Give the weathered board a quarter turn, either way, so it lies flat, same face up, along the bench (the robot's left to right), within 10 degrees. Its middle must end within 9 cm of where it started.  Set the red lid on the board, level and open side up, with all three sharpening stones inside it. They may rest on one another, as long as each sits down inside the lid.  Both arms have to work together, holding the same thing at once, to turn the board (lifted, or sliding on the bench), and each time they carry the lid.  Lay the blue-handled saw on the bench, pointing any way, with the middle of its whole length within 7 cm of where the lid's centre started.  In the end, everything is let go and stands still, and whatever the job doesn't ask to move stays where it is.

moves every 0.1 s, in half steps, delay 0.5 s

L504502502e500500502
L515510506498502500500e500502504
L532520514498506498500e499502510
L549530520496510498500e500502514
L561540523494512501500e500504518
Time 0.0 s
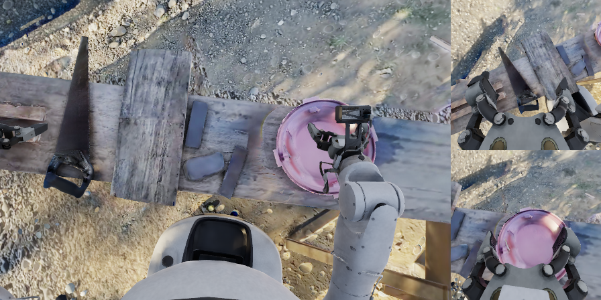C581 R569682293497560580600503502121e565674170 L395644292538561570587501451121e384649184

L575548523494514501500e500504520
L591556521494518499500e501504522
L603562518492520501500e501504526
L610566511492522503500e502504530
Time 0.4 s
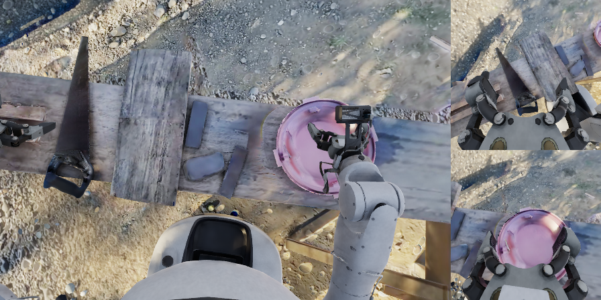C581 R569682293497560580600503502121e565674170 L400648294541562567586500448121e385649186

L617568504492524503500e502504530
L622572493492526503500e502502530
L623574483495526505500e501502528
L623576471495526507500e503502526
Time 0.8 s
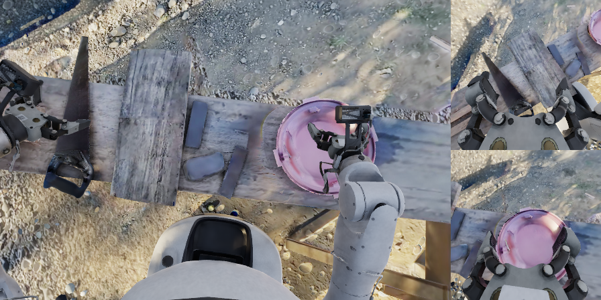C581 R569682293497560580600503502121e565674170 L415657298547564561580498441121e385650189

L620574459495528507500e503502528
L617568449497530506500e501500526
L606566443499528506500e501498524
L595564438498528504500e501498522
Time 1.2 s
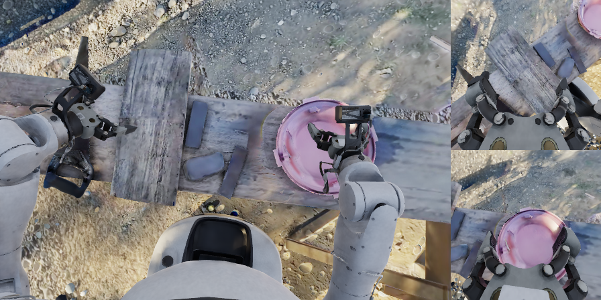C581 R569682293497560580600503502121e565674170 L442673298555568548568497427121e385650196

L585558433498526504500e501498522
L571554435499524506500e500498520
L561546436498522504500e502498518
L550538444498518502500e502498514
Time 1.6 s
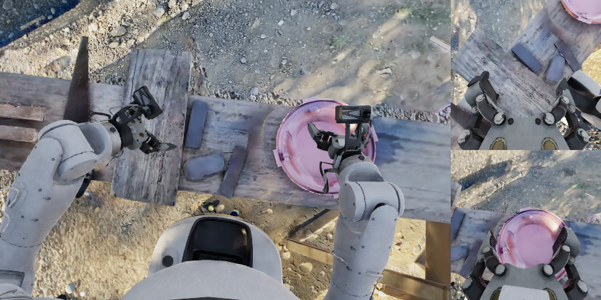C581 R569682293497560580600503502121e565674170 L462686291559572537555498416121e385651200

L537532453500514504500e499498512
L526524465500512502500e499498508
L515512478500508500500e501498506
L503504494e500500502
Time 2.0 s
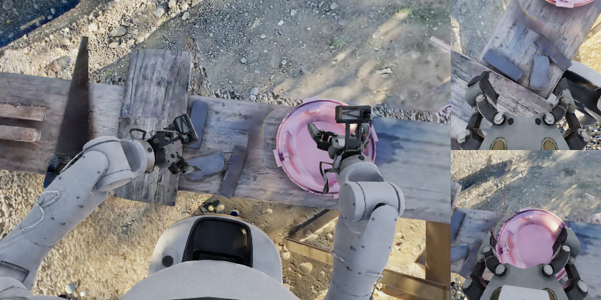C581 R569682293497560580600503502121e565674170 L478697278562574526539499408121e386650204

hold
hold
hold
hold
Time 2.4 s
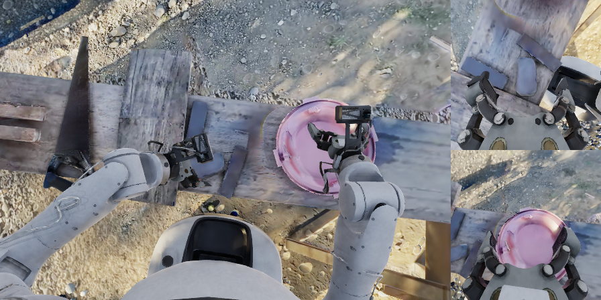C581 R569682293497560580600503502121e565674170 L486703269564575519530499405121e386650206

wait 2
R525504493494500501490 L498508500500498502480
R551506486486500502490 L498516500500498500480
R572506483484502500483 L500522498498498500471
R574504483484500498488 L500526498498498500481
R576506481482500498482 L502536498500498500489
R578504482482502500488e568482514 L500548498
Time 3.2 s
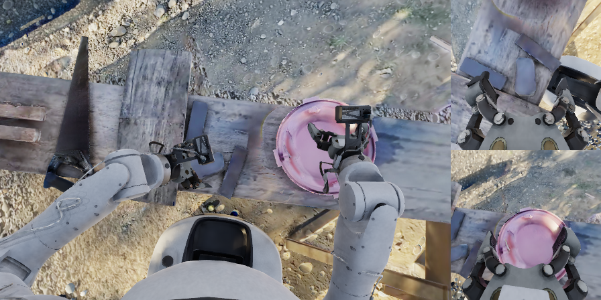C581 R569683293496560580600503502120e566674170 L486703269563575520530500405117e386650206

R578504482484502500482e578474509 L502548496
R582504482482500498488 L502540498
R578506480482500498483 L502528498
R578504482484502498488e575462503 L502522498
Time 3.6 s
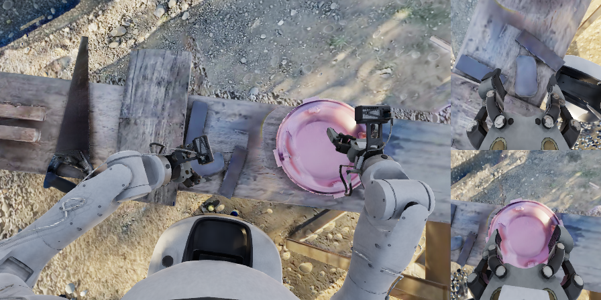C581 R583685288495571570600505503098e574672174 L485709270563575521531500405085e387651205

R576506481482502500482e582452498 L502516498
R582506478479500496488 L502514498
R578506480482500498483 L502512498
R576504483484500500488e563448504 L504512498
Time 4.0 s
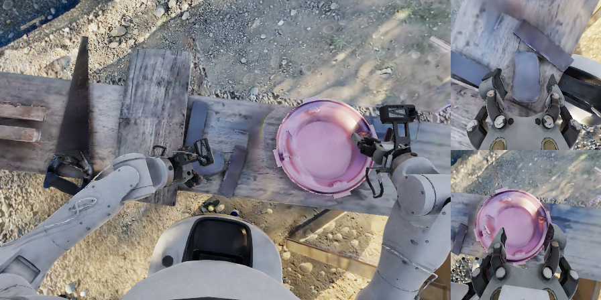C581 R596686285494578562600506502080e585669176 L485716269563575521532500405085e388653204

R576504481482502500482e569438502 L504510498
R582506476479502496488 L504510498
R574506479482500498484 L502504498500502498489
R568504482484500500489e546444513 L502500498500502498489
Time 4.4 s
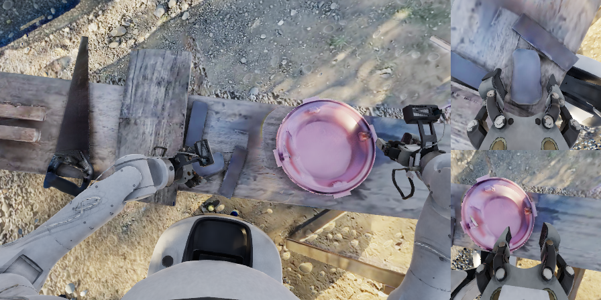C581 R610688280493586551600507501059e598661177 L485719269563575521532500405085e389653204

R543500491490500499493e535456504 L500500500500500500460
R524498495496502497500 L500500500498500500460
L500500500498500500460
L500500500500500500460
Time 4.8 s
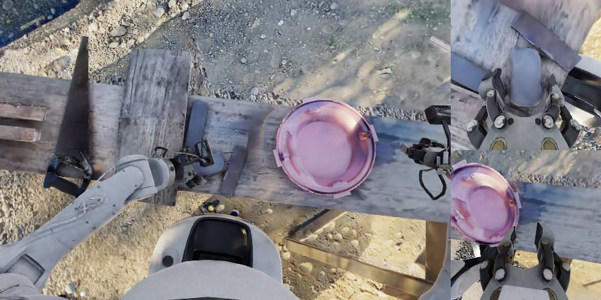C581 R624689276493592540600508501039e608652179 L485721269563575521531500405083e390654204

L500502500500500500460
L502496496
L503490492
Re521470489 L506480485
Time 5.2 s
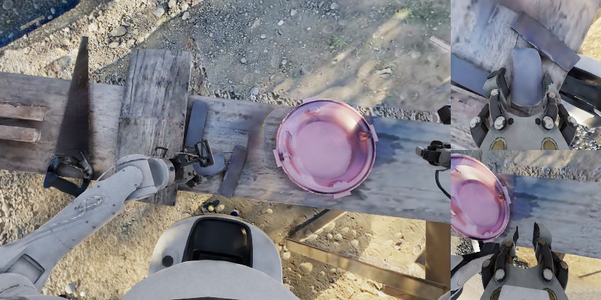C581 R631690275493594534600508500030e613646180 L485721269563575520531499405070e389654204

Re527460487 L510470485
R509500493 L509456491
R503500496 L506452499
Re519468492 L505460505
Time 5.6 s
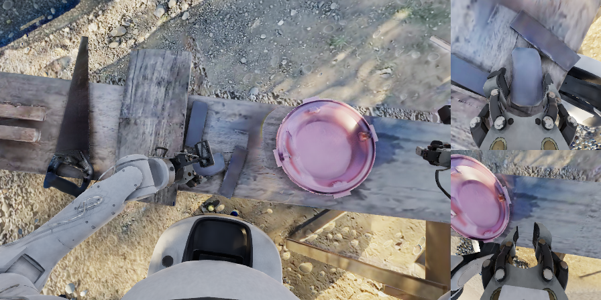C581 R631690275493594534600508500030e613645180 L485721268563575520531500405070e389654204

Re523458491 L504466503
R509500495 L504468503
R504500498 L504468503
Re514470496 L505474505
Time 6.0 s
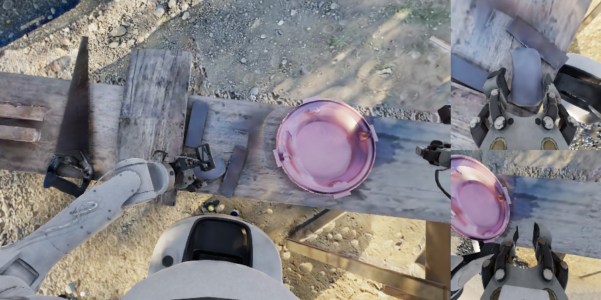C581 R631690275493594534600508500030e617641178 L486716266562576519531499405070e388652203

Re518462496 L505478505
R507498495 L504480503
R504498498 L502482504
L502482504
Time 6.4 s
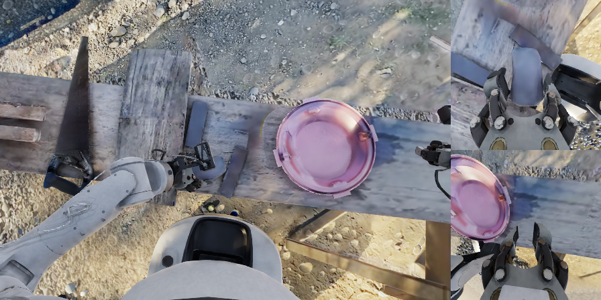C581 R631690275493594534600508500030e620635176 L486709265562576519531499405070e386651204

Re510474499 L504482503
Re512468499 L504482503
R506498497 L504486503
L503492506
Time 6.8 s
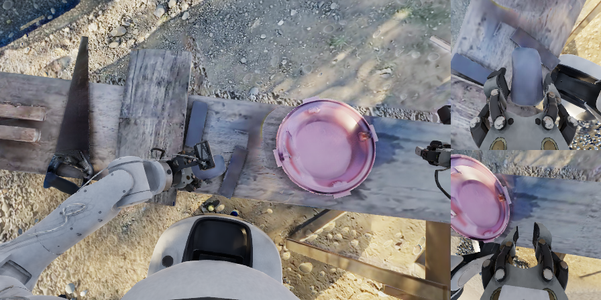C581 R631690275493594534600508499030e622631176 L486707266562576519531499405070e386650204

L504492503
L504494503
L504494503
L504494503
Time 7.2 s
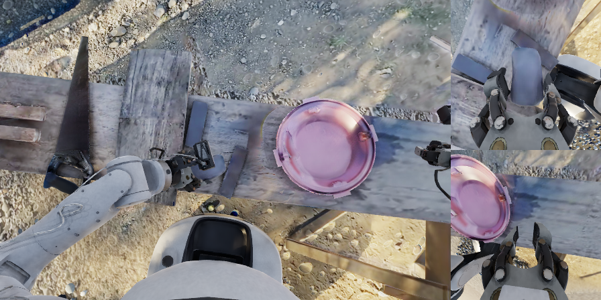C581 R631690275492594534600508500030e623628176 L486705266562576519531499405070e385650204

L504494503
L504494503
L504494502
L502496502
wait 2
L510498501500498498490e504504502
L534500502495496491490e516514512
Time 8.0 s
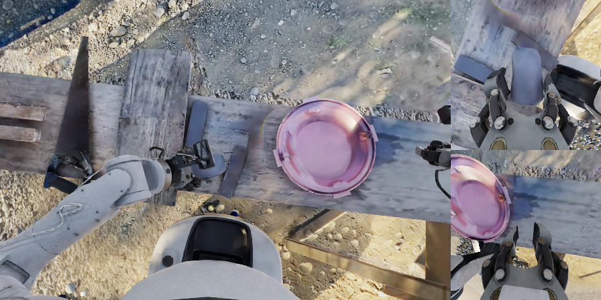C581 R631690275493594534600508500030e623627176 L486705266563575520531499405070e386650204

L569502502488496483490e533526526
L603502502481496478490e554534544
L637496499479498474490e572538560
L662490492477500473490e588534576
L677484482477504477490e601524588
L684484473478508485490e617508599
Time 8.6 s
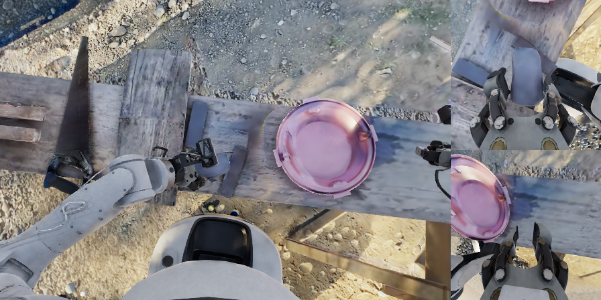C581 R631690275493594534600508500030e623627176 L493705267567572518533493406070e390653208

L685484465483512492490e627490603
L673490463490514501490e633468603
L653498465499514508490e635448596
L626508479510512517490e631432585
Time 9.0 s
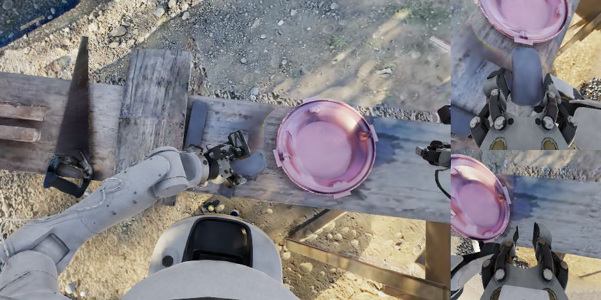C581 R631690275493594534600508500030e623627176 L523703265579561508532471410070e407658221

L601514500519508522490e625420569
L578514525527504523490e615412552
L556510546533500522490e603414536
L540502560535498520490e587420522
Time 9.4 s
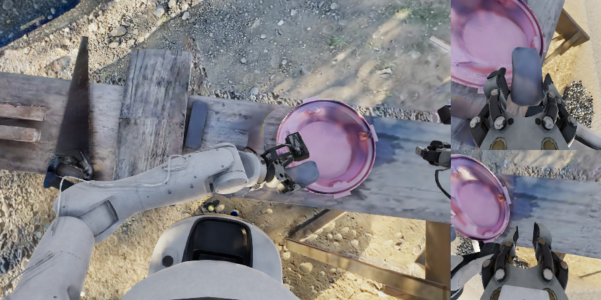C581 R631690275493594534600508500030e623627176 L555702259580560498526461412070e428655238

L530492563532498516490e570432510
L521488556526498511490e551448504
L513490537517498506490e530470500
L504496518508498503490e512488501
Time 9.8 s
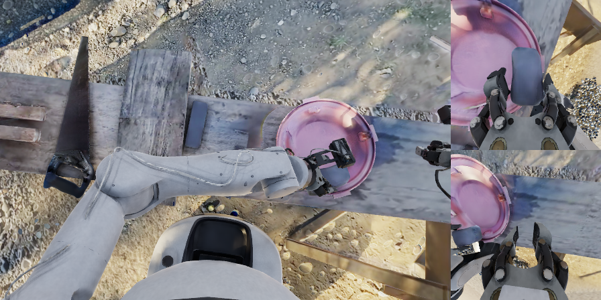C581 R631690275493594534600508500030e623627176 L575704261570572505528480406070e454639251

L501500506
hold
hold
hold
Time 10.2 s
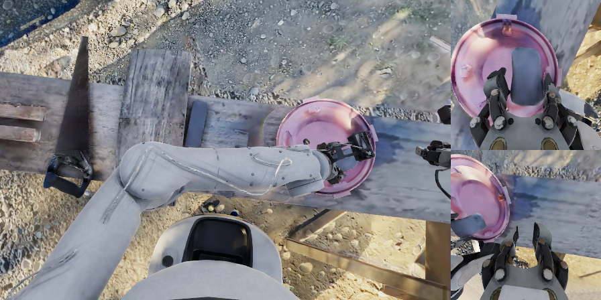C581 R631690275493594534600508500030e623627176 L580703271564575518531497405070e465628254

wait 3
L502526502
L502554504500496500490
L500572502498494502490
L502572500498496502490
L502552500
L498536498
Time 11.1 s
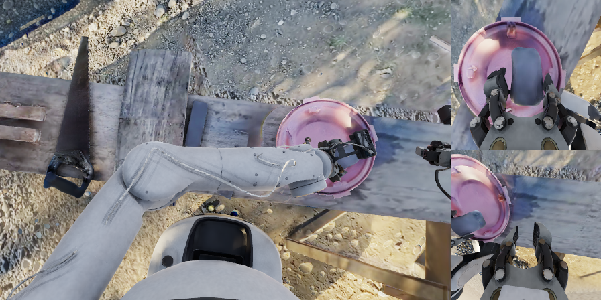C581 R631690275493594534600508500030e623627176 L581704273563574521531500405070e468628252

L500520498
L500514496
L500508496e497514490
L500506498e495514493
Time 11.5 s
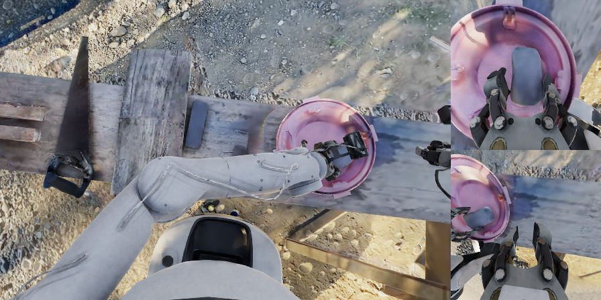C581 R631690275493594534600508500030e623627176 L581716273562575522534499406070e472633247

L500504498498498498514
L498502500500498500511
L498502498500500500509
L496504498
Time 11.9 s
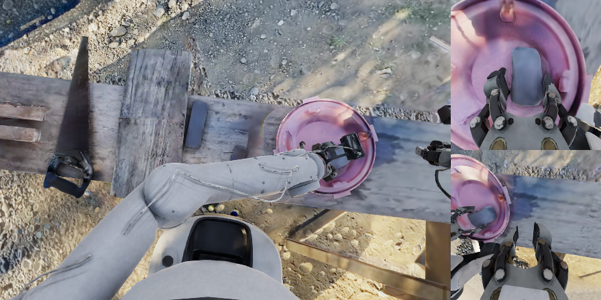C581 R631690275493594534600508500030e623627176 L581719273562575522534500406070e473635245

L496504500
L496504500
L496494500
L494484501
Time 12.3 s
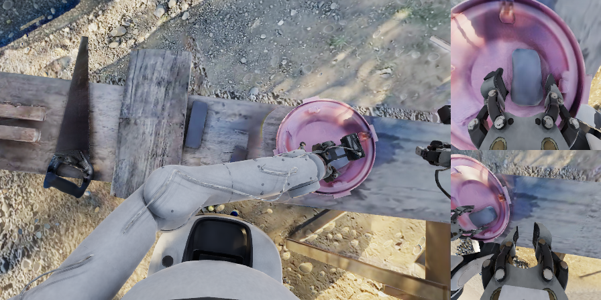C581 R631690275493594534600508500030e623627176 L582719273563575523535500406080e473636244

L496464500
L496450500
L490446501
L480450502
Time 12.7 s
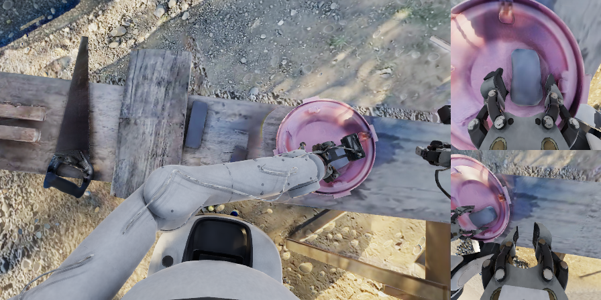C581 R631690275493594534600508500030e623627176 L582719273563575522534500406080e472636244

L482472502
L492492501
L496506498
L496506498
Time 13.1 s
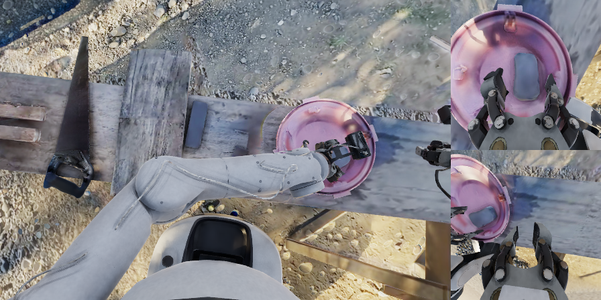C581 R631690275493594534600508500030e623627176 L581710273562575523534500406080e470633248

L496506498
L496506498
L496506498
L496506498
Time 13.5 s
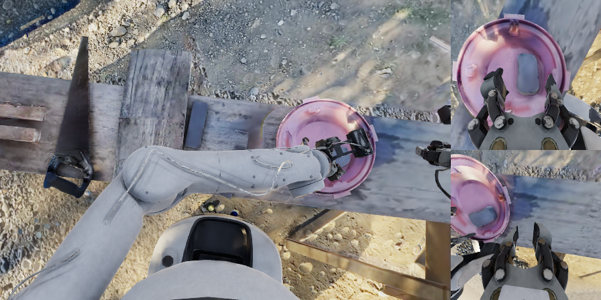C581 R631690275493594534600508500030e623627176 L580705273563574523534500406080e466631252

L496506498
L496506498
L496504498
L498504498
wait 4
L498500500e498500502
L498496500498498496500e495496505
L496492502497496492500e487492512
L493488505497494490500e484486516
L487486506495492489500e478482519
L481484510493490489500e473478523
L472486516493488489500e469474524
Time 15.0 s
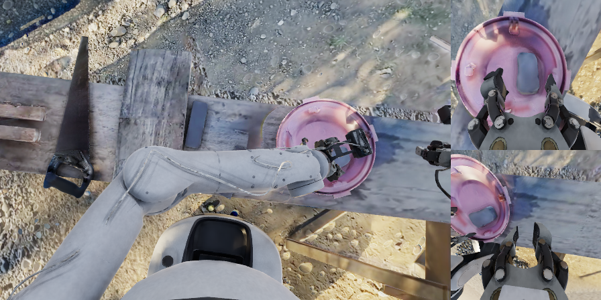C581 R631690275493594534600508500030e623627176 L579705273563575522535499406080e466631252

L462486521493484489500e465470526
L449492526493480491500e461466527
L437494532493476491500e459462527
L424498537493472495500e457460525
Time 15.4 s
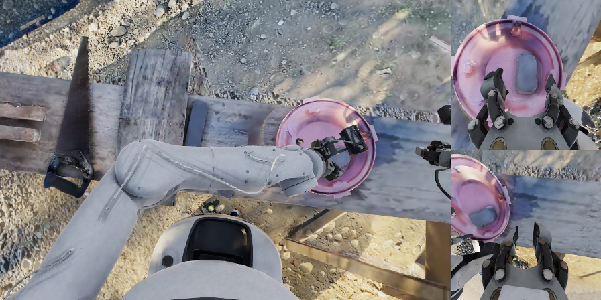C581 R631690275493594534600508500030e623627176 L577703274568570522540490409080e461627256

L409502545494470499500e455458524
L397504549494466501500e452456522
L384508552497464504500e454454518
L375510549499464508500e453454514
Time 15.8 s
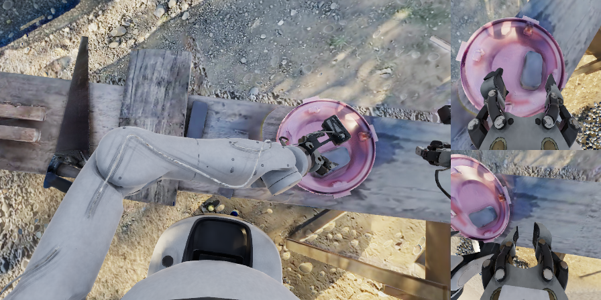C581 R631690275493594534600508500030e623627176 L569701278570566527551482416080e455622260

L365510549501462512500e453454512
L360508541502462514500e455456508
L359504533502464514500e456458505
L362502527502468516500e458460503
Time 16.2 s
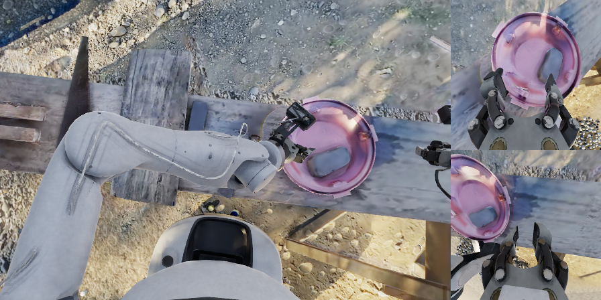C581 R631690275493594534600508500030e623627176 L547702288561567542571477434080e445613265

L369500520502470518500e462464501
L383496514502474516500e466468498
L398494506502478514500e469472498
L416494504501482512500e475478497
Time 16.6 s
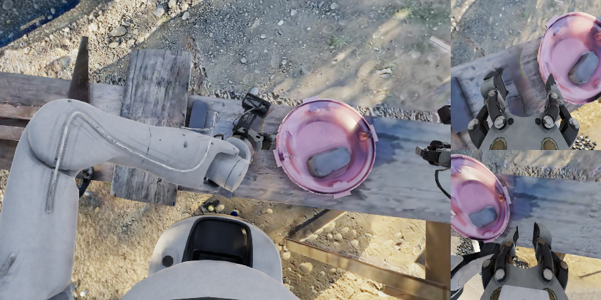C581 R631690275493594534600508500030e623627176 L523704296543571556587483454080e437605267

L439496499499488508500e484484498
L466496500501492506500e490490499
L486496500e496496500
hold
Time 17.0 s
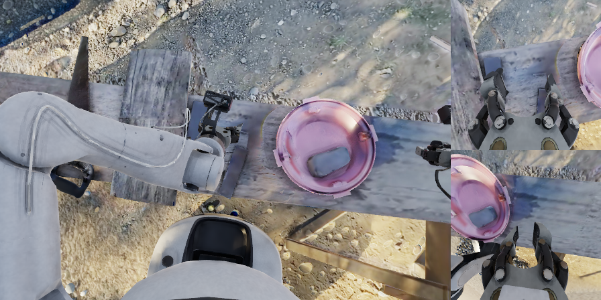C581 R631690275493594534600508500030e623627176 L494704300520574564597495476080e430598267

hold
hold
hold
hold
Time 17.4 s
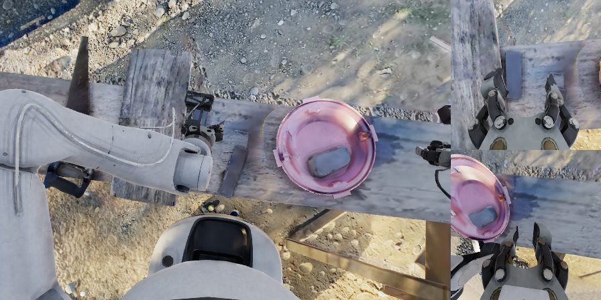C581 R631690275493594534600508500030e623627176 L486703300512575565598500482080e427596267

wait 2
L500514502500502500520
L500528502500502500520
L498538500500500500529
L500540498500500500518e529514503
L500546498500502500510e534516502
L498550500
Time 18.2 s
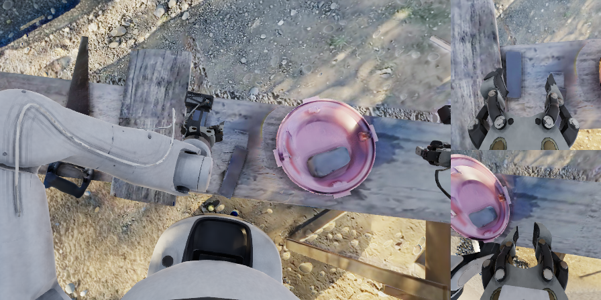C581 R631690275493594534600508500030e623627176 L486703300512575565598500482084e427596267

L498540500
L500526498
L502516500
L500514500
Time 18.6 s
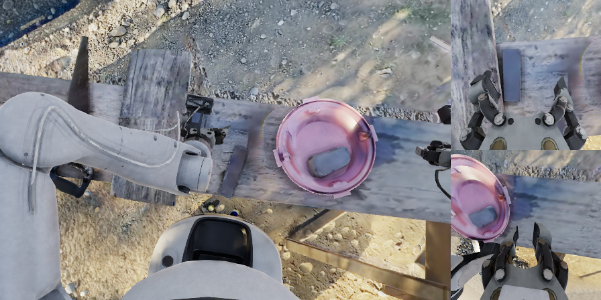C581 R631690275493594534600508500030e623627176 L486711300513575565598499481115e431600267

L498510500
L496504502
L496502502
L492500503
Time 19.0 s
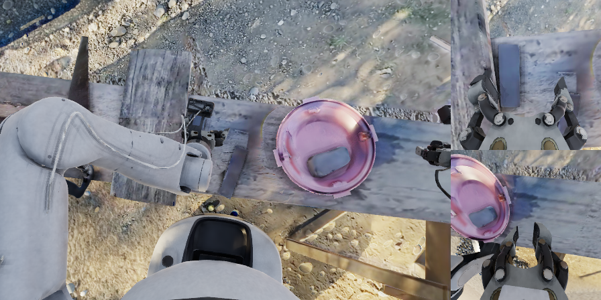C581 R631690275493594534600508500030e623627176 L486717300513575565598499481115e433604267

L490500503
L492500503
L492502501
L492502501
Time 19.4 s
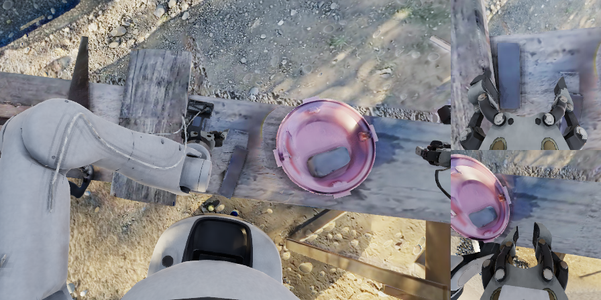C581 R631690275493594534600508500030e623627176 L485718300513575565598499481115e433605267

L490502501
L486502502
L482502502
L480502504
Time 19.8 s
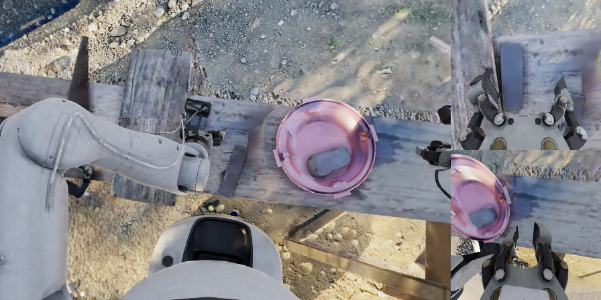C581 R631690275493594534600508500030e623627176 L484718301513575565598499481115e433605267

L478504505
L478504505
L482504502
L486504502
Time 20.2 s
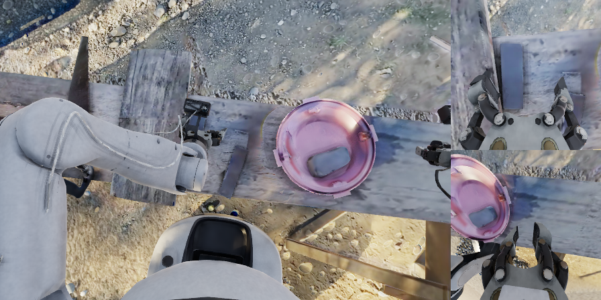C581 R631690275493594534600508500030e623627176 L484718301514574565598498480115e432604267

L496506500
L502508500
L506508497
L510504497
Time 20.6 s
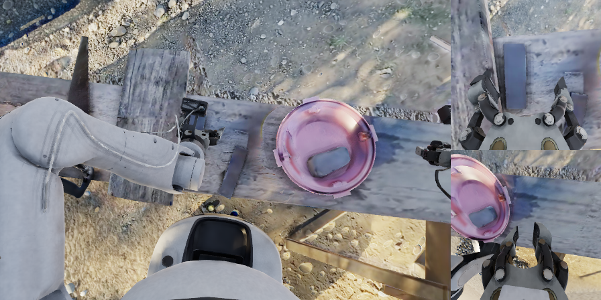C581 R631690275493594534600508500030e623627176 L482718301514574565598498480115e431604267

L508508499
L504514502
L502516500
L502516498
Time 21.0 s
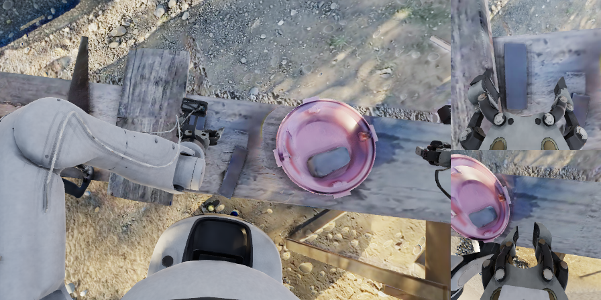C581 R631690275493594534600508500030e623627176 L482719301513575565598500481115e432605267

L502514498
L502512500
L500510500
L500512500
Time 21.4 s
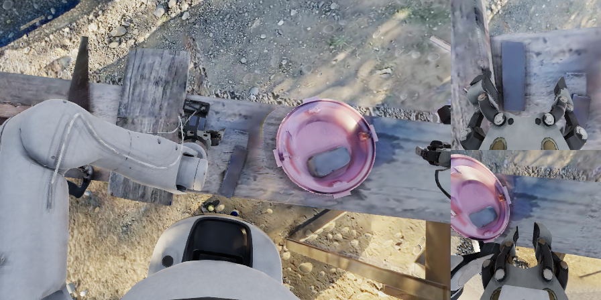C581 R631690275493594534600508500030e623627176 L483720301513575565598499481115e433606267

L498506500500500500489
L496500500500500500489
L494498501500500500481
L492498501498500500486
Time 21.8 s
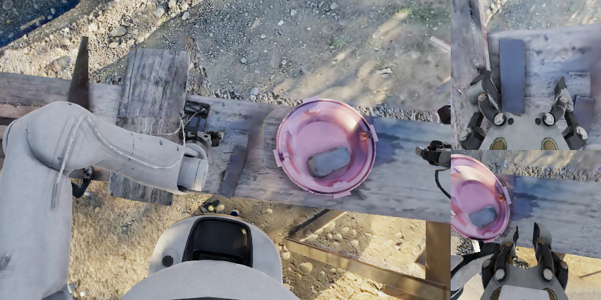C581 R631690275493594534600508500030e623627176 L483723301513575565598500481115e433608267

L492498501500500500480
L494496501500502500486
L494498501500502500480
L492496501500500500486
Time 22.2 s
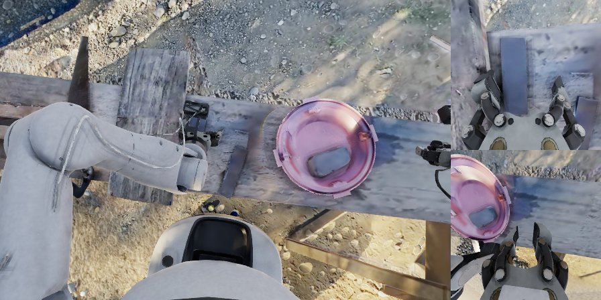C581 R631690275493594534600508500030e623627176 L482723301513575565598500482103e433608267

L492496501500500500480
L494496503500500500486
L496498502500500500460
L500500500500502498460
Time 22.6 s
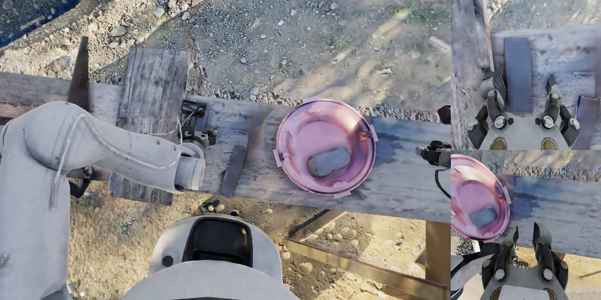C581 R631690275493594534600508500030e623627176 L481723301512575565598500481079e432607267

L500500498500502498460
L500500500500500500460
L500500500500500500460
L504496500
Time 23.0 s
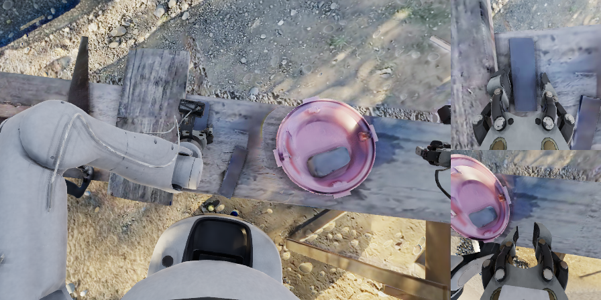C581 R631690275493594534600508500030e623627176 L479722302512575565598500482054e431606267

L510490499
L516480498
L522472499
L518458500
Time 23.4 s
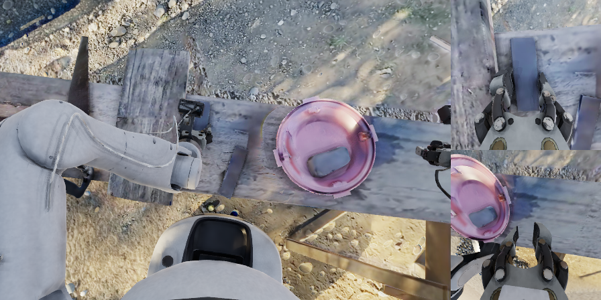C581 R631690275493594534600508500030e623627176 L479722302513575565598499481049e431606267

L510448503
L505434505
L502426504
L504450503
L503480506e506480499
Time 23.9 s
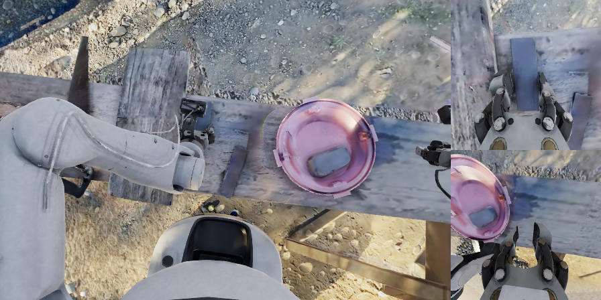C581 R631690275493594534600508500030e623627176 L481718301512575564598500482049e431603267

Le510492501
hold
hold
hold
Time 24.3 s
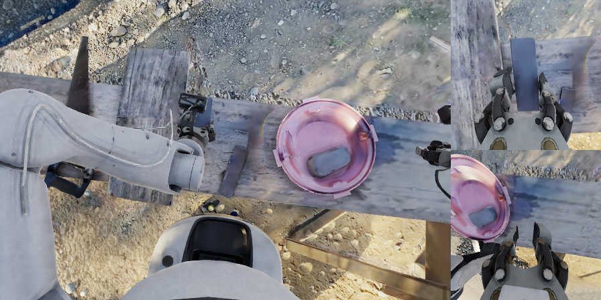C581 R631690275493594534600508500030e623627176 L482705301513575565598499481049e428594267

hold
hold
hold
L510500503e504502502
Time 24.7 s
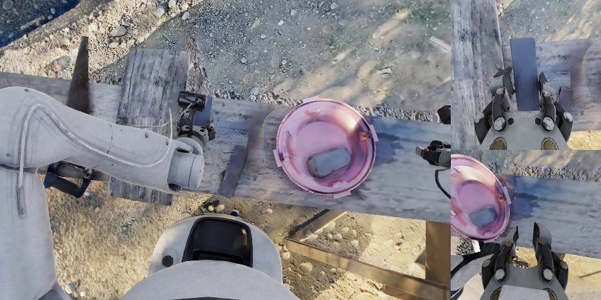C581 R631690275493594534600508500030e623627176 L482705301513575565598499481049e429593267

L537502508502508496490e512508503
L574502511501516488490e520514502
L606502513500522484490e529520503
L634500512500530482490e538528501
L656496505500538480490e546534500
L669492498500542482490e552538498
L672490487502544486490e556542495
L670488473503546488490e559546491
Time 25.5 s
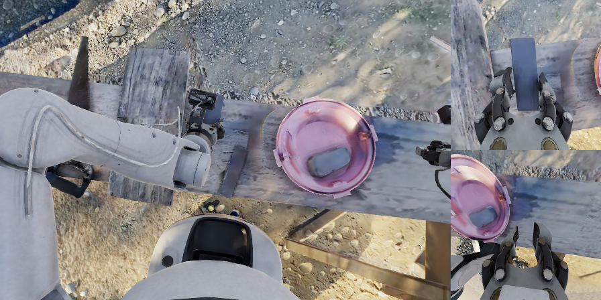C581 R631690275493594534600508500030e623627176 L495706303525574563596493471049e433595267

L659490464503548492490e559546487
L641490463506546499490e558544483
L619494465507544505490e558542479
L601498468507538507490e554540477
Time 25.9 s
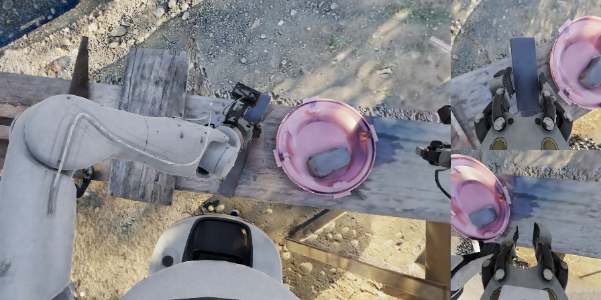C581 R631690275493594534600508500030e623627176 L525705303548570553583483447049e441601267

L576504477509532511490e549538476
L558510481510526513490e543534475
L539512489510520515490e537528475
L525512493508516513490e530522480
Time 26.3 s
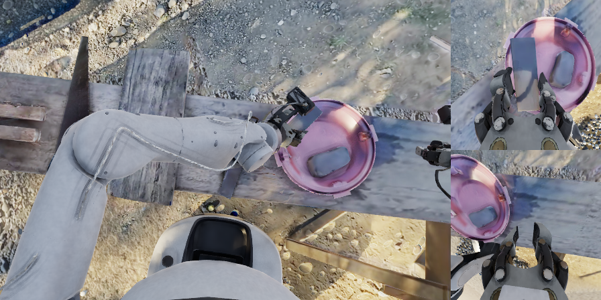C581 R631690275493594534600508500030e623627176 L555703295566567534558483421049e453610264

L516508498505510511490e522516483
L508506501503504506490e513510490
L506500499e505506495
hold
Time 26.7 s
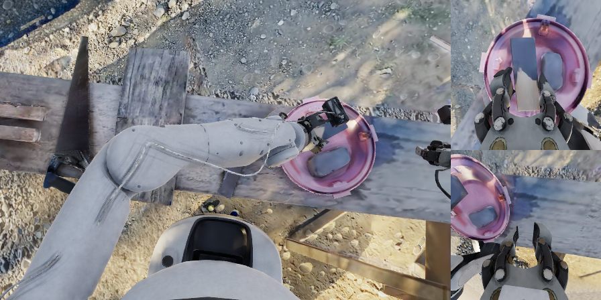C581 R631690275493594534600508500030e623627176 L570705290565572523537495407049e463617259

hold
hold
hold
hold
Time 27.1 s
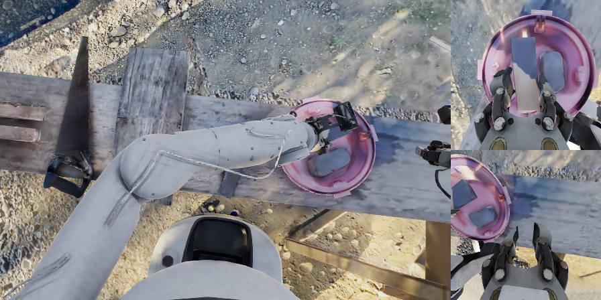C581 R631690275493594534600508500030e623627176 L573706290563575521533500405049e467619257

hold
L498524502
L498546504500498502490
L498558498
L502556496500498500490
L500544498
L500532496
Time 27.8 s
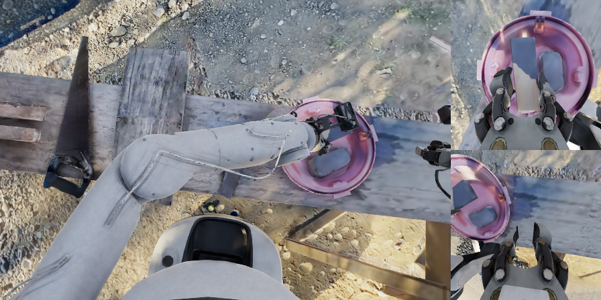C581 R631690275493594534600508500030e623627176 L573706290563575521533499406049e467620256

L502520496
L502514496
L502506496
Le496514497
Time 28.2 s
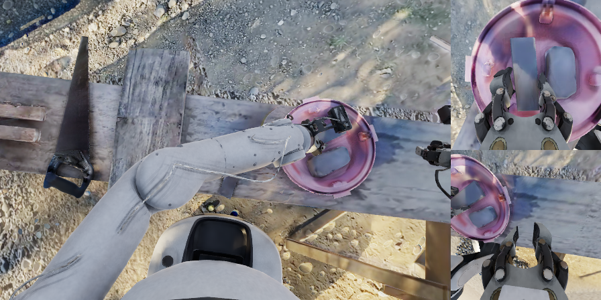C581 R631690275493594534600508500030e623627176 L572717291562575523535500406049e471627251

L502500498500500500514e494512497
L502500498498498498511
L502500498500500500509
hold
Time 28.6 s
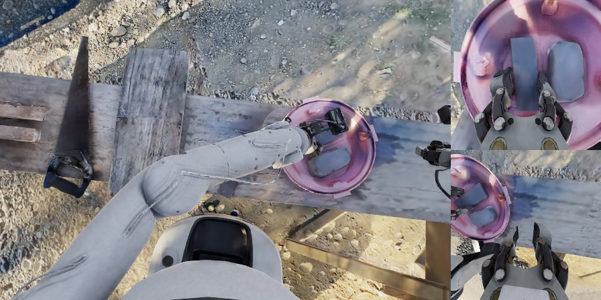C581 R631690275493594534600508500030e623627176 L572720291562575523535500406049e472630249

hold
hold
L500492498
L500482498
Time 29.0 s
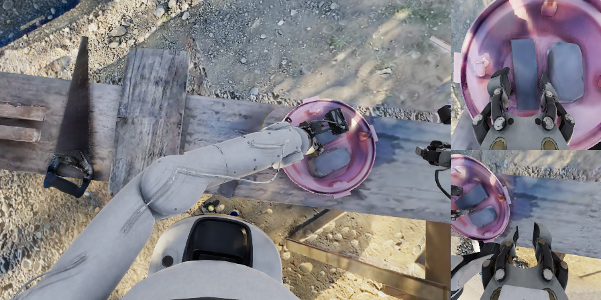C581 R631690275493594534600508500030e623627176 L573720291562575523535500406058e472631248

L500460500
L498444500
L492438503
L484440502
L488464503
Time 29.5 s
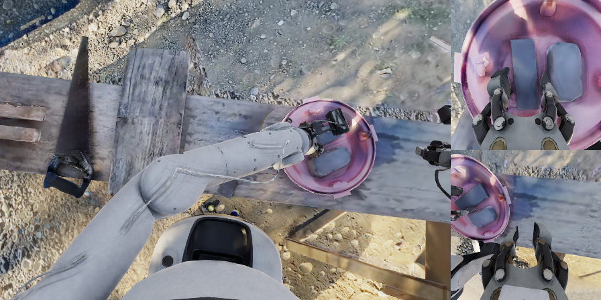C581 R631690275493594534600508500030e623627176 L573719290562575523535500406059e471630249

L498486500
Le494508501
Le494508499
hold
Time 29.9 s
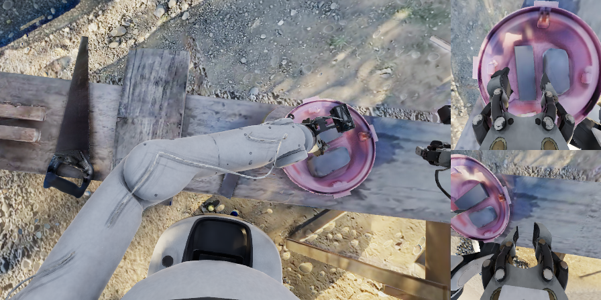C581 R631690275493594534600508500030e623627176 L571709290562575523535500406059e466624255

hold
L500500500500502498500e496500500
L505494505506506497500e498498502
L510484515515510494500e500496502
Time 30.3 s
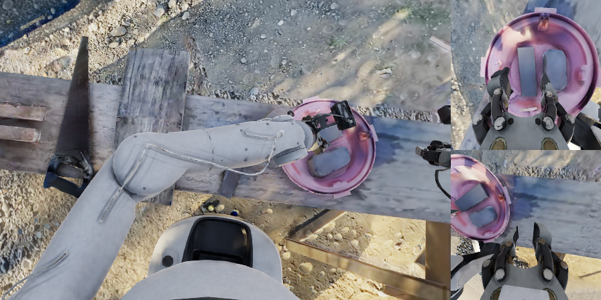C581 R631690275493594534600508500030e623627176 L571705291562575523535501406059e464622257

L517476520523514493500e500492502
L523468521529520490500e502490502
L530462516533528488500e502488504
L531456508537534487500e504486503
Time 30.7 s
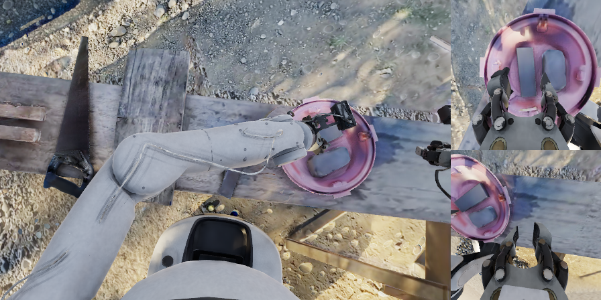C581 R631690275493594534600508500030e623627176 L571705291563574523533501406059e463622257

L532454500541538489500e502484504
L533454486541544489500e504484503
L530458468539550491500e504482503
L521466457539554493500e504480503
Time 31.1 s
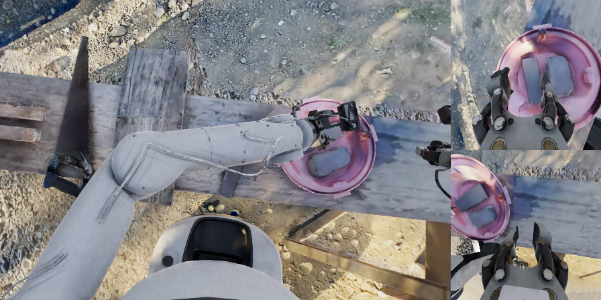C581 R631690275493594534600508500030e623627176 L575700294571565527522516404059e463621258

L509478442538560495500e504480503
L494494430536564500500e504480503
L477508426533566506500e504478503
L459522424528566513500e504478503
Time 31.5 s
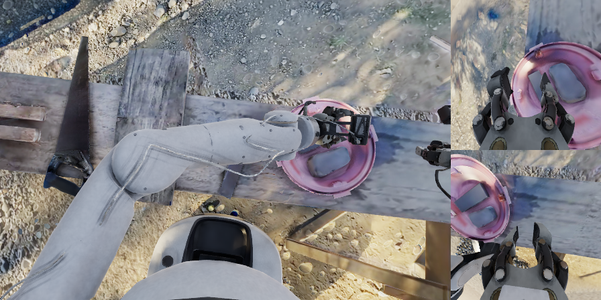C581 R631690275493594534600508500030e623627176 L582690293584551520496542409059e464618258

L439532431526564517500e502478504
L418542439523564523500e502478504
L399548450518562530500e504478502
L387550467516556534500e504478502
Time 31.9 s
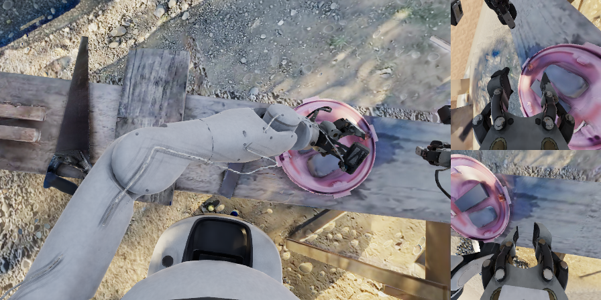C581 R631690275493594534600508500030e623627176 L583686279588547493461564434059e464614259

L379546483515552537500e504478502
L373538495511546539500e504480502
L372530508511538541500e504480502
L375522517509534541500e502480502
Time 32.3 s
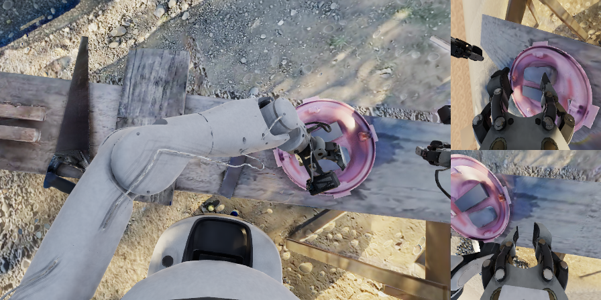C581 R631690275493594534600508500030e623627176 L569694264569562463428564473059e465610260

L382512522507528539500e504484500
L395504529509522537500e502484500
L407496529508518533500e502484500
L423492526505514528500e502486500
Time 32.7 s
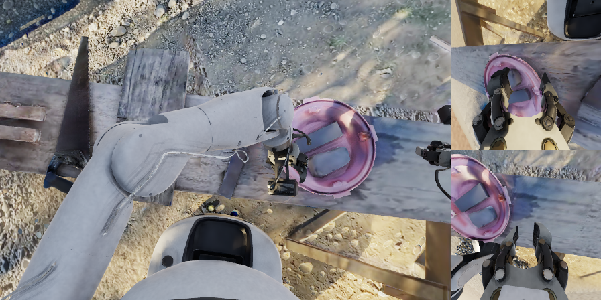C581 R631690275493594534600508500030e623627176 L540704260528581449409539512059e466606260

L438492524505510524500e502490500
L456492519504506518500e500492500
L477494511503504510500e500494500
L491496505e500496500
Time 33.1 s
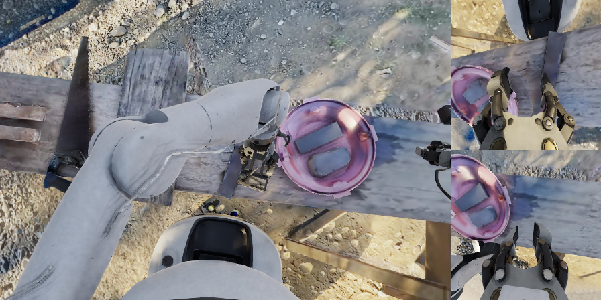C581 R631690275493594534600508500030e623627176 L520705264499587450405515528059e466603260

hold
hold
hold
hold
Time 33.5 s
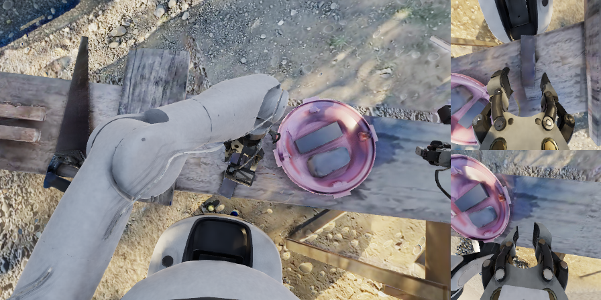C581 R631690275493594534600508500030e623627176 L508704267483587453406501535059e466602260

L500524500
L500548502
L500564498
L500564498
L500556496
L500552498
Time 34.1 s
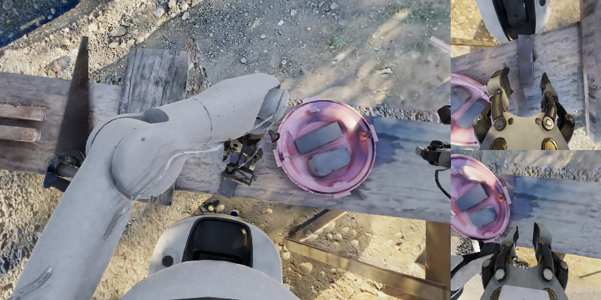C581 R631690275493594534600508500030e623627176 L508705268482587454406499535059e467604259

L502538498
L502526498
L502514498500500500494
L500508500500500500494e494510499
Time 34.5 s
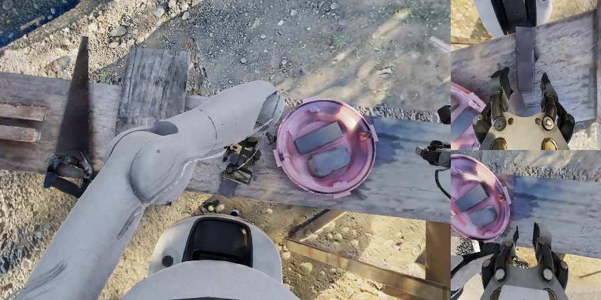C581 R631690275493594534600508500030e623627176 L507717268482587454406499535059e469614257

L500506500500500500492
L504506498500498498495
L500506498500498500494
L498506500
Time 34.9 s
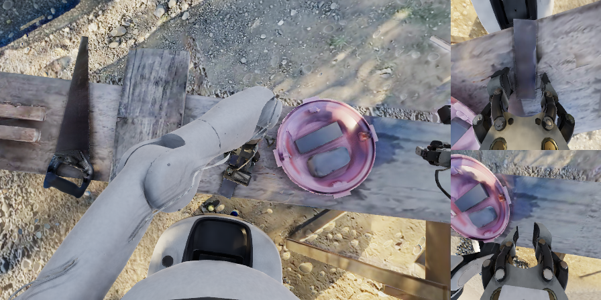C581 R631690275493594534600508500030e623627176 L508722268482587454406499535057e471621254

L500504500
hold
hold
hold
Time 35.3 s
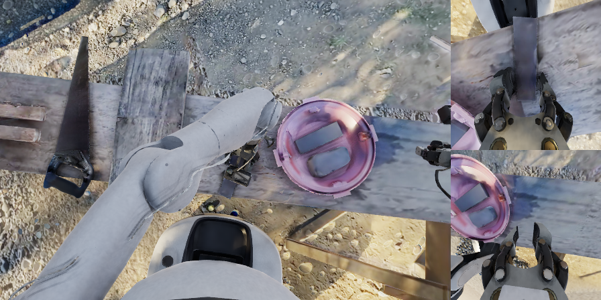C581 R631690275493594534600508500030e623627176 L508723268482587454406499535049e471623253

hold
L498504500502502500460
L498504500502502500460
L498504500500500500460
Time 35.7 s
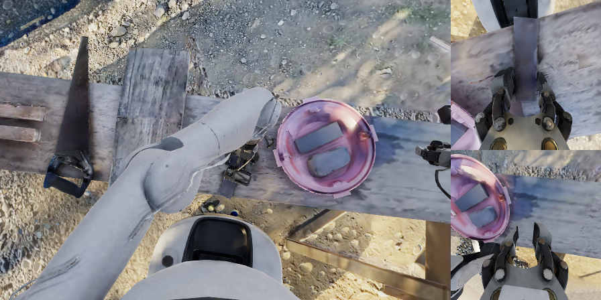C581 R631690275493594534600508500030e623627176 L508723268483587453406499534047e471623253

L498504500500500500460
L498504500500500500460
L498496500
L498488500
L500462500
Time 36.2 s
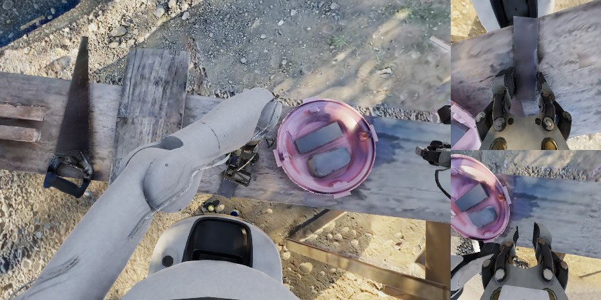C581 R631690275493594534600508500030e623627176 L508723268483587454406500535044e471623253

L502442502
L502424504
L500418502
L502448502
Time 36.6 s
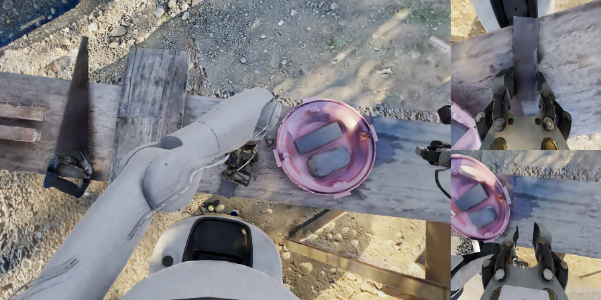C581 R631690275493594534600508500030e623627176 L507723268482587454406499535043e470621254

L502482504
hold
hold
L504500498e500500500
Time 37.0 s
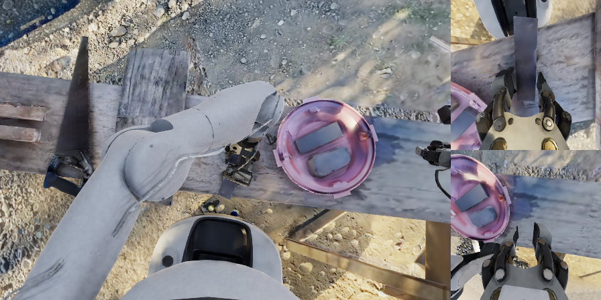C581 R631690275493594534600508500030e623627176 L507711268482587454406499535043e467611259

L516502496499498494490e500500500
L533504492499496488490e500500500
L551504488498494482490e502502500
L567504486499490476490e502502500
L581500484499486472490e500502500
L593496483496482468490e502504498
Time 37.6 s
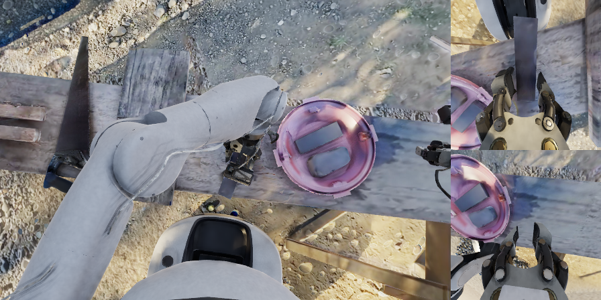C581 R631690275493594534600508500030e623627176 L508707268483587454406500534043e466606260

L605492487498478464490e502506498
L612486492498474464490e504508498
L620474495495470462490e504508498
L626468505495464462490e504508498
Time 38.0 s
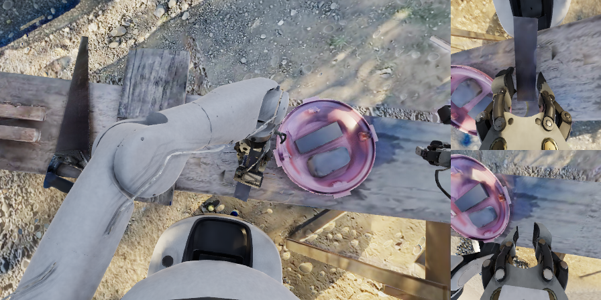C581 R631690275493594534600508500030e623627176 L520708266499588453405514528043e466606260

L625460515495458462490e504508498
L620454526496452464490e502508498
L609450537492448467490e502508498
L597450549488444471490e503508496
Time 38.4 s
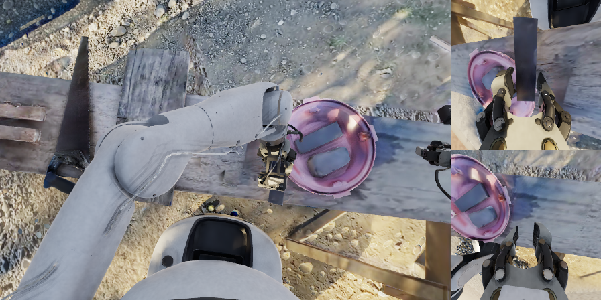C581 R631690275493594534600508500030e623627176 L542705265530584454408538511043e466608260

L580456561487442477490e505510495
L565460567483438480490e505510495
L547468571480436484490e503508496
L528482565477438491490e503510496
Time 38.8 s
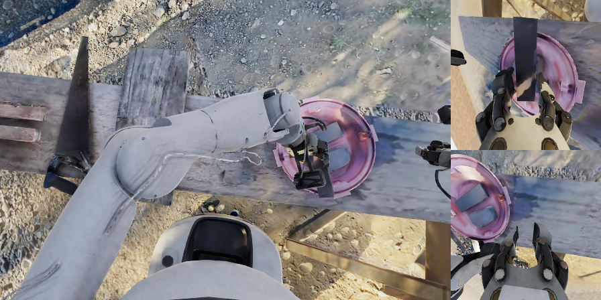C581 R631690275493594534600508500030e623627176 L567697270564570468423561481043e467609259

L513496559473440497490e505510495
L498510551470440502490e505510495
L485520542466442504490e503510496
L475530525465448508490e503508496
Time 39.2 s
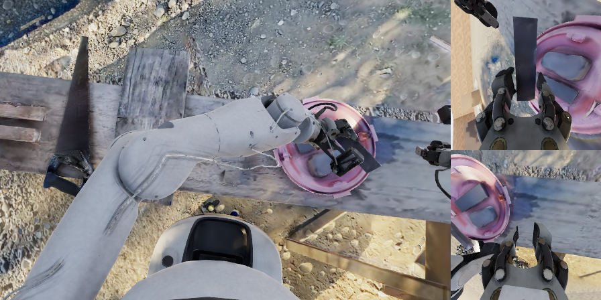C581 R631690275493594534600508500030e623627176 L582688284583556496451568445043e468611258

L471536508463452511490e503508496
L469540492461456511490e503508496
L467542480461462513490e503508496
L468538470463468515490e503506496
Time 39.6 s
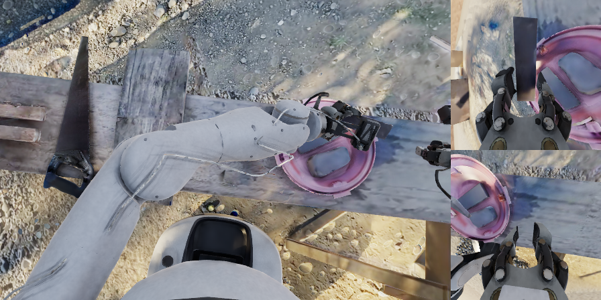C581 R631690275493594534600508500030e623627176 L582689299577559525488551415043e469613257

L471532463465472512490e503506496
L477528460469478512490e504504498
L479524460473482511490e503504496
L486516467477486509490e504504498
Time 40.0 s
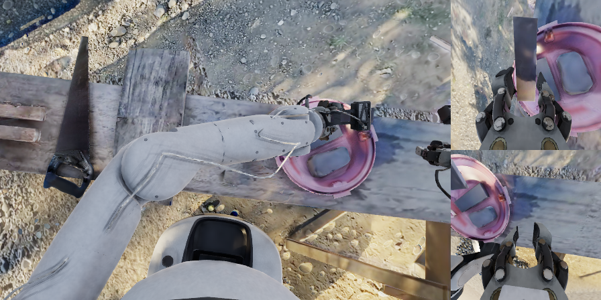C581 R631690275493594534600508500030e623627176 L574698299562573529515526405043e469615257

L491510475483490506490e502504498
L496506484490494503490e500502500
L499502492e500500500
hold
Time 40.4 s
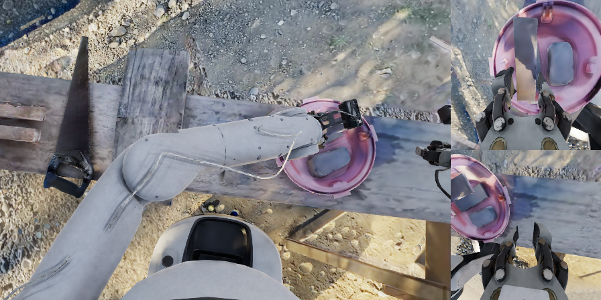C581 R631690275493594534600508500030e623627176 L568704291549584521530506405043e469616256

hold
hold
hold
L500516502
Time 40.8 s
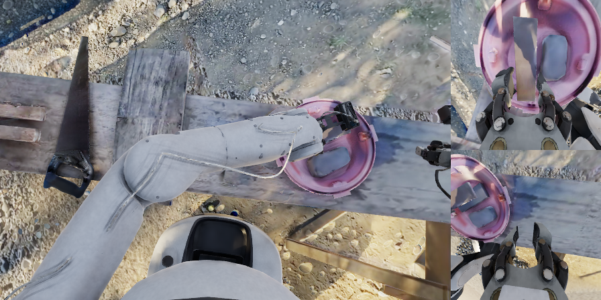C581 R631690275493594534600508500030e623627176 L566706288546587517535500406043e470616256

L500534502500502500490
L500544502
L500544502500502500490
L500536500
L498530500
L500520500
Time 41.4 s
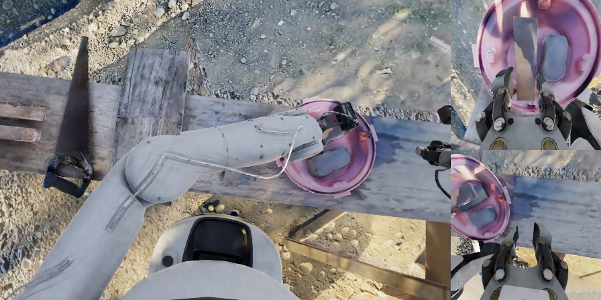C581 R631690275493594534600508500030e623627176 L567709288546587516534499406043e471618255

L500514500
L502506500e495516495
Le494516497
L502502498498498498514
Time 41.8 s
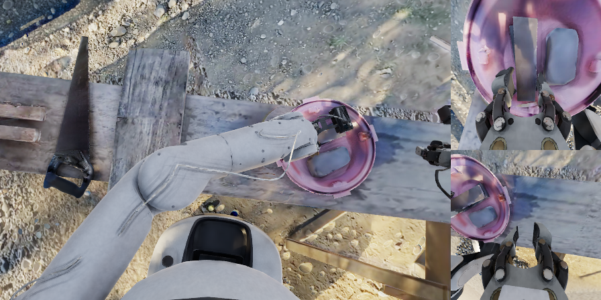C581 R631690275493594534600508500030e623627176 L567715288546587516533499406043e473622252

L498502500500500500511
L498502502500500500509
hold
hold
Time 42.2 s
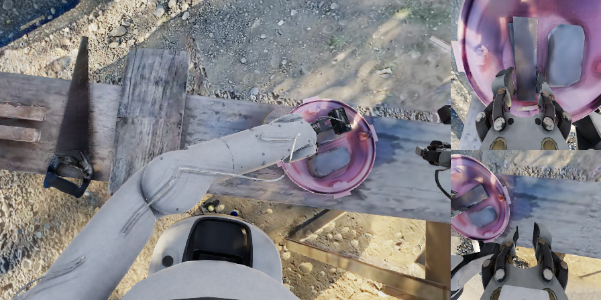C581 R631690275493594534600508500030e623627176 L567717288546587516533500406043e474625250

hold
L498490500
L498480500
L500460502
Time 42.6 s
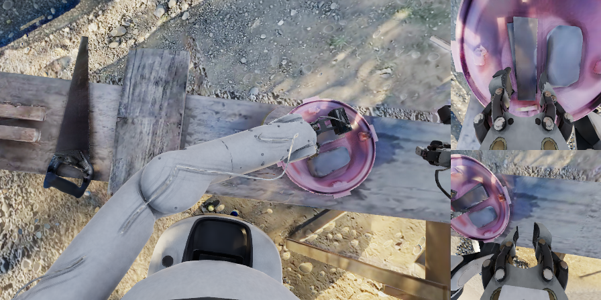C581 R631690275493594534600508500030e623627176 L567718288546587516533500406053e473626250

L500444500
L492448503
L484460504
L486480504
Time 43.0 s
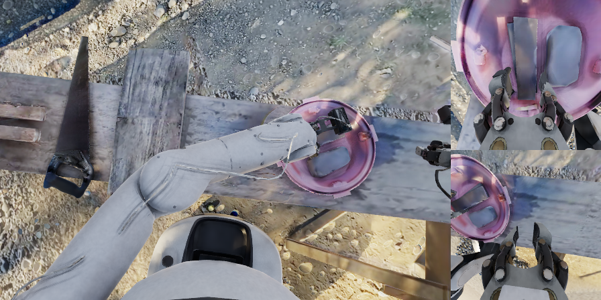C581 R631690275493594534600508500030e623627176 L567717288546587516533499406053e473625251

L496492500
hold
hold
hold
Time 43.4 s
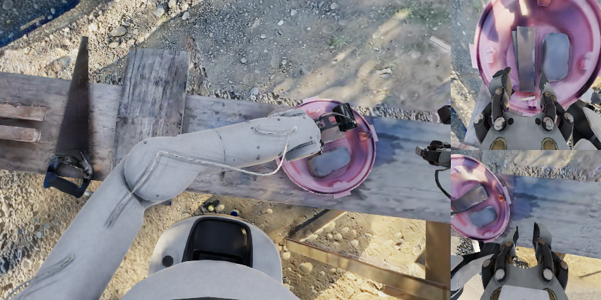C581 R631690275493594534600508500030e623627176 L565707288546587516533500406053e469620256

R490508499 L484498502494486497500
R480514498498504500500 L470498502487472495500
R469520498498506500500 L464498502485468494494
R466524498498506500500 L467496496483468494494
R464524498498506500500 L467496496483468494492
R464524498498506502500e500500500 L469496498485468494495
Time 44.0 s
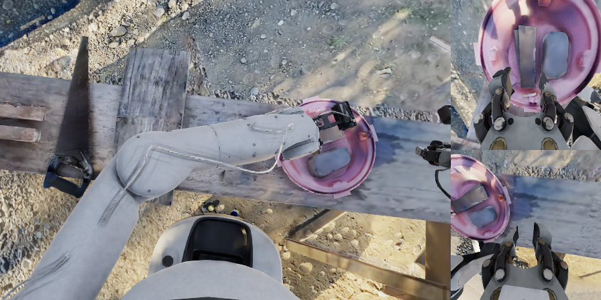C581 R631690275493594534600508499030e623628176 L564706288547587516535499406053e466619257

R464524498498506502500e500500500 L468498498485468492494
R467522496498506500500 L467498496483468492500
R466520500500506500500 L466498498483468494494
R464524498498504500500 L469496498485468494500
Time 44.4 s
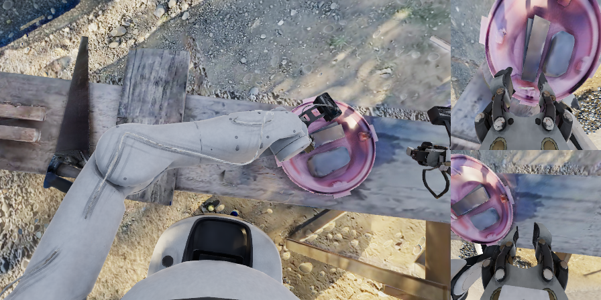C581 R625694274495594533600507494030e622629175 L556705289545587518558487420046e456620260

R476516499 L484498498491482495500
R478510501498502502500 L485500496491484495500
R480510500500504500500 L482498498489480495500
R476514499500504500500 L480500498490482497500
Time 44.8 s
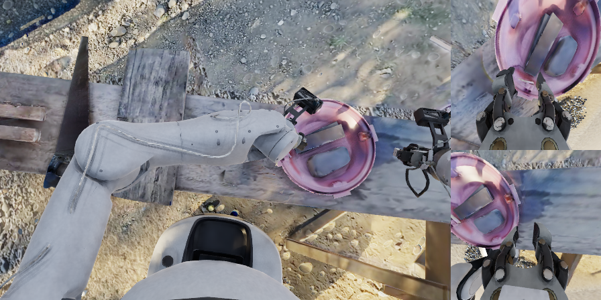C581 R619698274497594533599508488030e622630175 L549704289545587520575476438040e448624262

R484510500 L490500499494488497500
R486508500 L492500499496490497493
R488506501500502502500 L490500497496490498493
R488506499 L490500497494490499495
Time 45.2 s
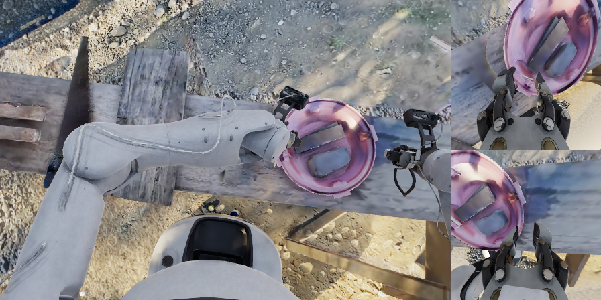C581 R615700274497595532599508486030e621632176 L545704289544587520581470450037e444626261

R490506499 L492498499494490497500
R490508499498502500500 L490500501496490497500
R490508501 L490500499496490498500
R490504501e502494504 L492500497496492498500
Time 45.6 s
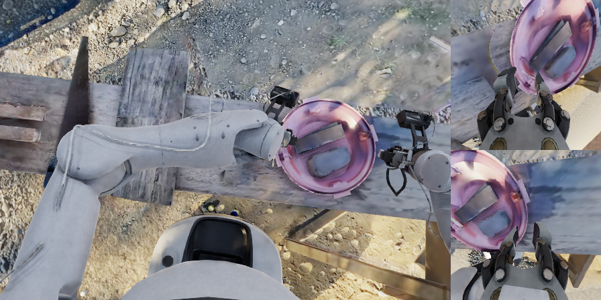C581 R612702274498595532598508484030e620634176 L543704289544587521585467460033e440629261

R496502500e504492502
Le500490504
Le503490506
hold
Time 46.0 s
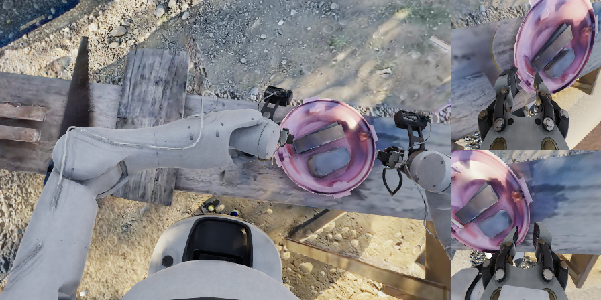C581 R611703274498595531598508483030e620635176 L540703289544588521587464467031e438630260

hold
hold
R506522497 L506526499
R510546497 L512550497
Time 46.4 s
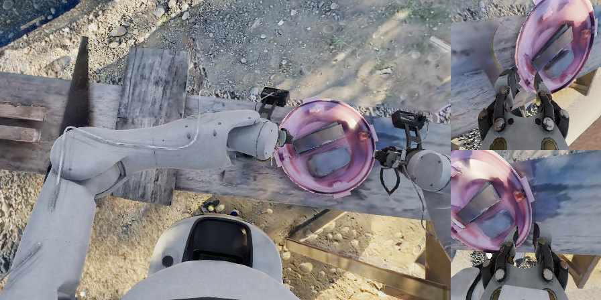C581 R610704274497595531598508483030e620634177 L540703289544588520588463470031e437630260

R503556494 L505558493
R495550495 L502548496
R496534497 L498532500
R496526497 L500524498
R498516498 L502516498
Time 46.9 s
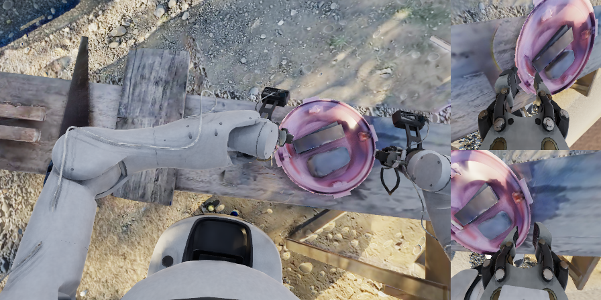C581 R611706274498595532598508483030e620635177 L541706289544587521588463470031e438631260

R496514498 L502512498
R496510500 L500508500e506492503
R496508498 L500506500e507492505
R498504500500500500470 L500504502502502502470
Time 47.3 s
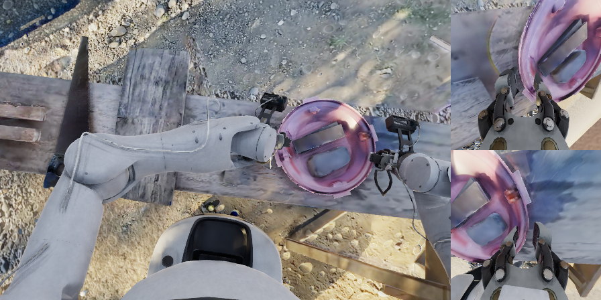C581 R611714274498595531598508483030e618638177 L541714289544587521588463470031e440634258

R498502500500500500470 L502502500500500500470
R496502500500500502482 L502500500500500500483
R496502500 L502500498500500500494
R496502500 L502500498500500500494
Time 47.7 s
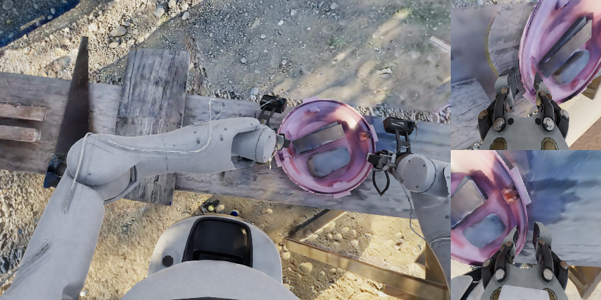C581 R611716273498595531598508483030e618639177 L541716288544588521588463470031e441634258

R496502500 L502500498500500500494
R496496500 L502494498
R496490500 L502488498
R498474500 L504474498
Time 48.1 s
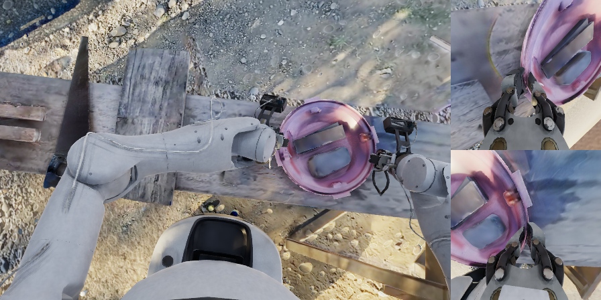C581 R611716273498595531598508483004e618639177 L541717289544588521588463470007e441634258

R500460502 L506460501
R501468506 L506468503
R500484504 L506484503
R498494502 L504492502
R500494502 L506492501
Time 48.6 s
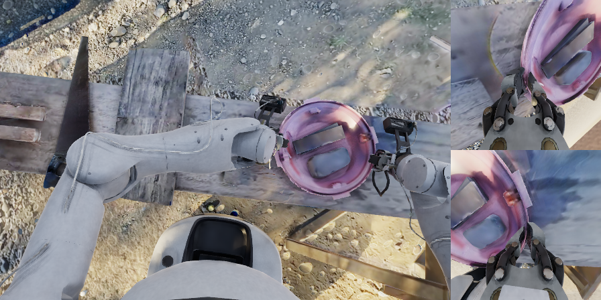C581 R611716273497595531598508483004e618639177 L540716288543588521589464471007e441633258

R500494502 L506492501
R500494504 L506492501
R500494504 L506492501
R500494504 L506492501
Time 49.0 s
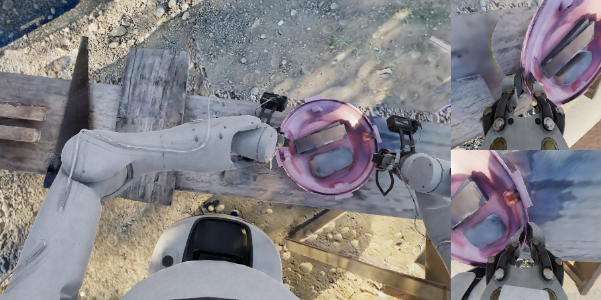C581 R611712273497595531598508483004e619637177 L540712288543588521589464470006e440632259

R500494502 L504494502
R500494502 L504496502
R498494502 L504496500
R498494502 L504498500
R498496502
R498496502
R498496502
R498496504
R498496504
R498496502
R498496502
R498496502
R514496484 L518498482
R530496466 L534498464
R542496451 L546500448
R546498446 L549500442
R530498462 L533500458
R530498462 L533500458
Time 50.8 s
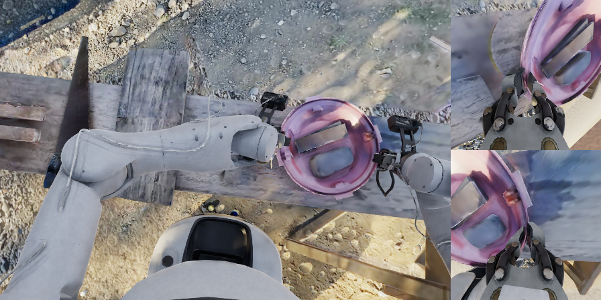C581 R612711273498595531598508482004e619636176 L541711288543588521588464470006e441632259

R537496455 L541502453e537500491
R532498464 L533502460e532494496
R529502460e492508465 L531502458
R537498453e479534444 L539500453
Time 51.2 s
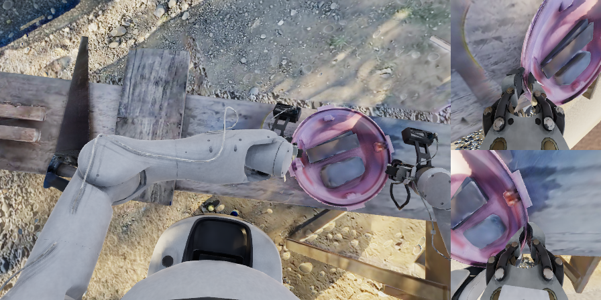C581 R621711263498595531598508482004e623625169 L550711279544587521588464470006e447634257

R528502462 L532502462
R524506467 L528506464
R528504466 L532508462e537498485
R524516469 L528518464e533496488
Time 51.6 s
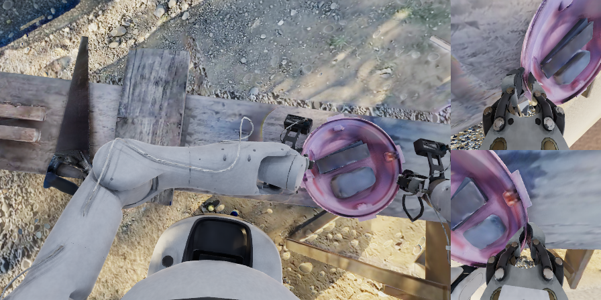C581 R627711257498595531598508483004e624618165 L556711272544587521588463470006e453635255

R512524482 L516526480
R502518496 L503524494
R496512500 L499518494
R497506504 L498512498
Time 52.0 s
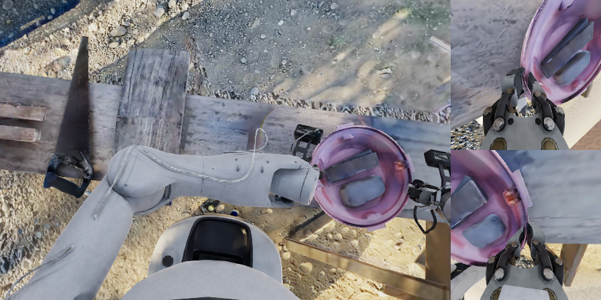C581 R634711250498595531598508483004e621623158 L563711265543587521588463470006e459636252

R497504504 L498510498
R497502504 L500508500e506490503
R496502502 L500508498e507486505
R496502502500500500524 L498504498502502502522
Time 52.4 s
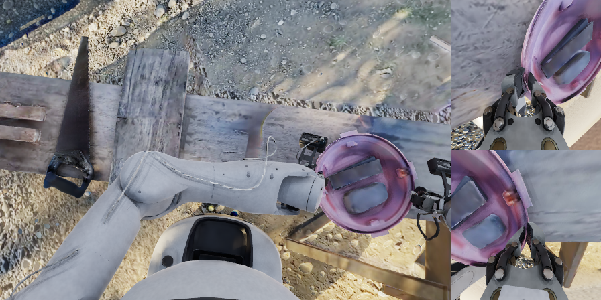C581 R637715246498595531598508482004e620624156 L566715261544588521588463470006e463636250

R496502502500500500524 L498504498502502502522
R498500500500500500518 L496504498500500502516
L488510503
L489510505
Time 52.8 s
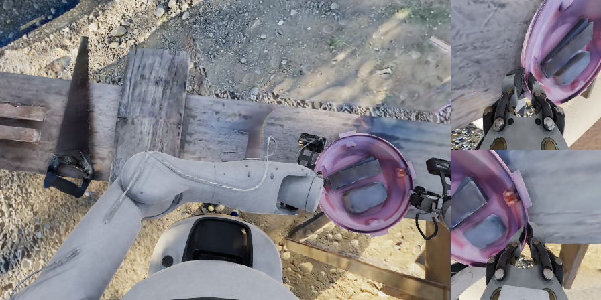C581 R637716246498595531598508482004e620624156 L566716262544588521588463471006e464636250

L489510505
L489510505
R500494498 L488502503
R500486498 L488494503
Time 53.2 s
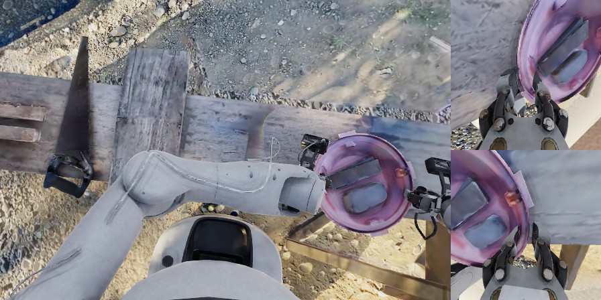C581 R636716246498595531598508483026e620624157 L568715261545587521587462469026e464635250

R500468500 L490472503
R500452500 L491458505
R500430502 L495434505500500500530
R500414500 L495420505500500500530e490448531
R502444502 L495448505500500502518e495458523
R502482504 L491486509
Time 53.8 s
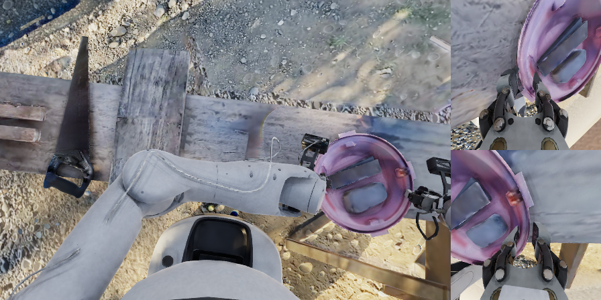C581 R636714246498595531598508483026e620624155 L567713261544587521588463470026e464634251

Re496510498 L490508503
Re496510498 L490508503
L490508503
L492508503
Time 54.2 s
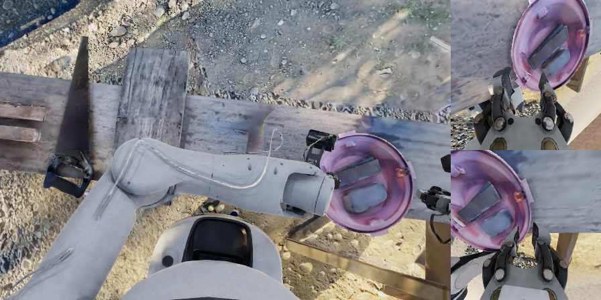C581 R636699247498595532598508483026e619625152 L568699261545587520587462469055e462628255

L492508503
L490508503
L490508503
L492508503
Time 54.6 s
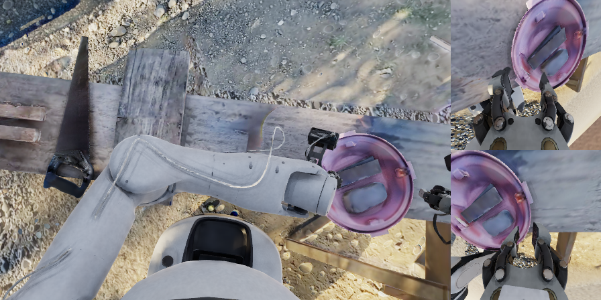C581 R636699247498595532598508483026e618626152 L567699261544587520588463469055e462626256

L491508505
L491508505
L492508503
L487510508e494502503
L474516517503500506500e489496507
L454526532507500509500e482486514
L433534546510500515500e474474521
L409542562513502521500e467464526
L387544578515500522500e459454529
L360544594515498526500e451446530
L334540607516494530500e445436529
L309532616514490533500e439428526
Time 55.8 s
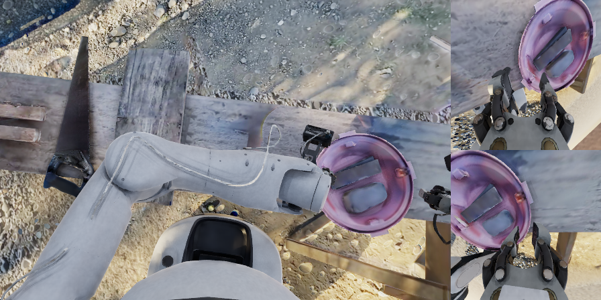C581 R636699246498595531598508483026e618626152 L561702265541588523589468467055e459623259

L281520621512486535500e432420520
L255506623510478535500e425414513
L234490615510472533500e420408506
L220472599508466529500e417406494
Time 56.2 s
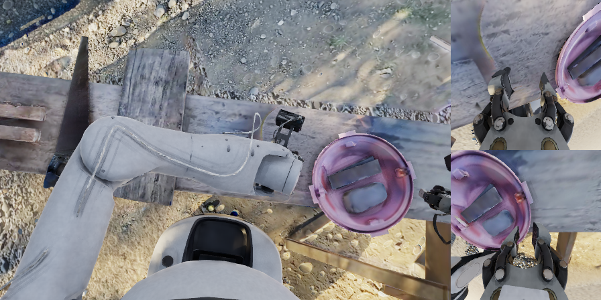C581 R636699246498595531598508483026e618626152 L536710282526591532593486465055e450612264

L209456576505460528500e411406483
L208444548503454524500e410410471
L214440515502448516500e409414461
L226440481499444510500e409420449
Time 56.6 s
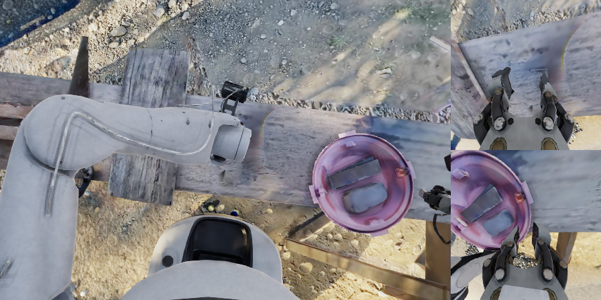C581 R636699246498595531598508483026e618626152 L497712302505592539597506475055e439598267

L248446446498442504500e410430440
L276456418498440496500e411440432
L310470394497440490500e415452428
L346484380498442486500e421464427
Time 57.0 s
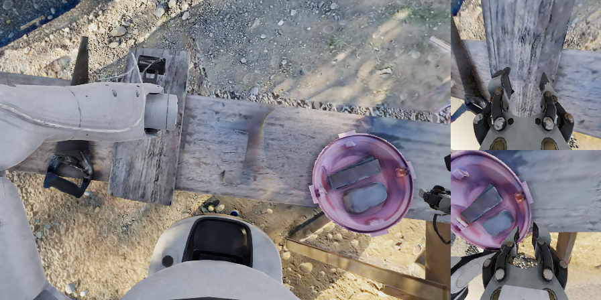C581 R636699246498595531598508483026e618626152 L442703315479590539598521503055e422580263

L384500371498444482500e427476426
L416512369496446480500e431488430
L446522374495450478500e437498433
L474530382497454476500e446504438
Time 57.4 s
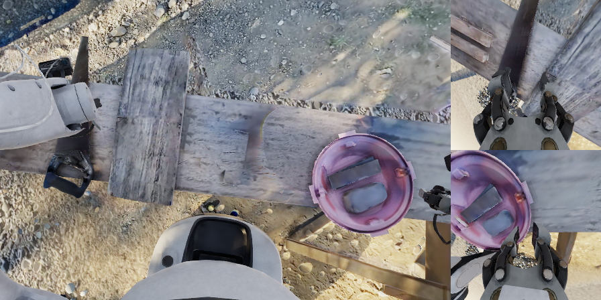C581 R636699246498595531598508483026e618626152 L395693304467590527589521541055e404567251

L495532394497460476500e453508443
L507530406495466478500e460512451
L515528424496470480500e467514460
L519524439496476484500e474514469
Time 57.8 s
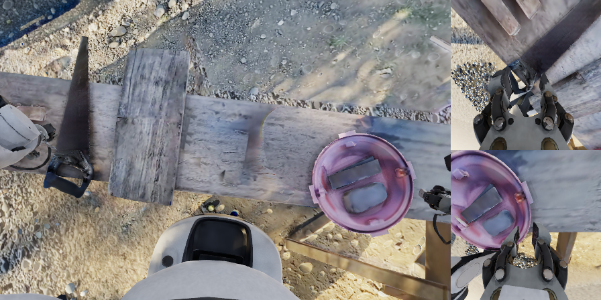C581 R636699246498595531598508483026e618626152 L375693279472595513570511571055e390562237

L517520454497484488500e481510478
L511514471499490492500e488508487
L504508481498494496500e495504495
L501504488
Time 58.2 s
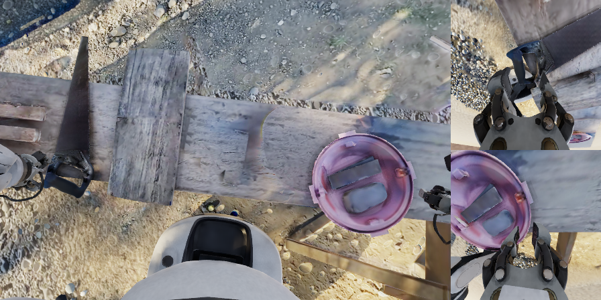C581 R636699246498595531598508483026e618626152 L374699261485599507550502587055e381563227

L501504490
L501504490
L499504490
L499504490
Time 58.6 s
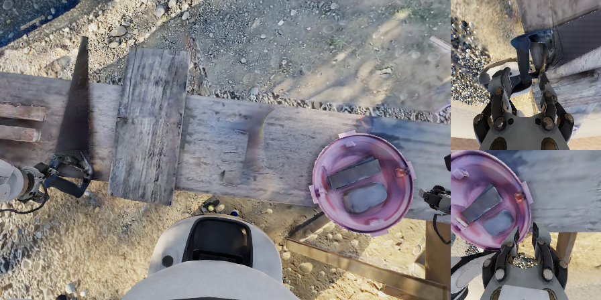C581 R636699246498595531598508483026e618626152 L377701254492600505541499591055e378565223

L499504490
L499504490
L499504490
L499502492
L500502496
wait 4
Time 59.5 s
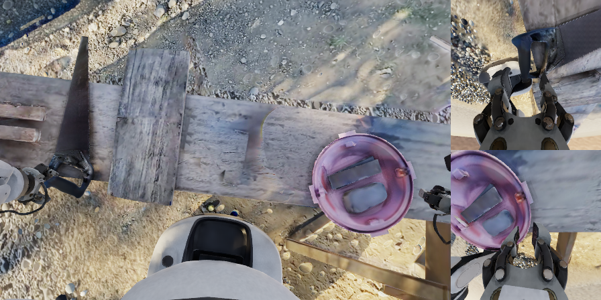C581 R636699246498595531598508483026e618626152 L377702253492600504540499591055e378565222

L498526502
L498550504
L500562502500500500505
L500564504500500500505
L500558502
L500552500
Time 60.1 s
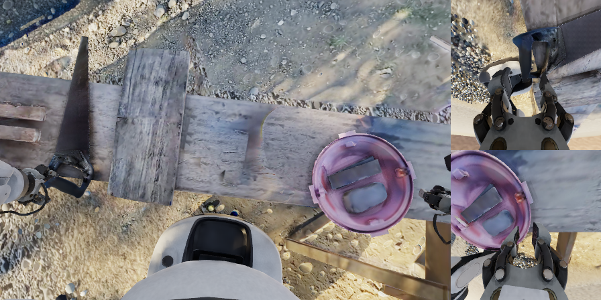C581 R636699246498595531598508483026e618626152 L377704253492600504540500592055e377568222

L500540500
L500530500
L500518502
L500512500
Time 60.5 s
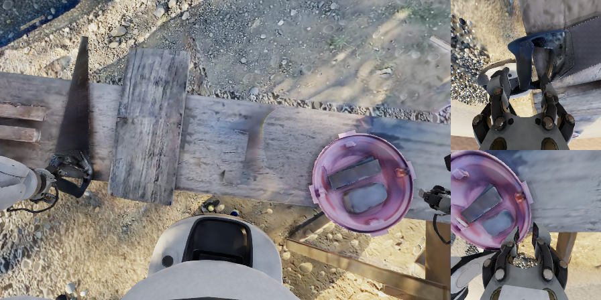C581 R636699246498595531598508483026e618626152 L377716254491600504540500591059e371580221

L498506502502502500492
L498502500500502500492
L498500500500500502460
L498500502500500502460
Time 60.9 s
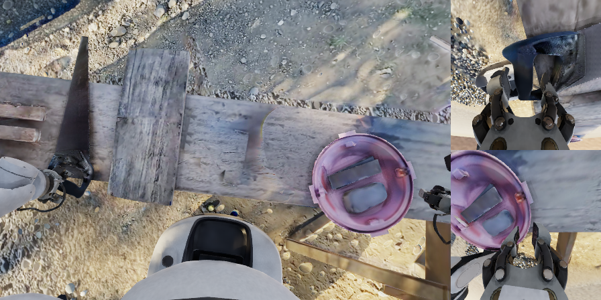C581 R636699246498595531598508483026e618626152 L377722254492600504540500592059e368588218

L502500502500500500460
L502500502500500500460
L502500502500500500460
L502492500
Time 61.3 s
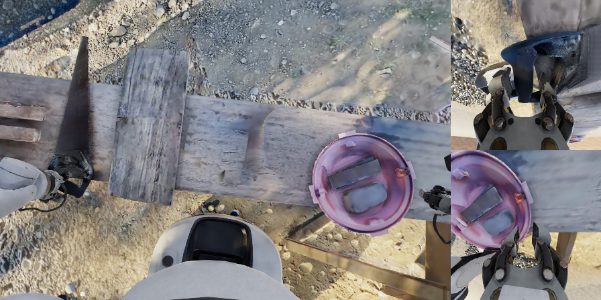C581 R636699246498595531598508483026e618626152 L376723254491600504541500591041e367590217

L500484500
L500460502
L501442508
L497424508
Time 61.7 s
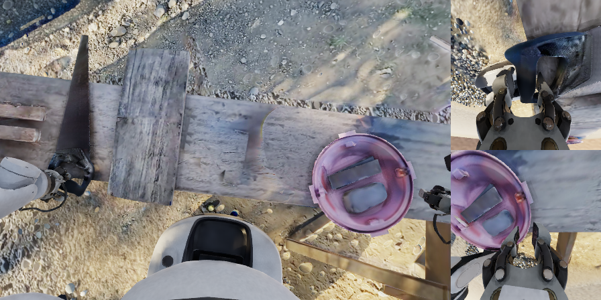C581 R636699246498595531598508483026e618626152 L377723254491600504540500592041e368590218

L497416506
L497430506
L497446506
L498472504
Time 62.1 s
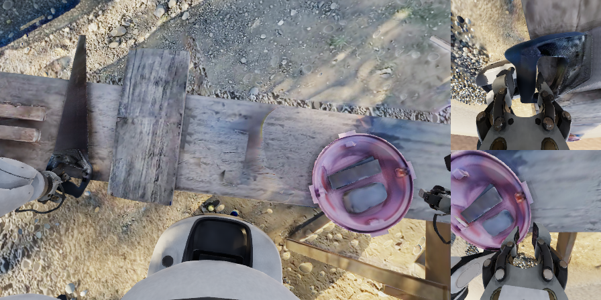C581 R636699246498595531598508483026e618626152 L377717253492600503540501592041e371581221

L499488506
L500496504
L500498504
L501498506
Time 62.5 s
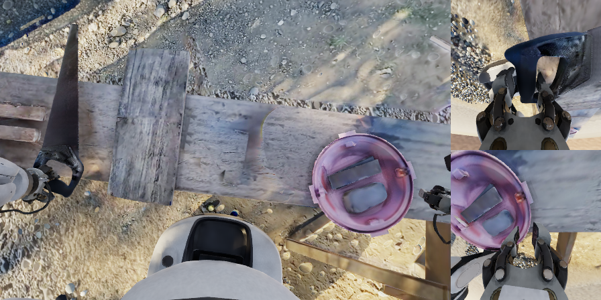C581 R636699246498595531598508483026e618626152 L377704253491600503540501592041e376568223

L501498506
L500498504
L500498504
L500498504
L500498504
L500498504
L500498504
L498498504
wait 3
L497496508502502502490e502498502
L491488523505502505490e509492509
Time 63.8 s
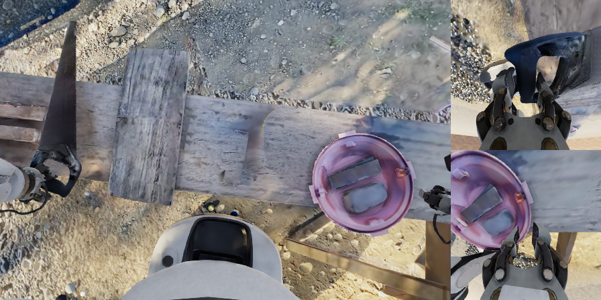C581 R636699246498595531598508483026e618626152 L377702254491600503540501592041e378565223

L482478549507502511490e519486520
L479466573510504519490e530482531
L481456595513508523490e539478542
L497452611513512525490e550478550
L517450625515514526490e562480561
L551452635517516524490e573486568
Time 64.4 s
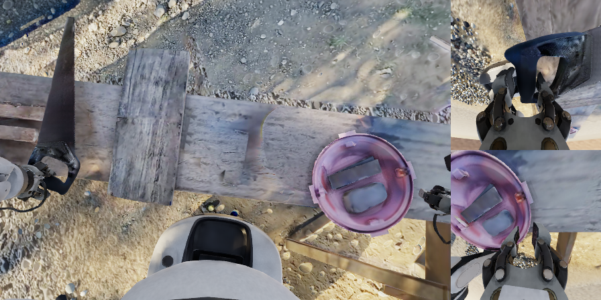C581 R636699246498595531598508483026e618626152 L376700257489599505541500591041e380564224

L583460635517520522490e583494572
L622476626514524516490e592506575
L662496609510526513490e600518574
L697516583507528507490e606532574
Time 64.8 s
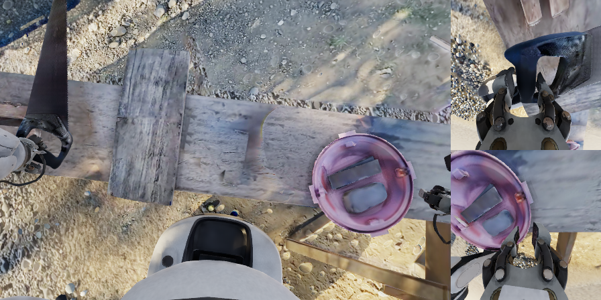C581 R636699246498595531598508483027e618626152 L373692276473595515546498589041e388560233

L730538549504530500490e611542567
L749554506498528496490e612554559
L759566462491526493490e613564549
L764570421486526488490e609570537
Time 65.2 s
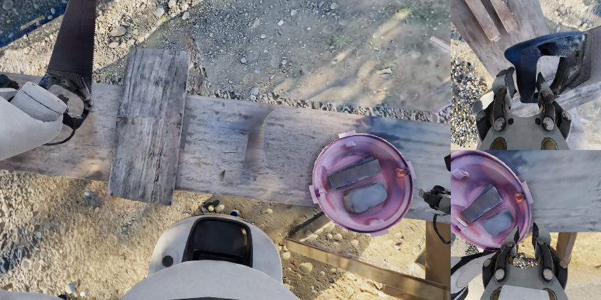C581 R636699246498595531598508483027e618626152 L392684303463588530557496582041e405559247

L754568384482524484490e604574526
L736558354478520485490e598574512
L712544335474518485490e591572503
L688530326472516485490e580566496
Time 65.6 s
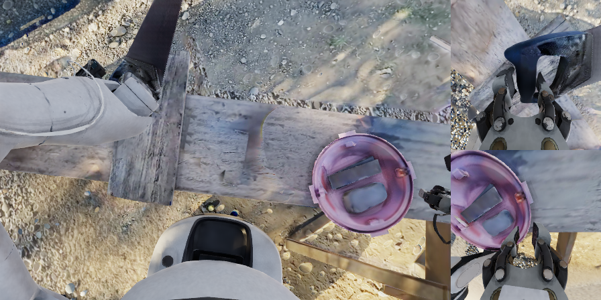C581 R636699246498595531598508483027e618626152 L438692310469587538571495570041e427568259

L657516332474514487490e569560490
L626502348476512489490e557550487
L597494371479508491490e543540487
L569492405483506492490e531528490
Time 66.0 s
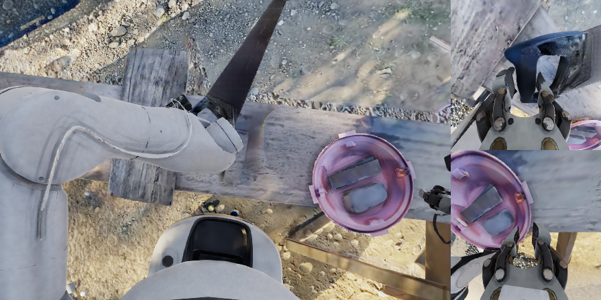C581 R636699246498595531598508483027e618626152 L492705281484595528581496558041e450583263

L538494445491504495490e517516494
L514496480e506508497
L503500496
hold
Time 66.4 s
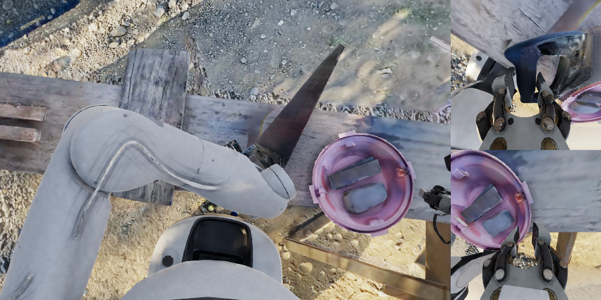C581 R636699246498595531598508483027e618626152 L516706254492599514585499552041e461592262

hold
hold
R477496509502500502508 L502518500
R452490518506500501508 L502538500
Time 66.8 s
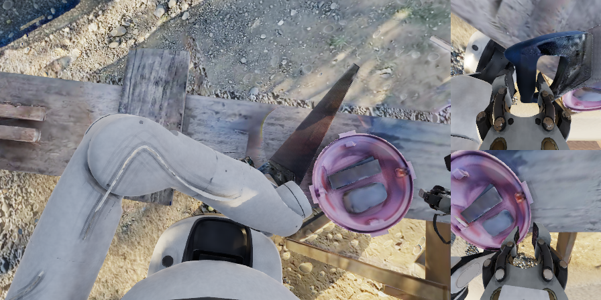C581 R636699246498595531598508483027e618626152 L523705244496600509586499550041e465596261

R434488524508498501511 L498548500e494556501
R432488524508498503507 L498550500e490562501
R432488524508498503510 L498550496
R431486527508500503507 L498548498
R431486527506498501509 L498540500
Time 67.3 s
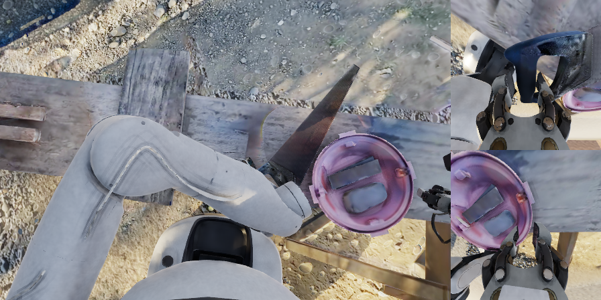C581 R632698248498594533598509482033e618626151 L523709244496600509586499550041e465599261

R431486527506498501506 L500530500e492542497
R431484527508498501509e501510510 L500520500e486540498
R431486527508498503507e501510512 L500512496
R431486527508498503510 L500506500
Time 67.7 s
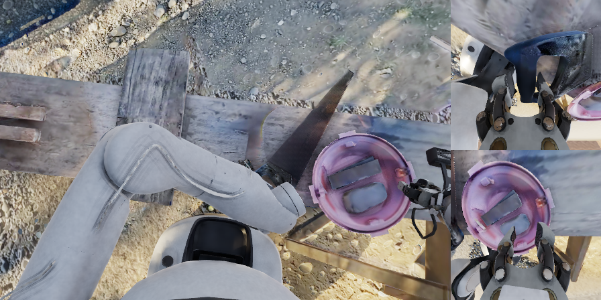C581 R621696252497593537598511482043e617627151 L523717244496600509586499550041e465608260

R431486527508498501507
R458488517506498501500 L498502502498500500516e490516501
R485494506 L498502500498500500516e490516501
L498502500500498500514
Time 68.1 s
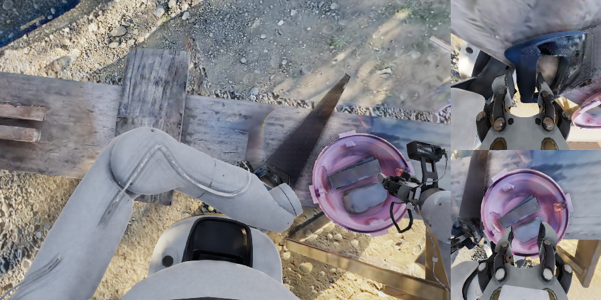C581 R607694257496591542598513483053e618628153 L523723243496600509587499550041e464614259

hold
hold
L498502496
L498502496
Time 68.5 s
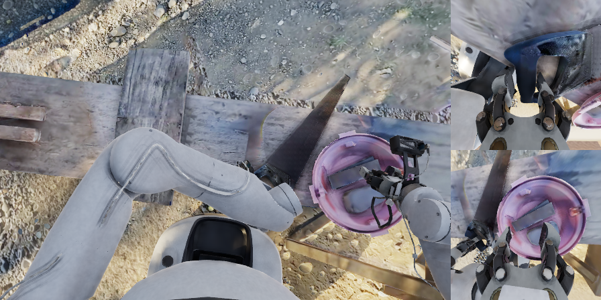C581 R597692261494589546598515484061e619628156 L523723244496600509587499550047e463616259

R473494511502500500506 L498492498
R446490521506500501506 L498482498
R436488522506496501510 L498460500
R446490519504496502507 L498450500
R458490515504498500500 L500452502e483486510
R469492512504500500506e500512516 L498462502498500500525e483494508
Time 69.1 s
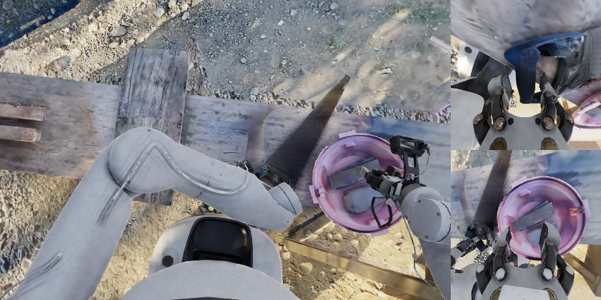C581 R596692262495588547597515483063e619628157 L523722244496600509586499551055e462616260

R475494509504498500505e497514510 L500472498498500500525
R481496506 L500476498500500500515
R485496506 L498480498
R489498505 L498484500
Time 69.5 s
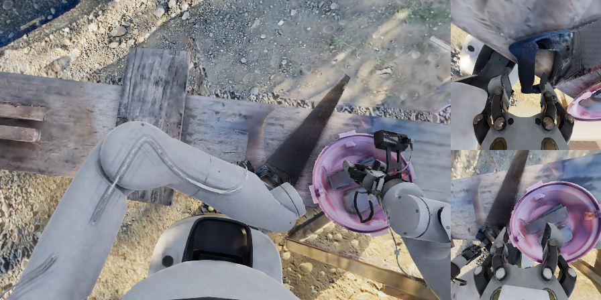C581 R586690265493587550597517484072e621628162 L523715244496599509586499551055e461612261

R490498503 L498488500
R492498501500500502500 L498488500
R492498501 L498490500e492506501
R492500503 L498490500e492506501
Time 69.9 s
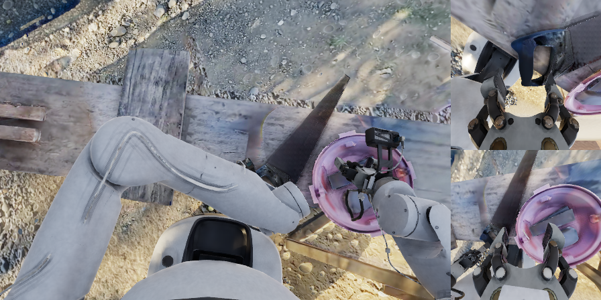C581 R581689267493585551597517485077e621629165 L523709244496600509586499551079e459610262

R492500503 L500490498
R496500500502500500500e494514499 L498494498
Re493512495
R498504496
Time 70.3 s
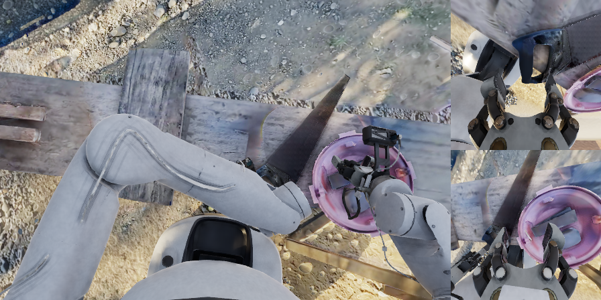C581 R579688268492585552597518486077e621630166 L523707244496600509586499551079e459609262

hold
hold
hold
L500500500e498500500
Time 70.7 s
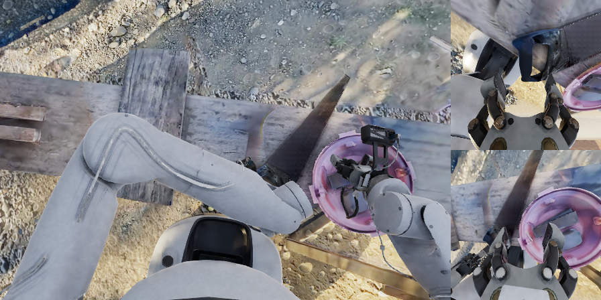C581 R578688269492585553597518486077e620631166 L524705244496600509586499551079e458609263

L502502504498500496500e488504503
L505502507495498489500e473510507
L505502511492498483500e457514509
L508502515491496479500e445520511
L506500519491496475500e434524508
L503498522490496471500e422526505
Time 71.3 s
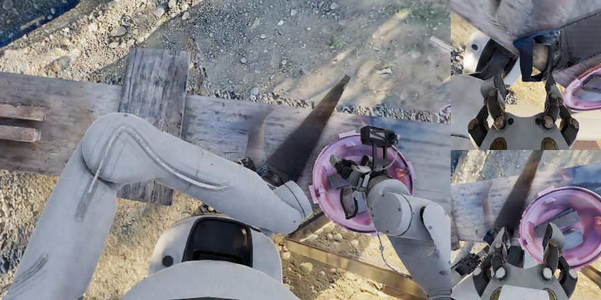C581 R578688268492585553597518486077e620632166 L523705244496600508586499551079e457609263

L497494527492496469500e411528501
L489492529492496467500e403528494
L480488531494496466500e396528487
L468486534496496468500e392526477
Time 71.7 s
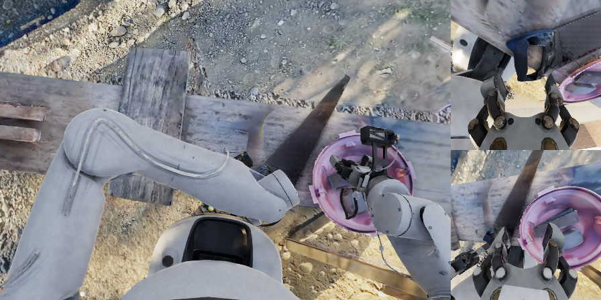C581 R578688268492585553597518486077e620632166 L525705247509600503585490552079e448612265

L460482533498498470500e391522469
L448482533503500471500e388518459
L435482526505504475500e389512449
L424484519508504481500e394506440
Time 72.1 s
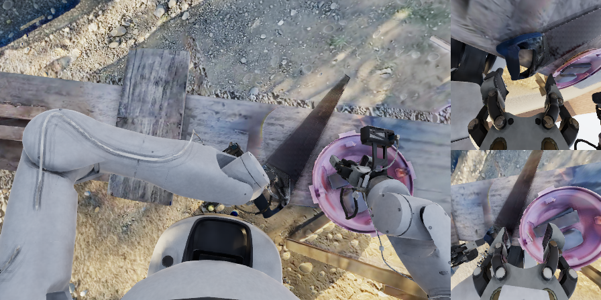C581 R578688268492585553597518486077e620632166 L524704253532595499580473554079e430617264

L415486514508506485500e399498436
L410488505509508489500e407492431
L403492498511508495500e415484428
L402496488510510501500e425478427
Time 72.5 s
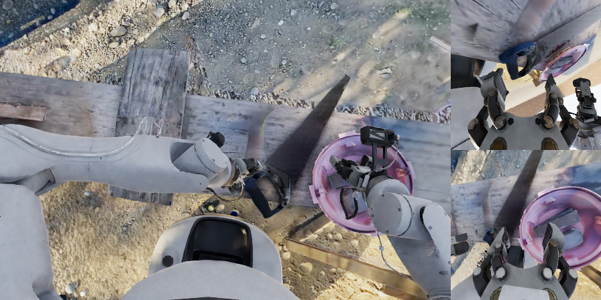C581 R578688268492585553597518486077e620632166 L516700260552585499573456553079e407621257

L403498484509512505500e435474429
L407498481509512507500e443470432
L413500476507510509500e454468435
L418502476505510509500e463470442
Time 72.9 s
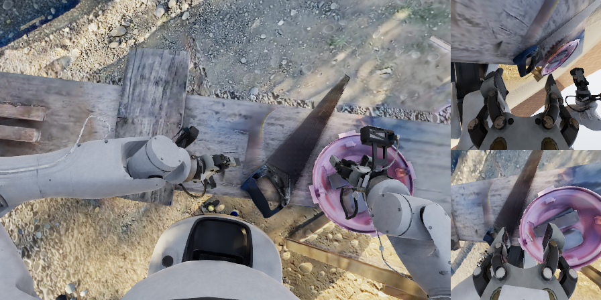C581 R578688268492585553597518486077e620632166 L496697262561579502571445544079e386619243

L431502476503510510500e472472451
L443502481503508510500e479476462
L460502485503506508500e487482473
L475502491e492488483
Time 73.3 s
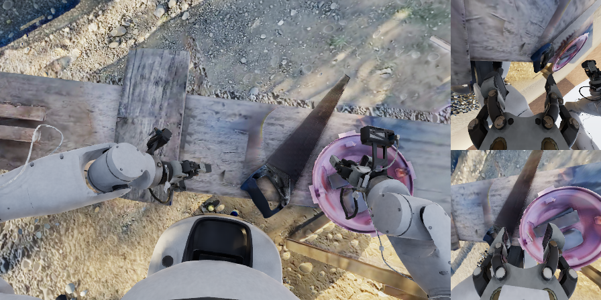C581 R578688268492585553597518486077e620632166 L477696258557582502577446533079e374614229

L489500495e497496492
hold
hold
hold
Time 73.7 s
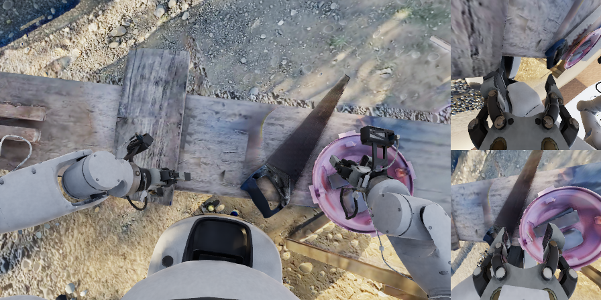C581 R578688268492585553597518486077e620632166 L465697254552586501582450527079e369609221

hold
L502500502e500502502
L505500505500500496500e500504500
L505500509501500494500e500506498
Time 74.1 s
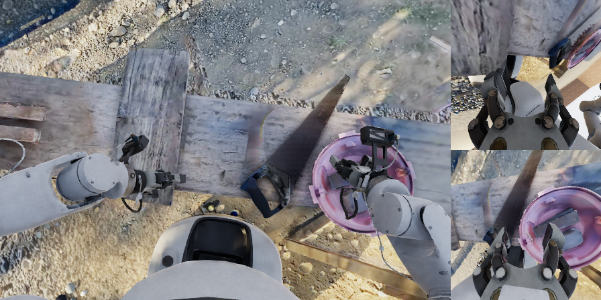C581 R578688268492585553597518486077e620632166 L464697254551586501582450527079e368608220

L504500516501500492500e499508494
L504500518501500488500e499512492
L503500524502500486500e499514490
L499502524502500484500e499514488
L495502527504500483500e498516486
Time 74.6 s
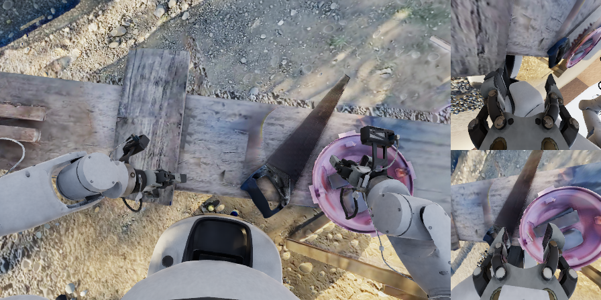C581 R578688268492585553597518486077e620632166 L464696254553585501582449527079e368609219

L487504526504500485500e498516482
L481504525504502485500e498516480
L471506524506502485500e497514476
L462508521506504485500e497514474
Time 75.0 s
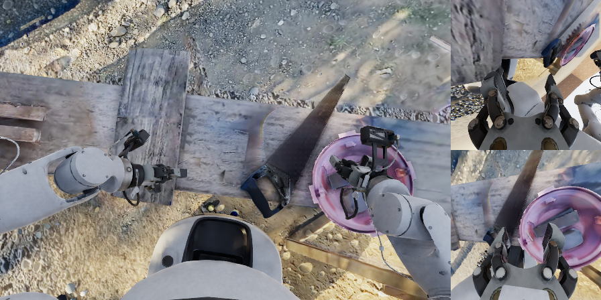C581 R578688268492585553597518486077e620632166 L465696258561579501576441525079e368611218

L451512514507504489500e497512472
L441514511507504493500e496508470
L432516504505506495500e494504470
L425520499506506497500e496502470
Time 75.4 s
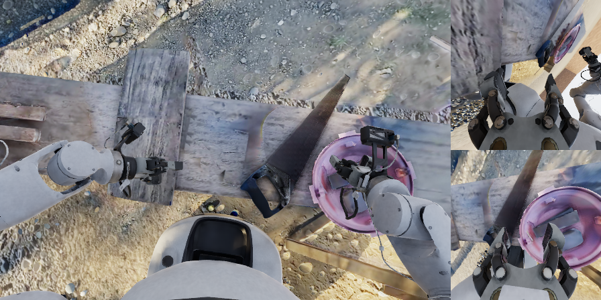C581 R578688268492585553597518486077e620632166 L462695264571570504568429520079e367614213

L418520492506506499500e496500470
L416520486506508501500e496496470
L413522480504508503500e497494472
L413520476503508506500e497494474
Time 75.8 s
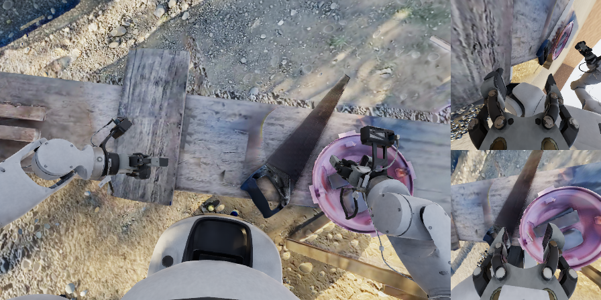C581 R578688268492585553597518486077e620632166 L453696266576565503564424513079e366615208

L414518472503508508500e497492474
L420516473503508508500e497490478
L426514473501508508500e498492482
L434512474501506508500e498492486
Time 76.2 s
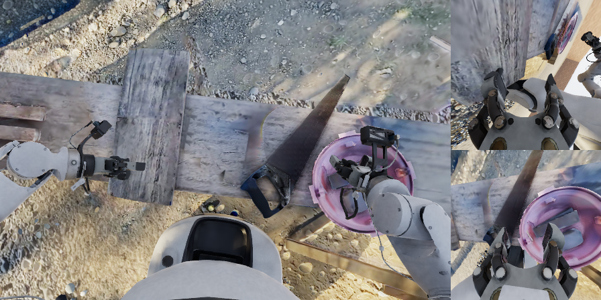C581 R578688268492585553597518486077e620632166 L437699264577564501564423504079e365615203

L447508478501506506500e499492488
L460508483498504504500e499496492
L475504491e500498496
L489502495e500500496
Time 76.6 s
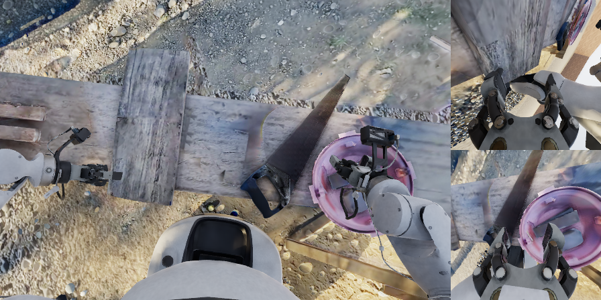C581 R578688268492585553597518486077e620632166 L421702258574568497568426497079e365613198

hold
hold
hold
hold
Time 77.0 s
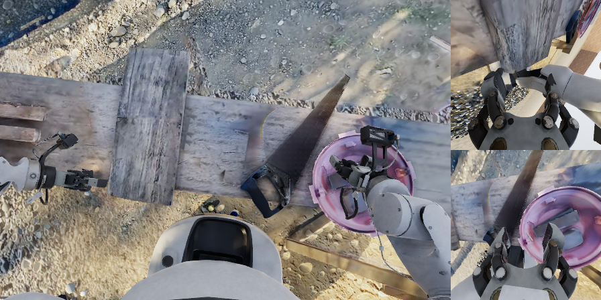C581 R578688268492585553597518486077e620632166 L412704254571570494570429494079e364611196

R498502500e498504504
R488510499497502504500e495512505
R474524499493502509500e489526509
R460534501494500515500e481540512
R440542501492498519500e474550515
R418548502491494521500e467560526
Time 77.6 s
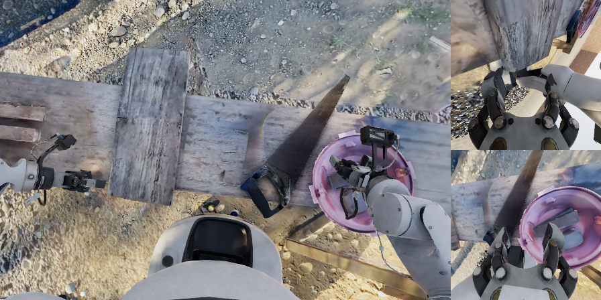C581 R578689268492585553597518486077e619633166 L411704254571570494570429494079e364611196

R390546505489490524500e460566539
R364542507489484526500e452570552
R340532507489478526500e445568563
R319522502491470525500e437564576
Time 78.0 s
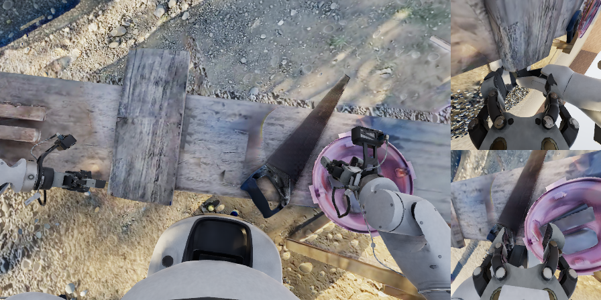C581 R572694268486586549596524485077e617638168 L411704254571570494570429494079e364611196

R304508498494464521500e432556589
R297498487496458517500e428544600
R297488474499452510500e423530608
R308482463502448504500e419516611
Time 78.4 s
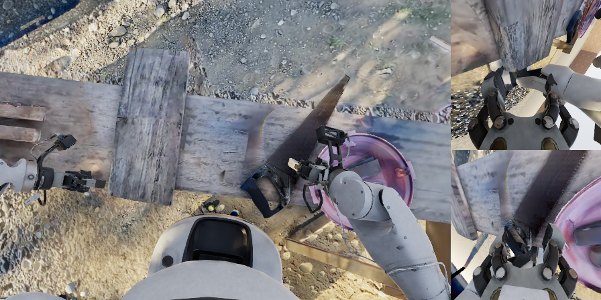C581 R548704268468586539592538491077e609651176 L411704254571570494570429494079e364611196

R323480453506444497500e419502611
R347484448511444491500e419486609
R372490445514446486500e422476600
R401498446518450482500e426466590
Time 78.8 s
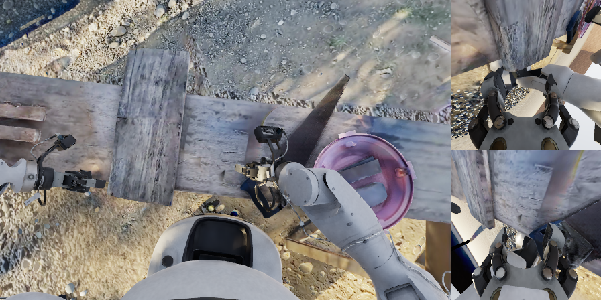C581 R510706265449583523586550512077e595661193 L411704254571570494570429494079e364611196

R426506453520454479500e431462579
R447512462519460477500e438460566
R467514474517468478500e446460555
R478512485516474482500e457466542
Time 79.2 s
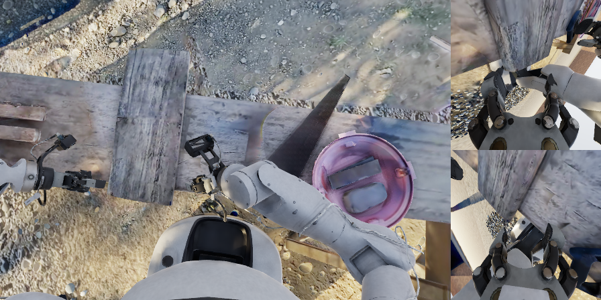C581 R474704253447585505575544550077e578660215 L411704254571570494570429494079e364611196

R489512493512480486500e469474530
R496508497509488491500e482482516
R500504500503496496500e491492507
hold
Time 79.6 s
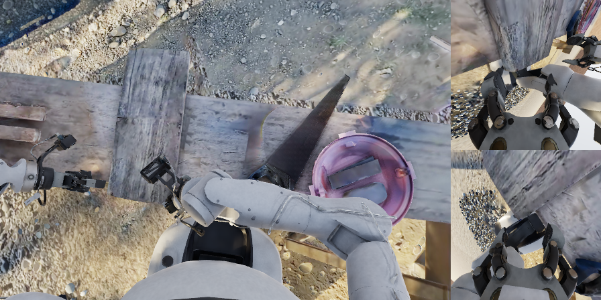C581 R463706244459591502562526574077e566653229 L411704254571570494570429494079e364611196

hold
hold
hold
R502514500 L507510505
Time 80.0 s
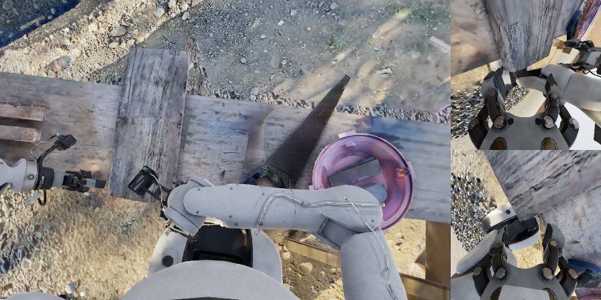C581 R461707243465594504556518581077e561650233 L411704254571570494570429494079e364611196

R502530500 L511518509
R504540498 L513522510
R506542497 L514520512
R506542497500500500496 L516520512
R506542497 L516522514502500498500
R506542497500502498495 L516522512
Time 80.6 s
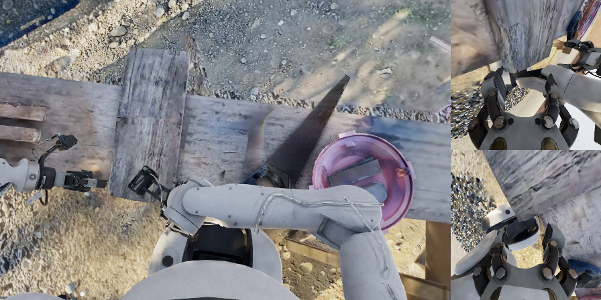C581 R461709243465594504556517581077e561650233 L412705254571570494570429495079e365612197

R506540497 L516520512500500496500
R502524498 L513510508
R496508498 L511502507
R492502501 L506500503
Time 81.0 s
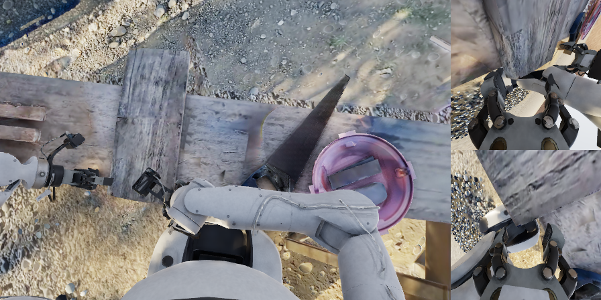C581 R462717243465594504556517581074e561653231 L414710256571570494570429494079e366618198

R492500499 L508500499
R492500499 L510500499
R492500501 L508498499
R494500499 L508498499
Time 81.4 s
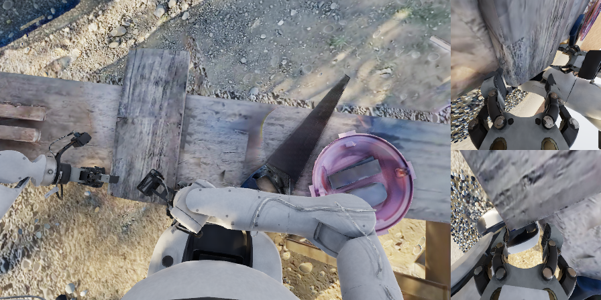C581 R462723243466594504557517580071e561654229 L416713258572569494569428494079e368624198

R494498497 L510498497
R491496495 L510500497
R489494493 L511500495
R487492492 L513498494
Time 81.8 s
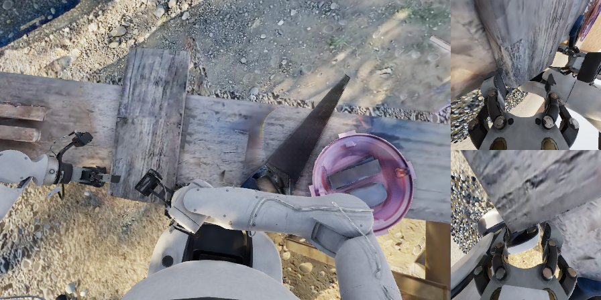C581 R461723243466594504557517580071e560654229 L417713258572569494569428494080e368624198

R483490490 L515498492
R482490488 L515498488
R484492486 L512498486
R484492482500496504500 L512498482
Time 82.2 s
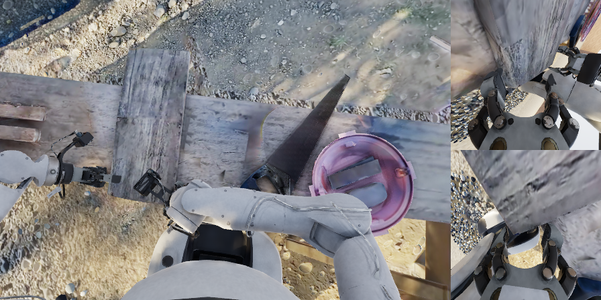C581 R461722243467594504558517580071e559654229 L418713258571570494570428494080e368624198

R483490478500496504500 L511498478
R483490474500496504500 L511498474
R482492470498496504500 L511498472
R482492470499496506500 L511498472
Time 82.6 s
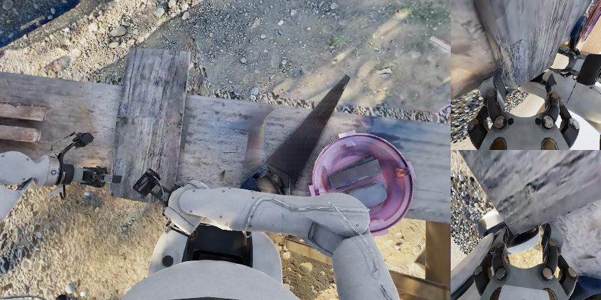C581 R460722242468595505559516579072e558654229 L418713258571570495570429494082e367623197

R484492470500496504500 L511496471
R486492469 L511496471
R484492472 L511496471
R485492480 L512496480
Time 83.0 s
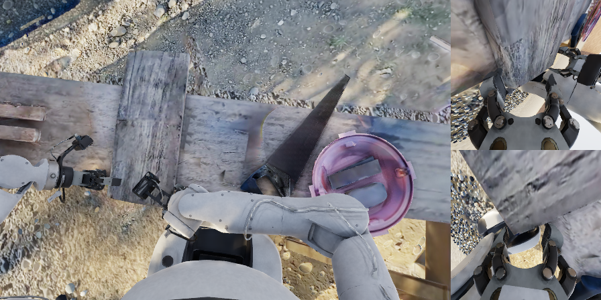C581 R460722240468595505558516580072e558654229 L418713255571571495570429494082e367621197

R485492480 L512496482
R485492480 L512496482
R485492478 L510496481
R485492480 L510496481
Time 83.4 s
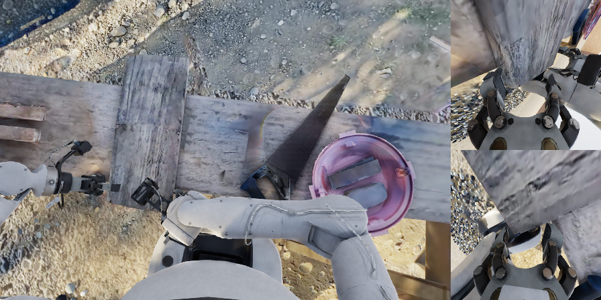C581 R460722236468595505558516580072e558655228 L417713251571570495570429494082e366618196

R485492480 L512496480
R485492480 L512496482
R486490482 L512496482
R486490486 L512496486
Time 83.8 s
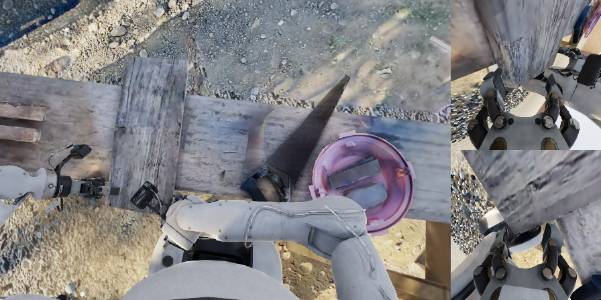C581 R459722234468595505558516580072e558656228 L417714249571570495570429494082e365616195

R486492488 L513496490
R487492490 L511496493
R487490490 L513496492
R487490490 L513496492
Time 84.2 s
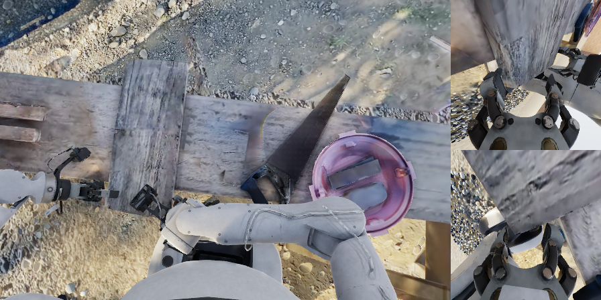C581 R459722232468595505558516580072e557656227 L417714247571570495570429494082e365614195

R487492490 L511496493
R487492492 L511496493
R487490492 L513496492
R487490490 L513496492
R487492490 L511496493
R487492490 L511496493
R487490492 L513496492
R487490492 L513496492
R491492491 L498498496499502492500
R495494493 L484502500498502486500
R502496496 L486522504498500484506
R508500501 L491536507500498486506
R506502503 L499524506501498490505
R504504503500500502504 L509516505
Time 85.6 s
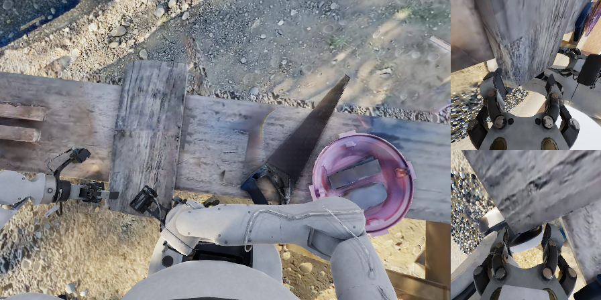C581 R459722231468595505558516580072e557656227 L416713246571570494569428494082e365615194

R504504503 L519514504
R508506503 L520514500
R504502502 L512506501
R502502502 L510506501
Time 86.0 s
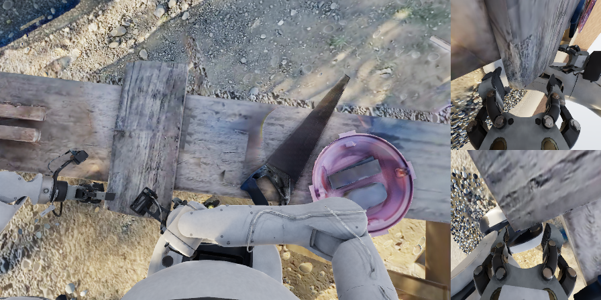C581 R459722231466594504556517581071e559656227 L414718246578562493562422495086e368624194

R500502502 L512506501
R500504502 L514506500
R500504504 L512506501
R500504504 L512506501
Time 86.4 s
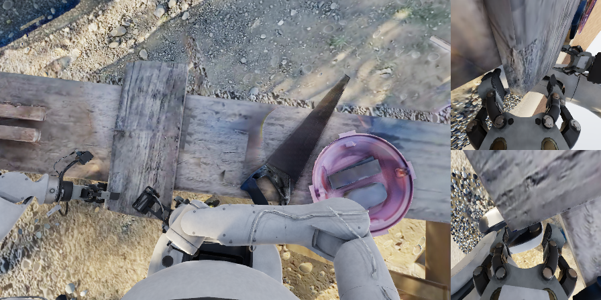C581 R460723231466594504556517581075e560656227 L416721246579562493561421495087e369628193

R500504502 L510506501
R500504502 L510504501
L506502501
hold
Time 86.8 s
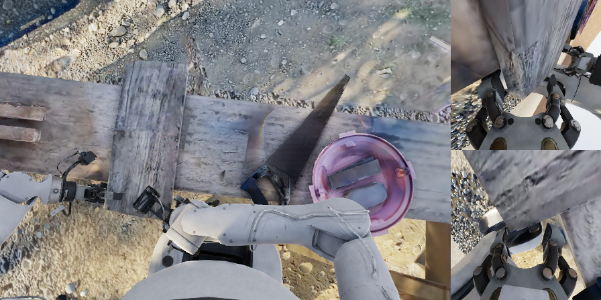C581 R460723232466594504556517581075e560656227 L418722246579562493561421495087e370629193

hold
hold
hold
R500500500500502500494 L502500500500500500494
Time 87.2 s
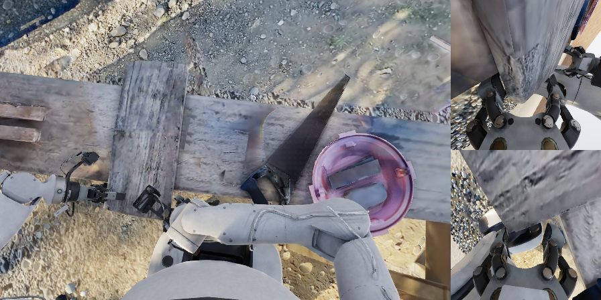C581 R460724232466594504556517581075e560657227 L420723246579561493561421495087e371630193

R500500500500502500494 L502500500500500500494
R500500500500500500492 L500498500500500500492
R500500500500500500495 L502498500500500500495
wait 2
L500496502
L500498502
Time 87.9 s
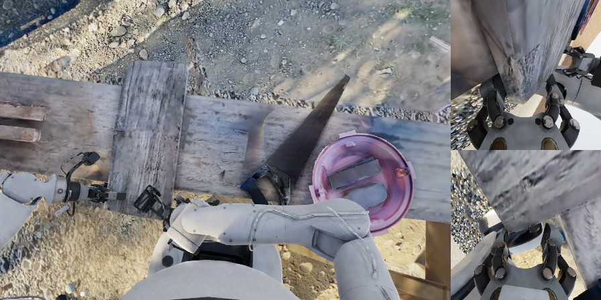C581 R460724232465594504557517581068e560657226 L420723246578562493562421495081e371631193

R500500502500500500494 L500498504500500500494
R500500502500500500494 L500498504500500498494
L500498504502500498494
L502498504
L502496504
L502496504
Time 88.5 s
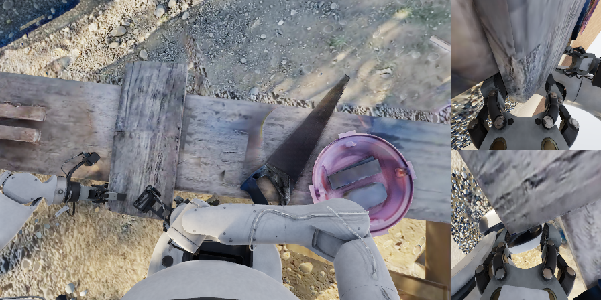C581 R460724232465594504557517581064e560657226 L420723245578562493562422495078e371630193

L502496504
R500500502500500500494 L502496504500500500494
R500500502500500500494 L502496504500500500494
R498500502500500500494 L504496503502500498488
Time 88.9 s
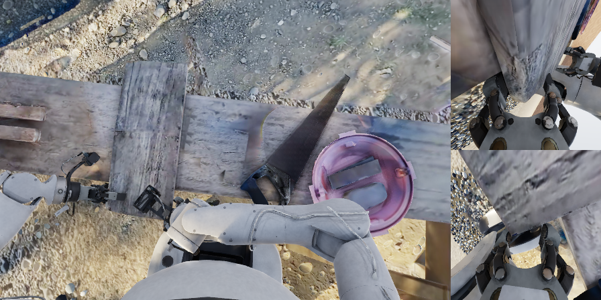C581 R460724232465594504556517581061e560657226 L420724245578562493562421495073e371631193

R498500502500500500504 L504496502502500498488
L504496502502500498494
L504496502502500498494
L504496502500500498494
L504496502500500498504
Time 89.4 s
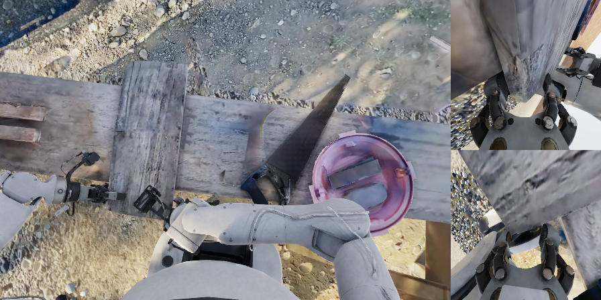C581 R460724232466594504556518581061e560657226 L419724245578562493562422495070e371631193

L504496502
L504496502
L504496502
L504496502
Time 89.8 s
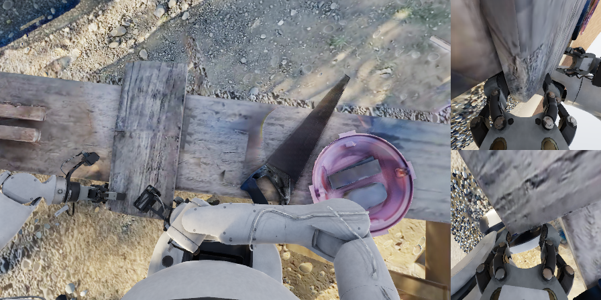C581 R460724232466594504556518581061e560657226 L419724246578562493562422495070e371631193

L504496502
L504496502
L504496502
L504496502
L504496502
L504496502
L504496502
R498498502 L504490502
R498498502 L504484502
R497498504 L504480500
R497496504 L506478499502500498504
R498496504 L508482499
R501496506502498500500 L512488497500498500504
R505496507504496500504 L515492494
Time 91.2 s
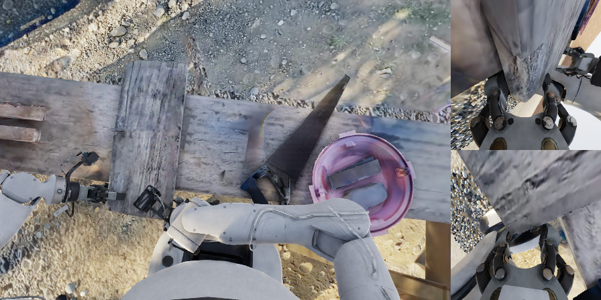C581 R460724232466594503557518581060e560657227 L419723246578562493562422495068e370630193

R507494507504494500500 L517492490500496498504
R509494509504492500500 L521494487500494498500
R511494511504492500500 L522494485498492498500
R514492512504492500500 L526494481498490500500
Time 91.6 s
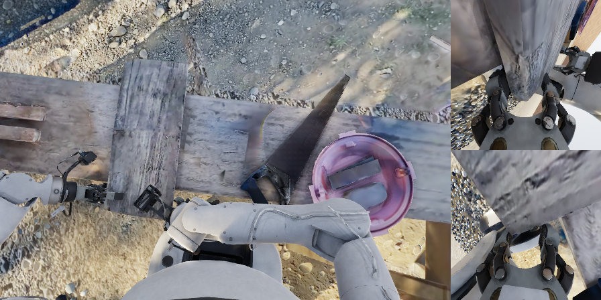C581 R461724232467594503557517581059e560656227 L419720246578563495563422496064e369626192

R516490512504490500504 L530494478498490500500
R516490514506488499500 L529494476498490500500
R514490514506488501500 L530494478498490500500
R514490514506488501500 L530494478498490500500
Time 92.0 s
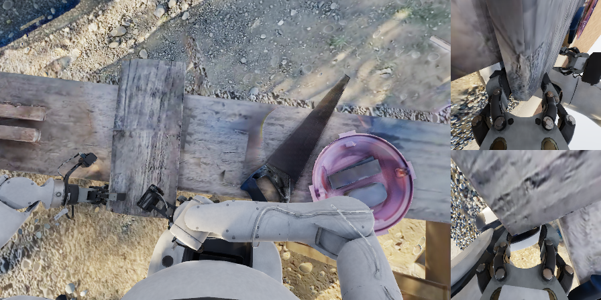C581 R465724233469595503553515583058e562655228 L422719245578563499563422499063e368623190

R514488514506490501500 L532492480498490498500
R514488514506490501504 L532492480496490498500
R514490514506488499500 L532492482496490500500
R512490517506488499500 L532492484498490500500
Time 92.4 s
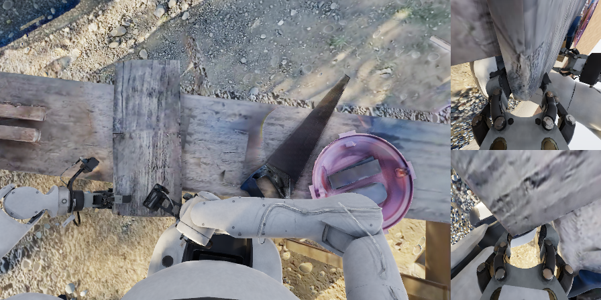C581 R469724235471596502549513586057e565653230 L426718243576564505564423504062e367620188

R512490517506488501500 L532492484498490498500
R510490517506488501500 L532492484498490498500
R510490517506488501500 L533492486498490498500
R510490517506488501504 L533490488498488498500
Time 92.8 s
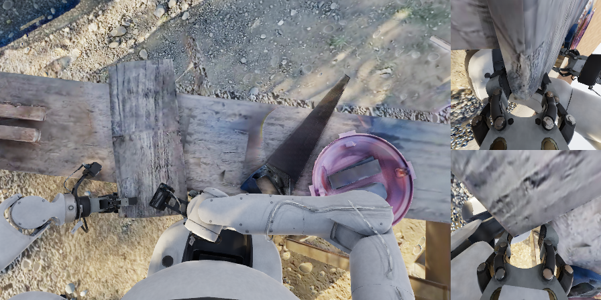C581 R475724237473596502542510590055e569650231 L431718241574566512565425512062e367617184

R510490517506488501500 L533490488498488498500
R510490517504488503500 L533490490498490498500
R508490517504488503500 L533490492498490498500
R508492517506488501500 L534492494498490498500
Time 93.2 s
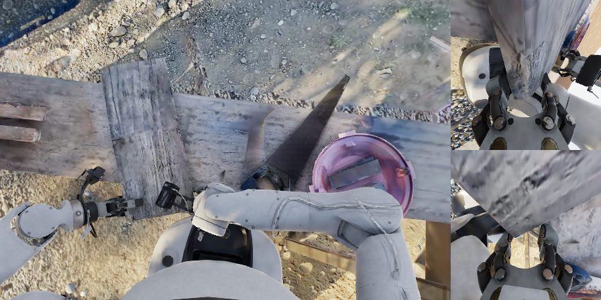C581 R479724240475597502536507593054e572648232 L435717240572567518565426517062e367616181

R508492517506488501500 L533494492498488498504
R508492517504490503504 L534494494498488498500
R506492517504490503500 L534496494498490498500
R506492515504490503500 L534496496498490498500
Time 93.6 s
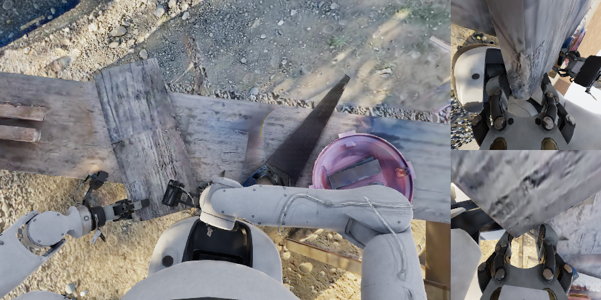C581 R484723244476597503529504596053e575645233 L439716239570568523563427524062e368616177

R504490518504488503500 L534496496496488500500
R502490520505488505500 L532496498498488498500
R500492518505488505500 L530496498498488498500
R500492518502490504500 L530496498498488498500
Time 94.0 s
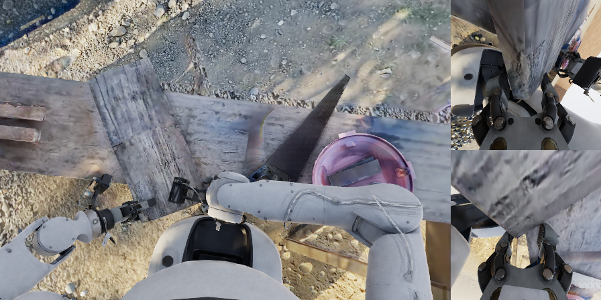C581 R489723248477597504522501598051e578643234 L445716239566569529561428531062e370618173

R500492518502490504500 L532496500500488496500
R500492518503488506504 L530496500500488496500
R498492518505488505500 L530496500498490496500
R498492520504490503500 L531494502498490496500
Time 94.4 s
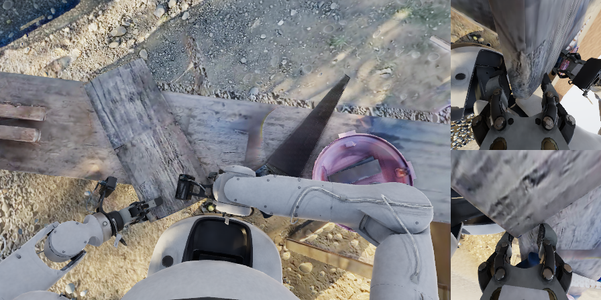C581 R492723252477597505515498599050e581641234 L449716240563570534559429537063e371621170

R498492520502490504500 L531494502500488496500
R498492520503488506500 L531494504500488496500
R498494520503488506500 L533494504500488496500
R498494520502490504500 L531494504500488496500
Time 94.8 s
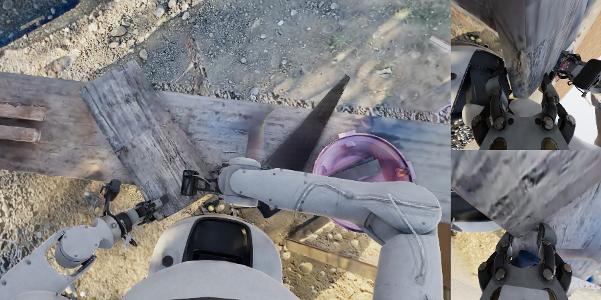C581 R495723257476597506508496600049e583638235 L454716240559570540555429544063e375625167

R496494521502490504500 L531494506500488496500
R496494521503490506505 L529494507500488496500
R496494521503490506500 L529494509500488496500
R496494521502490504500 L529494509500490496500
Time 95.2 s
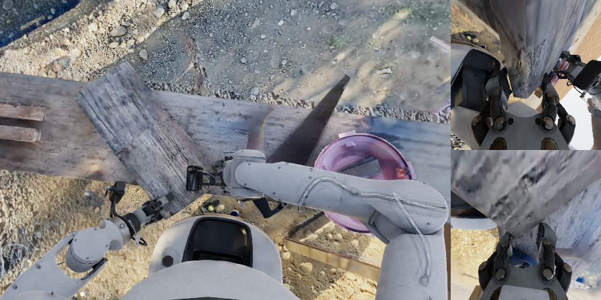C581 R498723262475597506502494600048e584636236 L457716242556570544551429548063e378628164

R494496521502488504500 L529494509500490496500
R493496523502488504500 L529494511500488496500
R493496523502490504500 L529494511500488496500
R491494521503490506500 L528492511500488496500
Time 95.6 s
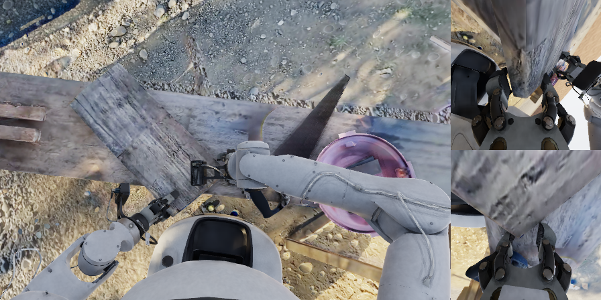C581 R500723267474596507496492600047e585634236 L461716243552570549546429553063e382633161

R491494521503490506500 L528494511500488496500
R489496522502490504500 L528494513499488494500
R486496520502490504500 L526494513500488496500
R484496520503490506500 L526496513500488496500
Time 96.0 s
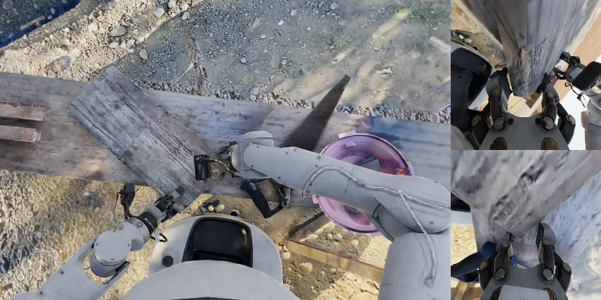C581 R501723273473596507489490599046e585633237 L465716246548570553541429557062e387638158

R484496520501490506500 L526496513500488496500
R482496518501490506500 L526496515500488496500
R480494519503490506500 L526496515500488496500
R480494519501490506506 L524498515498488496500
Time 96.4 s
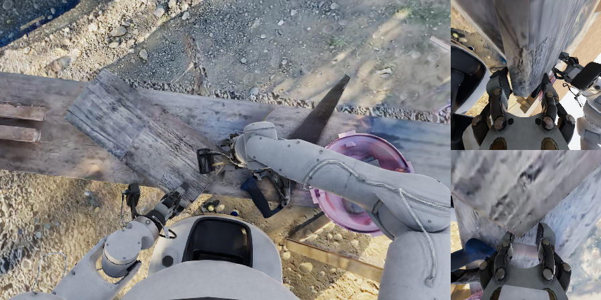C581 R502723279471595508483487598045e584632238 L469715249543570557535429561061e393642156

R478494517501488506500 L524498515498488496500
R476494517501488506500 L522498517498488498500
R474494517501488506500 L522498517498488498500
R472494518501488508500 L521498520498488496500
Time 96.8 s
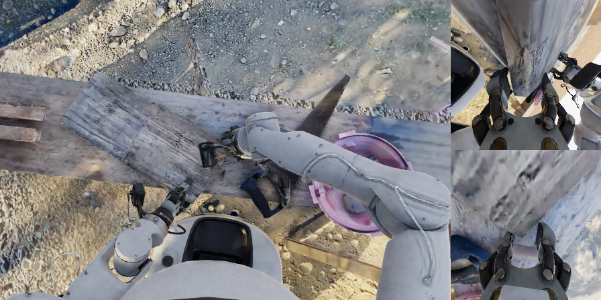C581 R503723286469595508477484596045e582631239 L472715252537569561528428564061e401647155

R472494516499490508500 L521500520498488496500
R469494514499490508500e468482518 L521500520498488496500
R467494514499488508500e464478518 L521498520498488496500
R465494514501486506500 L519498520498488496500
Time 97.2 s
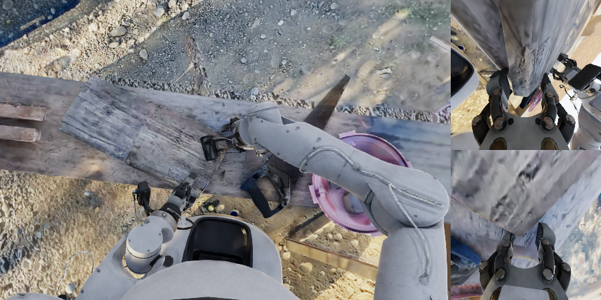C581 R503723291468594508472482594044e579630241 L475715256532570563522429567062e407651154

R465494512499486506500 L519498520498488496500
R468494500497490506500 L516500512498492496500
R467496496497492504500 L515498508498494496500
R467496496497490504500e465484512 L513500508498494498500
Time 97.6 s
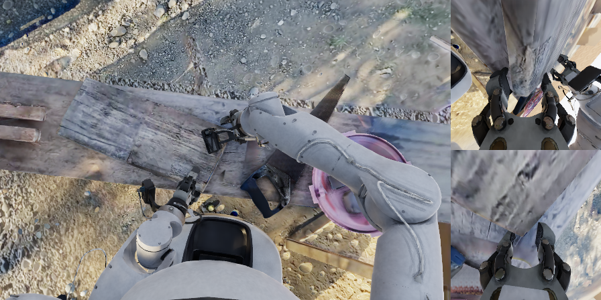C581 R503723298465593508468480593044e575628243 L477715260527571565516430570063e415655155

R467496496497490504500e463482513 L513500508
R469494494498490504500 L513498508500496496500
R467496492497492504500 L511498507
R469496490497492504500 L513498506500496496500
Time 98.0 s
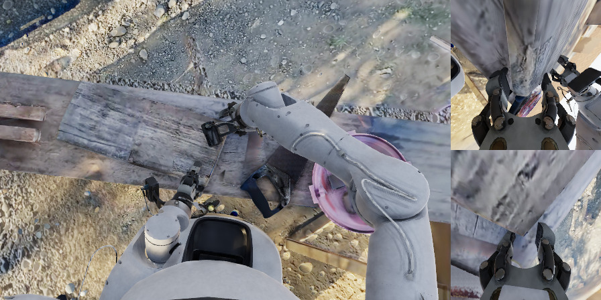C581 R502723303464593507463479590043e570626245 L479715263522572566510431572064e422657156

R467496490497492504500 L511500507
R467498490497492504500e468488506 L513500506498496496500
R468498488497492504500e471486508 L511498505
R470498484497494504500 L510498501
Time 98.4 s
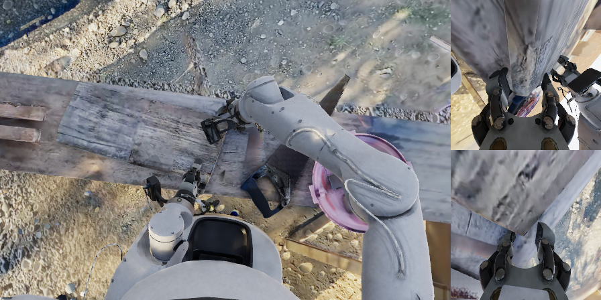C581 R501723305464593506460479589043e566624246 L480715265520572566508431572064e425658156

R471498479497496504500 L508500499500502498504
R471498479495496505500 L508500499
R471498479495496507500 L508500499
R471498479497496506500 L508500499
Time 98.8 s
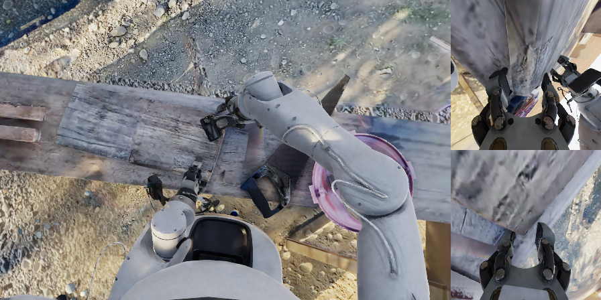C581 R500722307464593505457479588042e562624247 L480715266518572567505432573064e427659157

R471498479497496506500 L508500499
R471500479497496504500 L510500499
R471500479497496504500 L510500499
R471498479495496505500 L510500499
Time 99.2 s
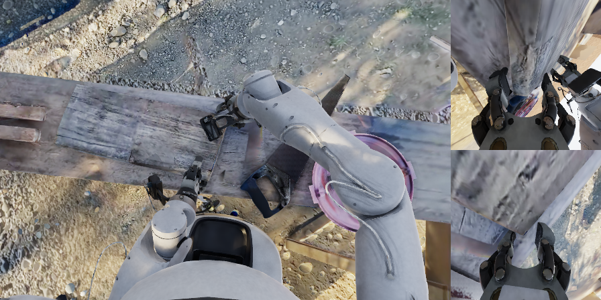C581 R500722307464593504457479588042e561623248 L480715266518572567505432573064e428659157

R471498479495496505500 L508500499
R471500479497496506500 L508500499
R471500479497496506500 L510500499
R471500479497496504500 L510500499
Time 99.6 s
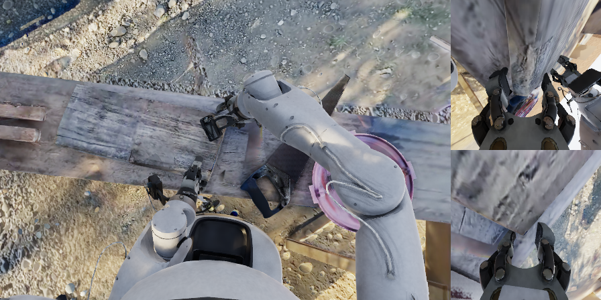C581 R500722307464593505456479588042e561623248 L480715266518572567505432573064e428659157

R473500479495496505500 L510500497
R473500479495496505500 L510500497
R471500479497498504500 L510500497
R471500479497498504500 L510500497
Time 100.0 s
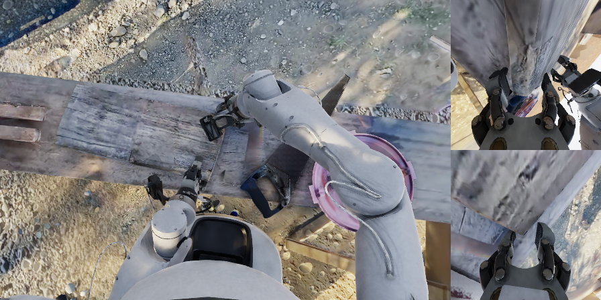C581 R500722307464593504456479587042e561623248 L480715267518572567505432573064e428659157

R473500479497496506500 L510500497
R473498479495496507500 L508500497
R473500479495496507500 L508500499
R473500479495496505500 L508500499
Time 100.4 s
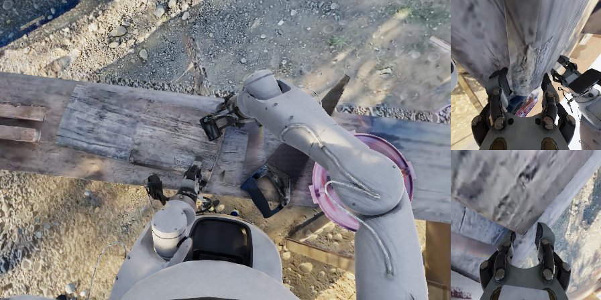C581 R500722307464593504456479588042e561623248 L480715267518572567505432573064e428659157

R473500479497496504500 L508500497
R473500479497496504500 L508500497
R473500479497496504500 L508500497
R473500479497498504500 L508500497
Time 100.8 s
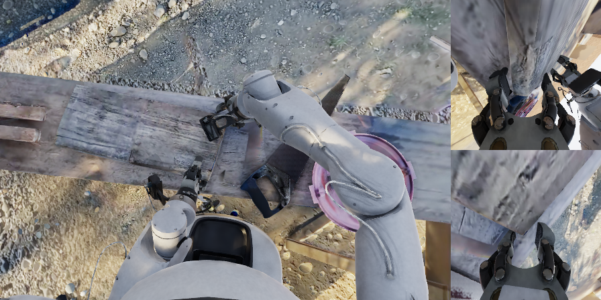C581 R500722307464593504456479587042e561623248 L480715267518572567505432573064e428659157

R482500486498498502500 L504504500498502498500
R489500491500500500500 L500508502494502499500
R491500491 L498512502492502499500
R491500491 L497510504
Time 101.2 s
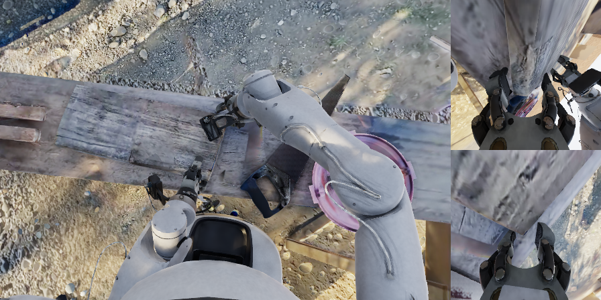C581 R500722307464593504456479587042e561623248 L480715267518572567505432573064e428659157

R491502491 L495508505496498500500
R491502489e490488503 L493504507
R491502489e489486505 L490496513502498502504
R493504489 L487498512
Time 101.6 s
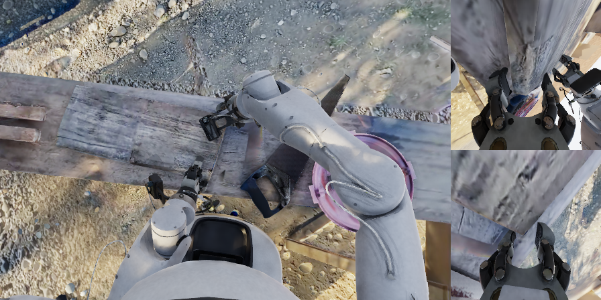C581 R500722308465593506457478588042e561622248 L481716266520574564506433574064e428660158

R493504489498496500514 L487498506498498502514
R495504491 L486498502494496503511
R497504494498498500508 L487500492489496505506
R504504500 L488504485483498506500e505504507
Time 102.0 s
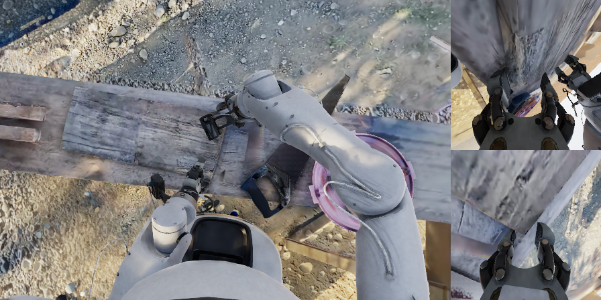C581 R500722308464593506458478588041e560621248 L482718265521576561506436577058e429660159

R506494499498500500508 L488500483480498504500e509506509
R506484501498500502508e501474506 L486494484480498504500
R508460501501500506505e519456508 L487476490480498504500
R514446502503498506500 L488458497482498504500
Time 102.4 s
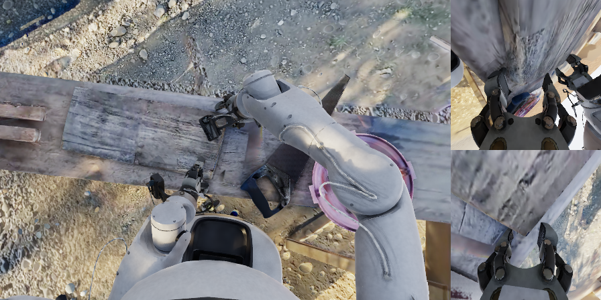C581 R500722308463593505456478587053e560620248 L482718265521578559506439579068e430661159

R516428498502498514500 L488428516491502507500e403530615
R516416498502500520500 L490404533497502506500e434526619
R512446499501500512500 L490428531e466516581
R506482499 L491464523e488506536
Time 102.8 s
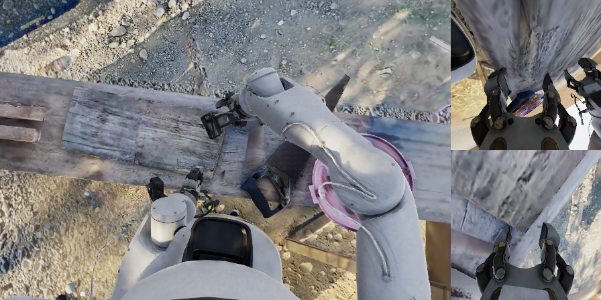C581 R501718308461592505457478588061e562616249 L481717260520587545504453588068e429663164

R499500494 L491494509
R497502494 L491500505
R500502496 L489500505
R500502496 L489500505
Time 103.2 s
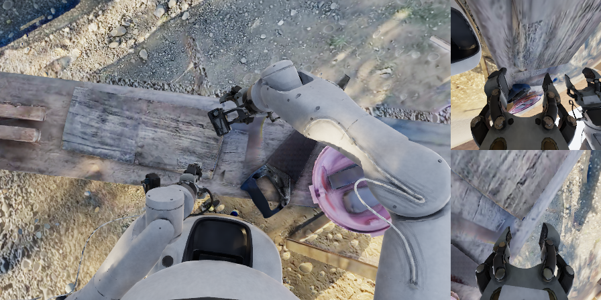C581 R503706308453588506459473587061e570609249 L481706262519590540506459591068e419666177

R500502496 L489500505
R500502496 L489500505
R500502496 L489500505
R500502496 L493500505
L494502503
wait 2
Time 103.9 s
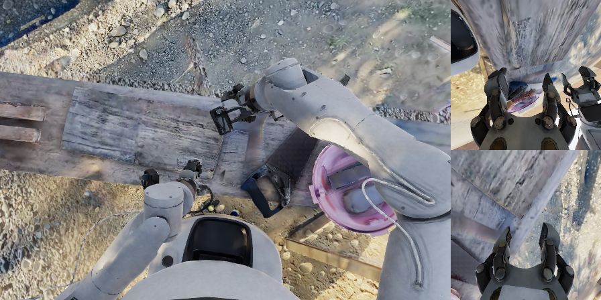C581 R503704308452588506459472587061e572607248 L481703263519589541506458590068e418667181

hold
hold
R506500503500504500500e506500499
R521498509500510502500e518500496
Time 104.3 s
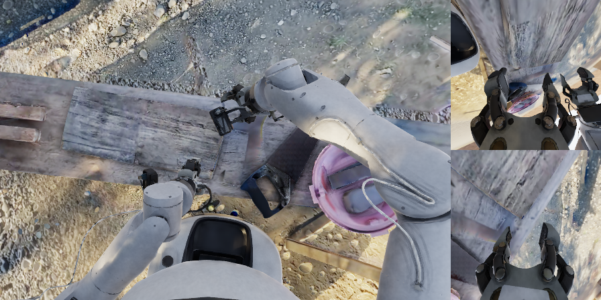C581 R503705308452588505459472587061e572607248 L480703264518589541506457590068e418667181

R545496521500518504500e533498490
R574496529500526504500e550498484
R601496536500536504500e566500476
R623494537501544506500e581500468
R645494533501552506500e589498457
R666494524499558506500e596498444
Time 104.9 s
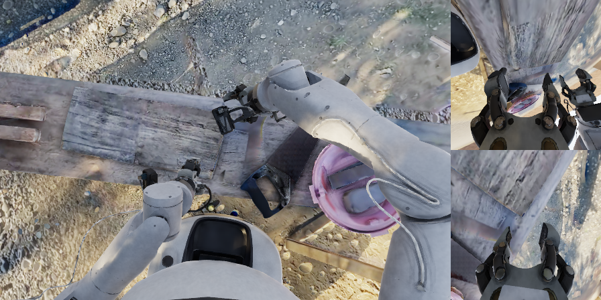C581 R506705309452587507463472589061e575607248 L480703264518589541506457590068e418667181

R683494510495562507500e598500432
R695494494495566507500e597500420
R703494477493570507500e595500406
R706496453489574509500e588500395
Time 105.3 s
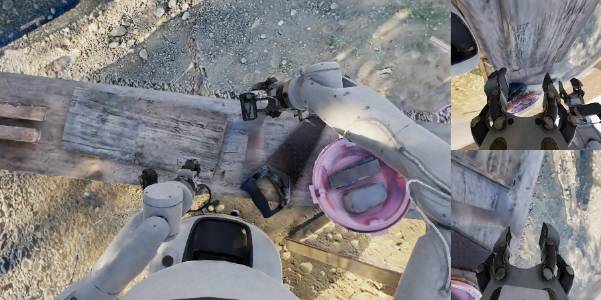C581 R531704316454586523494471596061e590607241 L480703264518589541506457590068e418667181

R701498431489574509500e579500386
R690500408487572510500e568502377
R672500392485572512500e555502372
R652500379484570514500e543502372
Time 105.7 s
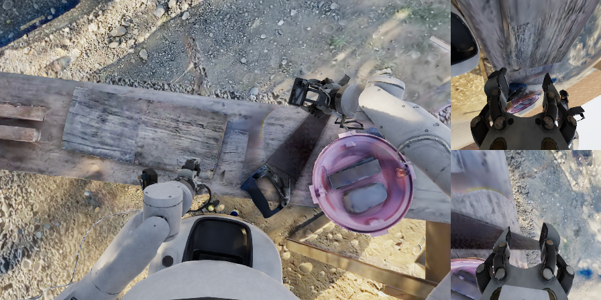C581 R564703316463585537533475591061e606607228 L480703264518589541506457590068e418667181

R631500369482566516500e529502374
R607498368484562518500e517502377
R583498371486556518500e508502384
R563498375486550520500e499502393
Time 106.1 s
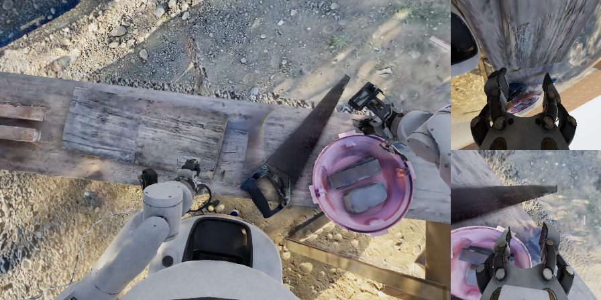C581 R607704298481588544580488558061e622607203 L480703264518589541506457590068e418667181

R544498386486542518500e493502406
R532498401488536516500e488502421
R517494427494528515500e488504437
R512494448495522511500e488502453
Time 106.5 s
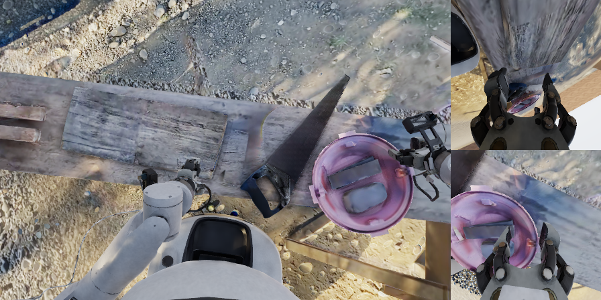C581 R626704275488591539597503523061e627608182 L480703264518589541506457590068e418667181

R506498467497512504500e493500473
R503498490e497500488
hold
hold
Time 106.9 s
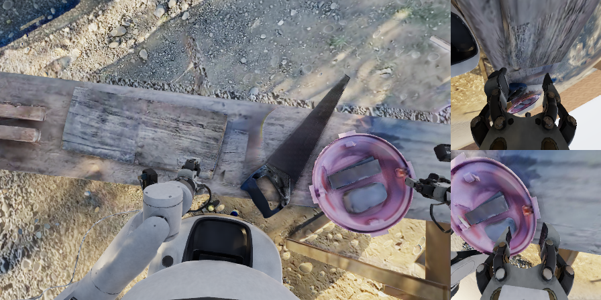C581 R634704252486593534598518492061e625608164 L480703264518589541506457590068e418667181

hold
hold
L508498501500502498500e504502503
L533494506501506494500e510506515
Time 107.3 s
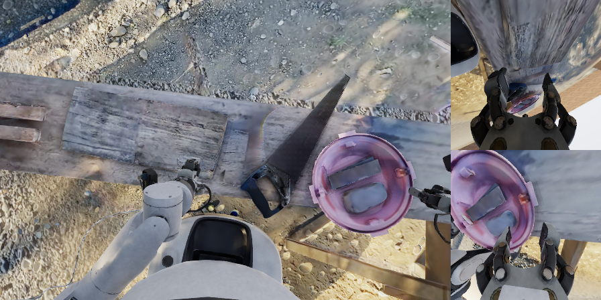C581 R635704247486593533597520487061e624608159 L480703264518589541506457590068e418667181

L570486510503514488500e518510532
L608476511506522481500e526514549
L636466512508528479500e532514563
L658458505509534477500e540512578
L677446495513542474500e545508589
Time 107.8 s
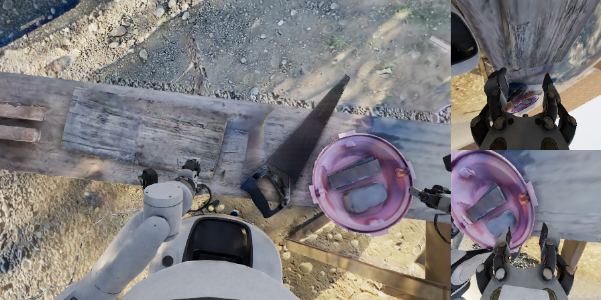C581 R635704248486593533597519487061e624608159 L481703264519589541507457590068e418667182

L683440482515546478500e550500599
L685438463518552482500e555490608
L679440446520556485500e558478612
L661450434523558491500e560466614
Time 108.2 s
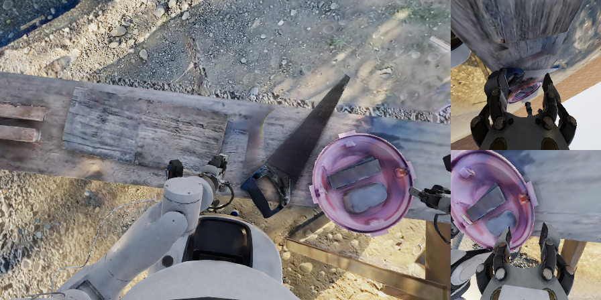C581 R635704247486593533597519487061e624608159 L508698266540583539517452586068e425669194

L642466424526560497500e560454612
L618488423529560503500e560440610
L592510430529558511500e559430604
L564530448532554518500e560420595
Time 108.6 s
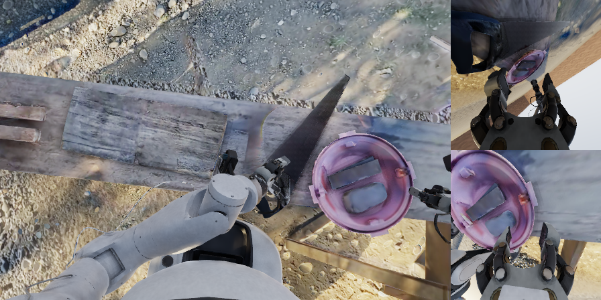C581 R635704247486593533597519487061e624608159 L545686258564571528537439570068e435667214

L539546471535550522500e557412584
L516558498537544526500e551408572
L497562527538536528500e546408561
L486556550536530528500e542408549
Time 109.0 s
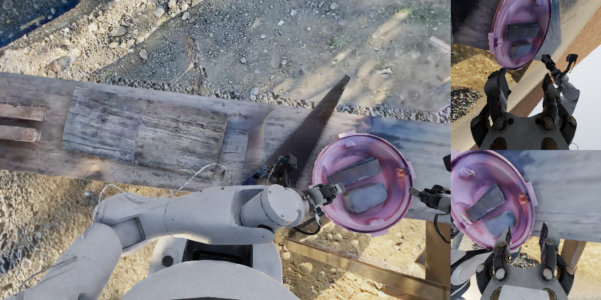C581 R635704247486593533597519487061e624608159 L570684242572568511561430537068e446657235

L476548569534524528500e537414538
L472536582531520526500e532422528
L472524582529514523500e526432519
L475514576525510519500e522444513
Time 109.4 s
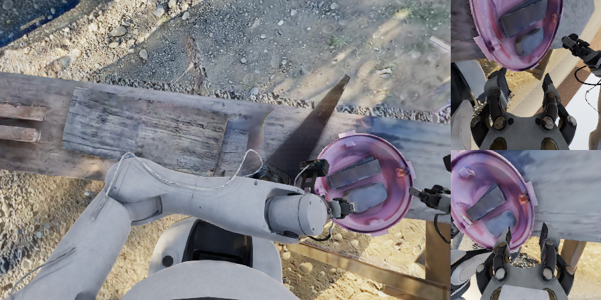C581 R635704247486593533597519487061e624608159 L574694240562578506578437499068e456640250

L480506555518508514500e517458508
L490500535511504507500e511474505
L495500513e504490502
hold
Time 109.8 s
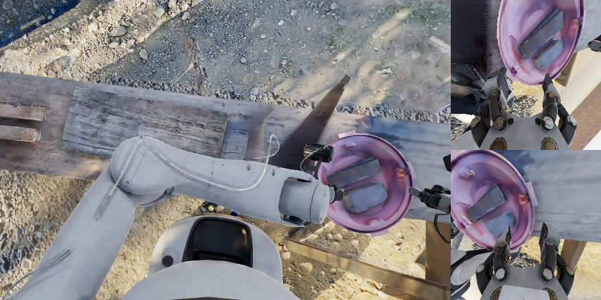C581 R635704247486593533597519487061e624608159 L569702253550585513586453478068e462626256

hold
hold
hold
hold
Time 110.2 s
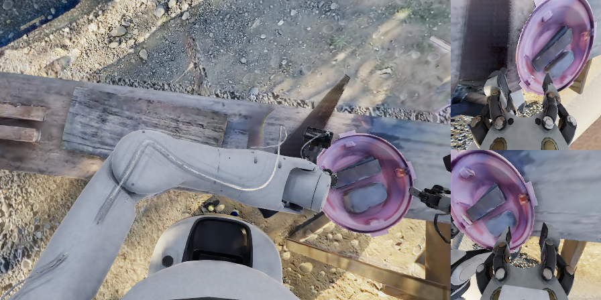C581 R635704247486593533597519487061e624608159 L566703263544587521588463470068e465619258

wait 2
R502512500500500500485 L502512500500500500481
R504524500500500500485 L504524498500500500481
R500530496500500500474 L504532498500500502469
R500530496500500502481 L504532498500500502479
R498536496498500502489 L504534498500500500488
R498540500 L500540500
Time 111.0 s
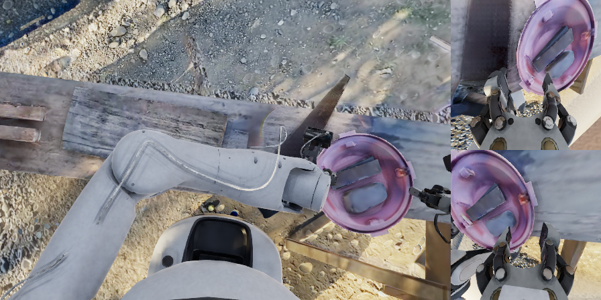C581 R636704248486593534597519486056e624608160 L566704262544587520588463470061e465619257

R496532500 L498534500e511506491
R496524498 L498524500e509502493
R496516500 L500512502
R496512500 L500510504
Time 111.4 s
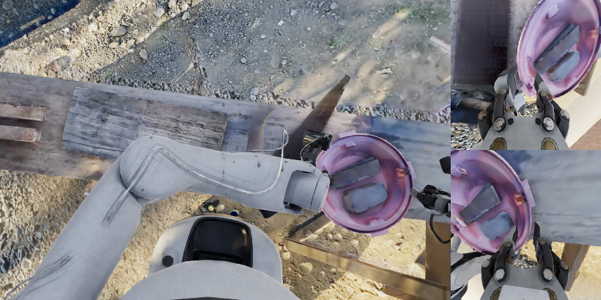C581 R637710247486593534597520486031e625608162 L567710262544588521588463470031e468621255

R496508500 L500508502
R496506500 L500506500
R496504500500498500469 L502504500500500500469
R496502500500498500469 L502502500500500500469
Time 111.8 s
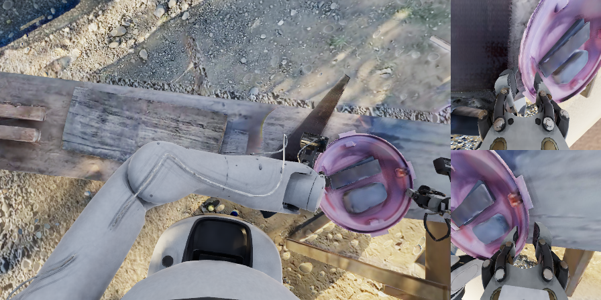C581 R637715247486593534597520486031e626608166 L567715262543588520588463470031e469623254

R496500500500498500482 L500500500500500500482
R494500501 L500500500500500500495
R494500501 L500500500500500500495
R494500501 L502500500500500500495
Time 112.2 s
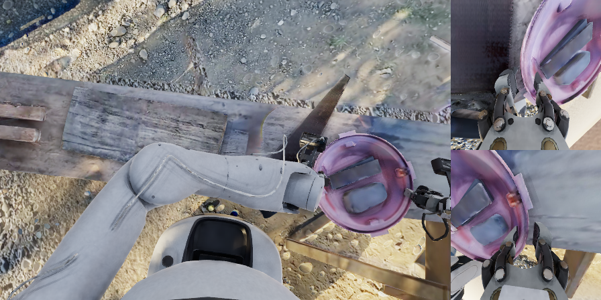C581 R637716247486593534597519486024e626608167 L567716262543588521588464470024e469624254

R494494501 L502494500
R494488501 L500488498
R496474502 L502472500
R499460508 L504458503
R499448510 L507448505
R499442508 L507442505
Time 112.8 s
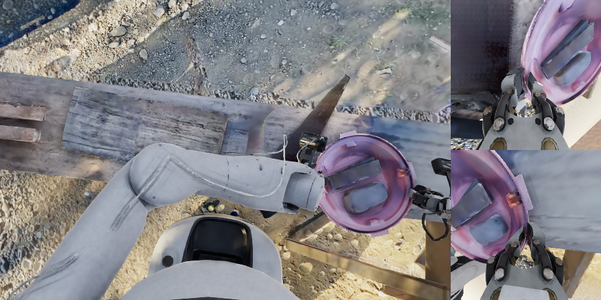C581 R637716247487593534597519486005e626608166 L567716262543588521588464470006e469623254

R501444508 L507442505
R499446508 L507446505
R499466508 L506466503
R499484508 L506484503e500484504
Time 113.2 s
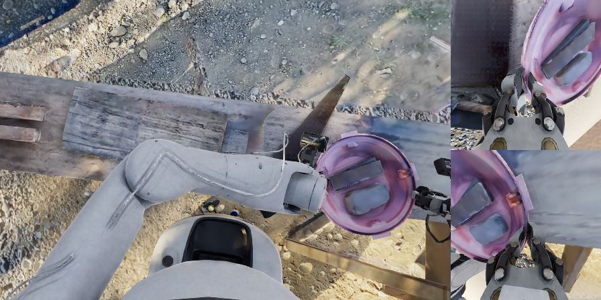C581 R636712246486594532597519487005e625608163 L566712261542588520589465470006e468621255

R499494506 L504494502e502488502
R499496506 L504494502
R498496504 L504494502
R498496504 L504494502
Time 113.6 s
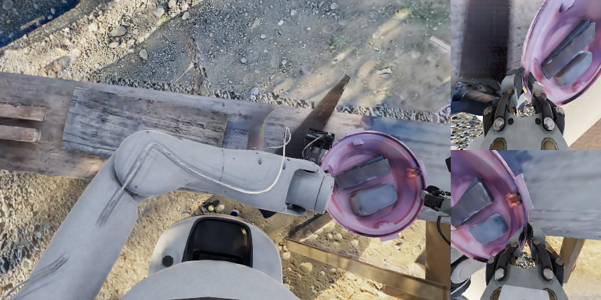C581 R636702246486594533597519486005e624608158 L566702262542588520589465470006e467617258

R498496504 L504494502
R499496506 L504494502
R499496506 L504496502
R498496504 L504496500
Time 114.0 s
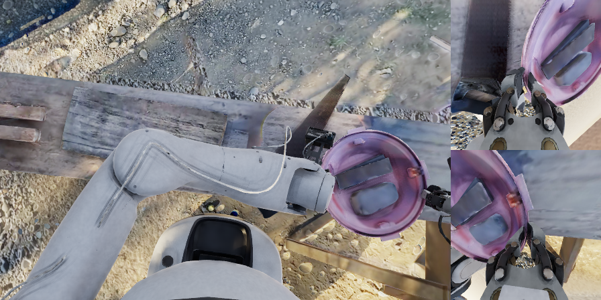C581 R636701246486593533597519486005e624609158 L566702262543588521588464470006e467615258

R498496504 L504496500
R498496504 L504498500
R498496504 L504498500
R498496504 L504498500
R498496504 L504498500
R498496504 L504498500
R498498504
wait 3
R469500510 L472498503
R442500517 L445498509500498498495
R422500522500496502496 L425500513
R422502520 L425500511e443470525
R447502512 L453500508e472464516
R447500512500494500496 L451500510500498502495
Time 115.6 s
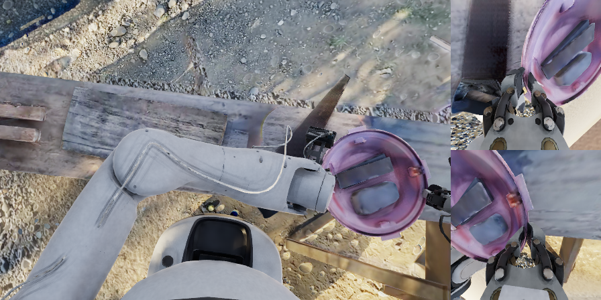C581 R636701247487593533597519486005e624609158 L566701262543588521588464470006e465614259

R435502516 L437500512
R445502513 L451502508
R447502512 L451500510e471470510
R435502516500496502496 L439498511500498500495e459464509
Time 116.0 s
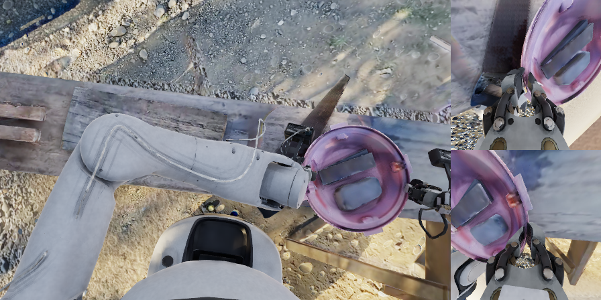C581 R624701251486593533597519486005e624608159 L553701265544587521588463471006e454612263

R445500513500494502496 L449500510
R445502511 L449502508
R433502514 L437500512500498500495
R445500513500494502496 L449502510
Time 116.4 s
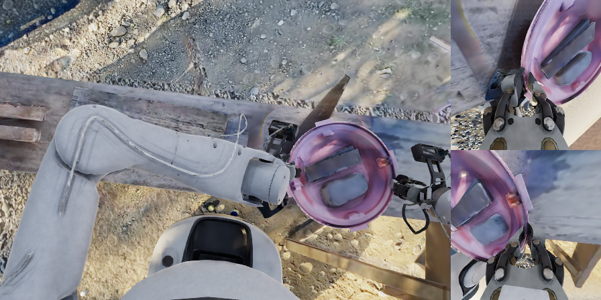C581 R614701254486593533597519488005e625608161 L543701267543588522589463472006e447608266

R445500513500494502496 L449500510
R435502516 L439498511500498500495e454474500
R445502511 L449500508e466478500
R445502511500494500496 L449500508
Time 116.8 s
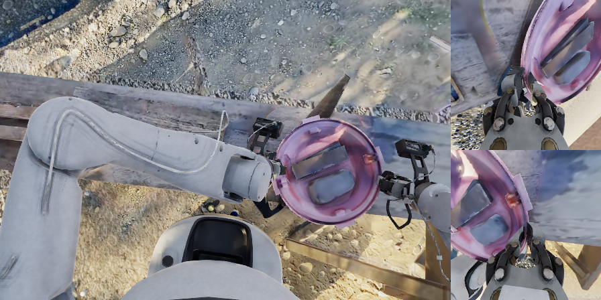C581 R604701257486593533598519488004e626608166 L533701269543588522589463473006e440604267

R433502514 L439500511500498500495
R445500513 L449502508
R445500511500494502496 L448500506
R435502514 L439498509500498500495
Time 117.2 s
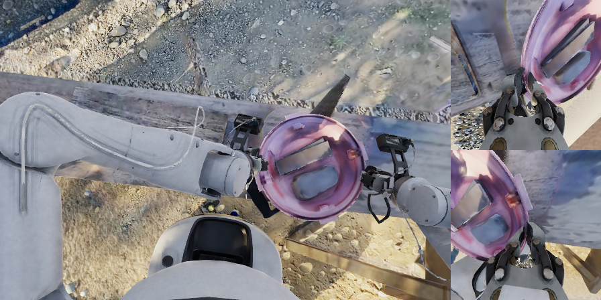C581 R592701260485593533598519490005e627608173 L521701271542588523590464475006e430600267

R447500512 L451500508
R447500512500494500496 L451500508
R435500516 L439498511500498500495
R445498513 L451500508
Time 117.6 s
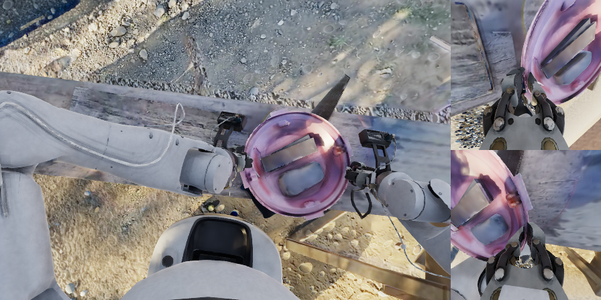C581 R584701263485593533598519491005e627608179 L512701273542588523590464475006e423597266

R445498513500494500496 L451500508
R436500518 L439498511500498498495
R447498514502494500496 L451500508
R447500514502494500496 L451500508
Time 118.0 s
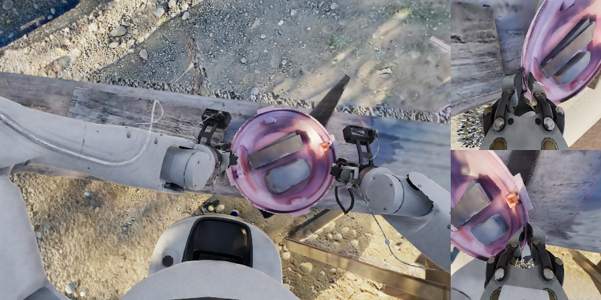C581 R573701265484593532598520492004e626608188 L502701275542588524590464476006e415595264

R436500518 L441496511500498500495
R447498514 L451498508
R447500514500494500496 L453498508
R438500518 L441498509500498498496
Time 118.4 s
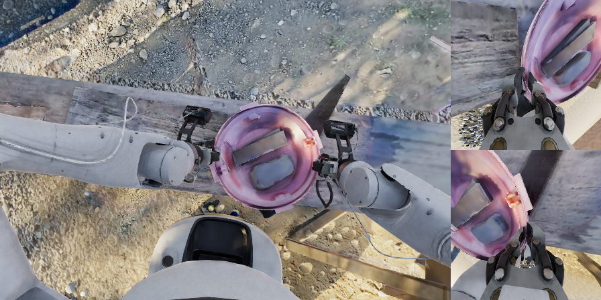C581 R563701268484593532598519493005e624608198 L491701277541588524590464478006e406592261

R448498516 L453498510
R447500514502496502496 L451498508
R436502518e465500557 L441496509500498500496
R447498514502496500496e470492548 L453498508
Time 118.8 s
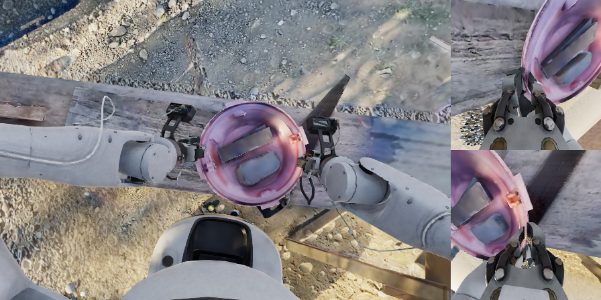C581 R553701271484593532598519495005e621610207 L481701279541588525591464479006e399589257

R450498516502494498496 L453500508
R438498520502494500496 L443498511500498498496
R448498516 L453498510
R446498517 L451498510500494500495
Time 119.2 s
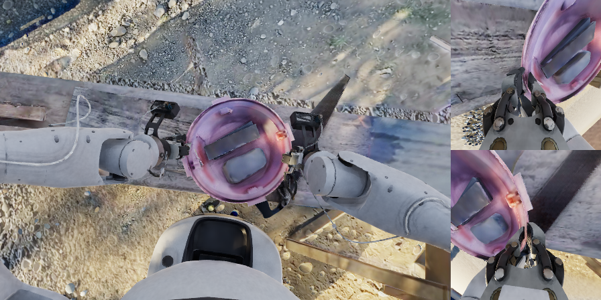C581 R542701274483593531598520495005e616612216 L471701281541588525591464479006e393587252

R436500518e450494550 L441498511
R448498516e457482544 L453498510
R448496518502494500496 L453498512
R436498522 L441496513500498498496
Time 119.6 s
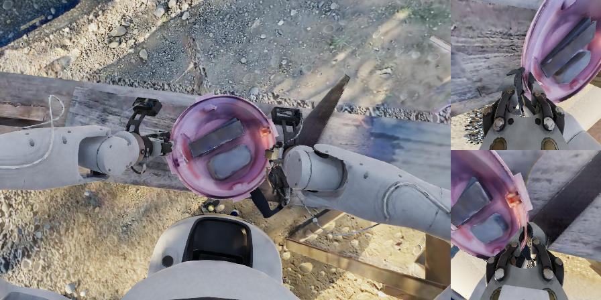C581 R531701277482593531598519499005e608612226 L459701283540588526591464481005e386586246

R448496516 L453498510
R448498516502496500496e452482534 L453500510500494500496
R436498520e438476540 L441498511
R450496518504494500496 L453498510
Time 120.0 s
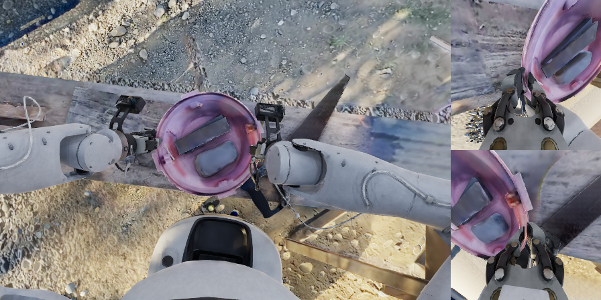C581 R522701279482593531598519498005e601612233 L451701285540588526591464482005e382585241

R448496518504494502496 L453498512
R438500520 L443498511500496498496
R447498514e443476525 L453500508
R447498514e439466526 L453500508
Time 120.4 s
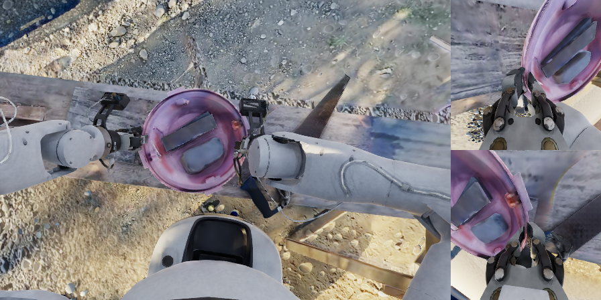C581 R512701282482594530598519499004e593611239 L440701287540588526592464483005e377585236

R438496524504496498496 L443496513
R450496522504494500496 L455498512
R448498518 L455500508500496500496e485514474
R440498519e429480513 L445500511500496498496e484516472
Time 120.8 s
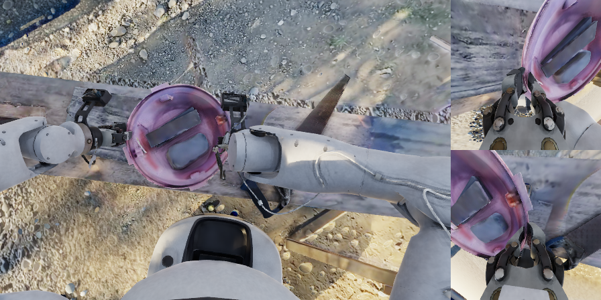C581 R501701285481593530598520501005e583610245 L429701289539588527592464484005e374585230

R448498516e435472512 L455500510
R458498517504496498496 L463502509
R462502517 L466504506502496498496
R462504515 L466506506
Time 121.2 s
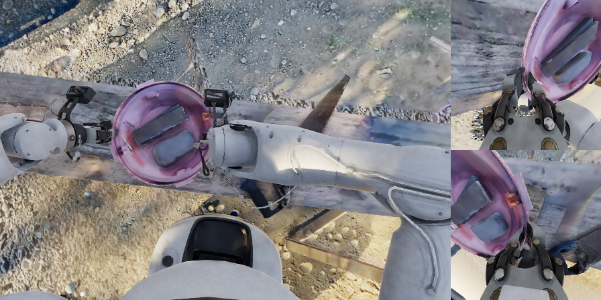C581 R492701288481593530598520503005e571606248 L420701291539588527592464485005e372586226

R471506510502496502496e460486501 L476506503
R480512504e466484500 L486512502
R491512505 L496514500
R493514505 L498514500
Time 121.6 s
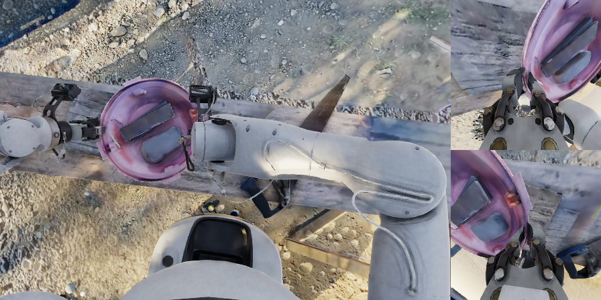C581 R481701291481593530598519504005e560603250 L410701293539588528592464486005e370589223

R493512505 L498512500
R495508505 L500508500
R497508504e486494500 L502506500
R498510504e484492500 L504508500
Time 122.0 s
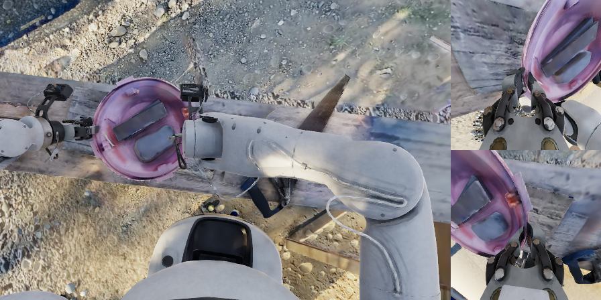C581 R478703292480593530598520505005e554602250 L406703294538588529592464487005e370589223

R498508502 L502510498
R498508502 L502510498
R496510500 L502510496
R498508500 L503508494
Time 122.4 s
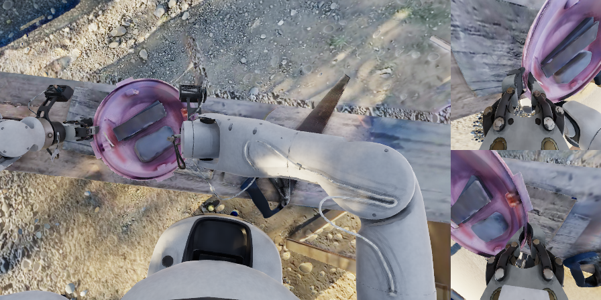C581 R477705292479593530598520504005e552603250 L405705294538588529592464487005e371589226

R498506498 L501504494
R496504498 L501504492
R496504498 L501504492
R498504498 L501504492
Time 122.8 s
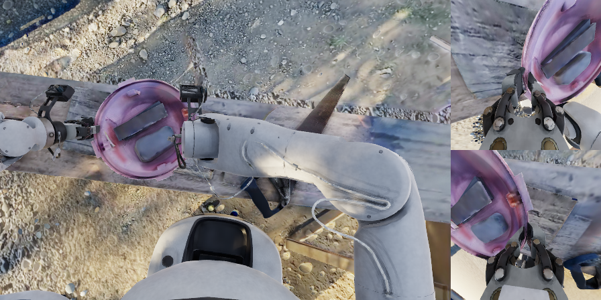C581 R477706293480593530598520505005e551602250 L405706295539587529592464486005e371590227

R498502498 L501504492
R498502498 L501504492
R498502498 L501504494
R498504498 L501502494
R498504498 L502502496
R498502498 L502502496
L502502496
L503502496
L502502496
L502502496
L502502496
L502502498
L504502498
L503502496
R498502498500500500523 L502502496498500500523
R498502498500500500523 L502502496498500500523
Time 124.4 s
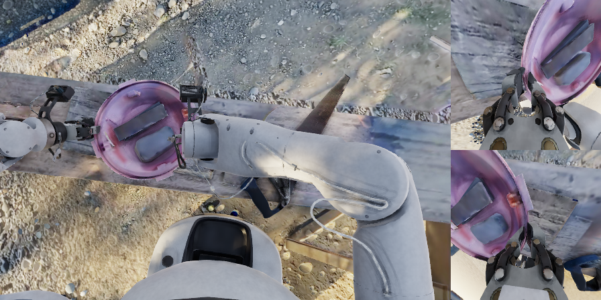C581 R477707293480593531598520505005e551602250 L405707294539587529592464487005e371590227

R500500500500502500516 L500500500500500500517
R509502505 L493500505
R511502505 L493502505
R513502506 L491502505
R513502506 L491500505
R511494507 L491492505
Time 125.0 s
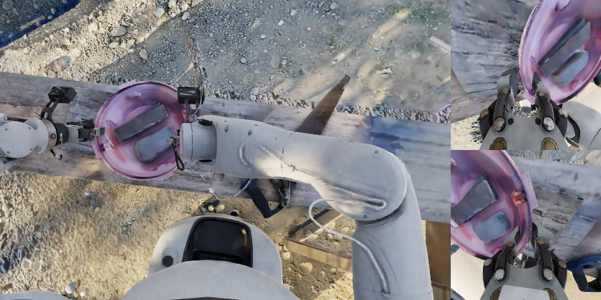C581 R475707292478593530598521506024e550603250 L407707293540587528592462487025e371590227

R511486507 L491484505
R513466506 L491468505
R515452506 L491454505
R517440510 L489440509
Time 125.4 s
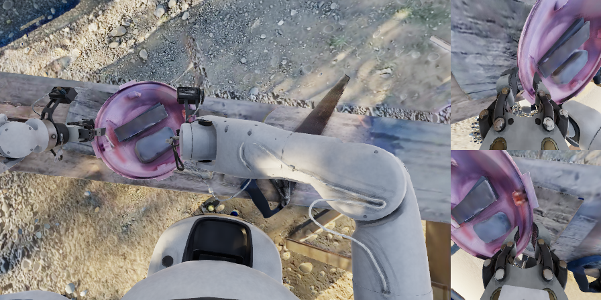C581 R475707292478593530598521506026e550602250 L407707293540587528591462486027e371590226

R519436510e513442494 L485434510
R531434508e519434490 L479436513
R528458511 L488456518504496500500
R533460510 L476452515
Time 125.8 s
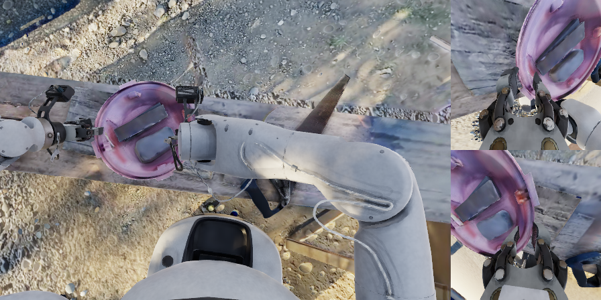C581 R475702291478593530598521506026e551599250 L407702293540588527592463486027e369590223

R545448503 L461444509
R555432505e538430479 L445438509
R539458509e520450483 L457464509
R524484513 L475488507
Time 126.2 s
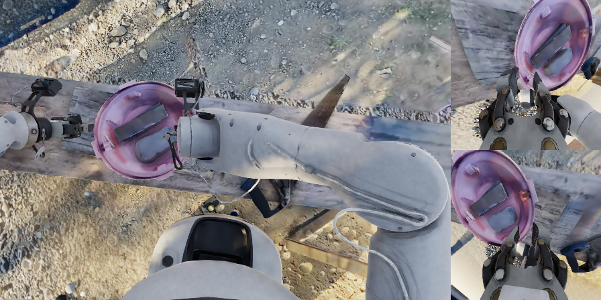C581 R477690291478593530598521506026e554589249 L405691293540588527592463486027e366592212

R515500506 L490502501
R513500505 L490500503
R511500507 L491500505
R511500507 L491500505
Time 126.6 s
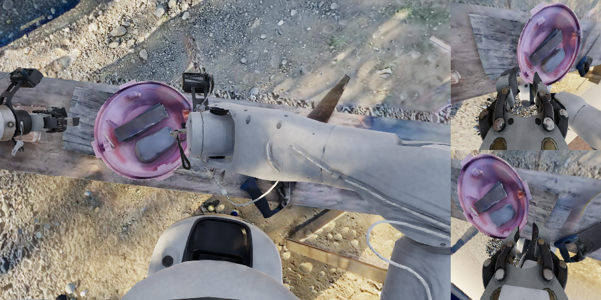C581 R483681290478593530598521506026e559581247 L400680294540587528592463486027e368580213

R511500507 L491500505
R511500509 L490502503
R511500509 L490502503
R511500507 L494502503
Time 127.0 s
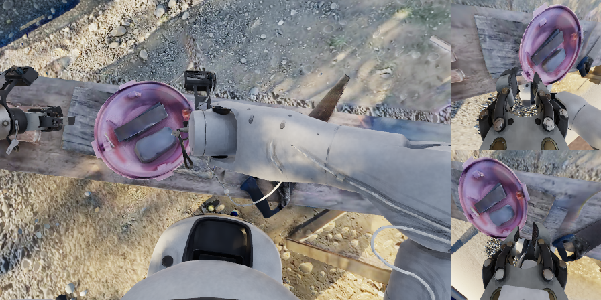C581 R484680291478593530598521506026e559579246 L398680294540588528592463486027e368579213

R511500507 L494502503
R511500507 L494500503
R511500507 L494500503
R511500507 L494500503
R511500507 L494500503
R507500505 L494500503
R504500503 L494500501
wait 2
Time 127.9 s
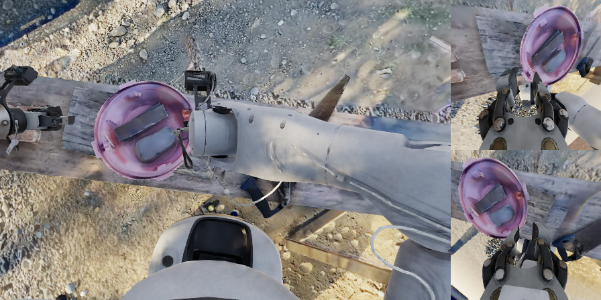C581 R484680291479593530598520506026e559579246 L398680295539588528592463486027e368579213

hold
hold
hold
hold
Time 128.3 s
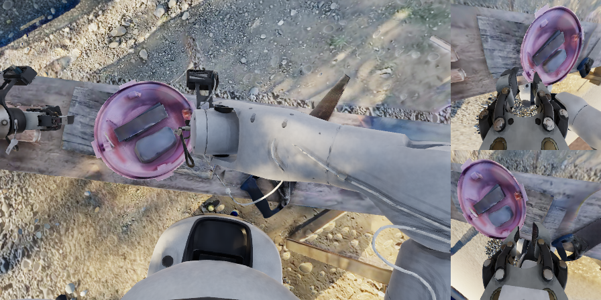C581 R485680291479593531598520505026e560579246 L398680295539588528592464487027e368579213

hold
hold
hold
hold
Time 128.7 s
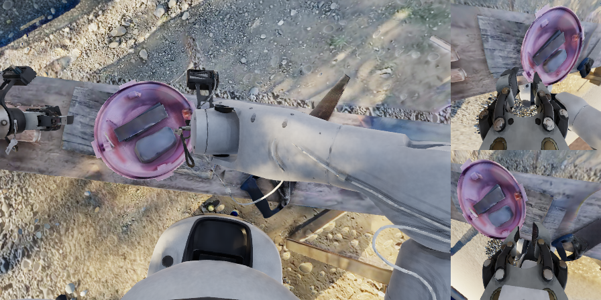C581 R485680291479593531598520505026e560579246 L397680295539588528592464487027e368579213

hold
hold
hold
hold
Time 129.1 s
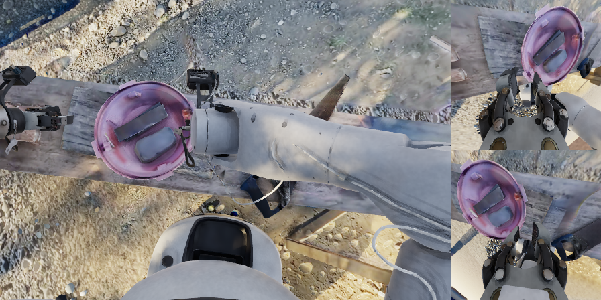C581 R485680291479593531598520505026e560579246 L397680295539588528592464487027e368579213

done
